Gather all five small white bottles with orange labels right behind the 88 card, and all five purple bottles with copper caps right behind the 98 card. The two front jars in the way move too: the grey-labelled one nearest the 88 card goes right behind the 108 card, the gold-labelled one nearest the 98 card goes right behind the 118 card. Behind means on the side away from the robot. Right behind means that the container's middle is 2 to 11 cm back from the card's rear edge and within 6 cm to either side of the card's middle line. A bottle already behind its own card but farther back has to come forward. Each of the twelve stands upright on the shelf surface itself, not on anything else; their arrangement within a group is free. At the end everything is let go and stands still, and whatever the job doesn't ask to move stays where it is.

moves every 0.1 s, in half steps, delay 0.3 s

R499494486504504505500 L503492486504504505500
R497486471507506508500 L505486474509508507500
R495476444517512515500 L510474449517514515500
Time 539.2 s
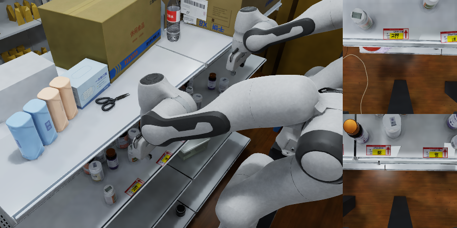C541 R578685538500600500559500581079e671600470 L486686416502600499559500581079e579599348

R494468419521518522500 L514466428523518521500
R500476429518514519500 L516476436520516518500
R507476424521516522500 L521474429521518522500
R509474424522518523500 L525474428523520525500
R508482434519516521500 L523482437519518521500
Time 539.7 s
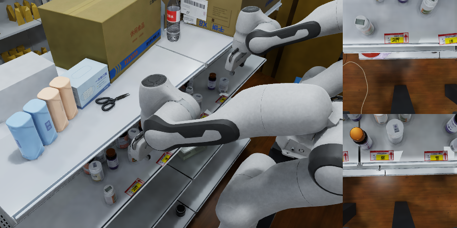C541 R575681533496600506563498578079e676603466 L486682411497600505563498578078e584603343

R507478426522518523500 L525478432522520523500
R506476422523520525500 L527474427524522523500
R507482435520518522500 L524480437519518521500
R507478431522518523500 L527476433521520522500
R507476426523520525500 L529476431522522523500
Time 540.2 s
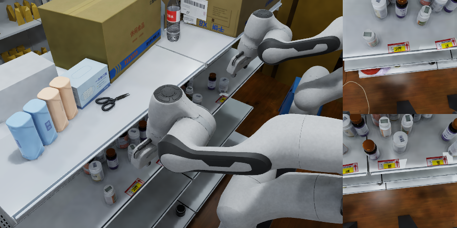C541 R575675520486597519570496572079e689614457 L487676400486597519570496571078e599618333

R508482439519516521500 L527482442518520519500
R508482439518516519500 L525482443518518519500
R511486446516516518500 L525484449518518519500
R510488449513516516500 L522486453516518518500
R512490454512514515500 L521490460515516516500
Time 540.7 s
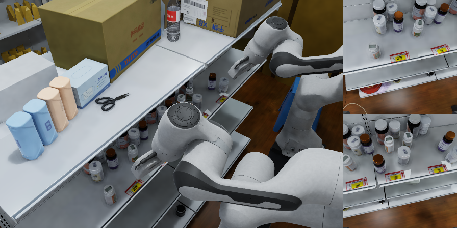C541 R573669507476591533576496565079e699626451 L490669388478592533578496563078e612636327

R513492463511512511500 L519494467511514513500
R514494469508512510500 L516498474508512510500e530552516
R511496474505510507500 L513502480506510509500e527538524
R510498477505510507500 L512504480505508507500
R508498477504508505500e509536484 L513504484507508506500
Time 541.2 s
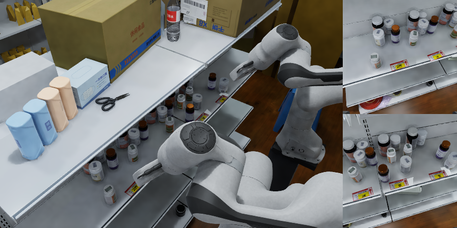C541 R573666499471586543581498559079e704635449 L492665380472585544583498556078e618649326

R508496477504508505500 L514502486508508503500
R508494477504508505500 L513500489509510505500e520518529
R509496484503508503500 L513500495508508503500e517512526
R509498490501506502500 L511504496504506500500
R510500492 L510506498
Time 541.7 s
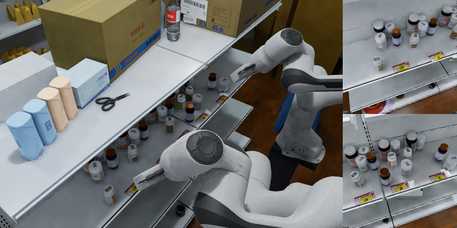C541 R573665495469583546582499557079e706639448 L492663376470583546584501554078e621653329

R509502494 L510506503
R509502494 L509506505
R509502494 L509506505
R507502495 L506506504
R506500498 L503504503
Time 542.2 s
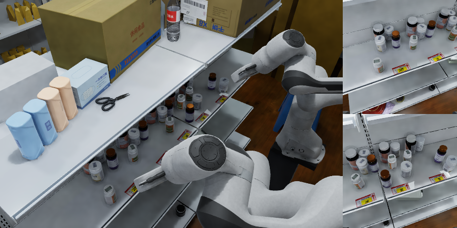C541 R573664494468582548583500556079e706641447 L493663375469582548585501553078e623654331

L503504501
hold
hold
hold
hold
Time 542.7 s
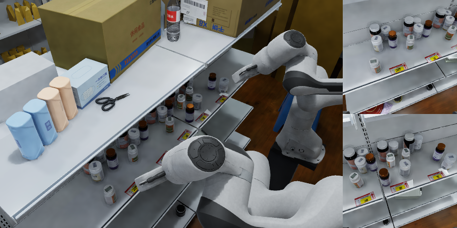C541 R574664493469582548584500554079e707642447 L494664375471582549586500551078e623654332

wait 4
R496502501e493496494
R488504498501500502500e487498484
R477506496503500503500e476502466
R462510496504500505500e461506444
R445512498507500508500e443510426
R431518504510500509500e424514410
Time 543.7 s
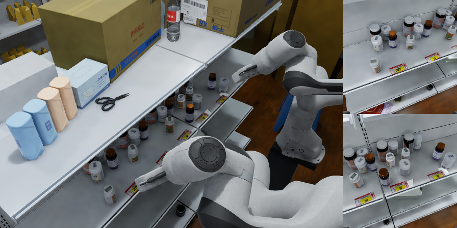C541 R574665493469582548584501554079e706643445 L494664375471582549586500551078e623654332

R419526513513500510500e407516401
R412536522515502511500e391520397
R408548534514502509500e376524398
R407562547514504509500e361526404
R411576563516506509500e350528413
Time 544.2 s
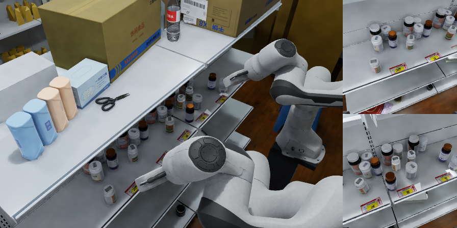C541 R564670492466579551586504551079e695646432 L494664375471582549586500551078e623654332

R419588579516508507500e341530425
R433598593515508505500e338530439
R449606604515510505500e338530454
R469612613514512503500e339530469
R490616616514516503500e347528483
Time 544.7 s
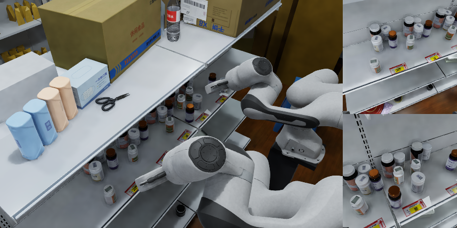C541 R550685503466573559589505545079e670653415 L494664375471582549586500551078e623654332

R511614614513516501500e356524495
R528610605513516499500e369520505
R542600595511516500500e382516512
R551590581509516501500e397510517
R552576566509514501500e413506519
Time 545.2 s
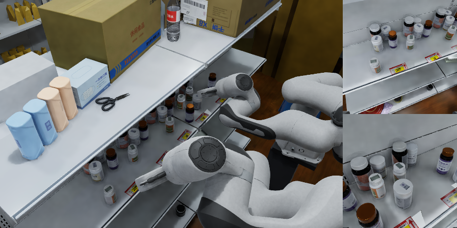C541 R549709527474568569594502533079e641662409 L494664375471582549586500551078e623654332

R547562548508512499500e430500519
R536544531506508500500e446494517
R519526514e466488511
R501508502e483482507
R488496492
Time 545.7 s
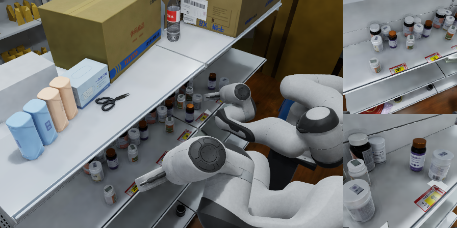C541 R562727544485564575598500519079e622667411 L494664375471582549586500551078e623654332

R485492489
R484490487
R484490487
R485490489
R487494488
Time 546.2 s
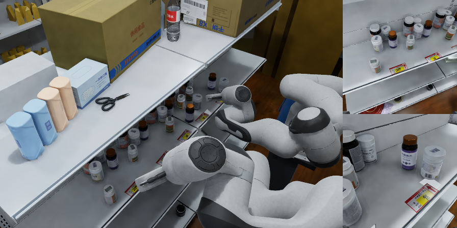C541 R565730546487564576599499517079e618668412 L494664375471582549586500551078e623654332

R493496492
R496496495
R499496498
R501496502
R501496502
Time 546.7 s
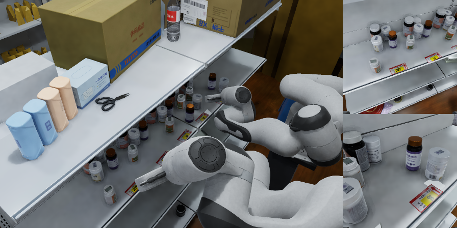C541 R564729545485563576598500519079e618666412 L494664375471582549586500551078e623654332

R501498504
hold
hold
hold
hold
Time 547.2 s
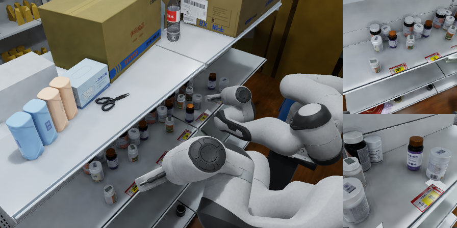C541 R563729545485563576598500520079e618666413 L494664375471582549586500551078e623654332

R502500521500502500478
R502500538500502500478
R500498565499502498491
R493500587501502497510
R488500589e413560536
R482502597e405558548
R481502600502500499500
R481502600500502500500
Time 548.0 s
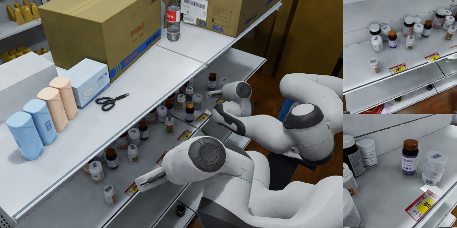C541 R566728552486564576598500518056e611668415 L494664375471582549586500551078e623654332

R481500604500504500500e403534570
R481502604502504499500e402524579
R481504600500504500500
R481506572
R482506563e444500561
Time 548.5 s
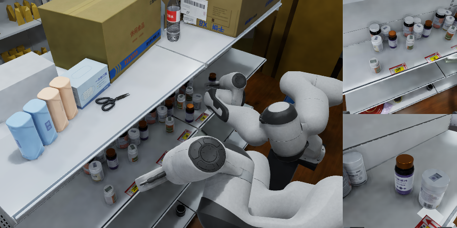C541 R566727570489563577599500515056e594673425 L494664375471582549586500551078e623654332

R482508552e456500552
R484508547500498500500
R485508543
R485506534
R485508527e475486536
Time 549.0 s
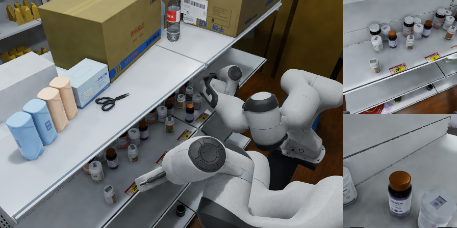C541 R565727584491563577599500512056e582673437 L494664375471582549586500551078e623654332

R485510523e478482532
R487510520
R488510518
R487510516
R487510516e483478528
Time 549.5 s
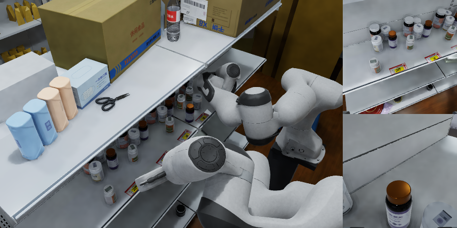C541 R565727590491563577599500512056e577673444 L494664375471582549586500551078e623654332

R487508510e487478522
R489508504
R488508498
R490508495
R489508494
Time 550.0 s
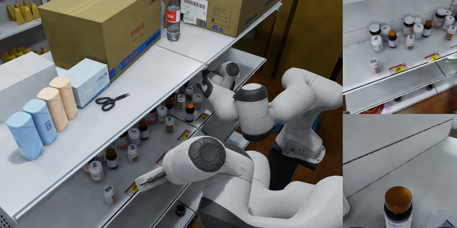C541 R565728594491563577599499512056e575672448 L494664375471582549586500551078e623654332

R489508494
R491508495
R496508495
R499506498
R503504501
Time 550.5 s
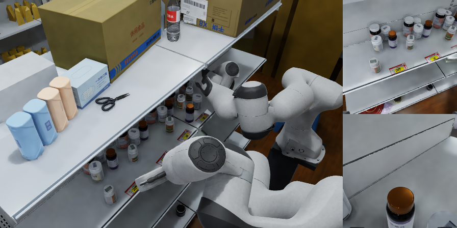C541 R563728594490563577599500513056e574670449 L494664375471582549586500551078e623654332

hold
hold
hold
hold
hold
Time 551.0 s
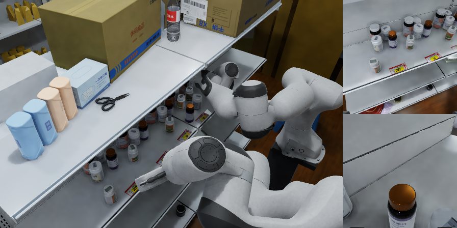C541 R563729594490563577599500513056e574670449 L494664375471582549586500551078e623654332

hold
R499508513
R498516527
R496530549
R495536564e467530564
R497538568e468530571
R496536566
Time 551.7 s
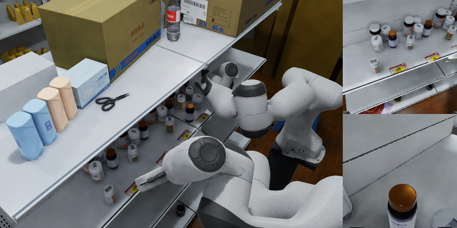C541 R563730595490563577599501512056e573670451 L494664375471582549586500551078e623654332

R494528556
R493524543
R492520533e488518535
R493520526e490512530
R497514519
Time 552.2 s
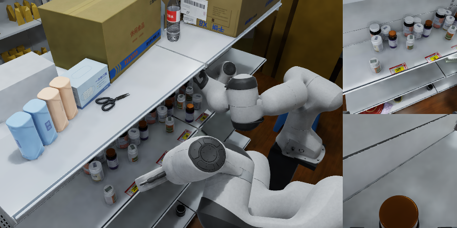C541 R563735605490564576599501512056e568671462 L494664375471582549586500551078e623654332

R496512517
R498510516
R496510517e494498524
R498512518e493498526
R499510513
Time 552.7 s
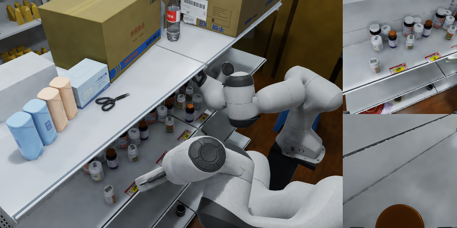C541 R562738609490564576599501512056e566672467 L494664375471582549586500551078e623654332

R499506509
R497502503
R498502501
hold
hold
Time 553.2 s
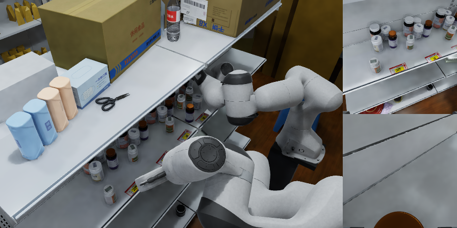C541 R562739612490563577599500512056e566673470 L494664375471582549586500551078e623654332

hold
hold
hold
hold
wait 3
R499500498500500500460
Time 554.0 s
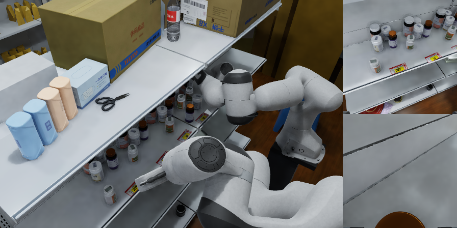C541 R562739612490563577599500513056e565672471 L494664375471582549586500551078e623654332

R499500498500500500460
R499500498500500500460
R499500498500500500461
R499500498500500500461
R499500498500500500461
R499488498
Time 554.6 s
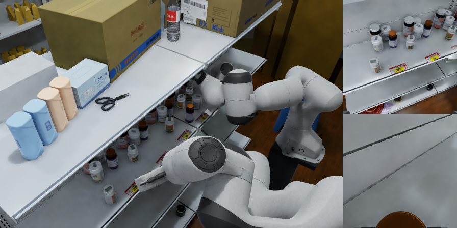C541 R562739612490563577599500513040e565672471 L494664375471582549586500551078e623654332

R499476498
R495474498499494498490
R493472498499490498490
R488474496499486498490
R483480494500482500490
R482488492498482501490e504498483
R482496492498482501490e503500486
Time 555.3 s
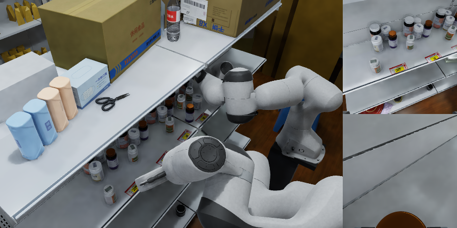C541 R561738612489563577599500514040e565670471 L494664375471582549586500551078e623654332

R490496495498488501490
R492500497498490501490
R495504498498494501490
R496508500
R497510499
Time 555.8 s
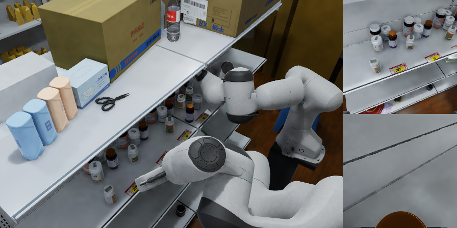C541 R558737611484563576598499521040e566670470 L494664375471582549586500551078e623654332

R497512499e499502503
R496510501e500502504
R497506503
R498502505
R498498507
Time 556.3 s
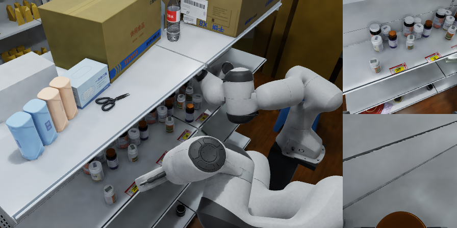C541 R558739610483563576597499523040e566670470 L494664375471582549586500551078e623654332

R500498506
R500498504
R499498503
hold
hold
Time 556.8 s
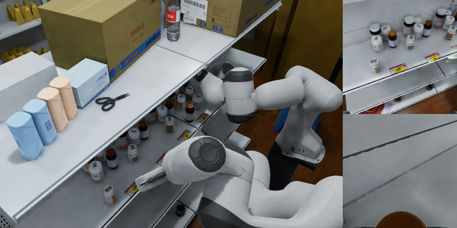C541 R557739610483563575597499523040e566670470 L494664375471582549586500551078e623654332

hold
hold
hold
hold
hold
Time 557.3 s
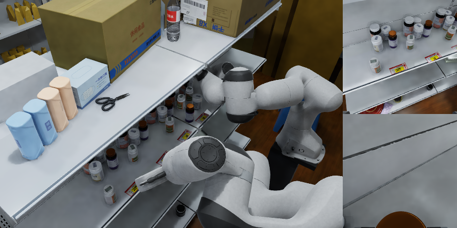C541 R557739611482564575597499524040e566670471 L494664375471582549586500551078e623654332

R502500499500500500520
R502500499500500500520
R502500499500500500520
R502500499500500500506
hold
hold
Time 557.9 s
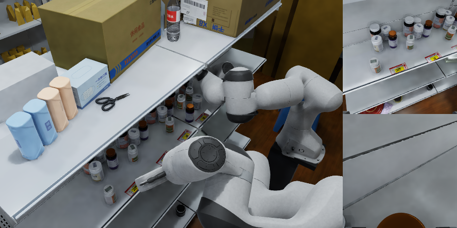C541 R557739611482564575597500524057e566670471 L494664375471582549586500551078e623654332

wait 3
R503496481
R507492463502498499500
R507488435502492499500
R502484413500486500500
R496482396500480500500
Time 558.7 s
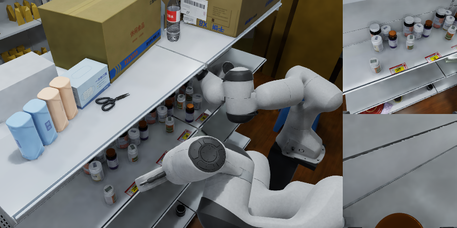C541 R557739610482564575597500524059e566670469 L494664375471582549586500551078e623654332

R493482391500478500500
R497486417500482500500
R498488419498482501500
R496488420498480501500
R496488431498482501500
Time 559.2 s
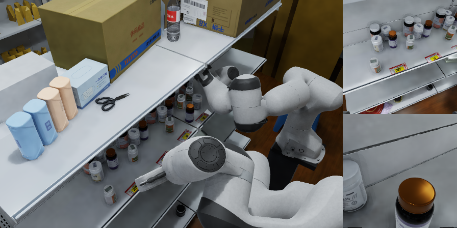C541 R556737596475563573594499533059e571669456 L494664375471582549586500551078e623654332

R493486421500480500500
R490486414500478500500e559496421
R489486407498476501500e568498415
R487484402500478500500
R486482400500480500500
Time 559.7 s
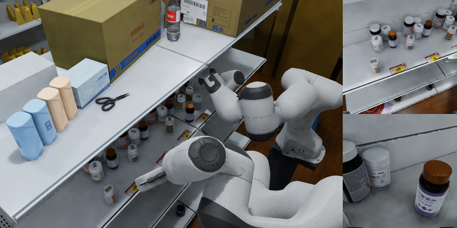C541 R555736582466563570590499545059e579668442 L494664375471582549586500551078e623654332

R484482401500480500500
R488484427498486501500e564494445
R489482429498488501500e564492449
R486482426498492501500
R480480417498492501500
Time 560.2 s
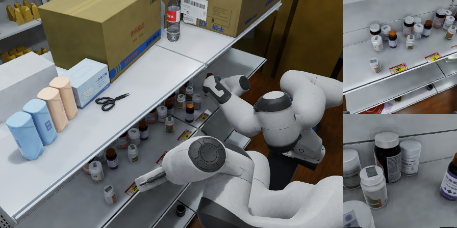C541 R551734564456563564582499557059e591667428 L494664375471582549586500551078e623654332

R484484433
R485480429500494500500e567486463
R483480425499492498500e571488463
R480476417499490498500
R486480432501492497500
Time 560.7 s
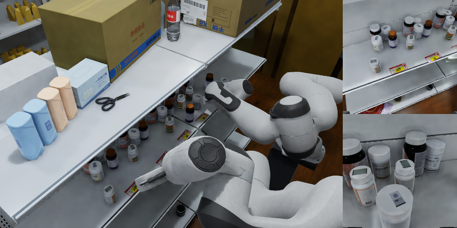C541 R547732550450563560576500564059e603665420 L494664375471582549586500551078e623654332

R486482437501490497500
R487486445501490497500
R485486452499490498500e548502481
R485488456501492497500e543506483
R488488464499494498500
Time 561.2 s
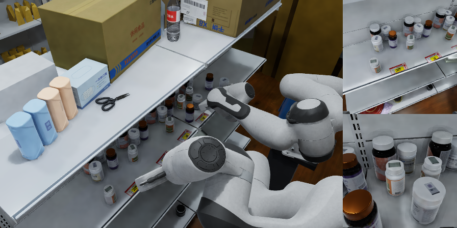C541 R543730537444563554570500572059e614663414 L494664375471582549586500551078e623654332

R487492473499496498500
R486494482500498500500
R486496486500498500500
R485498489
R480500488500498500500
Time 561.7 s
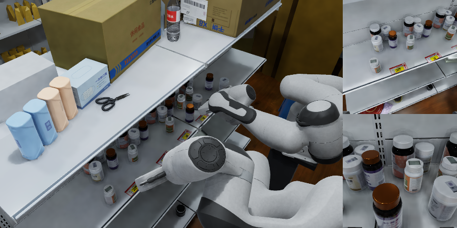C541 R540729530441563550564500577059e621663412 L494664375471582549586500551078e623654332

R477500485e509526494
R480500488e509528494
R484498493
R488498498
R489498500
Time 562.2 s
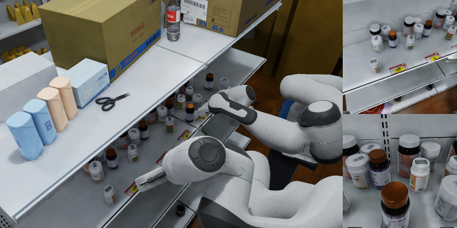C541 R538729527439563548563501578059e622663412 L494664375471582549586500551078e623654332

R490498502
R490498502
R492498501
R494498500
hold
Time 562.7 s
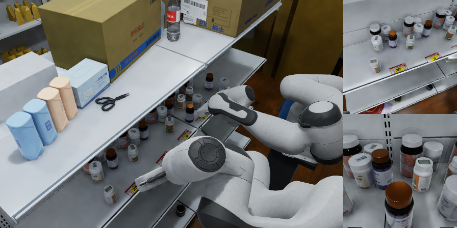C541 R538729527439563548562501578059e622663412 L494664375471582549586500551078e623654332

hold
R503504501
R503504501
hold
hold
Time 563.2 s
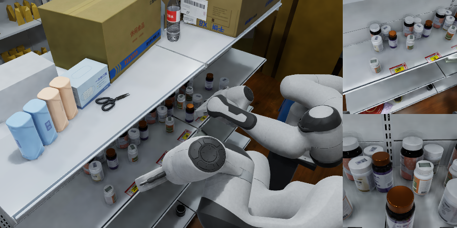C541 R536728527440563549563500578059e623667411 L494664375471582549586500551078e623654332

hold
R490508508499498498507
R481516516499498498507
R462528530500500500506
R452534541
R449536544
R450532543
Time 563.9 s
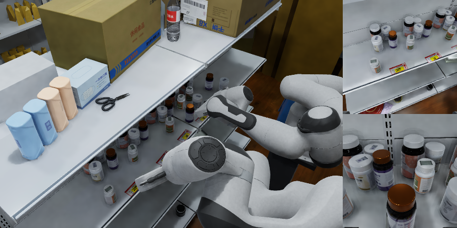C541 R536730527440564548563501578064e621668411 L494664375471582549586500551078e623654332

R456526537e437522527
R462520530e448510525
R468516523
R472510517
R474508517
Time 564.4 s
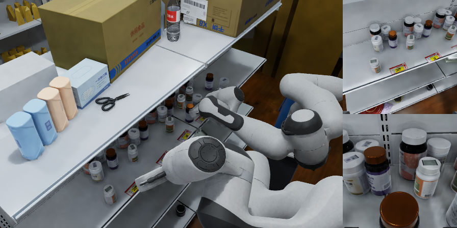C541 R529736533441565548564500577064e611673415 L494664375471582549586500551078e623654332

R476508516
R478508515e468492517
R480506514e469490519
R484502513
R487498510
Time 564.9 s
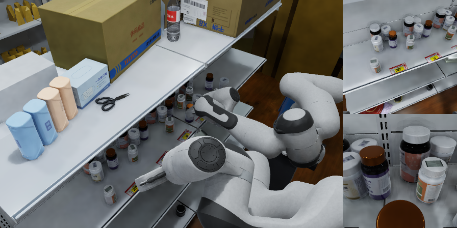C541 R525738536441565548564501577064e606674417 L494664375471582549586500551078e623654332

R491496506
R493496503
R494496502
R494494502
R495496504
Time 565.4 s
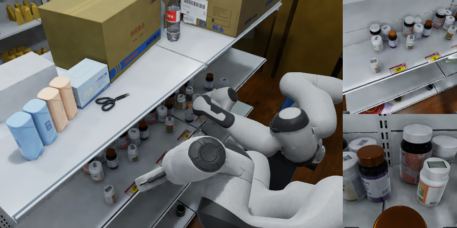C541 R524740537441565548563500578064e604675419 L494664375471582549586500551078e623654332

R497496503
hold
hold
hold
R503500497
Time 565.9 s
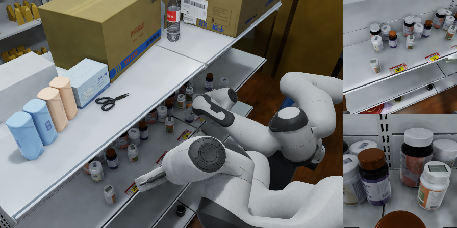C541 R523739538440563549563500578064e603674419 L494664375471582549586500551078e623654332

R501500497
hold
hold
hold
hold
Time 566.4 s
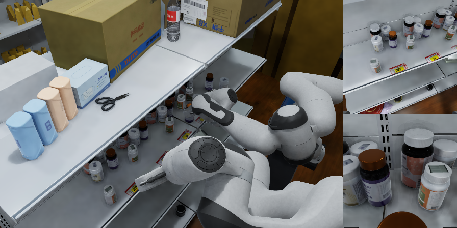C541 R523739537440563549563500578064e603673419 L494664375471582549586500551078e623654332

R503500501501500497460
R503500501501500497460
R503500501499500498460
R502500499499500498461
R502500499499500498461
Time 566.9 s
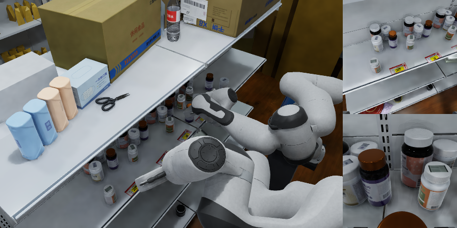C541 R523739538440563549563500578045e602673419 L494664375471582549586500551078e623654332

R502500499499500498461
R508486503
R514470507
R539462521500510500490
R559456530499516503490
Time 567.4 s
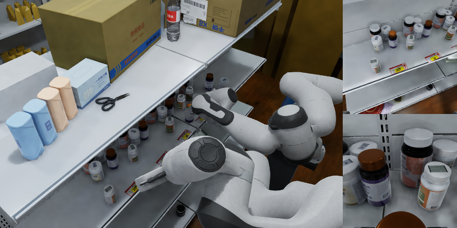C541 R523739538440563549563500578040e602672419 L494664375471582549586500551078e623654332

R560460528497516503490
R569468529497520503490
R576472528497522503490
R582474532497526503490
R560478521497520503490
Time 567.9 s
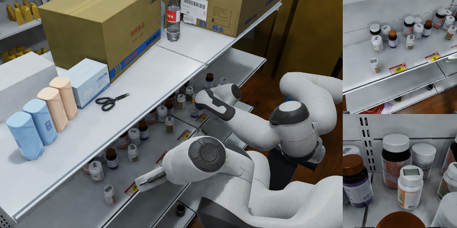C541 R531735543444563553568498573040e602669420 L494664375471582549586500551078e623654332

R557480529497520503490e507500495
R557482540498522505490e498508501
R555482547500522504490
R548482567500524504490
R537486582501524504490
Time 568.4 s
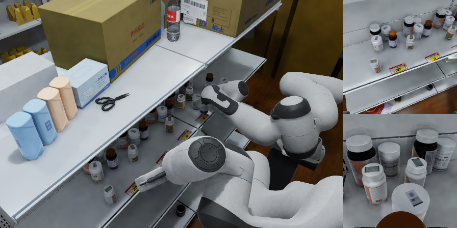C541 R544733549452564560577498564040e602665420 L494664375471582549586500551078e623654332

R522486582501522504490
R506488592501526504490
R491490598502528506490
R481492604502530506490
R480492581504522505490
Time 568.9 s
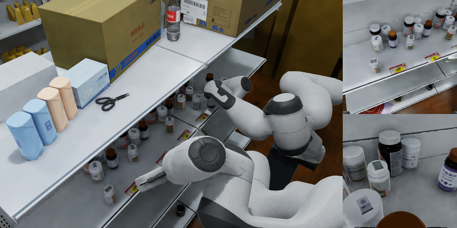C541 R554732560461565565585498553040e596665425 L494664375471582549586500551078e623654332

R477496582504524505490
R475498585504526505490
R474500588504528505490
R474508592503526503490
R477514589503524503490
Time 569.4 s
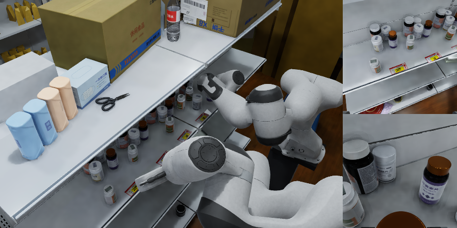C541 R554732576471565570592499539040e583665437 L494664375471582549586500551078e623654332

R480516579503520503490
R482514557503516503490
R483516543503512503490
R483516533503508503490
R485516527505506502490
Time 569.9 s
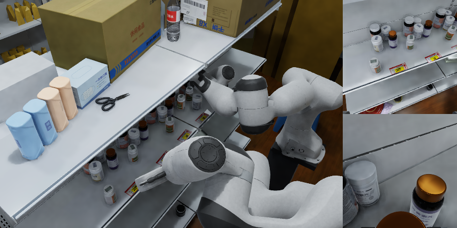C541 R552733591481565574596499526040e573665452 L494664375471582549586500551078e623654332

R489516526504506500490
R491514525504506500490e488524524
R492518523504506500490e489526521
R491520521504504500490
R491518516
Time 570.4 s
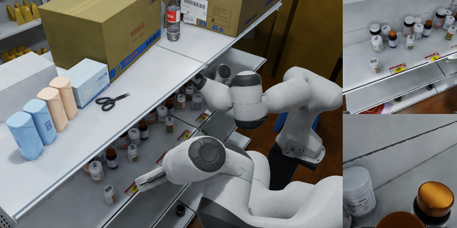C541 R550735597482565574597500523040e570666458 L494664375471582549586500551078e623654332

R494516513
R495514509506502500490
R497512508506502500490
R496510506507502502490e496524501
R496506506505502502490e497522503
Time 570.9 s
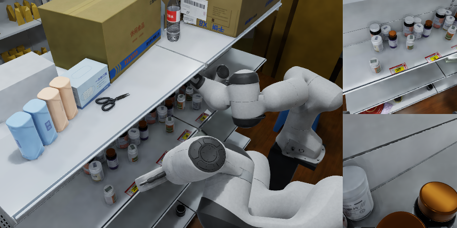C541 R550738599483565574598500522040e569667461 L494664375471582549586500551078e623654332

R495506509505502502490
R495504509
R497504508
R496504506
R498504505
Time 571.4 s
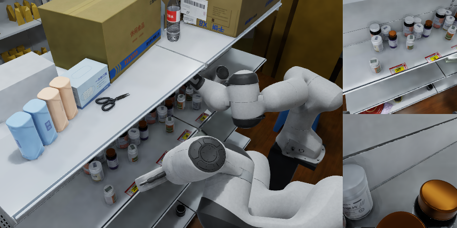C541 R550738599484565574598500522040e568667461 L494664375471582549586500551078e623654332

R499504503
hold
hold
hold
hold
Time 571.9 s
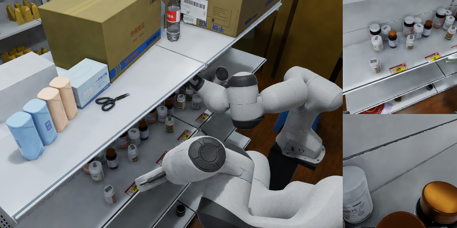C541 R549739600484563576598500521040e568669462 L494664375471582549586500551078e623654332

hold
R499500498498500501514
R499500498498500501513
R499500498498500501513
R499500498498500501506
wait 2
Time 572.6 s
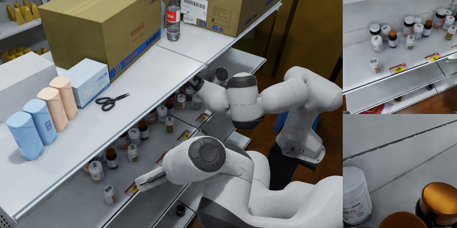C541 R549739600484563576598499521049e568670462 L494664375471582549586500551078e623654332

hold
R504494483
R508490467
R519486456
R529482448
R554478446
R574476447496498500500
R568478460
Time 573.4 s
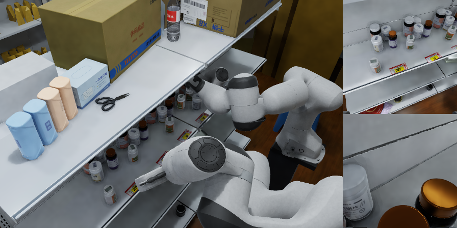C541 R550739597484563576598499521052e569670459 L494664375471582549586500551078e623654332

R576480464494496500523
R581482466492496501523
R586484466491496499514
R564486472493496498500
R556488474493500498500
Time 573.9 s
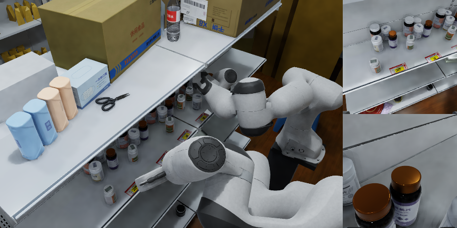C541 R561736591485564576598499520068e573668451 L494664375471582549586500551078e623654332

R549490476492502501500
R545492478492502501500
R543492479492502501500e512466491
R536492482492500501500
R528494485492498501500
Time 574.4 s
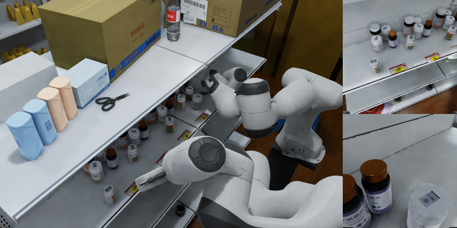C541 R572735588488566575598499517073e575666447 L494664375471582549586500551078e623654332

R524496490491498499500
R523498493491498499500
R522500496490498497500
R523502499488498498500
R519500499490496497500
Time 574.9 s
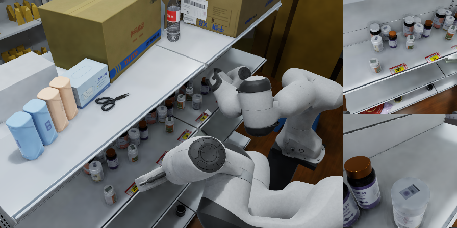C541 R578734586489567573599500515073e576664447 L494664375471582549586500551078e623654332

R515500500491498499500
R511498500493496498500
R506498498495496498500
R506498498495496498500
R506498498495496498500
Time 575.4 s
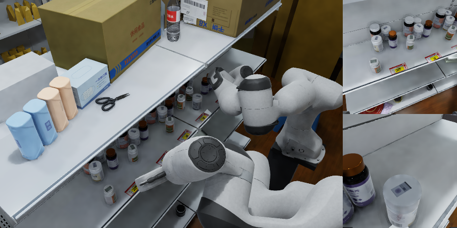C541 R580735587490569572599500514073e576662447 L494664375471582549586500551078e623654332

R506498498
R504498499
hold
hold
hold
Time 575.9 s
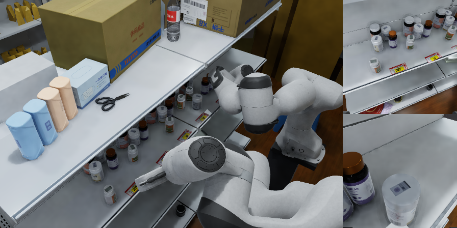C541 R581735586489570570599499515073e576661448 L494664375471582549586500551078e623654332

hold
hold
hold
R498508516502500499495
R496516527502500499495
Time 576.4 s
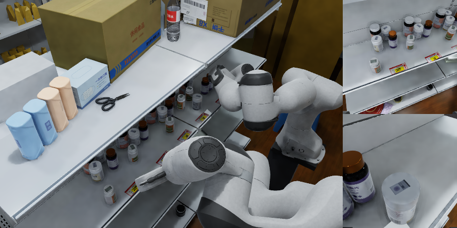C541 R581735586489571569599500516073e576659449 L494664375471582549586500551078e623654332

R492528550
R490536566502500499506
R489540571
R492540566
R492538555506500498500
R490534545506500498500
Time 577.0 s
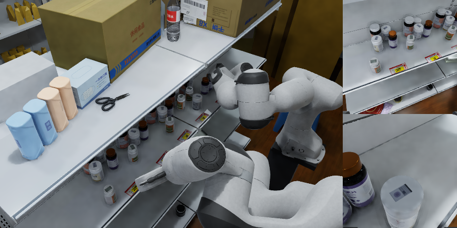C541 R580737591488572568599501516066e573661453 L494664375471582549586500551078e623654332

R489530537506500498500
R490526530506500500500
R491524527506500500500e490530523
R492524524e491524525
R494522524
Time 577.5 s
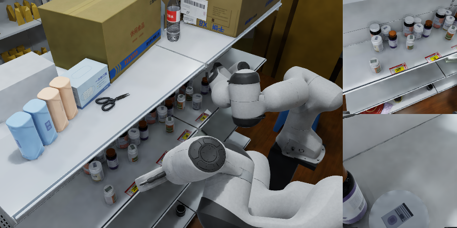C541 R579741599489573568599500516066e569666461 L494664375471582549586500551078e623654332

R496520523
R497518519506502500500
R496516512506502500500
R497514508506502500500
R498512505506502500500
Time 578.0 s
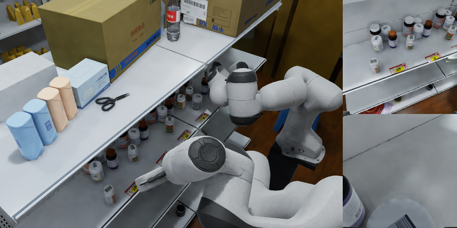C541 R579743602488573568599500517066e567667465 L494664375471582549586500551078e623654332

R500512504506502500500
R500510506506502498500
R502506506
R500502504
hold
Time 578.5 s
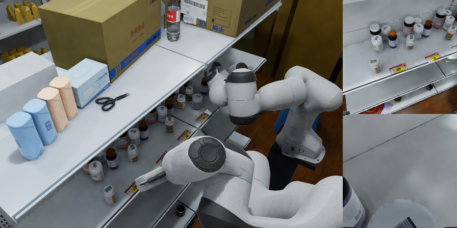C541 R578744603488572568599501517066e567668466 L494664375471582549586500551078e623654332

hold
hold
hold
hold
R499498498499502503460
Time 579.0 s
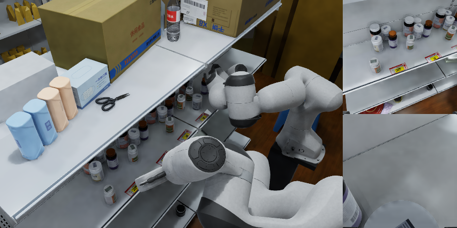C541 R578745604489571570599499517066e567671466 L494664375471582549586500551078e623654332

R499498498499502503460
R499498498498500501460
R499498498498500501460
R499498498498500501460
hold
R496484489
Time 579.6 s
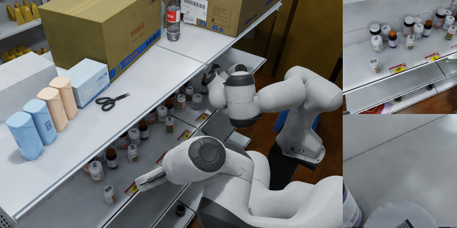C541 R578745604489571570599499516053e567671466 L494664375471582549586500551078e623654332

R492472480
R480462454500494500490
R470456430500488500490
R472460423499486498490
R471468410499480496490
R471474406499476496490
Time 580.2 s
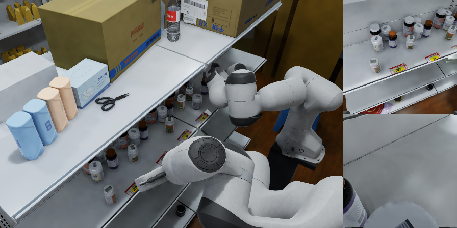C541 R576743602488570570599501516053e568668464 L494664375471582549586500551078e623654332

R476478413499476496490
R472482412499474496490
R468486409499470498490
R466488408499470498490e559490414
R461490408500470500490
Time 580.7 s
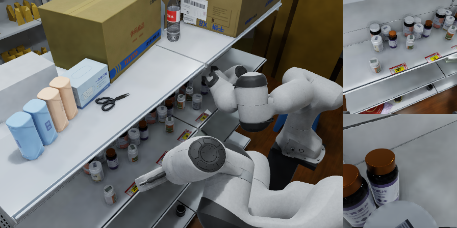C541 R569739588481571568596500526053e574663451 L494664375471582549586500551078e623654332

R459492407500470500490
R457494407500470500490
R470496430500476500490
R471498432500480500490
R468500431500482500490
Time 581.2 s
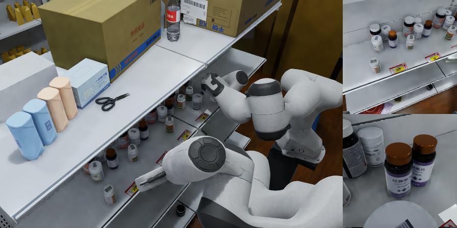C541 R560738572472571565591499540053e583661438 L494664375471582549586500551078e623654332

R461502423500482500490
R470502434500486500490
R465502432502488499490
R459504430502488499490
R450504423502488499490e542492470
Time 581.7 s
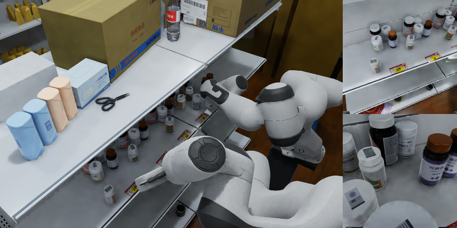C541 R552738559464571560586500551053e591659429 L494664375471582549586500551078e623654332

R461504438502490499490e534496476
R457502435502490499490
R456502433501490497490
R450502427501488497490
R459500439501490497490
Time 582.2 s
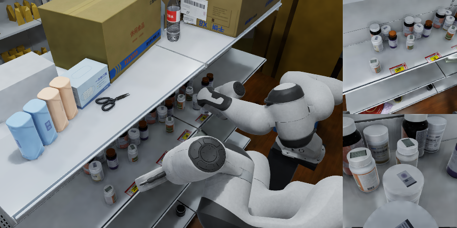C541 R544739547459571558582501557053e598656425 L494664375471582549586500551078e623654332

R455500436501488497490
R455498434501486497490
R447498426501484497490e529498482
R459498441501486497490e526500483
R458496437501484497490
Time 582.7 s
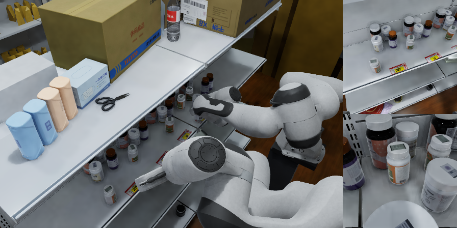C541 R535739535455571555578501562053e602654423 L494664375471582549586500551078e623654332

R455496436503482497490
R446494429503478497490
R458496441503482497490
R454494439501480497490
R450492438503478497490
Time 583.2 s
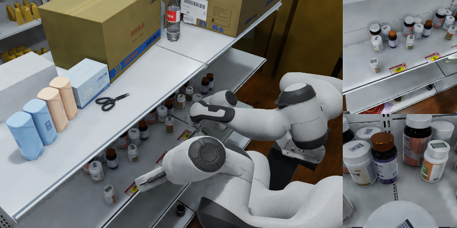C541 R525738524450571550571501570053e605653421 L494664375471582549586500551078e623654332

R442492430503474497490e520512486
R452492444504478499490e518512486
R448492443502478499490
R444494445502474499490
R433494440503470497490
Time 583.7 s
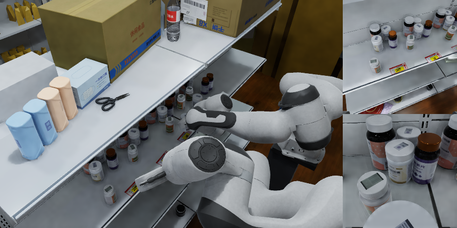C541 R515737512444571543562501579053e608653420 L494664375471582549586500551078e623654332

R446496455503474497490
R440502457505476496490
R434508457505476496490
R420512454505474496490e485550495
R410520458506476498490e472560500
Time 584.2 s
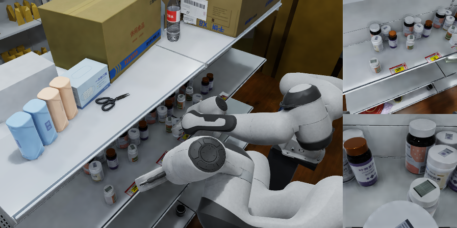C541 R505736502439571535552502585053e608653420 L494664375471582549586500551078e623654332

R407528466506478498490
R414532474506482498490
R426540482505486496490
R439544487505490496490
R449544490504492494490
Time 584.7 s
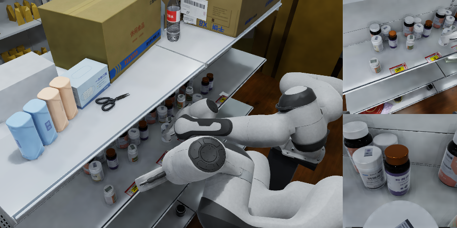C541 R491735493435570528541502591053e605656420 L494664375471582549586500551078e623654332

R458542491504494494490
R467538492502496495490
R478532494
R483530496
R485530495503496497490
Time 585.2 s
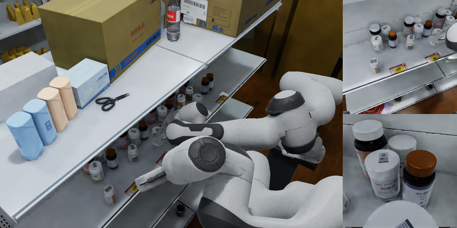C541 R481739490434570525537502593053e599661423 L494664375471582549586500551078e623654332

R485532495505496496490
R485532495505498496490
R490534497
R494532500
R498528501
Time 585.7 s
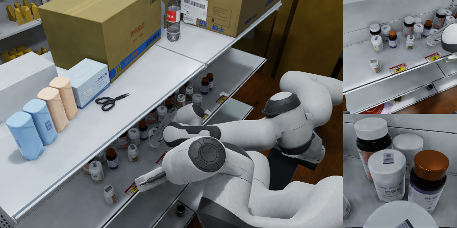C541 R478741490433570524536502593053e597664424 L494664375471582549586500551078e623654332

R498524501
R500522500
R500520500
R500518500
R500518500
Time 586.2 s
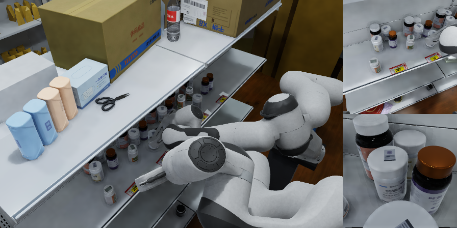C541 R476743490434571524536502593053e596666424 L494664375471582549586500551078e623654332

R500512500
R500506500
hold
hold
hold
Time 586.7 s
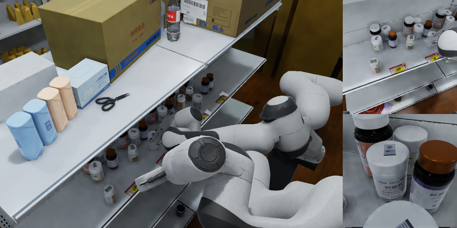C541 R476745490434571526536500593053e596668424 L494664375471582549586500551078e623654332

R502504499500498500520
R502502499500498500520
R502502499500498500520
R502502499498498501505
R500498496
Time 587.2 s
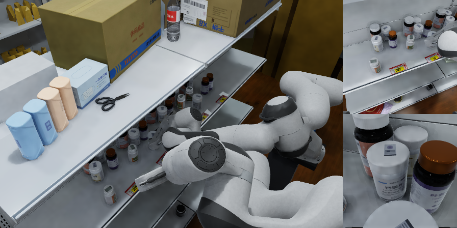C541 R476745490434571526536499593061e596668424 L494664375471582549586500551078e623654332

R500496494
R500492494
R502472495
R507454497
R515442505500502500500
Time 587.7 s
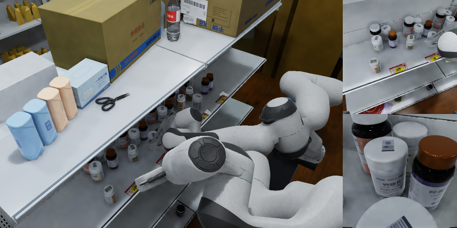C541 R477746490435571526536499593074e596669424 L494664375471582549586500551078e623654332

R525438509
R539442523499508496500
R550448534496512495500
R562458553496516495476
R571466566496520495476
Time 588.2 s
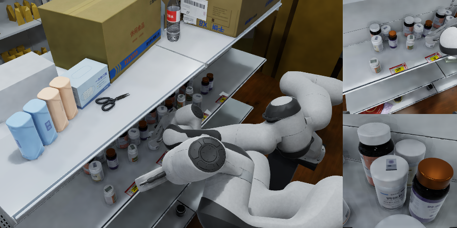C541 R476739490432569527536499593074e598667423 L494664375471582549586500551078e623654332

R568476563497520497491
R570480567497522497510
R570484569497522499500
R572484573499524498500
R558486554500520500500
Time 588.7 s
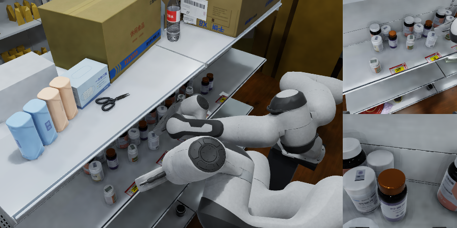C541 R484732500435569532544499590048e599660423 L494664375471582549586500551078e623654332

R559488556498520501500e507480502
R560488560499520503500
R567488570499524503500
R558490559501520502500
R554494556501518504500
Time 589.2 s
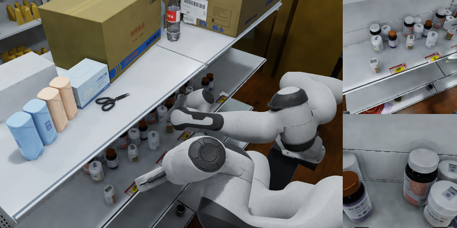C541 R493730513439569540554499584049e600658423 L494664375471582549586500551078e623654332

R548496552504516505500
R544498551506516504500
R541498548508514503500
R534500542508512503500
R526502539507510502500
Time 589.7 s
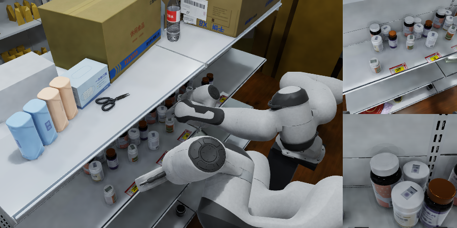C541 R501728523442567546563501578049e599658423 L494664375471582549586500551078e623654332

R520504535508508499500
R517504532508508499500
R515506533506508500500
R515506533506508500500
R515506533506508500500
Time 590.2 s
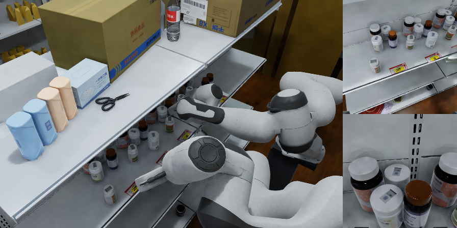C541 R505728529443565550567502574049e599661423 L494664375471582549586500551078e623654332

R513506527506506500500
R511506522506504500500
R508506516506504498500
R507504512
R506504510
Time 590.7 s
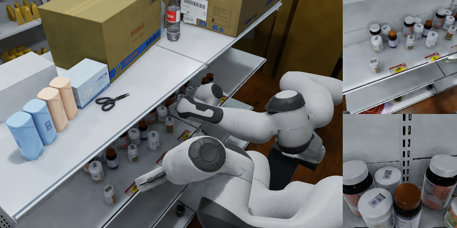C541 R507728532444564552569502572049e598662424 L494664375471582549586500551078e623654332

R506504510
R506506509
R505506507
R503506501
R500504500
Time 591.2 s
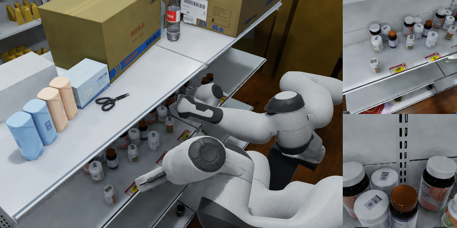C541 R507728533444563554570501572049e597663424 L494664375471582549586500551078e623654332

hold
hold
hold
hold
hold
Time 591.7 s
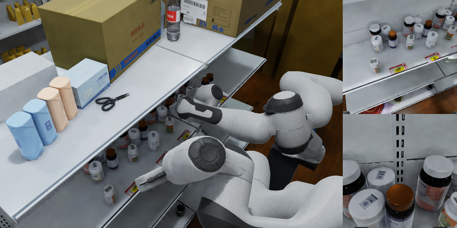C541 R507729534445563555570499571049e596663424 L494664375471582549586500551078e623654332

R490506508
R481514518
R466528533
R457534543
R456536545
R457534543
R462532534
R466528524
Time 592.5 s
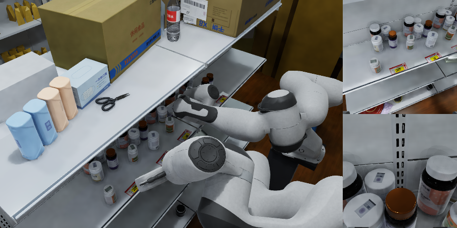C541 R504731538446564555571500571049e592664428 L494664375471582549586500551078e623654332

R472524517e478526520
R477522513e481518518
R484516508
R486512508
R486512508
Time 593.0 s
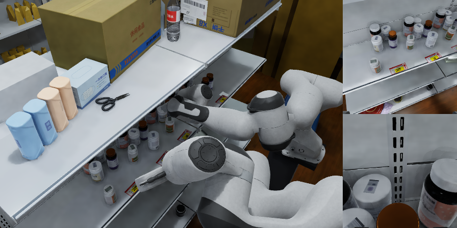C541 R498736544446564555571499570049e586669433 L494664375471582549586500551078e623654332

R487512510
R487514510
R490512508e489508511
R493510505e492506507
R496506501
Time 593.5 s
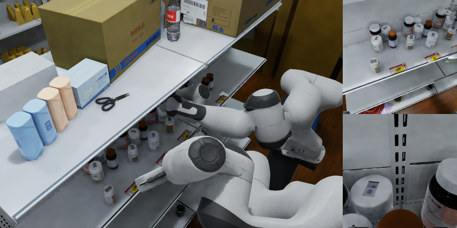C541 R496737546446564554571499571049e583669436 L494664375471582549586500551078e623654332

R497504499
R499504498
hold
hold
hold
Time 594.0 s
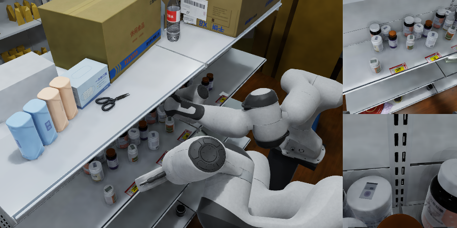C541 R495738547446564555570499571049e582670437 L494664375471582549586500551078e623654332

hold
hold
R500500500500500500460
R500500500500500500460
R500500500500500500462
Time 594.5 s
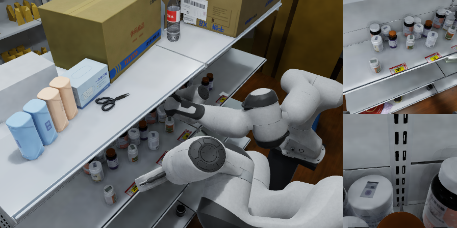C541 R495739546445564554570500571049e582670437 L494664375471582549586500551078e623654332

R500500500500500500462
R500500500500500500462
R504492500
R511484500
R535472497
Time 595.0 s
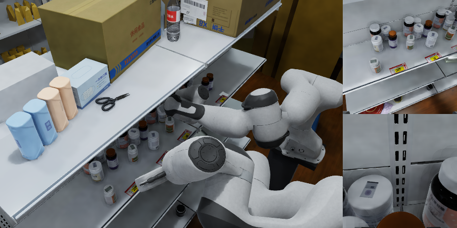C541 R495739546445564555570500571039e583670437 L494664375471582549586500551078e623654332

R559460496
R585454492500504500490
R600456486
R607462482494504500490
R610470480491506499490
R613476481489508500490
R614482483489510500490
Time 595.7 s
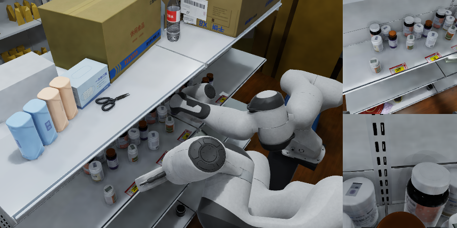C541 R505734548447561559573497569039e587669432 L494664375471582549586500551078e623654332

R615486487489510500490
R615490491489512500490
R616494493491512499490
R613496503491512499490
R611500510491512499490
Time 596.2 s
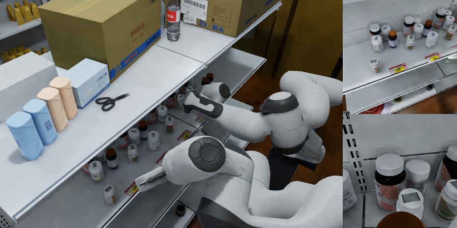C541 R523730547451560563578497563039e595665425 L494664375471582549586500551078e623654332

R599502510491508499490
R588506528491506499490e515498490
R579508542490502497490
R568506548491502499490
R558500565494506500490
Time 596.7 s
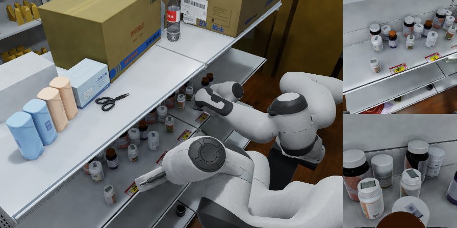C541 R541729550457560567583498555039e600663422 L494664375471582549586500551078e623654332

R551498579496510500490
R546498589496514500490e443526540
R545500596496520500490e433522552
R542502600496524500490
R536506597494526500490
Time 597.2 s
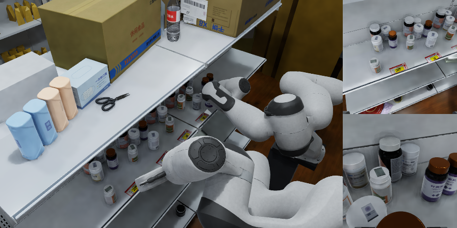C541 R552730560461562568587498550039e596665424 L494664375471582549586500551078e623654332

R530510598494526500490
R527512597494526502490
R525512591496524501490
R526516589496520501490e442510581
R523518581496516500490e448510576
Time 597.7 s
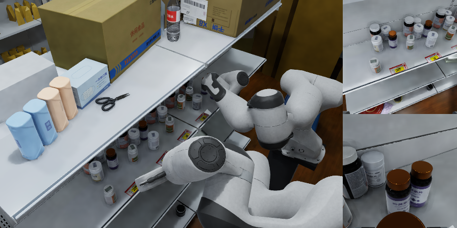C541 R561730578472562573593499536039e584668435 L494664375471582549586500551078e623654332

R522520571496512500490
R516518552497508499490
R512522541
R508524531e481502538
R508524525e482496537
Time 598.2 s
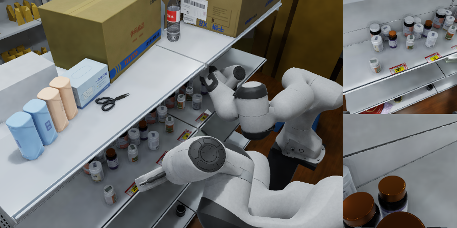C541 R565732593480562576597500525039e574671449 L494664375471582549586500551078e623654332

R507522523
R506516521496500500490
R504512516
R503514512
R504516509
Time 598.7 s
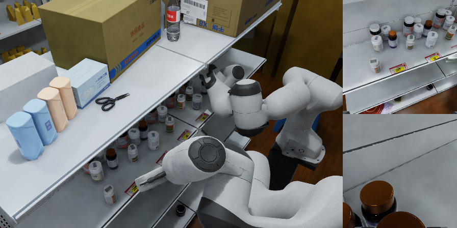C541 R567735599482562576597499524039e571672455 L494664375471582549586500551078e623654332

R503516507e493486520
R504516505e493486520
R503516503
R503512501
R499508498
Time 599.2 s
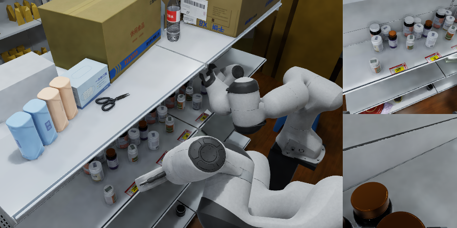C541 R568737602482562576597499523039e569673458 L494664375471582549586500551078e623654332

R499504498
R499504498
R501504497
R501504497
R501504497
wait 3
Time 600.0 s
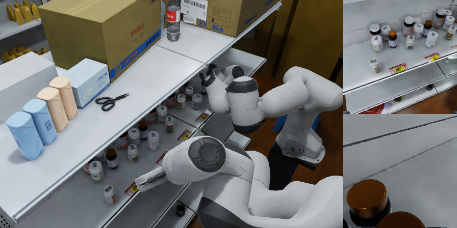C541 R568738602482562576597499524039e569673459 L494664375471582549586500551078e623654332

hold
hold
hold
hold
hold
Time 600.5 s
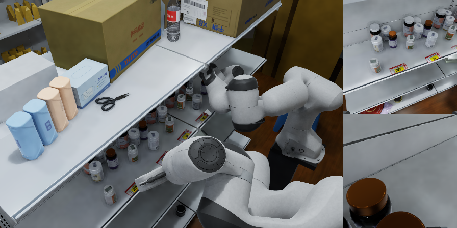C541 R568739602482563575597500524039e569671460 L494664375471582549586500551078e623654332

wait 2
R503498501500500500520
R503498501500500500520
R503498501500500500520
R502498499500500500506
hold
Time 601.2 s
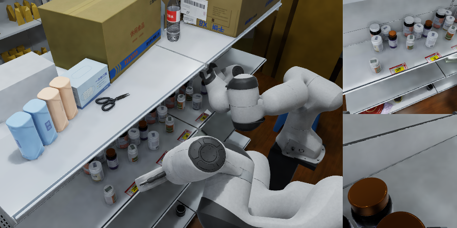C541 R568739602482563575597500524046e569671460 L494664375471582549586500551078e623654332

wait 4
R502494482
R506490465
R500486440500492500500
R491484418498486501500
R474486403496476501493
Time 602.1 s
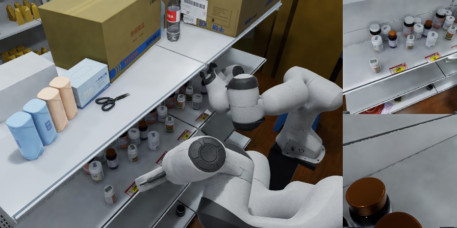C541 R568738601482563575597500524059e569670459 L494664375471582549586500551078e623654332

R464486398496470500493
R465488406496468500500
R463490411496466500505e555488420
R459492413494464500500e555490427
R463494422495466498500
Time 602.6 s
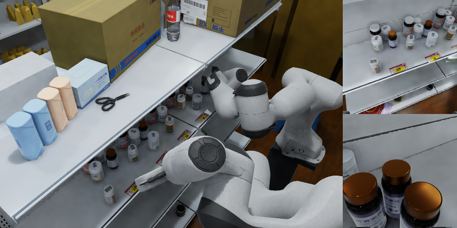C541 R565737588474564572594499534048e575668447 L494664375471582549586500551078e623654332

R458492422495466498500
R453494420495466498500
R452494422494466496500
R445494425491472493500
R439494427487476490500
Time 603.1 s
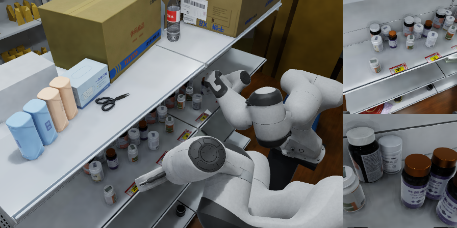C541 R556736573460567563584499554050e585667435 L494664375471582549586500551078e623654332

R442496439487480490500e523458487
R431494445486488491500e513452499
R423492453484496491500
R432494464486500493500
R434490474491502495500
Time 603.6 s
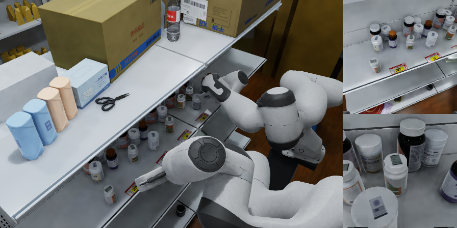C541 R546735560454572552573498568050e591662429 L494664375471582549586500551078e623654332

R440488483496504495500
R444488490499506496500
R448490495499506498500
R461492498499506498500
R466492501500506500500
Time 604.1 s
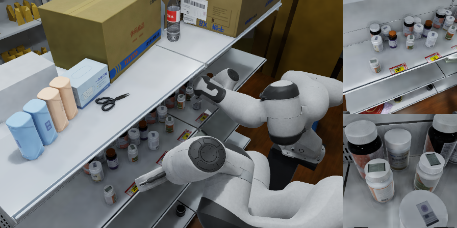C541 R535735553455577545571500571050e592657429 L494664375471582549586500551078e623654332

R471494503502506499500
R470494501502506499500
R470494501502506499500
R471494498502506499500
R471496498
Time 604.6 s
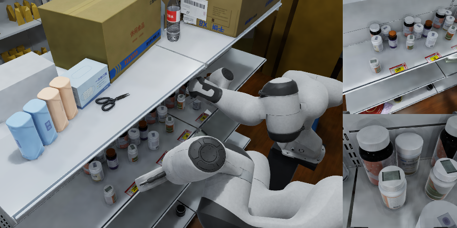C541 R529734552456578544571501571050e591655431 L494664375471582549586500551078e623654332

R477496501
R482498503
R486500503
R491500504
R491500504
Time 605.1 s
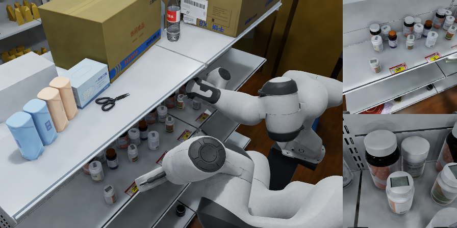C541 R526733551455578544571501570050e591655431 L494664375471582549586500551078e623654332

R491500504
R492502501
R494502500
hold
hold
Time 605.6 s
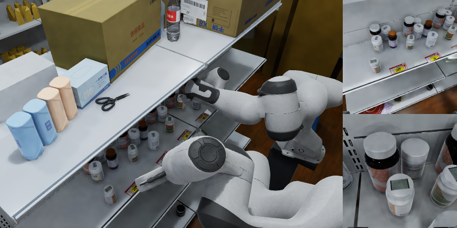C541 R525732551456578545572500569050e590654432 L494664375471582549586500551078e623654332

hold
hold
hold
hold
R493510509
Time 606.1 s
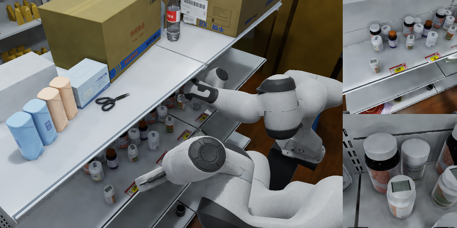C541 R524733551457578546573500569050e589654433 L494664375471582549586500551078e623654332

R482518520
R467530537
R459536548
R461534548
R462534545
R465532537
R469530531504496499500
R474528526
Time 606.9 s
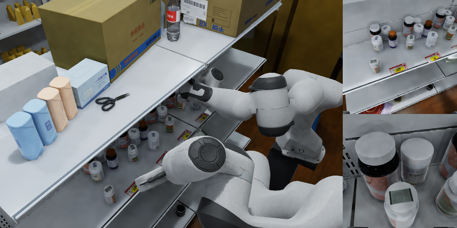C541 R520737556457579545574501568050e584655438 L494664375471582549586500551078e623654332

R477524522
R482520516
R484518515
R486518514
R485518517
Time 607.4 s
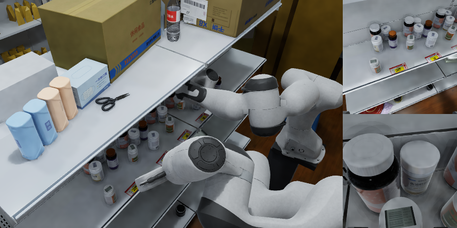C541 R515740561458578545573500568050e580660443 L494664375471582549586500551078e623654332

R485520517
R486518514
R491516510
R494514507
R495512504
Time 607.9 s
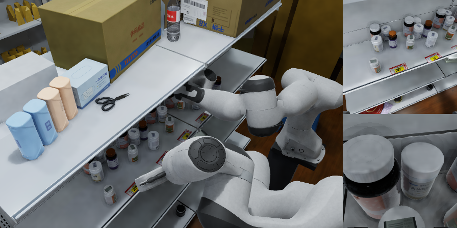C541 R513742563458578546573500568050e578661444 L494664375471582549586500551078e623654332

R495510504
R495510504
R497510503
R498506505
R497500503
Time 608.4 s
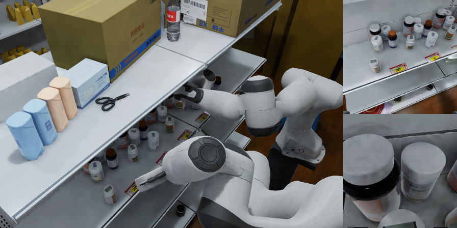C541 R513743563458578546573500568050e577663445 L494664375471582549586500551078e623654332

R497496503
R497492499
R499492498
R500494496
R502498495
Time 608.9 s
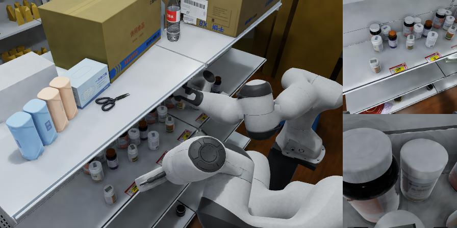C541 R513744564458578546573499569050e577666444 L494664375471582549586500551078e623654332

R502500495
R504500494
R505500496
R506500498
R506500498
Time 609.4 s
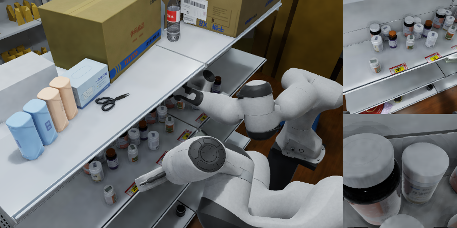C541 R512744564457578546572500569050e577666444 L494664375471582549586500551078e623654332

R504500499
hold
hold
hold
R499500498500500500460
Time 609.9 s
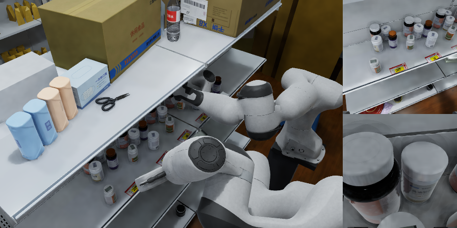C541 R512744564457578546573499569050e577666444 L494664375471582549586500551078e623654332

R499500498500500500460
R500500500500500500463
R500500500500500500463
R500500500500500500463
R502488499
R501478497
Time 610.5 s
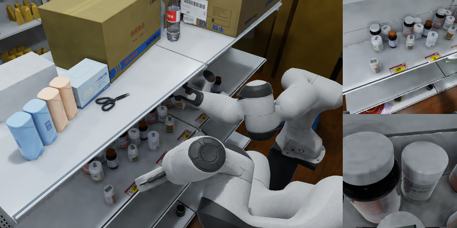C541 R512744564457578546573499569038e578666444 L494664375471582549586500551078e623654332

R499472487500496500490
R496468478500492500490
R493474460501484497490
R493484449501480497490
R493492449501480497490
R495498455501484497490
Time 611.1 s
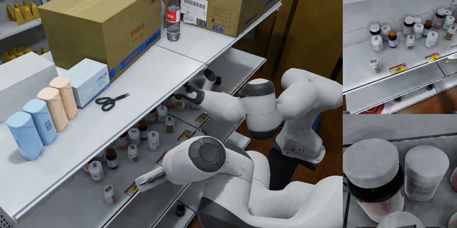C541 R512741562456578545572501569038e579664443 L494664375471582549586500551078e623654332

R495500465501488497490
R496502474502490499490
R496502480502492499490
R497504488502494499490
R499508492502494499490
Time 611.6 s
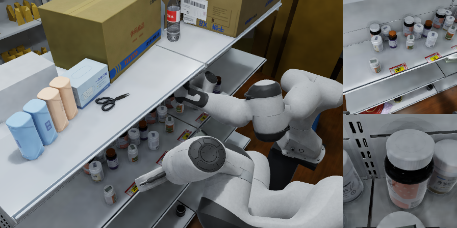C541 R510740553453578541566501575038e583662438 L494664375471582549586500551078e623654332

R498512494
R499514496
R497514499
R498512501
R496508501
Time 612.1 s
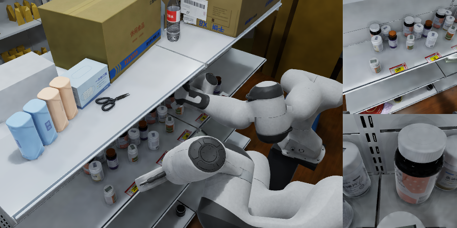C541 R510742550452578540565501576038e584662437 L494664375471582549586500551078e623654332

R495506504
R496504506506496498490
R496502506506496498490
R496502506506496498490
R496502506
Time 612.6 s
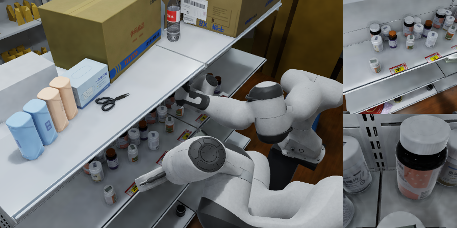C541 R510743549452579539565502576038e584662436 L494664375471582549586500551078e623654332

R496502506
R496502506
R496502506
R496502506
R496502506
R498500505
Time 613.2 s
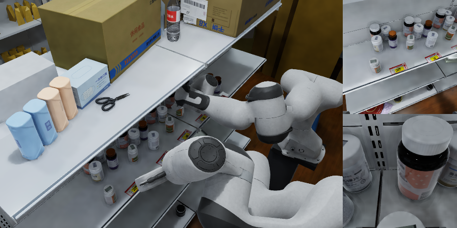C541 R510743549452579539564500577038e584663436 L494664375471582549586500551078e623654332

R497500503
hold
hold
hold
hold
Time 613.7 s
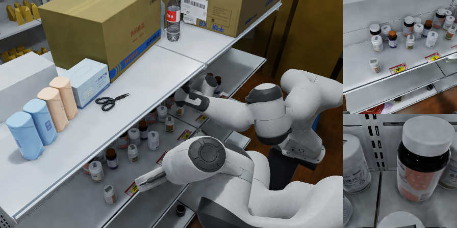C541 R510744550452578540563499578038e584664436 L494664375471582549586500551078e623654332

hold
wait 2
R501500497498502501515
R501500497498502501515
R501500497498502501515
R501500497498500501506
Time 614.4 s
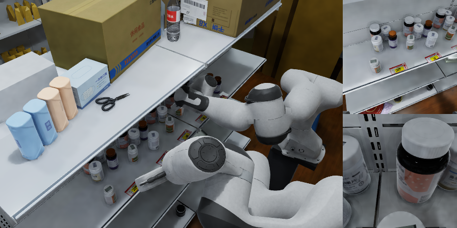C541 R509743550452578540563499577038e583664437 L494664375471582549586500551078e623654332

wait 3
R514496486
R525490475
R533486459500496500500
R540482443500494500500
R536478423501488502510
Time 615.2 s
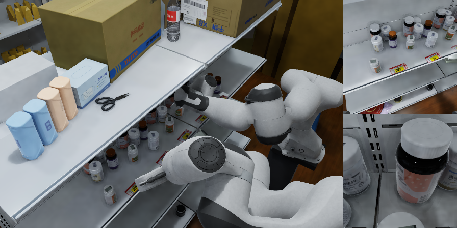C541 R510743550452578540564500577053e584664436 L494664375471582549586500551078e623654332

R532476408503482501510
R526474414503480501508
R523474411503478503500
R519474411503478503500
R519474411503476503500
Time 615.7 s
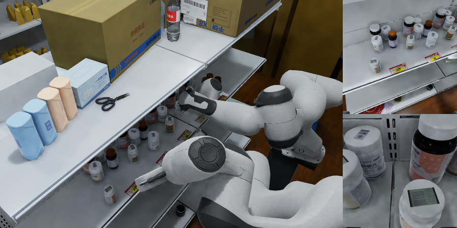C541 R513742539450577538561500580061e591661429 L494664375471582549586500551078e623654332

R517478433503480503500
R514478438503482503500
R512478448504486505500
R509480451504486505500e549492476
R508480456504488505500
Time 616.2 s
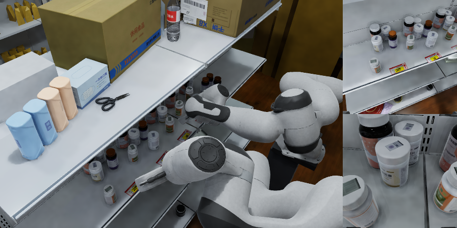C541 R515740522444576533551500586061e603659421 L494664375471582549586500551078e623654332

R509482464503488503500
R506484472505490502500
R501486480506492504500
R499488486506494504500
R497490486506496504500
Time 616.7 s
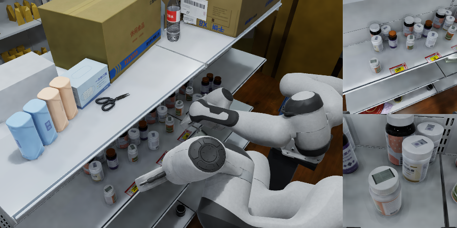C541 R515738513440574530545501589061e610658417 L494664375471582549586500551078e623654332

R495492487506496504500
R492492486506496504500
R494494490506496504500
R495496493505496502500
R497498499505496502500
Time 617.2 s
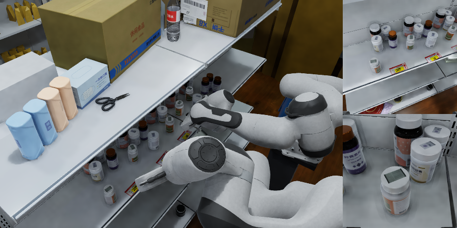C541 R514737510438573530544501590061e612658416 L494664375471582549586500551078e623654332

R498498501506496500500
R501498502506496500500
R501498502506496500500
R486504508506496500500
R473510513
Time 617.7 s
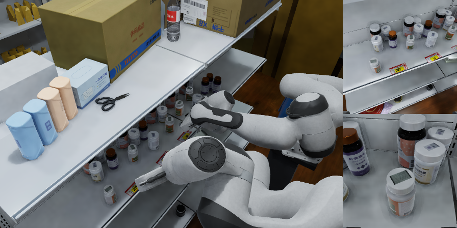C541 R514737509437572529544502590061e613659416 L494664375471582549586500551078e623654332

R451518524
R438524533
R437528536
R441528536
R449526529
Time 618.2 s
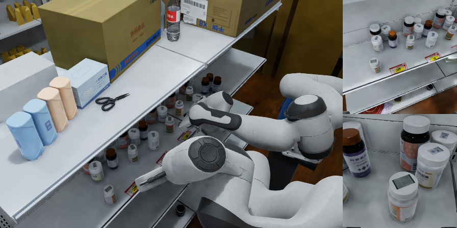C541 R511738509436571530542499591061e611661416 L494664375471582549586500551078e623654332

R457522521
R464518517
R470514512
R478512509
R480510510
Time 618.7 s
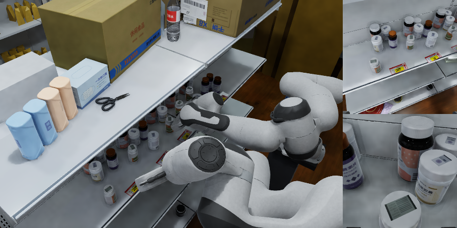C541 R502741515436570531542499591061e602666420 L494664375471582549586500551078e623654332

R480510510
R479510513
R479512513e475498518
R483510511e478496515
R488508509
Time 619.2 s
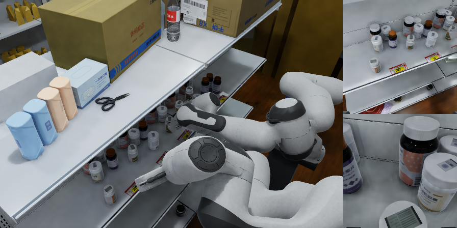C541 R499743516436570531542498591061e600668421 L494664375471582549586500551078e623654332

R491502506
R495500504
R495500504
R495500504
R497500503
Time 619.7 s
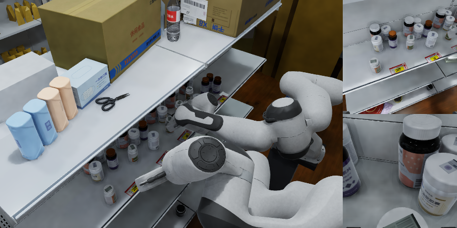C541 R497744517436570530542499591061e598668423 L494664375471582549586500551078e623654332

R497500503
hold
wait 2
R502500495
R503500497
hold
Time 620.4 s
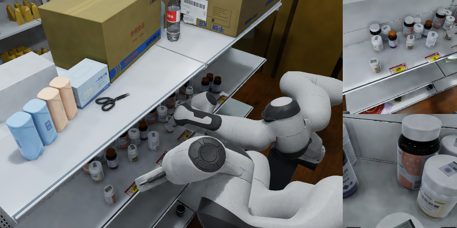C541 R496744517436571531542498591061e597668424 L494664375471582549586500551078e623654332

hold
hold
hold
hold
hold
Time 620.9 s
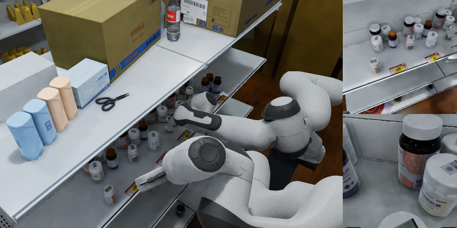C541 R496744517436571530542499591061e597668424 L494664375471582549586500551078e623654332

hold
hold
hold
hold
hold
hold
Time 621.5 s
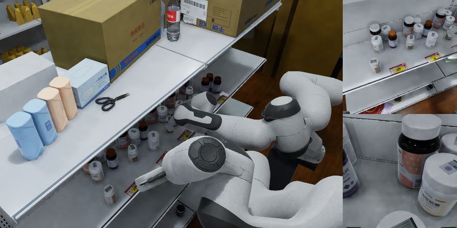C541 R496744517436571530542500591061e597668424 L494664375471582549586500551078e623654332

R499500498500500500460
R499500498500500500460
R499500498500500500460
R499498498500500500463
R500498500500500500463
R500498500500500500463
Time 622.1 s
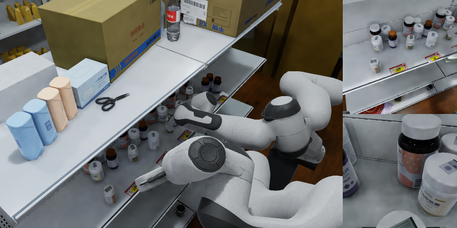C541 R496744517436571530542500591038e597668424 L494664375471582549586500551078e623654332

R505484507
R511472513
R530462533500508500490
R548456550499516503490
R550460549499516503490
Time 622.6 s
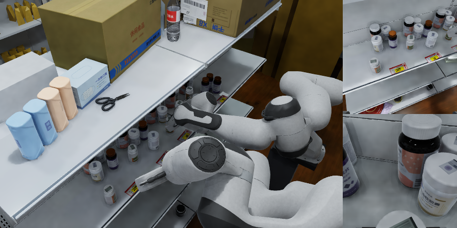C541 R497744517437571530542499591038e597667424 L494664375471582549586500551078e623654332

R558472554499522503490
R561482557498526501490
R564488563498528501490
R544492547498522501490
R539500545499520503490
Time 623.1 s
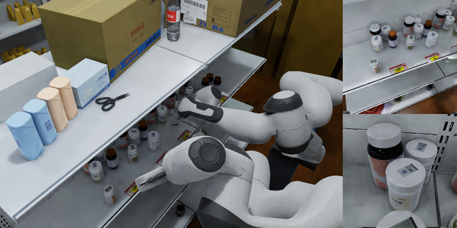C541 R505739526440571537551499586038e597663424 L494664375471582549586500551078e623654332

R534506542499518503490e491514504
R534510542499516503490
R527510537499514503490
R521512532499510503490
R514512529500508504490
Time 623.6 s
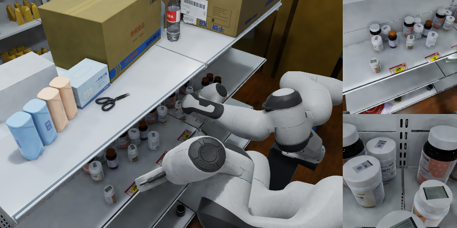C541 R514738535445571544561498579038e596661425 L494664375471582549586500551078e623654332

R510514524500506504490
R507514523500504506490
R503510518500502506490
R501512519
R498514518
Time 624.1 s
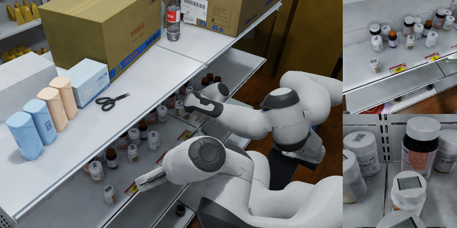C541 R519740539449572546565499576038e595662426 L494664375471582549586500551078e623654332

R497514519
R494516517
R493514516
R491512514
R488508513
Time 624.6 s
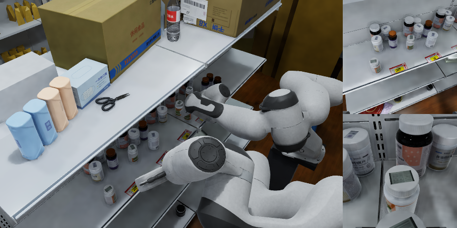C541 R521742540449572547567500574038e594663426 L494664375471582549586500551078e623654332

R488506513
R488504513
R487504511
R488502513
R489500511
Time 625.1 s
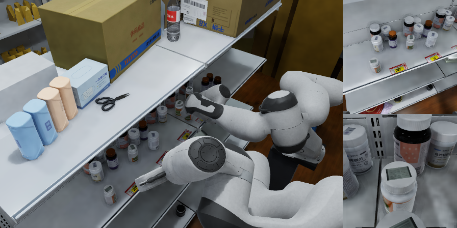C541 R521743540449572547567499574038e594664426 L494664375471582549586500551078e623654332

R490498508
R495498504
hold
hold
hold
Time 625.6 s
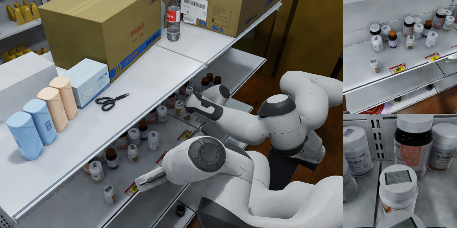C541 R520744542447571547566500575038e594668426 L494664375471582549586500551078e623654332

hold
R499498498500500500521
R499498498500502500521
R499498498500502500520
R499498498500502500506
hold
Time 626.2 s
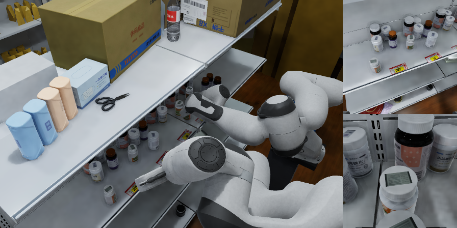C541 R520744542447571546566500576045e594668426 L494664375471582549586500551078e623654332

hold
hold
hold
hold
R513494490
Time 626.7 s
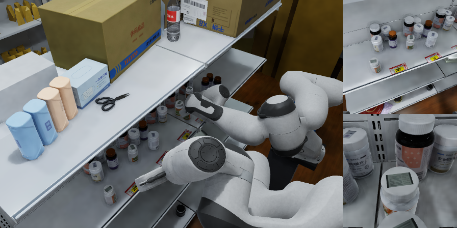C541 R519744542447571546565500576058e594668426 L494664375471582549586500551078e623654332

R523488482
R536484477
R548480475
R564478483
R576474496
R589474512497496499518
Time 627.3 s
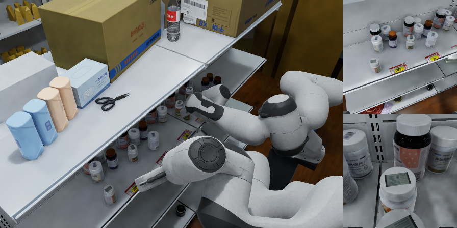C541 R521743541447570547567500575058e595667425 L494664375471582549586500551078e623654332

R593476523497494499518
R588478526496494501512
R578480523498494501500
R564484516498492501500e522502485
R550486508498492501500e522504485
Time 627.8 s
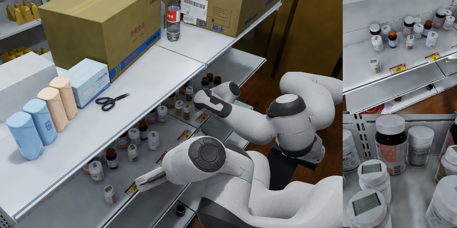C541 R533739543449571549568499573078e600664422 L494664375471582549586500551078e623654332

R543486505499492503500
R533488502499492503500
R525490503499492503500
R519490505501492502500
R516492509501494502500
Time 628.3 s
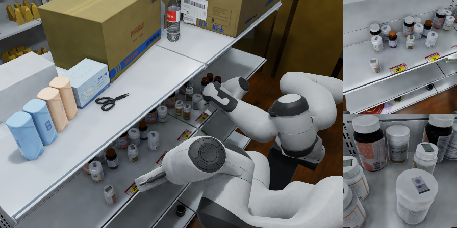C541 R544737548450571549569499573077e601664421 L494664375471582549586500551078e623654332

R515492511501494502500
R516494513501494502500
R513494512501494502500
R508494510501492502500
R505494507501492502500
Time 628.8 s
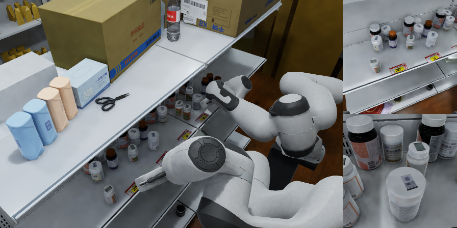C541 R547737549450572548569500572077e601664421 L494664375471582549586500551078e623654332

R502496506501492502500
R504496505503494501500
R504496505503494501500
R504496505
R501496504
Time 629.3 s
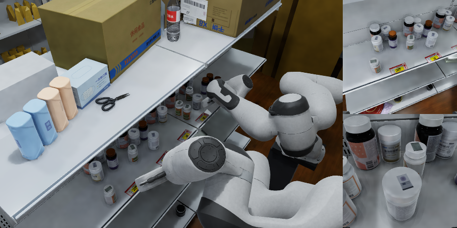C541 R548736550449572548569500573077e601664421 L494664375471582549586500551078e623654332

hold
hold
hold
hold
R499500496
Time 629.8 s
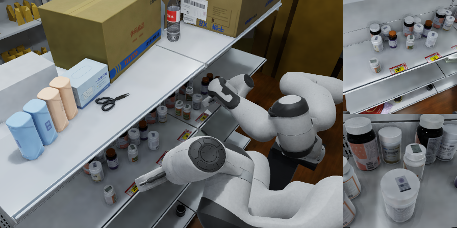C541 R548736551448571547567500574077e601665421 L494664375471582549586500551078e623654332

R500500496
hold
hold
hold
hold
hold
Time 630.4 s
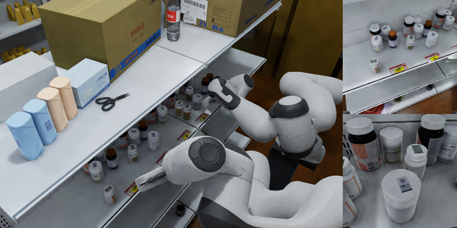C541 R548736551448571547567499575077e601665421 L494664375471582549586500551078e623654332

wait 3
R488508509498500501493
R478514520498500501493
R460526535
R448534548500500500505
R448538553
R452538553e433524552
R458536547e440516549
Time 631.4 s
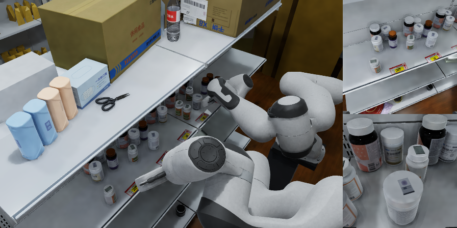C541 R546736552447571547566500575068e599666422 L494664375471582549586500551078e623654332

R463530538
R469526531
R474522526
R479518519e472494528
R481516518e474492527
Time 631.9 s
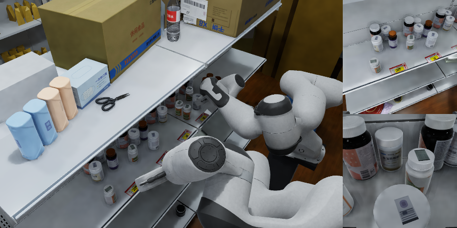C541 R539741559447571547567501574068e590669428 L494664375471582549586500551078e623654332

R482516520
R483516522
R483514522
R486512519
R489510515e479488523
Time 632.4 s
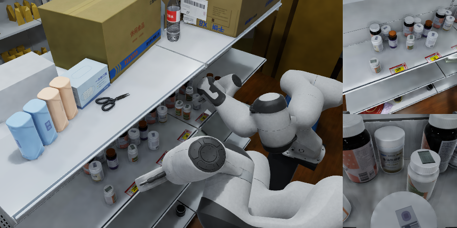C541 R537743561447571546566501575068e587670431 L494664375471582549586500551078e623654332

R492508512e484488519
R494508511
R493508509
R493506509
R495506509
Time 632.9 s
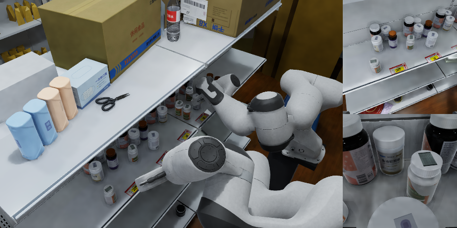C541 R535744562447571546566501575068e586670433 L494664375471582549586500551078e623654332

R496504506
hold
hold
R500498496
R500498496
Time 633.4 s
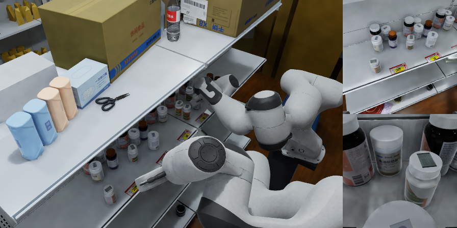C541 R535745564448571547567499575068e584670435 L494664375471582549586500551078e623654332

R502498495
hold
hold
R504500500
R504500500
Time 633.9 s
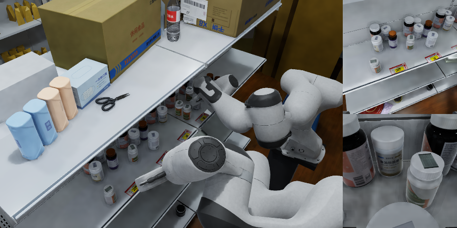C541 R534745563447571547567500575068e584668435 L494664375471582549586500551078e623654332

hold
hold
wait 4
R499500498500500500460
R499500498500500500460
R499500498500500500460
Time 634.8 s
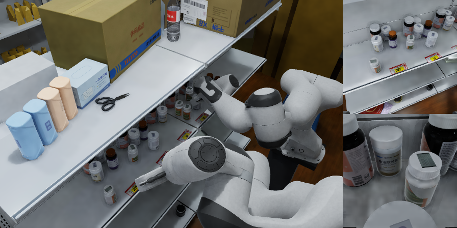C541 R535745563448571547567500574068e584668435 L494664375471582549586500551078e623654332

R500500500500500500460
R500500500500500500460
R500500500500500500460
R503490490
R505478479
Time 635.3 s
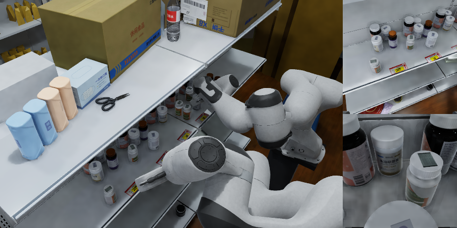C541 R535744563448571547567500575053e584668435 L494664375471582549586500551078e623654332

R508468454
R511456431
R513454424
R511456414
R511462408496500500490
R510464406
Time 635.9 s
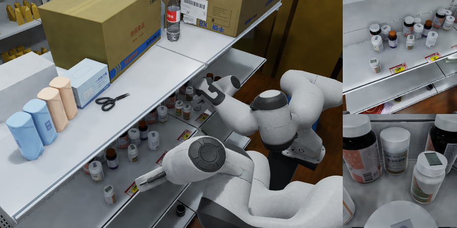C541 R535742557447570548566498575053e589667430 L494664375471582549586500551078e623654332

R508472432
R496480431494500500490e551456478
R485486430494498500490e547462482
R481488436
R462492437498496501490
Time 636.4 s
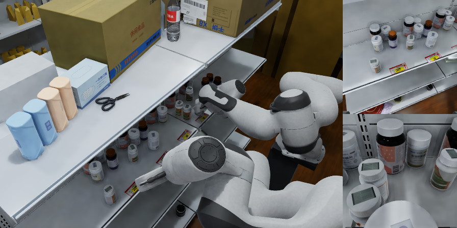C541 R536737541446570547564498577053e602659421 L494664375471582549586500551078e623654332

R445500438497494499490
R437504445497492499490
R422506455497492499490
R411506466499490498490
R404504474499490498490
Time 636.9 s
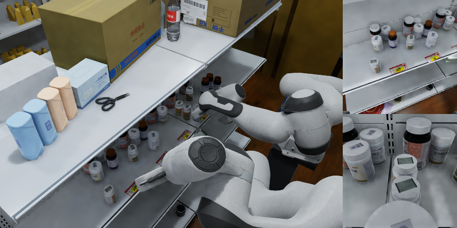C541 R531736529443570543560500580053e609657418 L494664375471582549586500551078e623654332

R422504488
R419506496500496500490e456518519
R416510499e452524521
R411512498502498499490
R425512500
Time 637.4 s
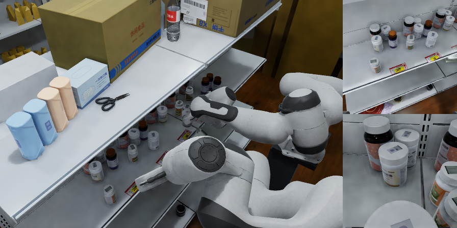C541 R518737521440571536552500585053e607657419 L494664375471582549586500551078e623654332

R433514505
R443516508
R449516507
R454516508
R458512508
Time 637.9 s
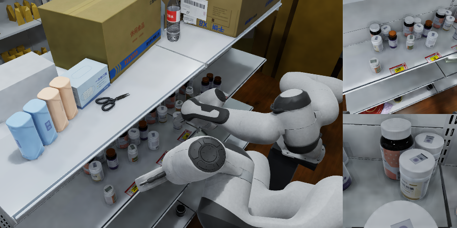C541 R506739518439572534549501587053e601660422 L494664375471582549586500551078e623654332

R468508511
R472508511
R475510512
R474512510
R477510511
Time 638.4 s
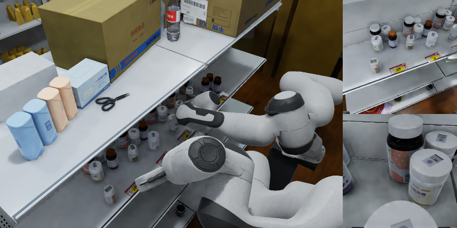C541 R501742517439572534549501587053e598662423 L494664375471582549586500551078e623654332

R479508513
R484506513
R485504512
R485500512
R485500510
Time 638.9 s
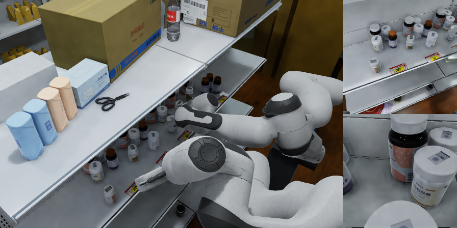C541 R499744517439572534549501587053e597664424 L494664375471582549586500551078e623654332

R487500510
R487500510
R490500508
R495500504
hold
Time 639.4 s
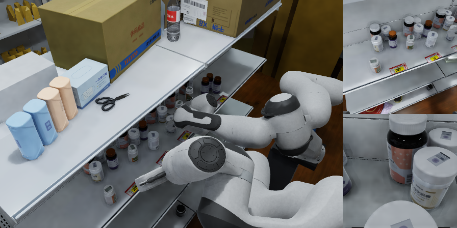C541 R498744518439571535550500586053e596665424 L494664375471582549586500551078e623654332

hold
R503500497
R503500497
R503500497
R503500497
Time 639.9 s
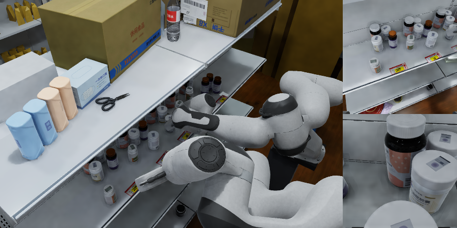C541 R497744519440571536551500586053e595666425 L494664375471582549586500551078e623654332

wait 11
R503500501500498500517
R503500501500498500517
R501500502500498500516
hold
hold
R496498500
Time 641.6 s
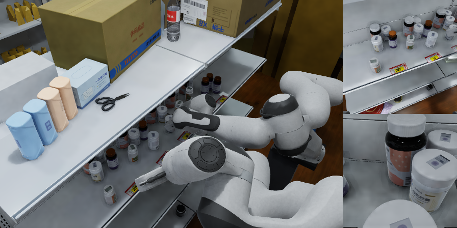C541 R498744518440571536551499586068e596666425 L494664375471582549586500551078e623654332

R496498500
R496498500
R496498501
R503482497
R509468494
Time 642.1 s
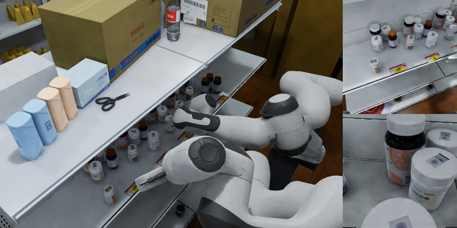C541 R498745518440571536551499586068e596666424 L494664375471582549586500551078e623654332

R510458487
R512456480
R502460467
R492462458497498497500
R472464446496500500495
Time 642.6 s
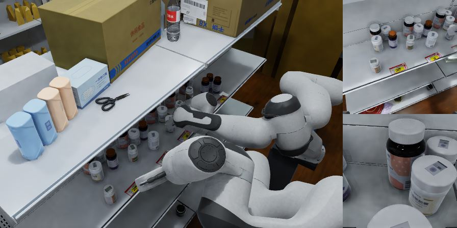C541 R498741518439570537550499586068e597665424 L494664375471582549586500551078e623654332

R456464438497500499495
R450466438
R441468433499504503506
R439474432499506503500e490466517
R434476431499506503500
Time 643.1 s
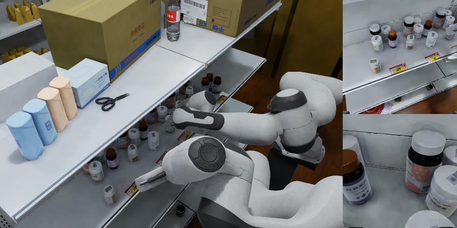C541 R494736510439571534547499588059e600660423 L494664375471582549586500551078e623654332

R430476431499506503500
R426476432497504503500
R427476436498504505500
R425476435498500505500
R424476433498498505500
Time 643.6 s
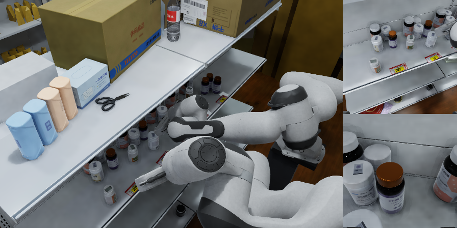C541 R484732497439572534546497589060e600656424 L494664375471582549586500551078e623654332

R434480442498498505500
R433484438498492507500
R431490435498486505500
R443496449498488505500
R440500446500482504500
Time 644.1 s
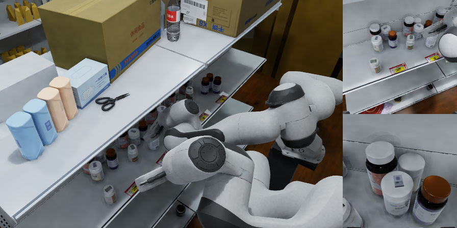C541 R473729484438572531543498590060e598656425 L494664375471582549586500551078e623654332

R437504445501476504500
R433506438501472504500
R432508437500470504500
R444506456500478504500
R448506460500480504500
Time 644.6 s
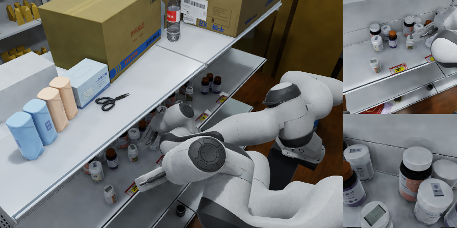C541 R465728473435572524533499594060e596657426 L494664375471582549586500551078e623654332

R450506466500482504500
R452506465498482505500
R455506468498484505500
R459504473498488505500
R461504479500492504500
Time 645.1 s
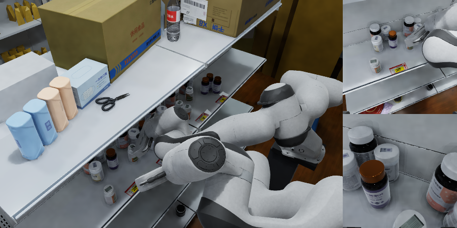C541 R458730465432572514519499598060e593658429 L494664375471582549586500551078e623654332

R465502482500494504500
R466504484499496503500
R468504485
R469502486499496503500
R472500489
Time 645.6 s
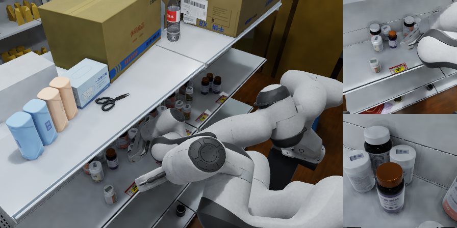C541 R454732460431572509512499599060e590661430 L494664375471582549586500551078e623654332

R476498494
R480496497
R482496498
R484494498
R484494498
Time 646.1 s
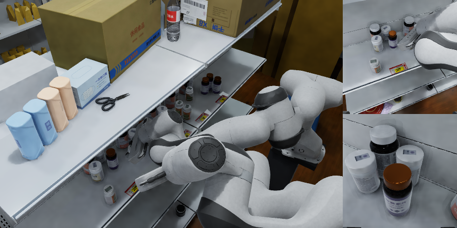C541 R452733458431572508510499599060e589663431 L494664375471582549586500551078e623654332

R487494499
R489496500
R494498500
hold
hold
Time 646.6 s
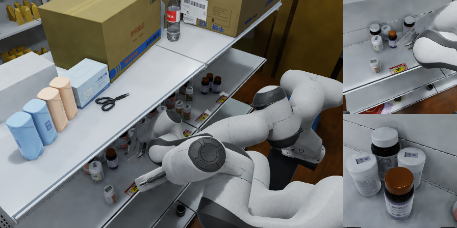C541 R450732458431572507509499600060e588663432 L494664375471582549586500551078e623654332

hold
hold
hold
hold
hold
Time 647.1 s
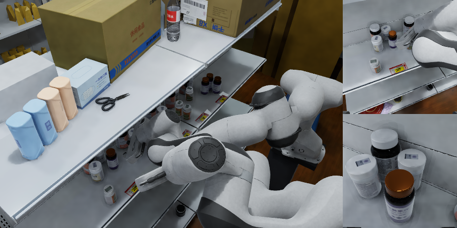C541 R450732458431572507510500600060e588663432 L494664375471582549586500551078e623654332

R487506501501500502496
R472510500
R449518503
R434524507
R435524509500498500500
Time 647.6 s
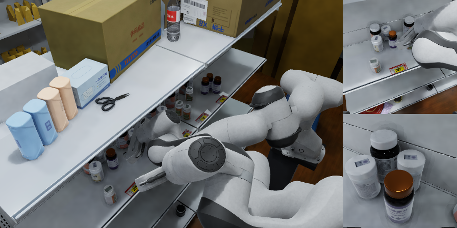C541 R449732458430571507510500599056e587664433 L494664375471582549586500551078e623654332

R438524507
R445522502
R452516499499494498500
R460512496499494498500
R466508496499494496500
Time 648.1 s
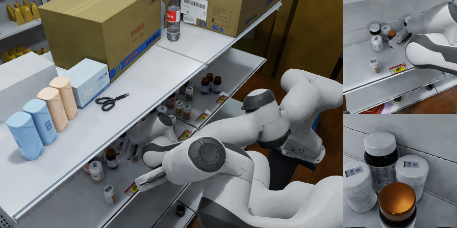C541 R441736459429570508511499599054e582671438 L494664375471582549586500551078e623654332

R469506497499494496500e478514532
R471506498e478512532
R472506500
R475506501
R481504501
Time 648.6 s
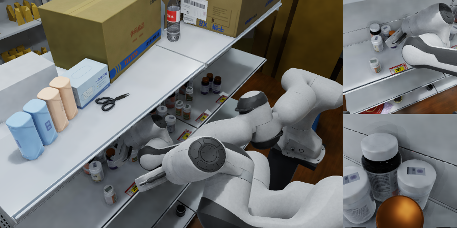C541 R435738459429570508509499600054e578676442 L494664375471582549586500551078e623654332

R487504499
R492502497
R495500498
R495500498
R496500500
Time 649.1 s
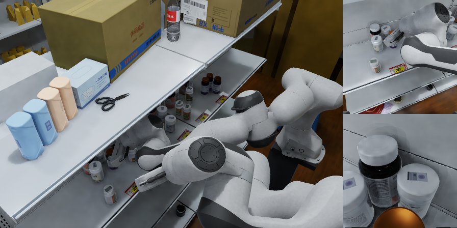C541 R432739460429570507509499600054e576678446 L494664375471582549586500551078e623654332

R496500501
hold
hold
hold
hold
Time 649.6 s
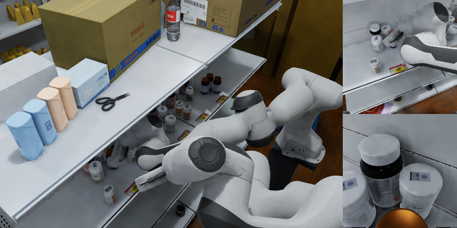C541 R431739459430571506508500600054e575678447 L494664375471582549586500551078e623654332

hold
hold
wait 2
R502500499500500500460
R502500499500500500460
R502500499500500500460
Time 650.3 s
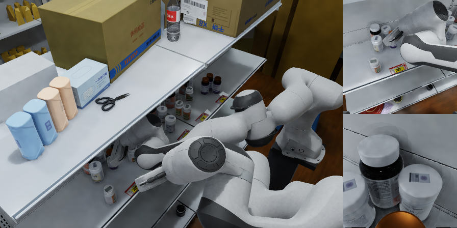C541 R431739459430571505508500600054e575678447 L494664375471582549586500551078e623654332

R502500499500500500462
R502500499500500500462
R502500499500500500462
R512488493
R523478487
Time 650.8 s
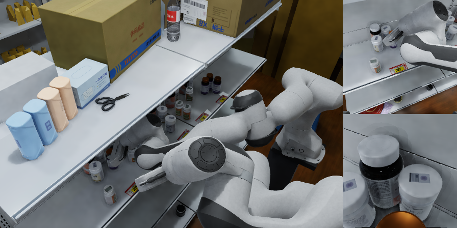C541 R431739459430571505508500600039e576678446 L494664375471582549586500551078e623654332

R546464475500502500490
R567450469500504500490
R567450474
R580446479498506501490
R587448487498508501490
R598448498498510501490
R605448504498512501490
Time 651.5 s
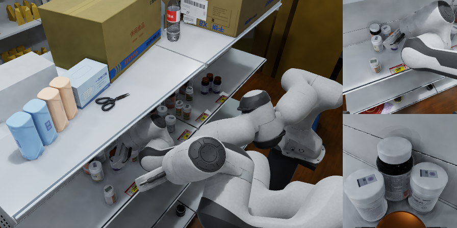C541 R437734454430571507508499600039e581673439 L494664375471582549586500551078e623654332

R609450515498514501490
R612452522497516499490
R612454538497518499490
R609456547497520499490
R585468542497516499490
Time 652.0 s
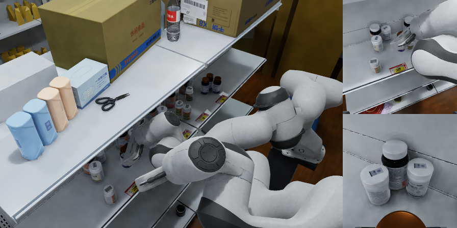C541 R450726452430571511514499599039e591661429 L494664375471582549586500551078e623654332

R581472548496518500490
R579472553496520501490
R568476546496518501490
R570476552496520501490
R572476558496522501490
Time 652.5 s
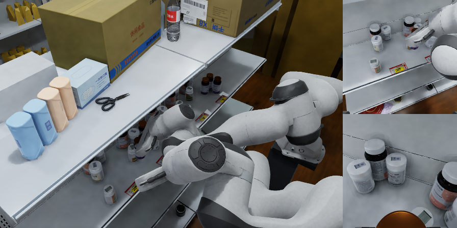C541 R464719459432571518524498597039e601651424 L494664375471582549586500551078e623654332

R569478555498522501490
R572480562498524501490
R573482566498524501490
R569484561498522501490
R571486566500524500490
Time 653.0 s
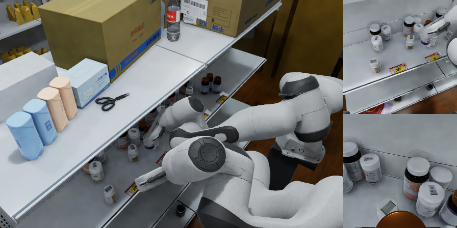C541 R474715470435571526535499593039e607646423 L494664375471582549586500551078e623654332

R572486568500526500490
R567488560500524500490
R569494561500524500490
R571498565500526500490
R566500558500524500490
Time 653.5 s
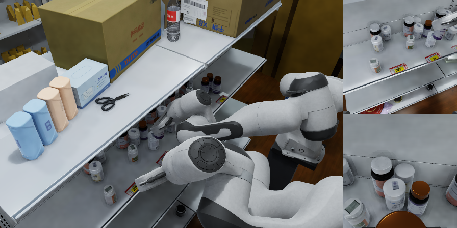C541 R485712483439571535549499587039e611644422 L494664375471582549586500551078e623654332

R569504561500526500490
R572508562500528500490
R570510558500528500490
R574516561502528499490
R575520561502530499490
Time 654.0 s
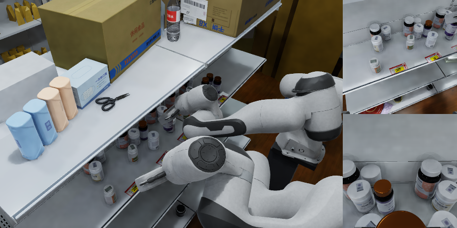C541 R495712495445571544562500578039e614643420 L494664375471582549586500551078e623654332

R579524563504532499490
R560518547504524499490
R560520547504524499490
R562524549504526499490
R570528558504528499490
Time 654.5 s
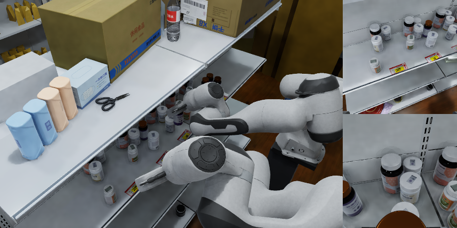C541 R508714507454572552576501565039e617644419 L494664375471582549586500551078e623654332

R560524547506522498490
R561526551506522498490
R562530553506522498490
R567536560504524499490
R554532550504520499490
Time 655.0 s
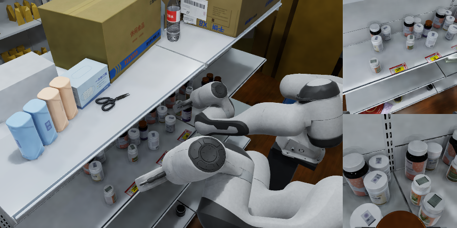C541 R518718517463572558585501553039e617647417 L494664375471582549586500551078e623654332

R552534557504518499490
R551534564503518501490
R557536574503518501490
R546528561504512500490
R544524567506510500490
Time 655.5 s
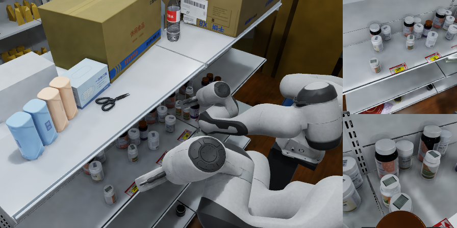C541 R529721526471572563591500541039e615650417 L494664375471582549586500551078e623654332

R542522569506508500490
R548522578506508500490
R541520566506506498490
R541518570506504498490
R541518572506504498490
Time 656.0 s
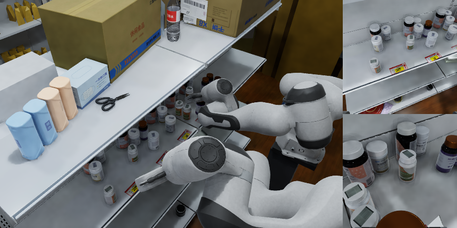C541 R537725538477572565595501532039e608651420 L494664375471582549586500551078e623654332

R542520580506504498490
R533520567507502497490
R531522572506502498490
R530526576505502496490
R536526585
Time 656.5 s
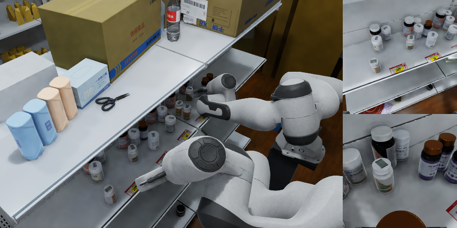C541 R546727551480572566596502527039e600652425 L494664375471582549586500551078e623654332

R529524573505500496490
R528522577
R528520581505500496490
R533520588
R526516576
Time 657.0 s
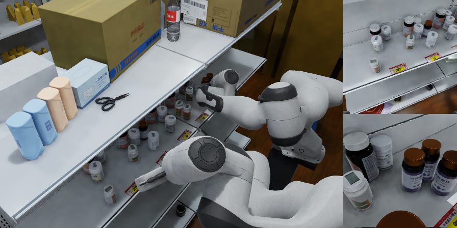C541 R553730564482572567597501524039e591659430 L494664375471582549586500551078e623654332

R526518576504500499490
R523518570
R522520567e456530552
R518518557e461518548
R515520550
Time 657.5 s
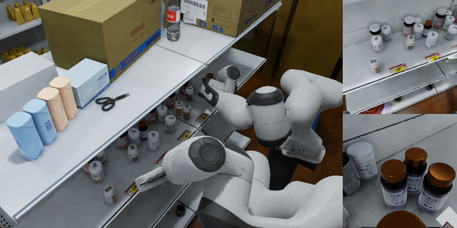C541 R558732577484572568597501523039e583667436 L494664375471582549586500551078e623654332

R511524539
R511526532
R510524526e478504532
R510522520e481496529
R508528516
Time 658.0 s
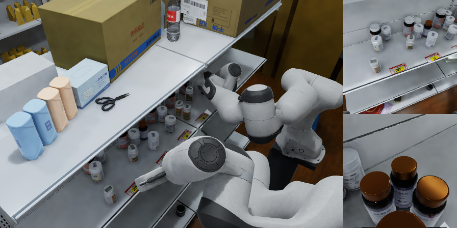C541 R562733585483571568597501522039e578670443 L494664375471582549586500551078e623654332

R509530512
R507532508
R507530506e487492522
R506528504e487490522
R508522503
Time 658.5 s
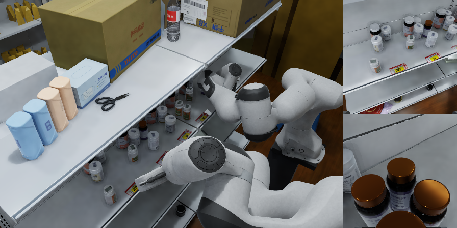C541 R562735588483571568597501523039e576670446 L494664375471582549586500551078e623654332

R508518503
R508514503
R507514502
R507514502
R509514501
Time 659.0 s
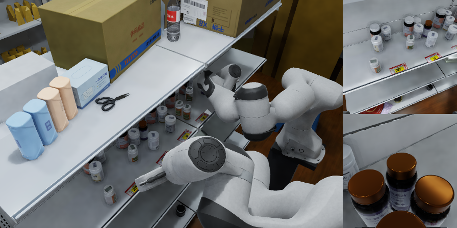C541 R562737589482571568597501524039e575671447 L494664375471582549586500551078e623654332

R506512500
R504506500
hold
hold
hold
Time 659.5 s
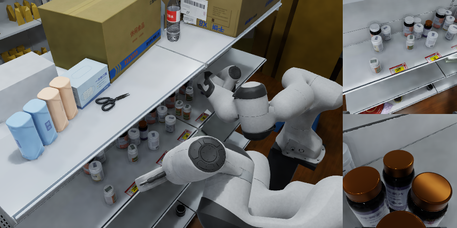C541 R563739589483571569597500524039e574670448 L494664375471582549586500551078e623654332

hold
hold
hold
hold
hold
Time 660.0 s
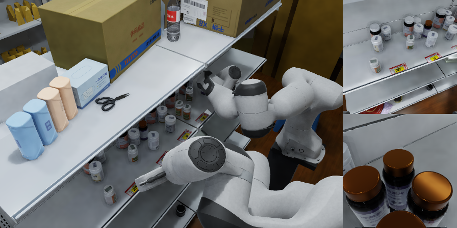C541 R563739589483571568597500524039e574669449 L494664375471582549586500551078e623654332

R502500499499502498521
R502500499499502498521
R502500499499502498521
R500502500499502498506
hold
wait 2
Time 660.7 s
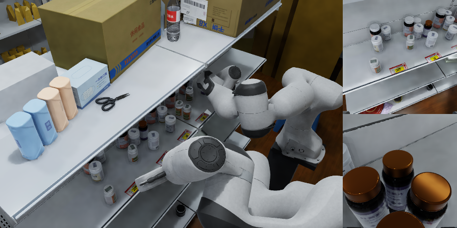C541 R563739589484571569597500523061e574668449 L494664375471582549586500551078e623654332

hold
hold
R502496482
R506490467
R502486452498496501500
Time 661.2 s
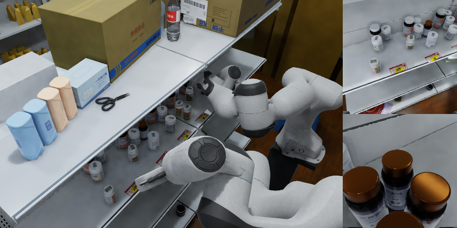C541 R563739589484571569597499523058e574668449 L494664375471582549586500551078e623654332

R497482439498492501500
R480480426496484500500
R464478420496476500500
R469478437496480500500
R458480441495476498500
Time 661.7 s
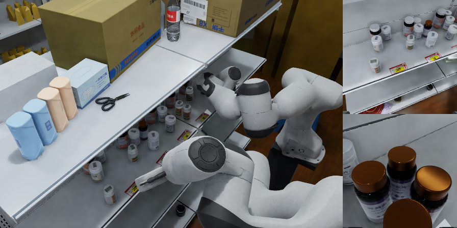C541 R562738584484571568597499524058e576666446 L494664375471582549586500551078e623654332

R449484447492474497500
R439488449490470497500
R452490461493476498500
R451494468491476499500
R454498475492476497500
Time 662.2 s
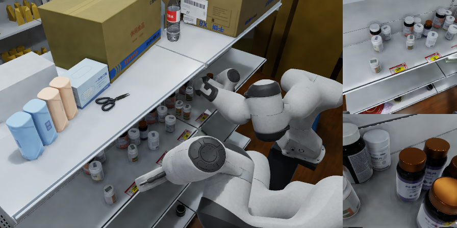C541 R553736573477573564594499535058e582662438 L494664375471582549586500551078e623654332

R451500479492476497500
R454498482492478497500
R464498484493480498500
R470498490493484498500e503504497
R476500494496486500500
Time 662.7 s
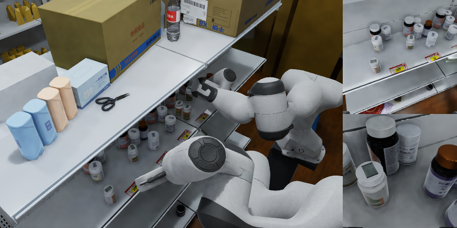C541 R544736567471576559589499546058e584659437 L494664375471582549586500551078e623654332

R477500496496488500500
R476500499497488499500
R477502501497488499500
R478502504497488499500
R483502507497490499500
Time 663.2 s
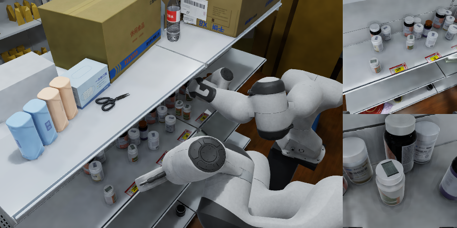C541 R539737565468577555586500550058e584658437 L494664375471582549586500551078e623654332

R490500508499492498500
R495500509499492498500
R497500508499494498500
R496500506499494498500
R496500506499494498500
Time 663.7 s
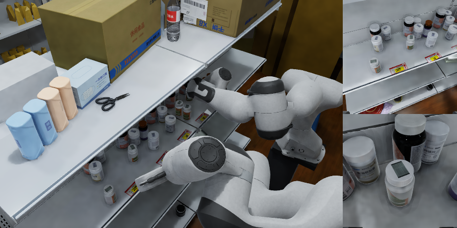C541 R536737565467578554585500552058e584658437 L494664375471582549586500551078e623654332

R496498506499494498500
R498498507
R500498504
hold
hold
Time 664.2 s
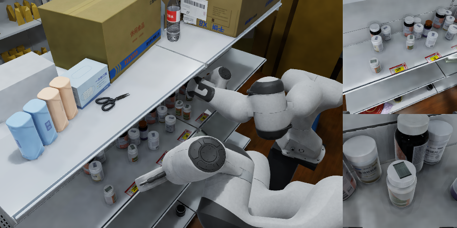C541 R536737565466578552584500554058e584659438 L494664375471582549586500551078e623654332

hold
hold
hold
hold
R493506509501500502496
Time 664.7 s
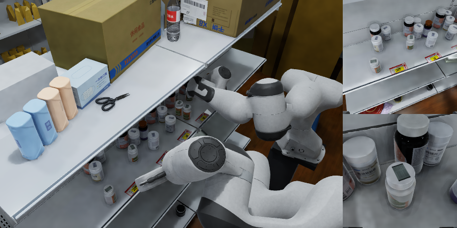C541 R536737566466578552584499555058e583660438 L494664375471582549586500551078e623654332

R484510524
R470518544
R463524560
R465526563
R468528560
R472528550
R476526537
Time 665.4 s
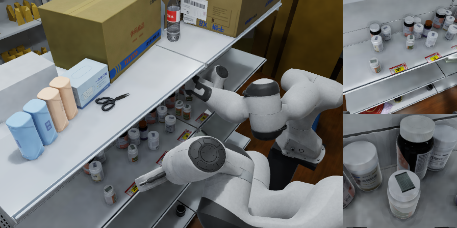C541 R532738570465578552583500555051e580663441 L494664375471582549586500551078e623654332

R479524528
R483520522
R489516515e487500522
R491514514e487496522
R491514514
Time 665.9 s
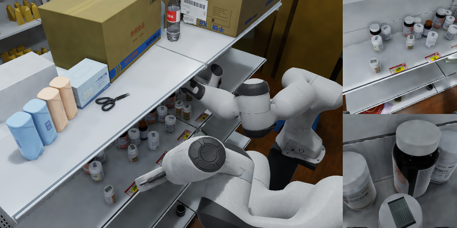C541 R528741578466578552583500555051e575667448 L494664375471582549586500551078e623654332

R490512517
R490512517
R493510514
R495508510
R498506505
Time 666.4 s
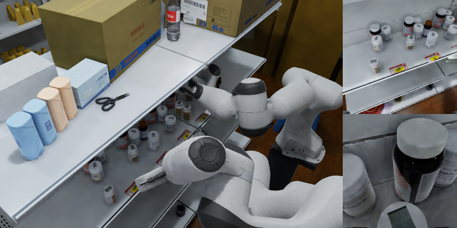C541 R526743580465578552583500555051e573668451 L494664375471582549586500551078e623654332

R500506504
R501504502
hold
hold
hold
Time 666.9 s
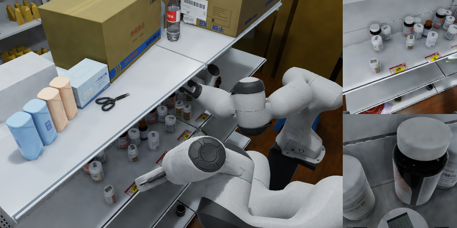C541 R525744582465578552583500555051e572669452 L494664375471582549586500551078e623654332

hold
hold
hold
R500498500498502501460
R500500500498502501460
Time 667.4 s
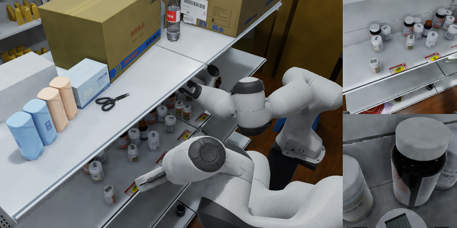C541 R525744582466578553584499555051e572669453 L494664375471582549586500551078e623654332

R499500498498502501462
R499500498498502501462
R499500498498502501462
R500488494
R498476490
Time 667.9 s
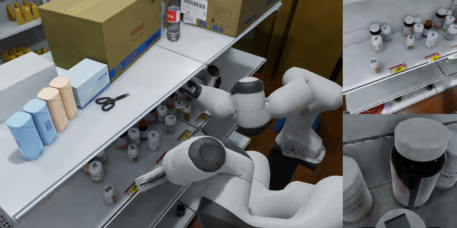C541 R525744582466578553584499555039e572669453 L494664375471582549586500551078e623654332

R495468470498498501490
R492460452500496500490
R487464428500488500490
R486470415499484498490
R491478418499482498490
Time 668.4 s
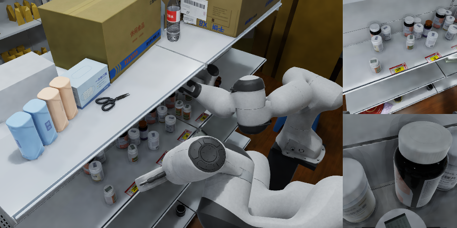C541 R524743581465578553583500555039e573667452 L494664375471582549586500551078e623654332

R496488431501478497490
R502494445501478497490
R504496460502478499490
R503502471500480500490
R504506477498480501490
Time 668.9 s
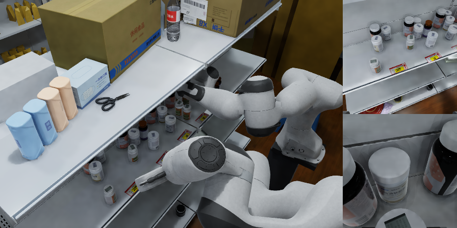C541 R519740568461578549578500563039e577663445 L494664375471582549586500551078e623654332

R505504485498484501490
R506508489498488501490
R507510491498492501490
R506514493500492500490
R506512493500494500490
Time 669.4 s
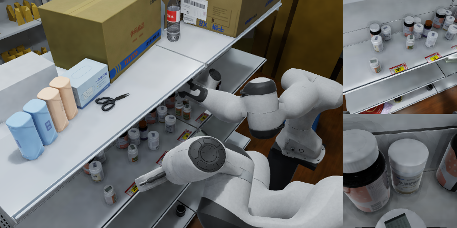C541 R519742564457578545572499569039e579663442 L494664375471582549586500551078e623654332

R505510496
R504510500
R504506500
R505504502
R503504503
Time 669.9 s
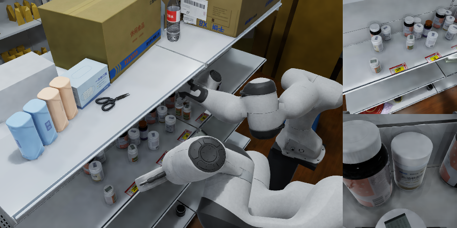C541 R519743563456578544571500570039e579663442 L494664375471582549586500551078e623654332

R503502503
R503502503
R503502503
R503502503
R505500502
R504500500
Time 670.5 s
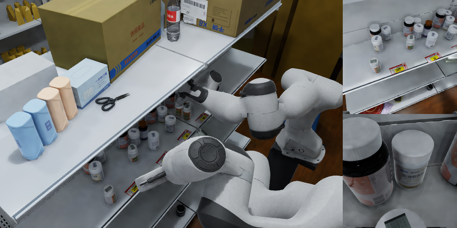C541 R519744562456578544571500571039e579663442 L494664375471582549586500551078e623654332

R504500499
R503500497
hold
hold
hold
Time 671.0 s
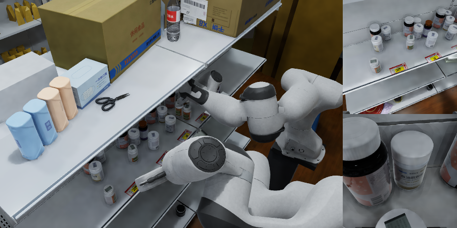C541 R520744563455578544569499572039e579666441 L494664375471582549586500551078e623654332

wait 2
R499500498498502501514
R499500498498502501512
R499500498498500501511
R499500498498500501505
hold
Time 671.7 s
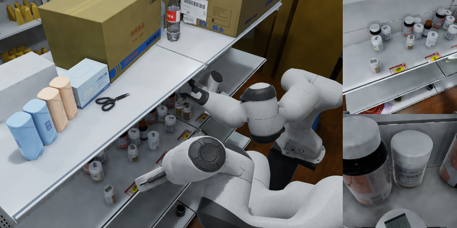C541 R520744563455578544569499572042e580667441 L494664375471582549586500551078e623654332

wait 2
R505486491
R512474482
R515466473
R514460464501496502500
R502460452503492501500
R492462441505488502500
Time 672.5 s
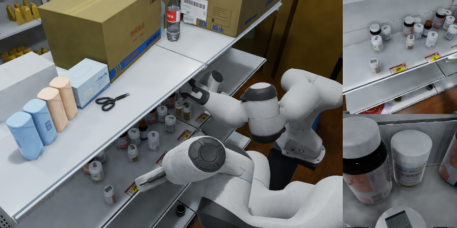C541 R520743562455578544569500572049e581666440 L494664375471582549586500551078e623654332

R477464430508482503513
R465468421509478505513
R465472428509480505509
R461474429509478507500
R458476431511476506500
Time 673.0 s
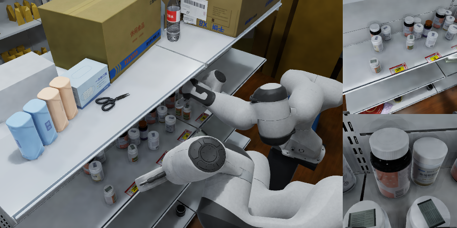C541 R519738552450576541565501576057e587662433 L494664375471582549586500551078e623654332

R459478439511478506500
R453482437511476506500
R448484433510474509500e528518474
R448486439510474509500e523522478
R443488437510472509500
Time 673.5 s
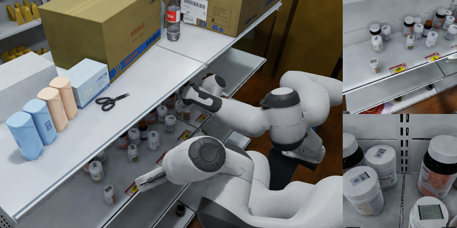C541 R511735537442573536554502584062e594662426 L494664375471582549586500551078e623654332

R440490435511470506500
R442492441511472506500
R439492438511472506500
R436492437510470509500
R438494441510470509500
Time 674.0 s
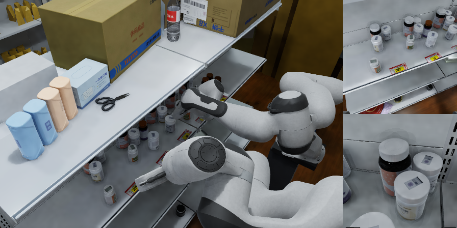C541 R502733523434570527540503591062e599662423 L494664375471582549586500551078e623654332

R440496446509472507500
R446498455511476506500e496524500
R449498464510480505500e493518503
R456498470509484505500
R464500480508486503500
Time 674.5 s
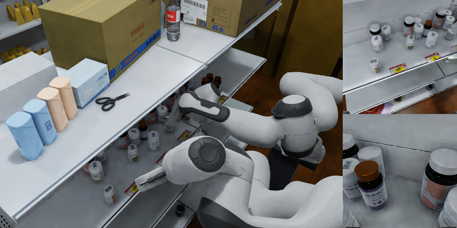C541 R493732510427566517525503597062e602664420 L494664375471582549586500551078e623654332

R467502487506490504500
R469504493506492504500
R471506497506492504500
R471508498507492502500e481508512
R470508501507494502500e479506513
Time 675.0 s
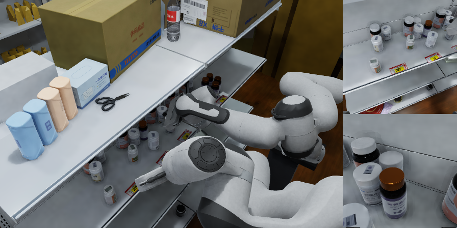C541 R487731504425565512517502598062e602664420 L494664375471582549586500551078e623654332

R470508501507494502500
R475510501505496502500
R480510504504496500500
R485510506506498500500
R488508509506498500500
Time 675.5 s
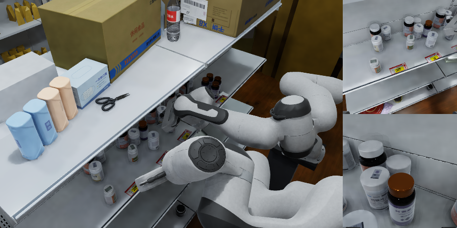C541 R484731502424564510514502599062e601665421 L494664375471582549586500551078e623654332

R490508508506498500500
R490508508506498500500
R490508508
R494504507
R495502504
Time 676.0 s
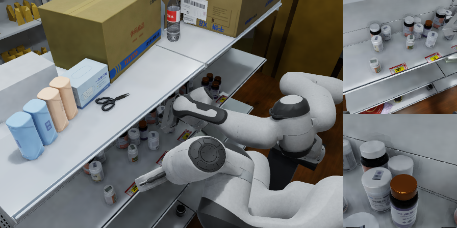C541 R483731501424564509513502599062e600665421 L494664375471582549586500551078e623654332

hold
hold
hold
hold
hold
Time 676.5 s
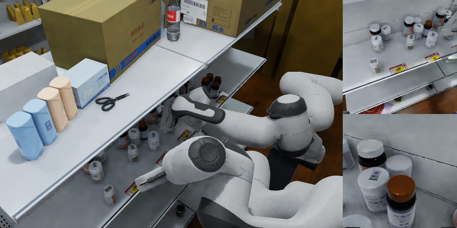C541 R482732502424564510512500599062e599665422 L494664375471582549586500551078e623654332

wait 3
R489504500500502500495
R473508502500502500495
R451518506
R435524510
R431528516498504501500
R436526519e446514543
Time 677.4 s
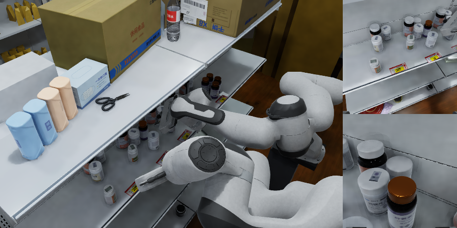C541 R480732502423563510512499599053e598666423 L494664375471582549586500551078e623654332

R444522516e452506541
R451516511
R458510508
R464506508499502498500
R476504505
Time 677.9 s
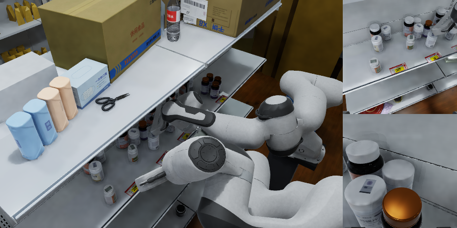C541 R471737503423563511514499599054e591670428 L494664375471582549586500551078e623654332

R479504506e479486523
R479504506e479484523
R476504505
R474500506
R479496506
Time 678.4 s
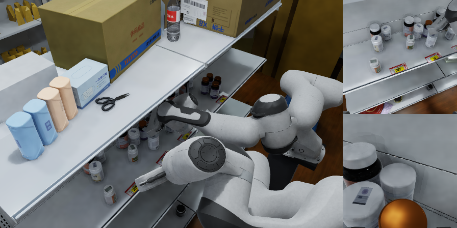C541 R466739504422562512514499599054e588671431 L494664375471582549586500551078e623654332

R485492506
R491492504
R493492503
R494494502
R494494502
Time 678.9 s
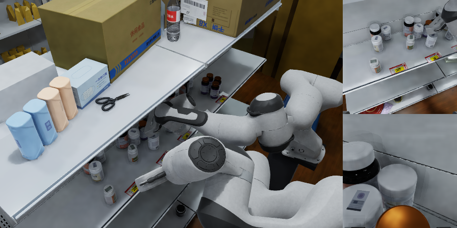C541 R464740504423562512515499599054e586671433 L494664375471582549586500551078e623654332

R494494502
R496494501
R498494501
R499496498
R501498497
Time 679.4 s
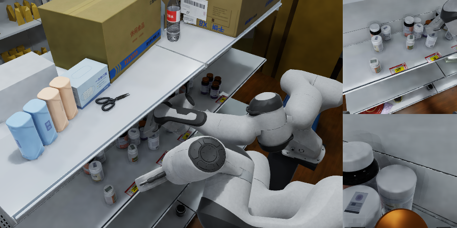C541 R463740505423563512514498599054e585671434 L494664375471582549586500551078e623654332

hold
hold
hold
hold
hold
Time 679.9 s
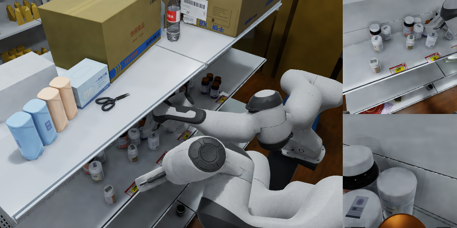C541 R463739505423563511515500599054e585669434 L494664375471582549586500551078e623654332

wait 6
R503500501500500500460
R503500501500500500460
R502500499500500500460
R500500500500500500462
R500500500500500500462
R500500500500500500462
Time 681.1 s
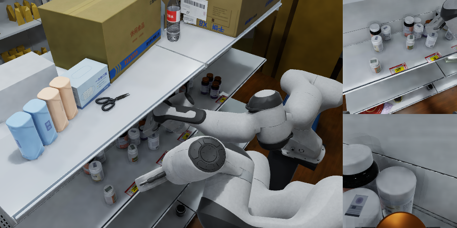C541 R463739505423563512515500599039e585669434 L494664375471582549586500551078e623654332

R510490503
R519480505
R547468509500502500490
R569458511498504501490
R562460504
R572464493494506502490
R580468486494508502490
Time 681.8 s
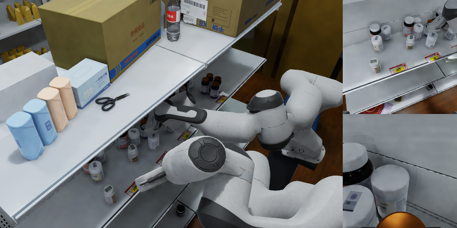C541 R466738507424564514517498599039e586668433 L494664375471582549586500551078e623654332

R565474485494506502490
R572478476495514504490
R576480468495520504490
R575482466496522506490
R584490462493528505490
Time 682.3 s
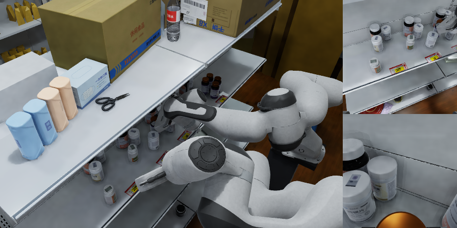C541 R479734507426565518521497598039e593663427 L494664375471582549586500551078e623654332

R592494466493532505490
R586498473493532505490
R587498491493530505490e551476478
R588498510491530506490
R579498520493528503490
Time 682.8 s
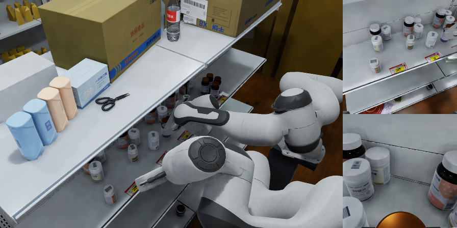C541 R493733502429563530535496594039e603658421 L494664375471582549586500551078e623654332

R579498536493524503490
R575496543493522505490e527498487
R577496553491522506490e528506485
R559494541494516507490
R554492545494514507490
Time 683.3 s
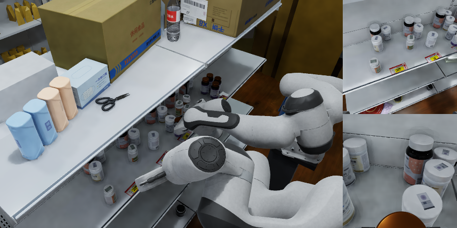C541 R508734505434564540549496587039e610656418 L494664375471582549586500551078e623654332

R548490552495512509490
R551488564495512509490
R538488554495510509490
R538490558495510509490e511548485
R536490563497510508490e509556484
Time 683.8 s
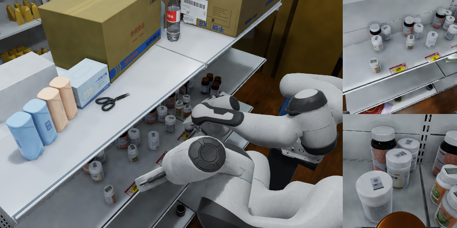C541 R521735515439565546558496581039e612656417 L494664375471582549586500551078e623654332

R542490574497510510490
R531490561499508509490
R530488566499510509490
R528488571499512509490
R530488583497514510490e474556504
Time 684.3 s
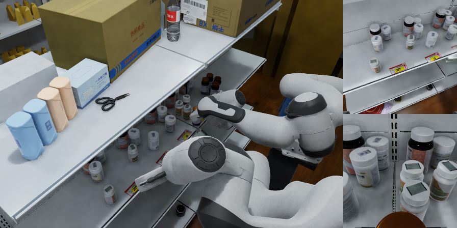C541 R531734527443565550564497577039e612659416 L494664375471582549586500551078e623654332

R520490567497512510490e478550504
R519490574497514510490
R517490577497518510490
R521490586497520510490
R514492574497518510490
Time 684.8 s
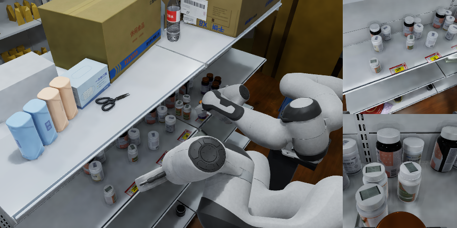C541 R540734539447565555569496572039e609664417 L494664375471582549586500551078e623654332

R510492580497522508490
R508492585497526508490
R505492595498530507490
R495492575500524506490
R491492581500530506490
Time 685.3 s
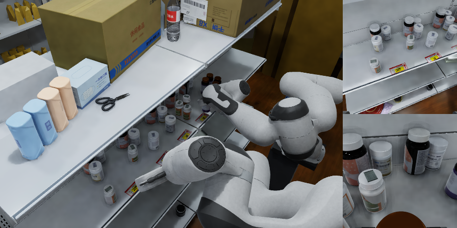C541 R546733552453564561578497563039e600667421 L494664375471582549586500551078e623654332

R487492587502536506490
R487492581502534506490
R484500584502536506490
R485506581500536506490
R484510573500534504490
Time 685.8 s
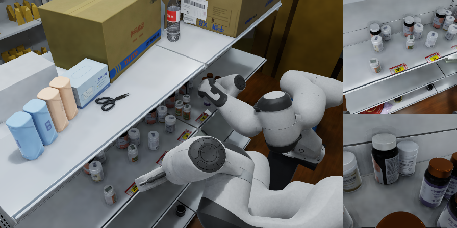C541 R549733567464564568587498548039e589667430 L494664375471582549586500551078e623654332

R480508549498524505490
R479510540498518507490
R482510531498514507490
R482512526498512507490
R486512525500512504490
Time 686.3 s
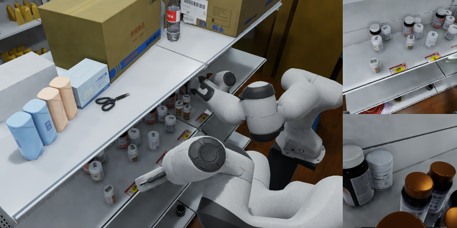C541 R549734580477563574595497532039e579666442 L494664375471582549586500551078e623654332

R485510523500510504490
R487512520500508504490
R488514518500506504490
R489514515500506504490
R488512513500506504490
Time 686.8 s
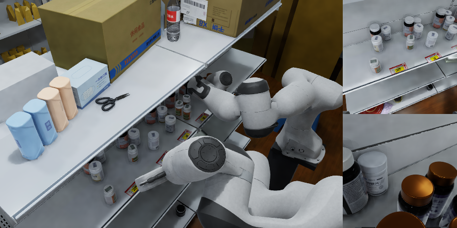C541 R549736584480564575596497528039e575666448 L494664375471582549586500551078e623654332

R489512511502506506490
R489508511502504506490
R488504509502504506490
R489502511504504505490
R491502510504504505490
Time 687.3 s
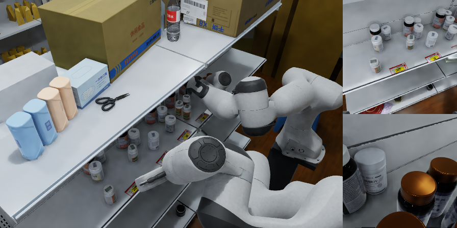C541 R548738585481565574596498527039e574666450 L494664375471582549586500551078e623654332

R491502510504504505490
R491502510504504505490
R491502510504504505490
R495502509
R498502505
hold
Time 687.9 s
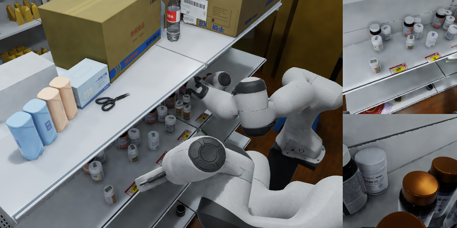C541 R548739586481564574597499526039e574667450 L494664375471582549586500551078e623654332

hold
hold
hold
hold
hold
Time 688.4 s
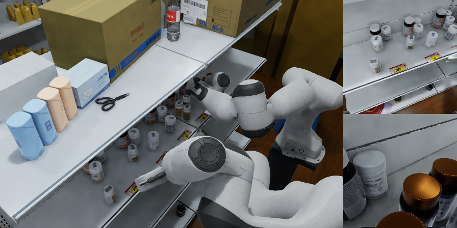C541 R547739587481563576597500525039e573670450 L494664375471582549586500551078e623654332

hold
hold
hold
hold
hold
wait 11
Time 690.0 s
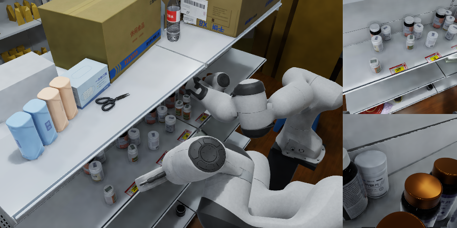C541 R547739586481563575597500525039e573669450 L494664375471582549586500551078e623654332

hold
hold
hold
R498500501499500498514
R498500501500500500512
R500500500500500500512
R500500500500500500505
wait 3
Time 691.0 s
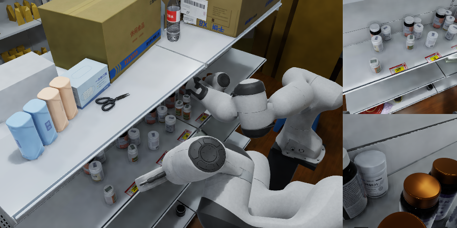C541 R547739586481563575597500525050e574669450 L494664375471582549586500551078e623654332

R501496487
R504492473
R499490453497496499500
R495488439497492499500
R481488424496484500506
R471488415496478500506
R471488427496480500505
R465490428496478500500
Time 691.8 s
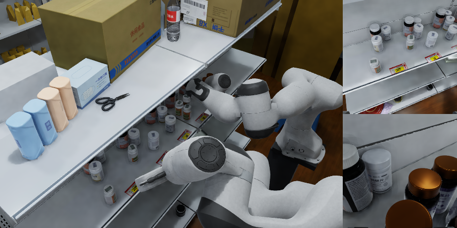C541 R546737581479563575596500527050e576666446 L494664375471582549586500551078e623654332

R459490428494476500500
R453492424494472500500
R463494446494478500500e535496463
R462494442494478500500
R461494438494476500500
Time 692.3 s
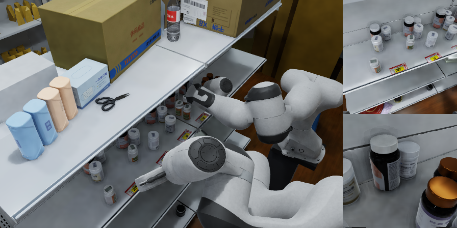C541 R540735566471564571592498540053e584663436 L494664375471582549586500551078e623654332

R453492430493474498500
R463494446494480500500
R459494441493478498500
R456494438490476497500
R451492429490474497500
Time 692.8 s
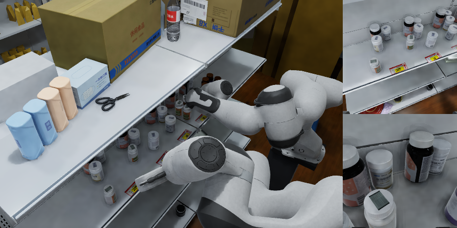C541 R532734554462565565585498552053e591661430 L494664375471582549586500551078e623654332

R462494446492480497500e526488483
R459494441492482497500
R453496437491482495500
R447494426490480495500
R456496442490486497500
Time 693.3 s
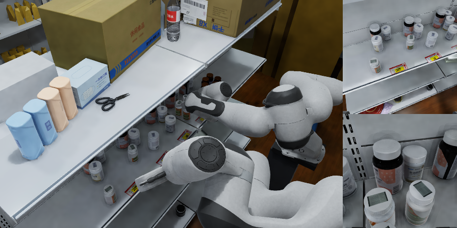C541 R524732542454567559578499562053e597658426 L494664375471582549586500551078e623654332

R452496439490486497500
R449498436490486497500
R441498427490484497500
R453500441493488498500
R452504437493486498500
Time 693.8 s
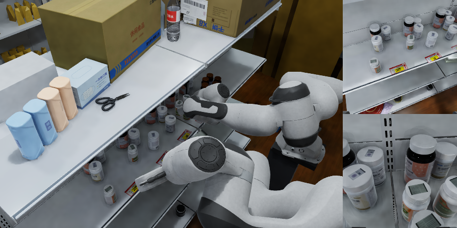C541 R517731531450570551570498571053e600653424 L494664375471582549586500551078e623654332

R450506434494482496500
R444508423494478496500
R455510440494482496500e509510490
R453512437494480496500e509514490
R450512434494476496500
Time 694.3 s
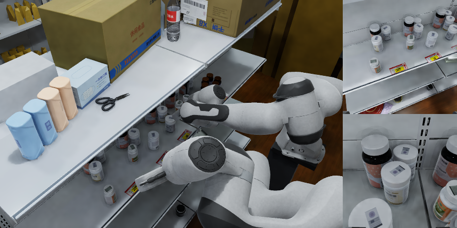C541 R509730519446572544562499578053e603650424 L494664375471582549586500551078e623654332

R440512425496470495500
R452510444499476496500
R449508443499474496500
R446510440500472494500
R438510430500468494500
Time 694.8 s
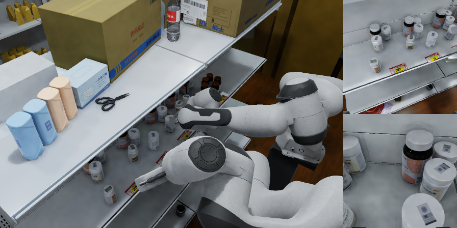C541 R501731506442574534550500586053e605649422 L494664375471582549586500551078e623654332

R449508447500474496500
R448508445500474496500
R446512440500470496500
R439512432500466496500
R432514426502464495500
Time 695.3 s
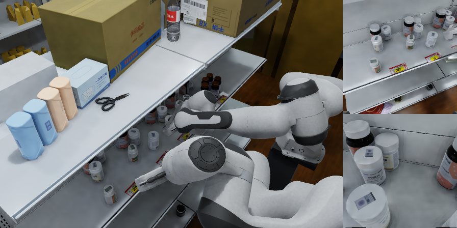C541 R493731494438575523536501593053e605649422 L494664375471582549586500551078e623654332

R432514430502466495500
R435518438502468495500
R450518462502478495500e483546496
R455520473505480496500e481548497
R460522479505482496500
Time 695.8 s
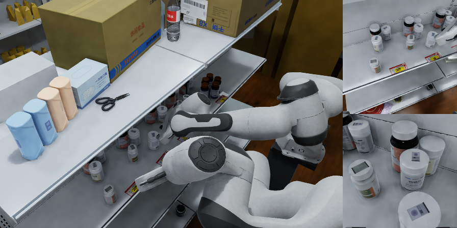C541 R484731480436576510517502599053e605650422 L494664375471582549586500551078e623654332

R461522477505482496500
R461522479502484495500
R467520481502486495500
R473520491502490495500
R476520494502492495500
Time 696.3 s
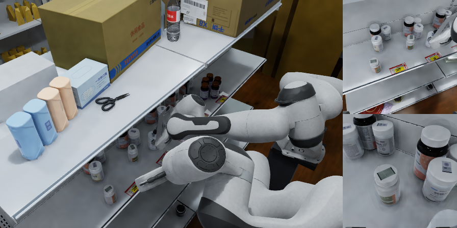C541 R478731473436577503506501600053e604653422 L494664375471582549586500551078e623654332

R476522494502492495500
R476524492502490495500
R473526491502490495500
R476526494502492495500
R480524497502494495500
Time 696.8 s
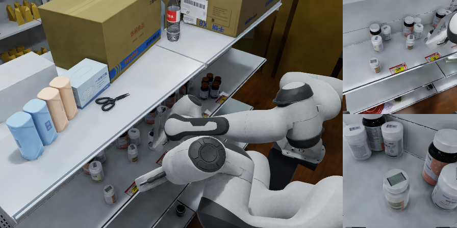C541 R475731471436577500501501600053e602654423 L494664375471582549586500551078e623654332

R485524500502496495500
R487524501502496495500
R490524502502496495500
R492524501502496495500
R493520503
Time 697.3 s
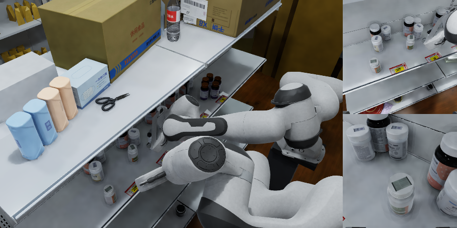C541 R473732470436577498498501600053e601655423 L494664375471582549586500551078e623654332

R493514503
R496508500
hold
R499496498
R501494497
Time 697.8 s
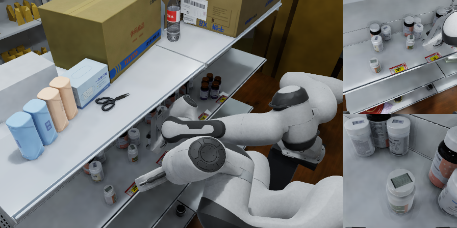C541 R472735470438578498496500600053e600657423 L494664375471582549586500551078e623654332

R502494499
R502494499
R504496499
R504498499
R504498499
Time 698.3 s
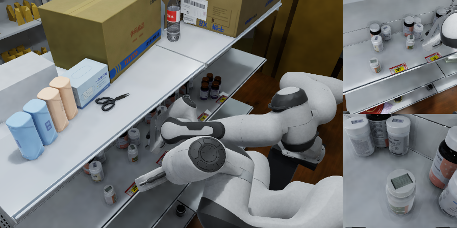C541 R471735470438578498496500600053e600658423 L494664375471582549586500551078e623654332

R504498499
R504498499
R504498499
R504498499
R504498499
R504498500
R504500500
R504500500
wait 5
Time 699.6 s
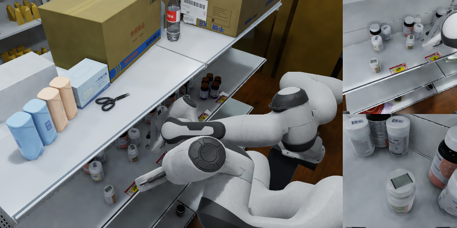C541 R472735470438578498497500600053e600658423 L494664375471582549586500551078e623654332

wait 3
R484508502500496500500
R467514502500494500500
R444522505500488500500
R426530508503484501500
R426534510504484500500
R431540510505486502500
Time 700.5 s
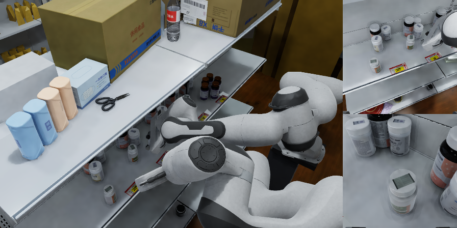C541 R471735469438578496496501600053e599658424 L494664375471582549586500551078e623654332

R439542505505488502500
R448542499505488502500
R454540497505490502500
R460536496505490502500
R463532498505494502500
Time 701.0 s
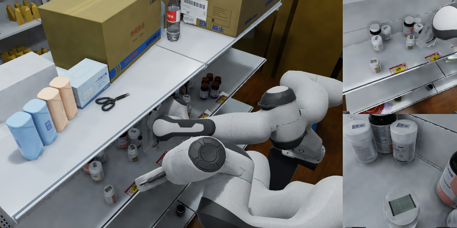C541 R462737470438578491489502599053e592661428 L494664375471582549586500551078e623654332

R466530501503494501500
R466530501
R468532502
R471530503
R477526502
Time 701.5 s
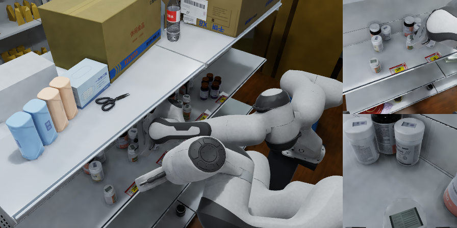C541 R458740469439578490485501599053e589665430 L494664375471582549586500551078e623654332

R482524503
R484522502
R486520501
R486520503
R489518504
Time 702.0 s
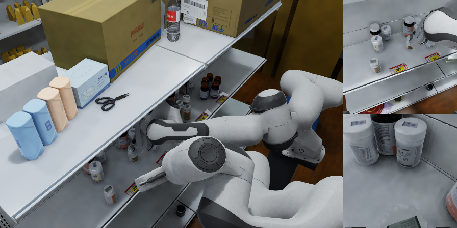C541 R455741469439578489484501599053e587667432 L494664375471582549586500551078e623654332

R491514504
R494508502
hold
R499496498
R499492498
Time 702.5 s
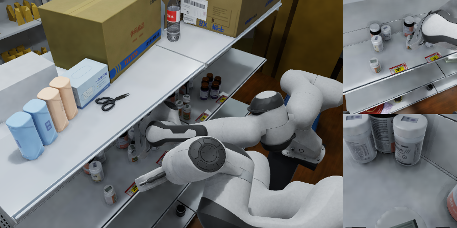C541 R454744469439579490483500599053e586669433 L494664375471582549586500551078e623654332

R500492500
R503494501
R503494501
R503494501
R503494501
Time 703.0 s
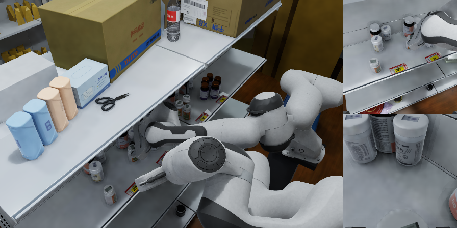C541 R453745469439578489484501599053e586670433 L494664375471582549586500551078e623654332

R503496501
R504496499
R504498499
R504498499
R504498499
R504498499
R504498500
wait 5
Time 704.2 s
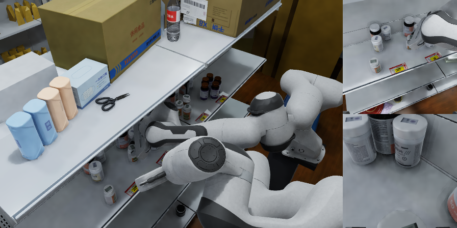C541 R454744469438578490484500599053e586670433 L494664375471582549586500551078e623654332

hold
R500502500500500500460
R500502500500500500460
R499502498500500500461
R500502500500500500462
R499502498500500500462
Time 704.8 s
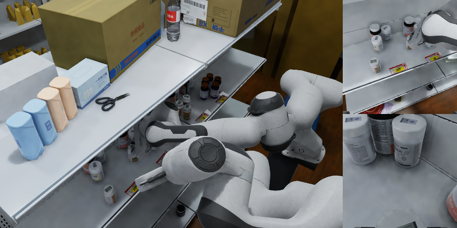C541 R454744469438578490484500599039e586670433 L494664375471582549586500551078e623654332

R500502500500500500462
R511492500
R520482503
R546470503
R569458505500500500490
R566460504
R577460504498502501490
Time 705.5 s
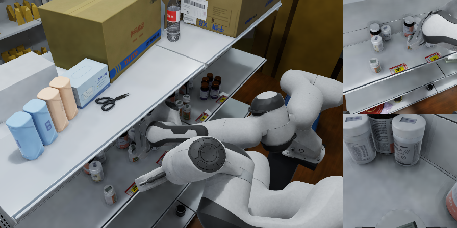C541 R455743469438578490485500599039e587669432 L494664375471582549586500551078e623654332

R587462507498504501490
R570470509
R577472510498506501490
R582474513499510503490
R570476513499510503490
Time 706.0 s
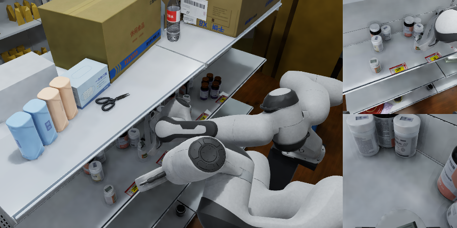C541 R467738470438578492487500599039e595661426 L494664375471582549586500551078e623654332

R577482521501518502490
R580486529501524502490
R565488528499522503490
R564490537497528503490
R562492549497532503490
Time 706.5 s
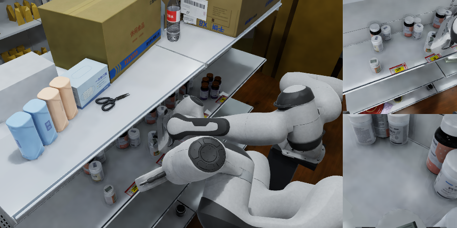C541 R481736473438579497495499600039e604655421 L494664375471582549586500551078e623654332

R557494551496532501490
R558496559496532501490
R557496563496532501490
R558496570497534503490
R541494550497526503490
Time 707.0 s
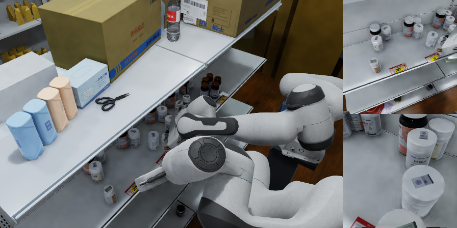C541 R494737481439578509512498599039e610652419 L494664375471582549586500551078e623654332

R541494550497524503490
R542494552497524503490
R550494562497528503490
R538494547497522503490
R540492551497524503490
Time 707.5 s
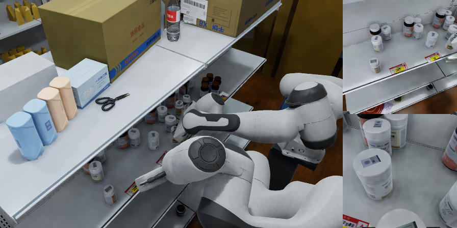C541 R504737493441578519528498596039e611650419 L494664375471582549586500551078e623654332

R541492555497524503490
R547490565497526503490e497496503
R533492551497520503490e496498501
R535488557497520503490
R535486561498522505490
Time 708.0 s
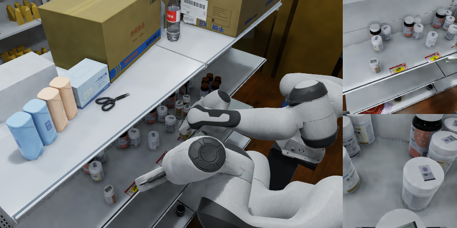C541 R513737504444578527542498591039e611649419 L494664375471582549586500551078e623654332

R541484572498524505490
R527486558498520505490
R529486562498518505490
R532486565496516506490
R539484573496518506490
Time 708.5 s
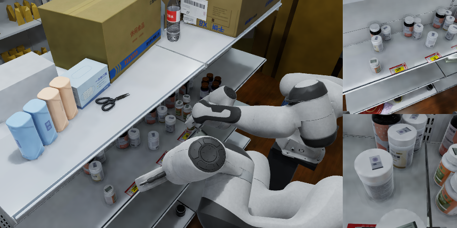C541 R524737515449579534553497585039e611649419 L494664375471582549586500551078e623654332

R527486558496512506490
R523490564495510504490e474512510
R519492570495506504490
R520494584498506505490
R511498599500504504490
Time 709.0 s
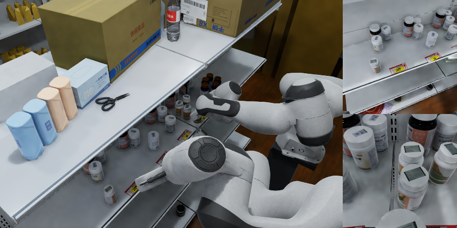C541 R533736527453578540562497578039e608649421 L494664375471582549586500551078e623654332

R500502608501504504490
R489504603
R474510603
R464512594
R458514585
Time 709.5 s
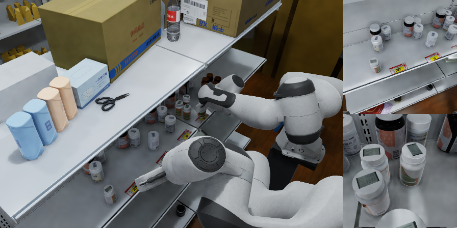C541 R539737540455579541567499575039e601651425 L494664375471582549586500551078e623654332

R457516575
R460516563
R462518551503498503490
R466518544
R469516536
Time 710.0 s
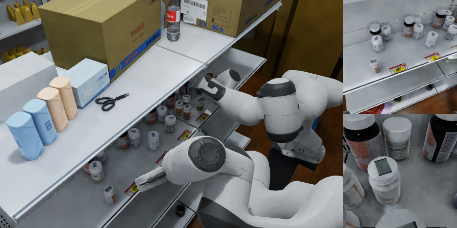C541 R538739555455579541567500574039e590656432 L494664375471582549586500551078e623654332

R473514530
R474514527
R474514527
R474514527
R475516525
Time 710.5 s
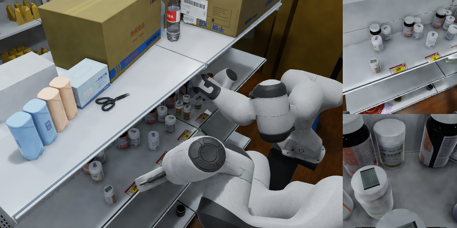C541 R536741560455579542568500573039e585660435 L494664375471582549586500551078e623654332

R478516521
R479512519
R481510516
R480506514
R480506514
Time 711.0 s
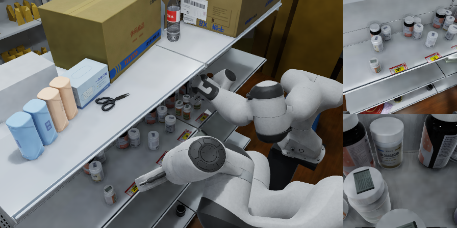C541 R535743562455578542568500573039e584662437 L494664375471582549586500551078e623654332

R480504514
R484504515
R490502513
R495500509
hold
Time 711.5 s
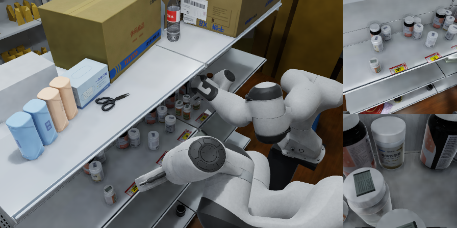C541 R534744562454578542567500574039e583664437 L494664375471582549586500551078e623654332

hold
R500500496
R500500496
R500500496
R500500496
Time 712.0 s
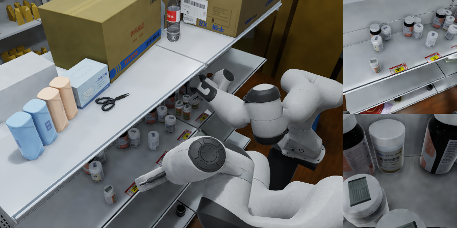C541 R533744564453578542567500575039e582666438 L494664375471582549586500551078e623654332

R500500496
R500500496
R500500496
R500500496
R500500496
R500500496
R500500496
R500500496
R500500496
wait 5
R504500499500500500515
R504500499500500500515
R504500499500500500515
R503498501500500500506
R503498503
R501498504
R501498504
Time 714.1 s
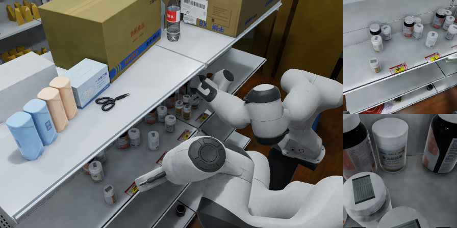C541 R532744563453578542566500575053e582666437 L494664375471582549586500551078e623654332

R512490491
R522484480
R527476466
R527470453500496500500
R510462434501488502500
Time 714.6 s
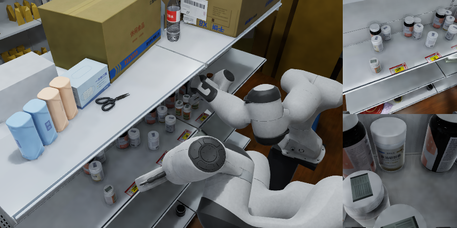C541 R533744563453578542567500575053e583665437 L494664375471582549586500551078e623654332

R494458420503480501500
R476458413503476501509
R467462410503472501509
R469468428502476499507
R465472434502476499500
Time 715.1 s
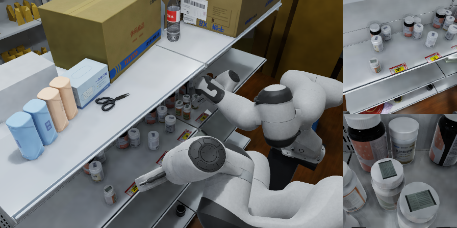C541 R535740553451578539562500578054e590661430 L494664375471582549586500551078e623654332

R462472436502474499500
R461474440502476499500
R457474435501474497500e535492480
R451474429501472497500e535494480
R453476435503472497500
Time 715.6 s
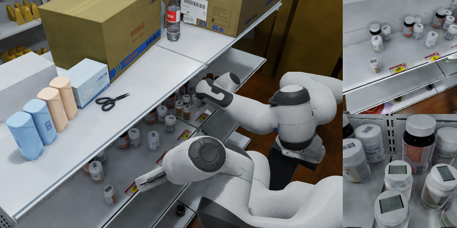C541 R528735538444576532550501587061e600657423 L494664375471582549586500551078e623654332

R448478433504472499500
R444480430504470499500
R445480436504472499500
R441482433504472499500
R439482432504472499500
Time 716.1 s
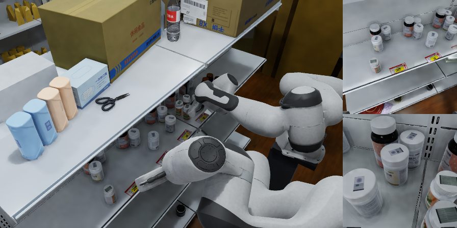C541 R521732525439576522535502594061e607656420 L494664375471582549586500551078e623654332

R441484433504472499500
R439486432504472499500
R438488430504470499500
R439490432504472499500
R436492431506470500500
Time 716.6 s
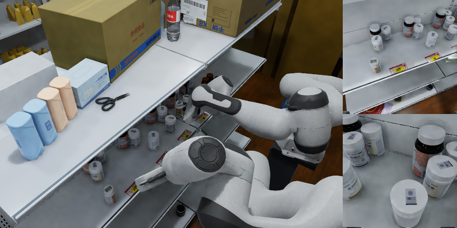C541 R511730511435575511519502598061e610655418 L494664375471582549586500551078e623654332

R433496430506470500500
R436498435506470500500
R434504436506470500500
R432508437506470498500
R436512446506472498500
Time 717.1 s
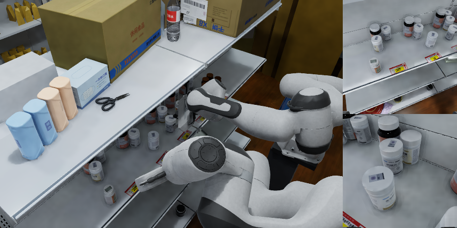C541 R501729497433574499501502600061e611655417 L494664375471582549586500551078e623654332

R433518449507472497500e472544505
R428526449508470499500e466550507
R438526462510476498500
R434532459510474498500
R429534455508472499500
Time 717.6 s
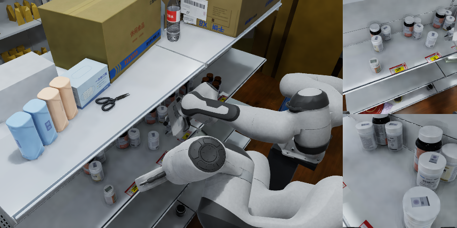C541 R491729483432572486483503598061e610656418 L494664375471582549586500551078e623654332

R439530464508476499500
R433532462506474500500
R429534457506472500500
R424538448504468500500
R419540446504468500500
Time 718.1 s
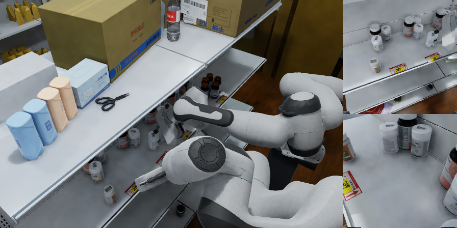C541 R481732473435572476467502595061e605660419 L494664375471582549586500551078e623654332

R418542444504468500500
R420542444506468500500e440538539
R423542440506468500500e443534540
R424540438506470500500
R429536434506470500500
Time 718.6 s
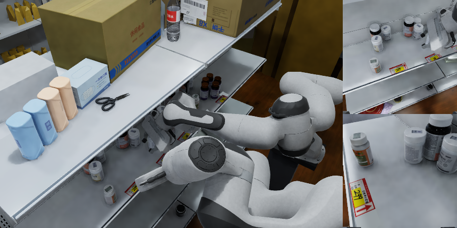C541 R470735462440571464450502587061e599664423 L494664375471582549586500551078e623654332

R432532430506472498500
R438530425507474497500e453528540
R443528426507478497500e457524538
R457526446507484497500
R463518455507490497500
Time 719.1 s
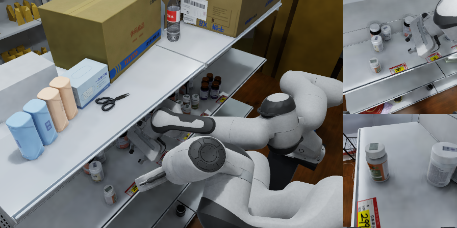C541 R459737448445569453436501577061e592668428 L494664375471582549586500551078e623654332

R468516463507494497500
R471516464509496496500
R475518469509498496500
R479520474509500496500e483506517
R482522481509502496500e484504515
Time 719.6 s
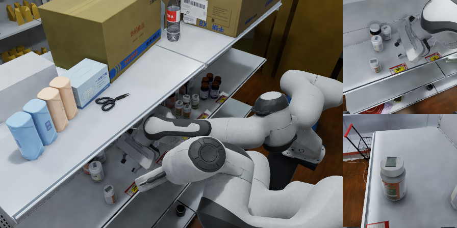C541 R453737436450568447428502569061e588669431 L494664375471582549586500551078e623654332

R483520485507504497500
R484510487505504496500
R486506486503504497500
R486504486503504497500
R488506492503504497500
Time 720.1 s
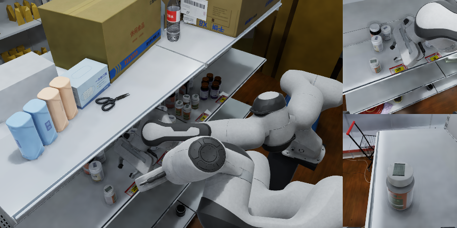C541 R451737431451570447427500568061e587669432 L494664375471582549586500551078e623654332

R490508495505504496500
R492510501505504496500
R491512504505504496500
R491512506506504498500
R491512506504504499500
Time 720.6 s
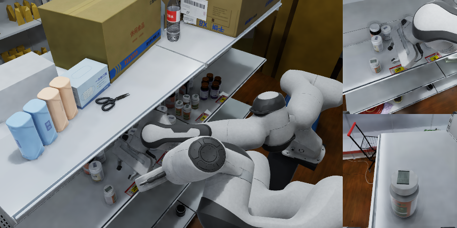C541 R450736428452569447426500568061e587669432 L494664375471582549586500551078e623654332

R493510503e491494510
R496506501
hold
hold
hold
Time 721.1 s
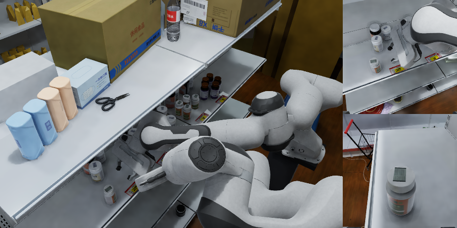C541 R449738428451571449427500569061e586670433 L494664375471582549586500551078e623654332

hold
hold
R503504501
R503504503
hold
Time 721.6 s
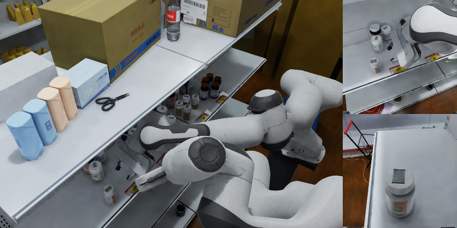C541 R449738428451571449427500569061e585669434 L494664375471582549586500551078e623654332

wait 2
R490504491502500499495
R481508479502500499495
R463516461
R452522448500500500506
R448530450
R452536454
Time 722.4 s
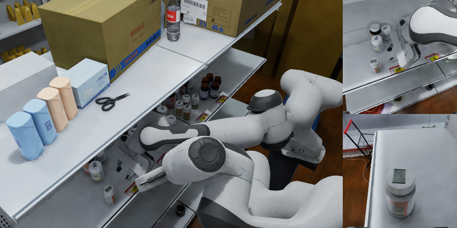C541 R449738427451571449428500569052e585669434 L494664375471582549586500551078e623654332

R457538461e459554555
R463538467e461548554
R469532469
R473524474
R481524479
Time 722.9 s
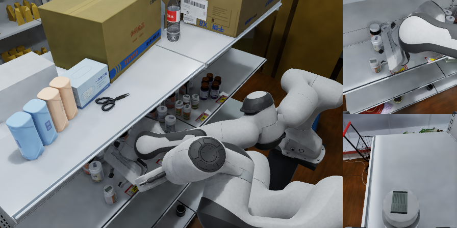C541 R442739420451570449428500569053e580674440 L494664375471582549586500551078e623654332

R486528480
R487530479
R487532477e479538540
R487532479e478538543
R491528482
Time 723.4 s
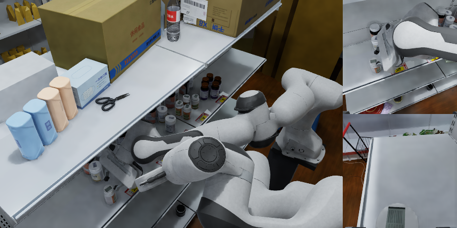C541 R438740417450570448428500569053e576678445 L494664375471582549586500551078e623654332

R493522488
R496522491
R501524491
R503528490
R503528492
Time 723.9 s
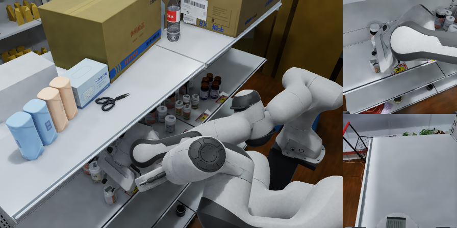C541 R436740415451570449428499569053e574680449 L494664375471582549586500551078e623654332

R502526495
R501518497
R500508500
hold
R498492501
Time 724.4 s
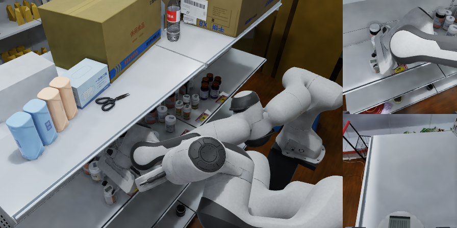C541 R436743414451571449428500569053e574682450 L494664375471582549586500551078e623654332

R498492501
R500496500
hold
hold
hold
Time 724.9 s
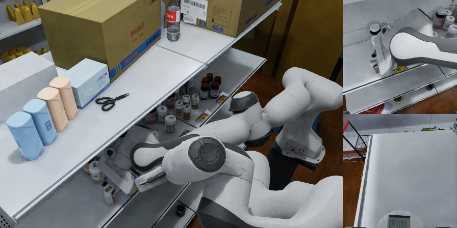C541 R436744414451571449428500569053e573683451 L494664375471582549586500551078e623654332

R503502501501498497460
R503502501501498497460
R503502501501498497460
R502502499499498498463
R502502499499498498463
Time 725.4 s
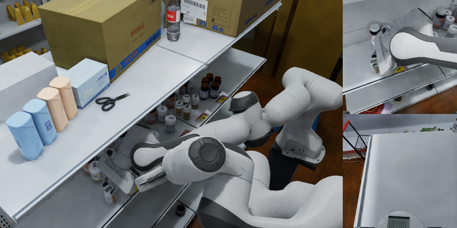C541 R436744414451571449428500569039e573683451 L494664375471582549586500551078e623654332

R502502499499498498463
R507488506
R512474515500502500490
R529464536500508500490
R547454553498512501490
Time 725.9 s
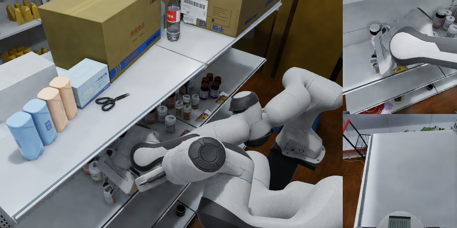C541 R436744414452571449427500569038e574682450 L494664375471582549586500551078e623654332

R552452550498512501490
R570458556496516501490
R582468560494520500490
R586480561494522502490
R593486567496526501490
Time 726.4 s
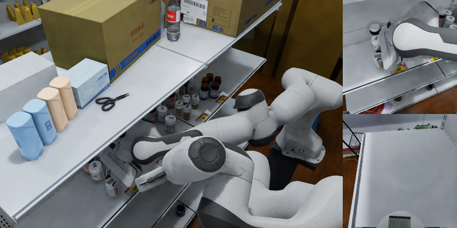C541 R438739421449572453431499573038e577675444 L494664375471582549586500551078e623654332

R594490570497530503490
R593490567497528503490
R594492568497530503490
R594492568499530503490
R594492570499530503490
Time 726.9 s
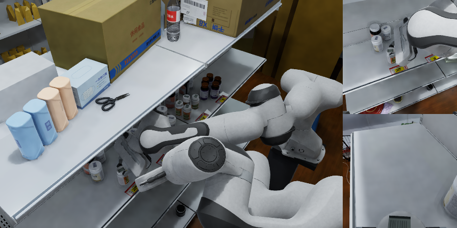C541 R448737433443572461443500582038e585663435 L494664375471582549586500551078e623654332

R595494572499530503490
R595494572500532504490
R596494574500532504490
R579494553501524502490
R579496553501522502490
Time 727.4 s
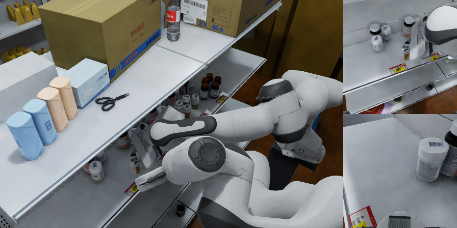C541 R460736447437572472460500591038e592655430 L494664375471582549586500551078e623654332

R580494556501524502490
R584496566501528502490
R574496550501522502490
R576498552501524502490
R578498557501526502490
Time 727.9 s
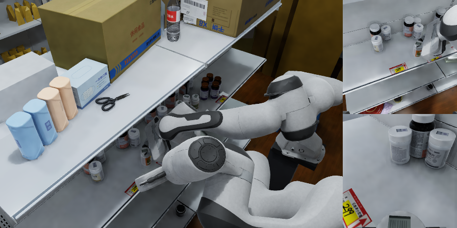C541 R470736459432572483476500597038e597650428 L494664375471582549586500551078e623654332

R584498566501528502490
R574498550503522501490
R574498552503522501490
R578498555503524501490
R584500566502528499490
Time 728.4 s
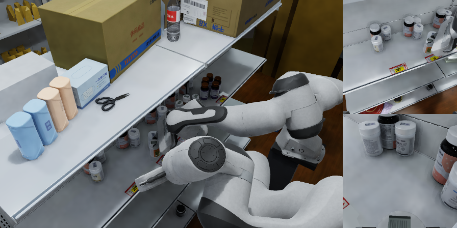C541 R480736471430571494492501600038e601646426 L494664375471582549586500551078e623654332

R574500550502522499490
R574500552502524499490e526476494
R577500553500526500490e528480493
R585500563500530500490
R575502548500524500490
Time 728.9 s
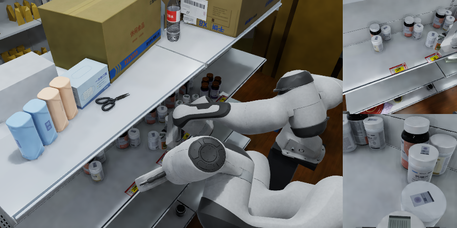C541 R489736482430571505507500600038e603644426 L494664375471582549586500551078e623654332

R576502550501526497490
R578502555499528498490
R585502563499532498490
R572502547500524500490e518486497
R576502550499526498490e517488495
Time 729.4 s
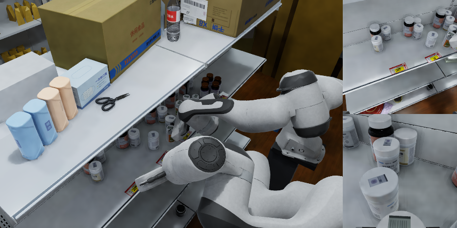C541 R498736494431571515521500598038e605643425 L494664375471582549586500551078e623654332

R578502551499528498490
R586502561502530499490
R572502547502524499490
R576502550502526499490
R577502553502528499490
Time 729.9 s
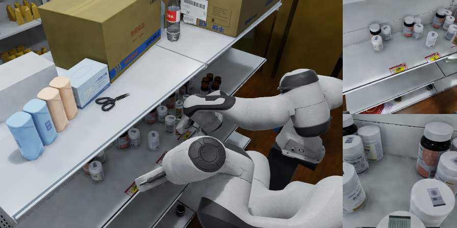C541 R508735505434571525536501593038e605643425 L494664375471582549586500551078e623654332

R585502563501530497490
R573504549501524497490e510502492
R573504553501524497490e506506493
R575506559501526497490
R579506570503528497490
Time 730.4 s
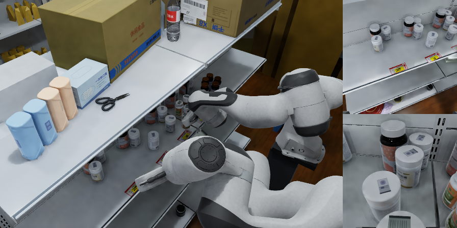C541 R518735516438571535550501587038e605642425 L494664375471582549586500551078e623654332

R568508557503524497490
R561510566505522496490e484524498
R555514573505522496490e475532501
R549514571505520496490
R538522580505516496490
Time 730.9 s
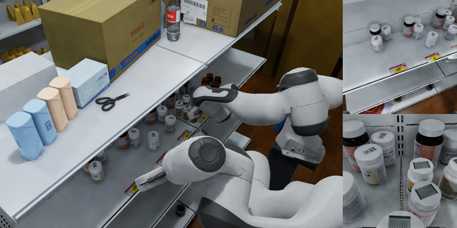C541 R527735527444571542562502579038e604643426 L494664375471582549586500551078e623654332

R526528576503512497490
R520532572503510497490
R514528551503506497490
R508532538503504497490
R505534528e478552498
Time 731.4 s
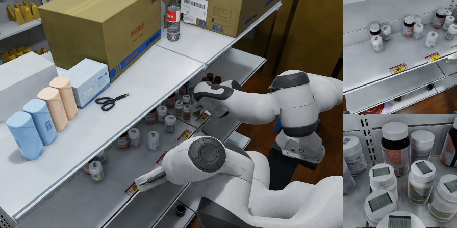C541 R532735540448571548570502572038e598647428 L494664375471582549586500551078e623654332

R505536524e480554497
R505534524
R507534523502502495490
R509530518502502495490
R508530516e488538498
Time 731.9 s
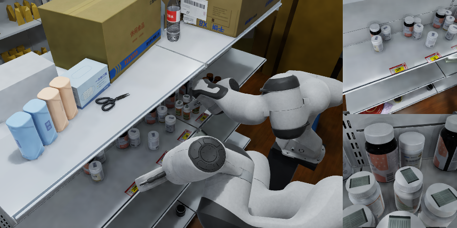C541 R532738547449571549571502571038e593651431 L494664375471582549586500551078e623654332

R510530513e490538497
R511528511
R512530508
R513530506
R512526504
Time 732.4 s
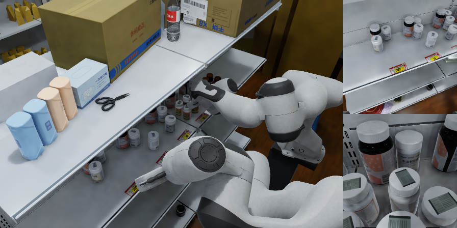C541 R531740550449571550571502570038e590656431 L494664375471582549586500551078e623654332

R514524503
R514520503
R514520503
R513518501
R513518501
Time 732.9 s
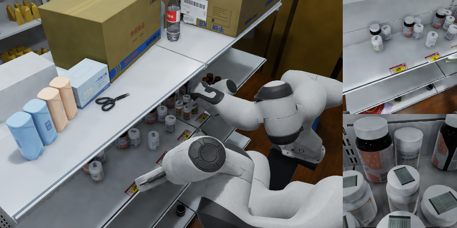C541 R531741551450571550571501570038e590658431 L494664375471582549586500551078e623654332

R512516502
R510510503
R505504502
hold
hold
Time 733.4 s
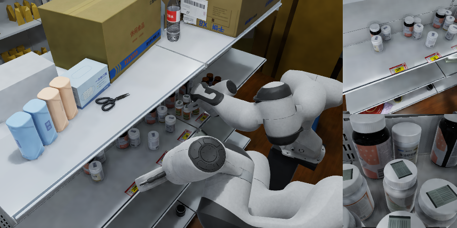C541 R532743551451571550571500570038e589659431 L494664375471582549586500551078e623654332

hold
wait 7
R501498497500500500514
R501498497500500500512
R501498497500500500512
R501498497500500500505
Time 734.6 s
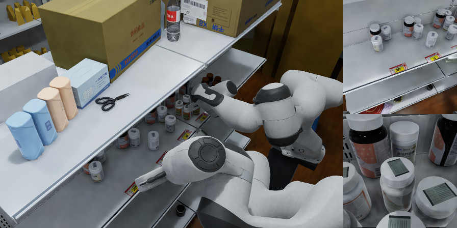C541 R532744551451571550572500570038e589660431 L494664375471582549586500551078e623654332

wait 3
R511494489
R521490481
R535482465
R547476449501500502500
R556468435e582478442
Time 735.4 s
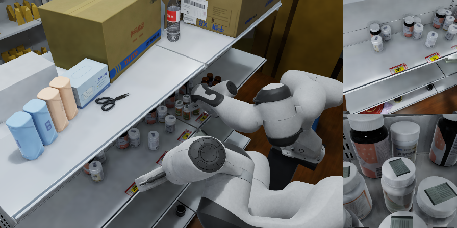C541 R532744551451571550572500570049e590660430 L494664375471582549586500551078e623654332

R561466426501500504500e597480436
R558468430
R551470439
R543474451
R535478465e561484474
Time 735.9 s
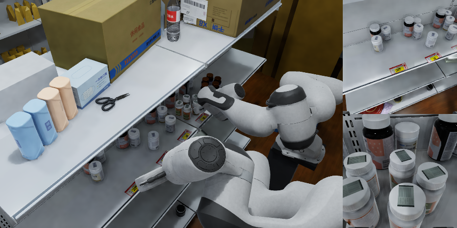C541 R539740541450570551571499570049e600657424 L494664375471582549586500551078e623654332

R530482473e550488480
R525486482
R519488484
R516488485
R514488486497504497500
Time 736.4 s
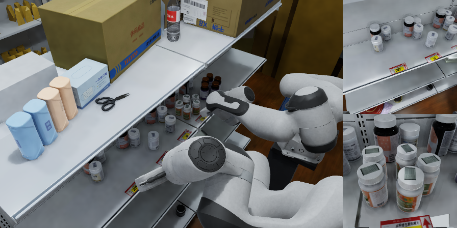C541 R546736532449569552571499571049e613654417 L494664375471582549586500551078e623654332

R514488486495504498500
R516488485494504496500e523478499
R514490486494502496500e521480498
R512492491495502498500
R509494494
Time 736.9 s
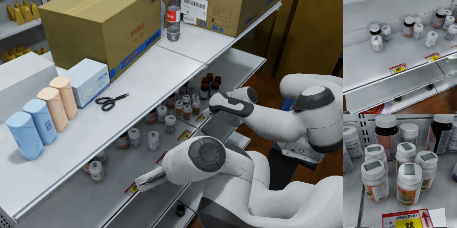C541 R548735530450569552571499570049e617652416 L494664375471582549586500551078e623654332

R506496498
R503496501
R503496501
R503496501
hold
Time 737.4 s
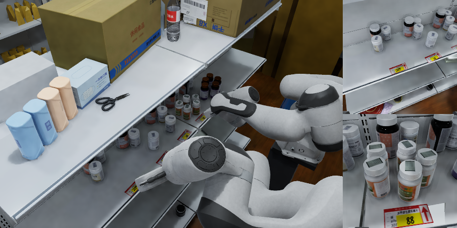C541 R550734528450570551571499570049e619650416 L494664375471582549586500551078e623654332

hold
hold
hold
hold
hold
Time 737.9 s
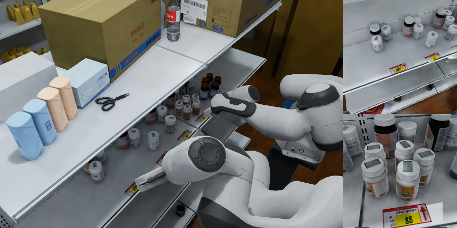C541 R550734528451571551572500569049e619650416 L494664375471582549586500551078e623654332

hold
hold
hold
hold
hold
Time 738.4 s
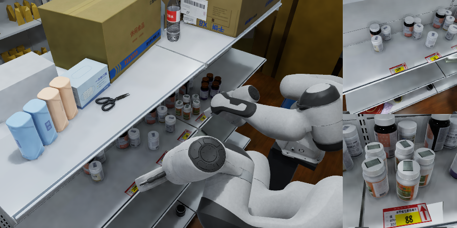C541 R550734528451571551572500570049e620650416 L494664375471582549586500551078e623654332

hold
hold
hold
hold
hold
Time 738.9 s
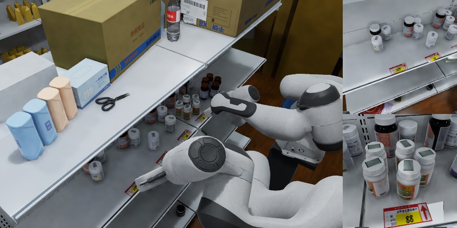C541 R550734528451571550572500570049e620650416 L494664375471582549586500551078e623654332

done
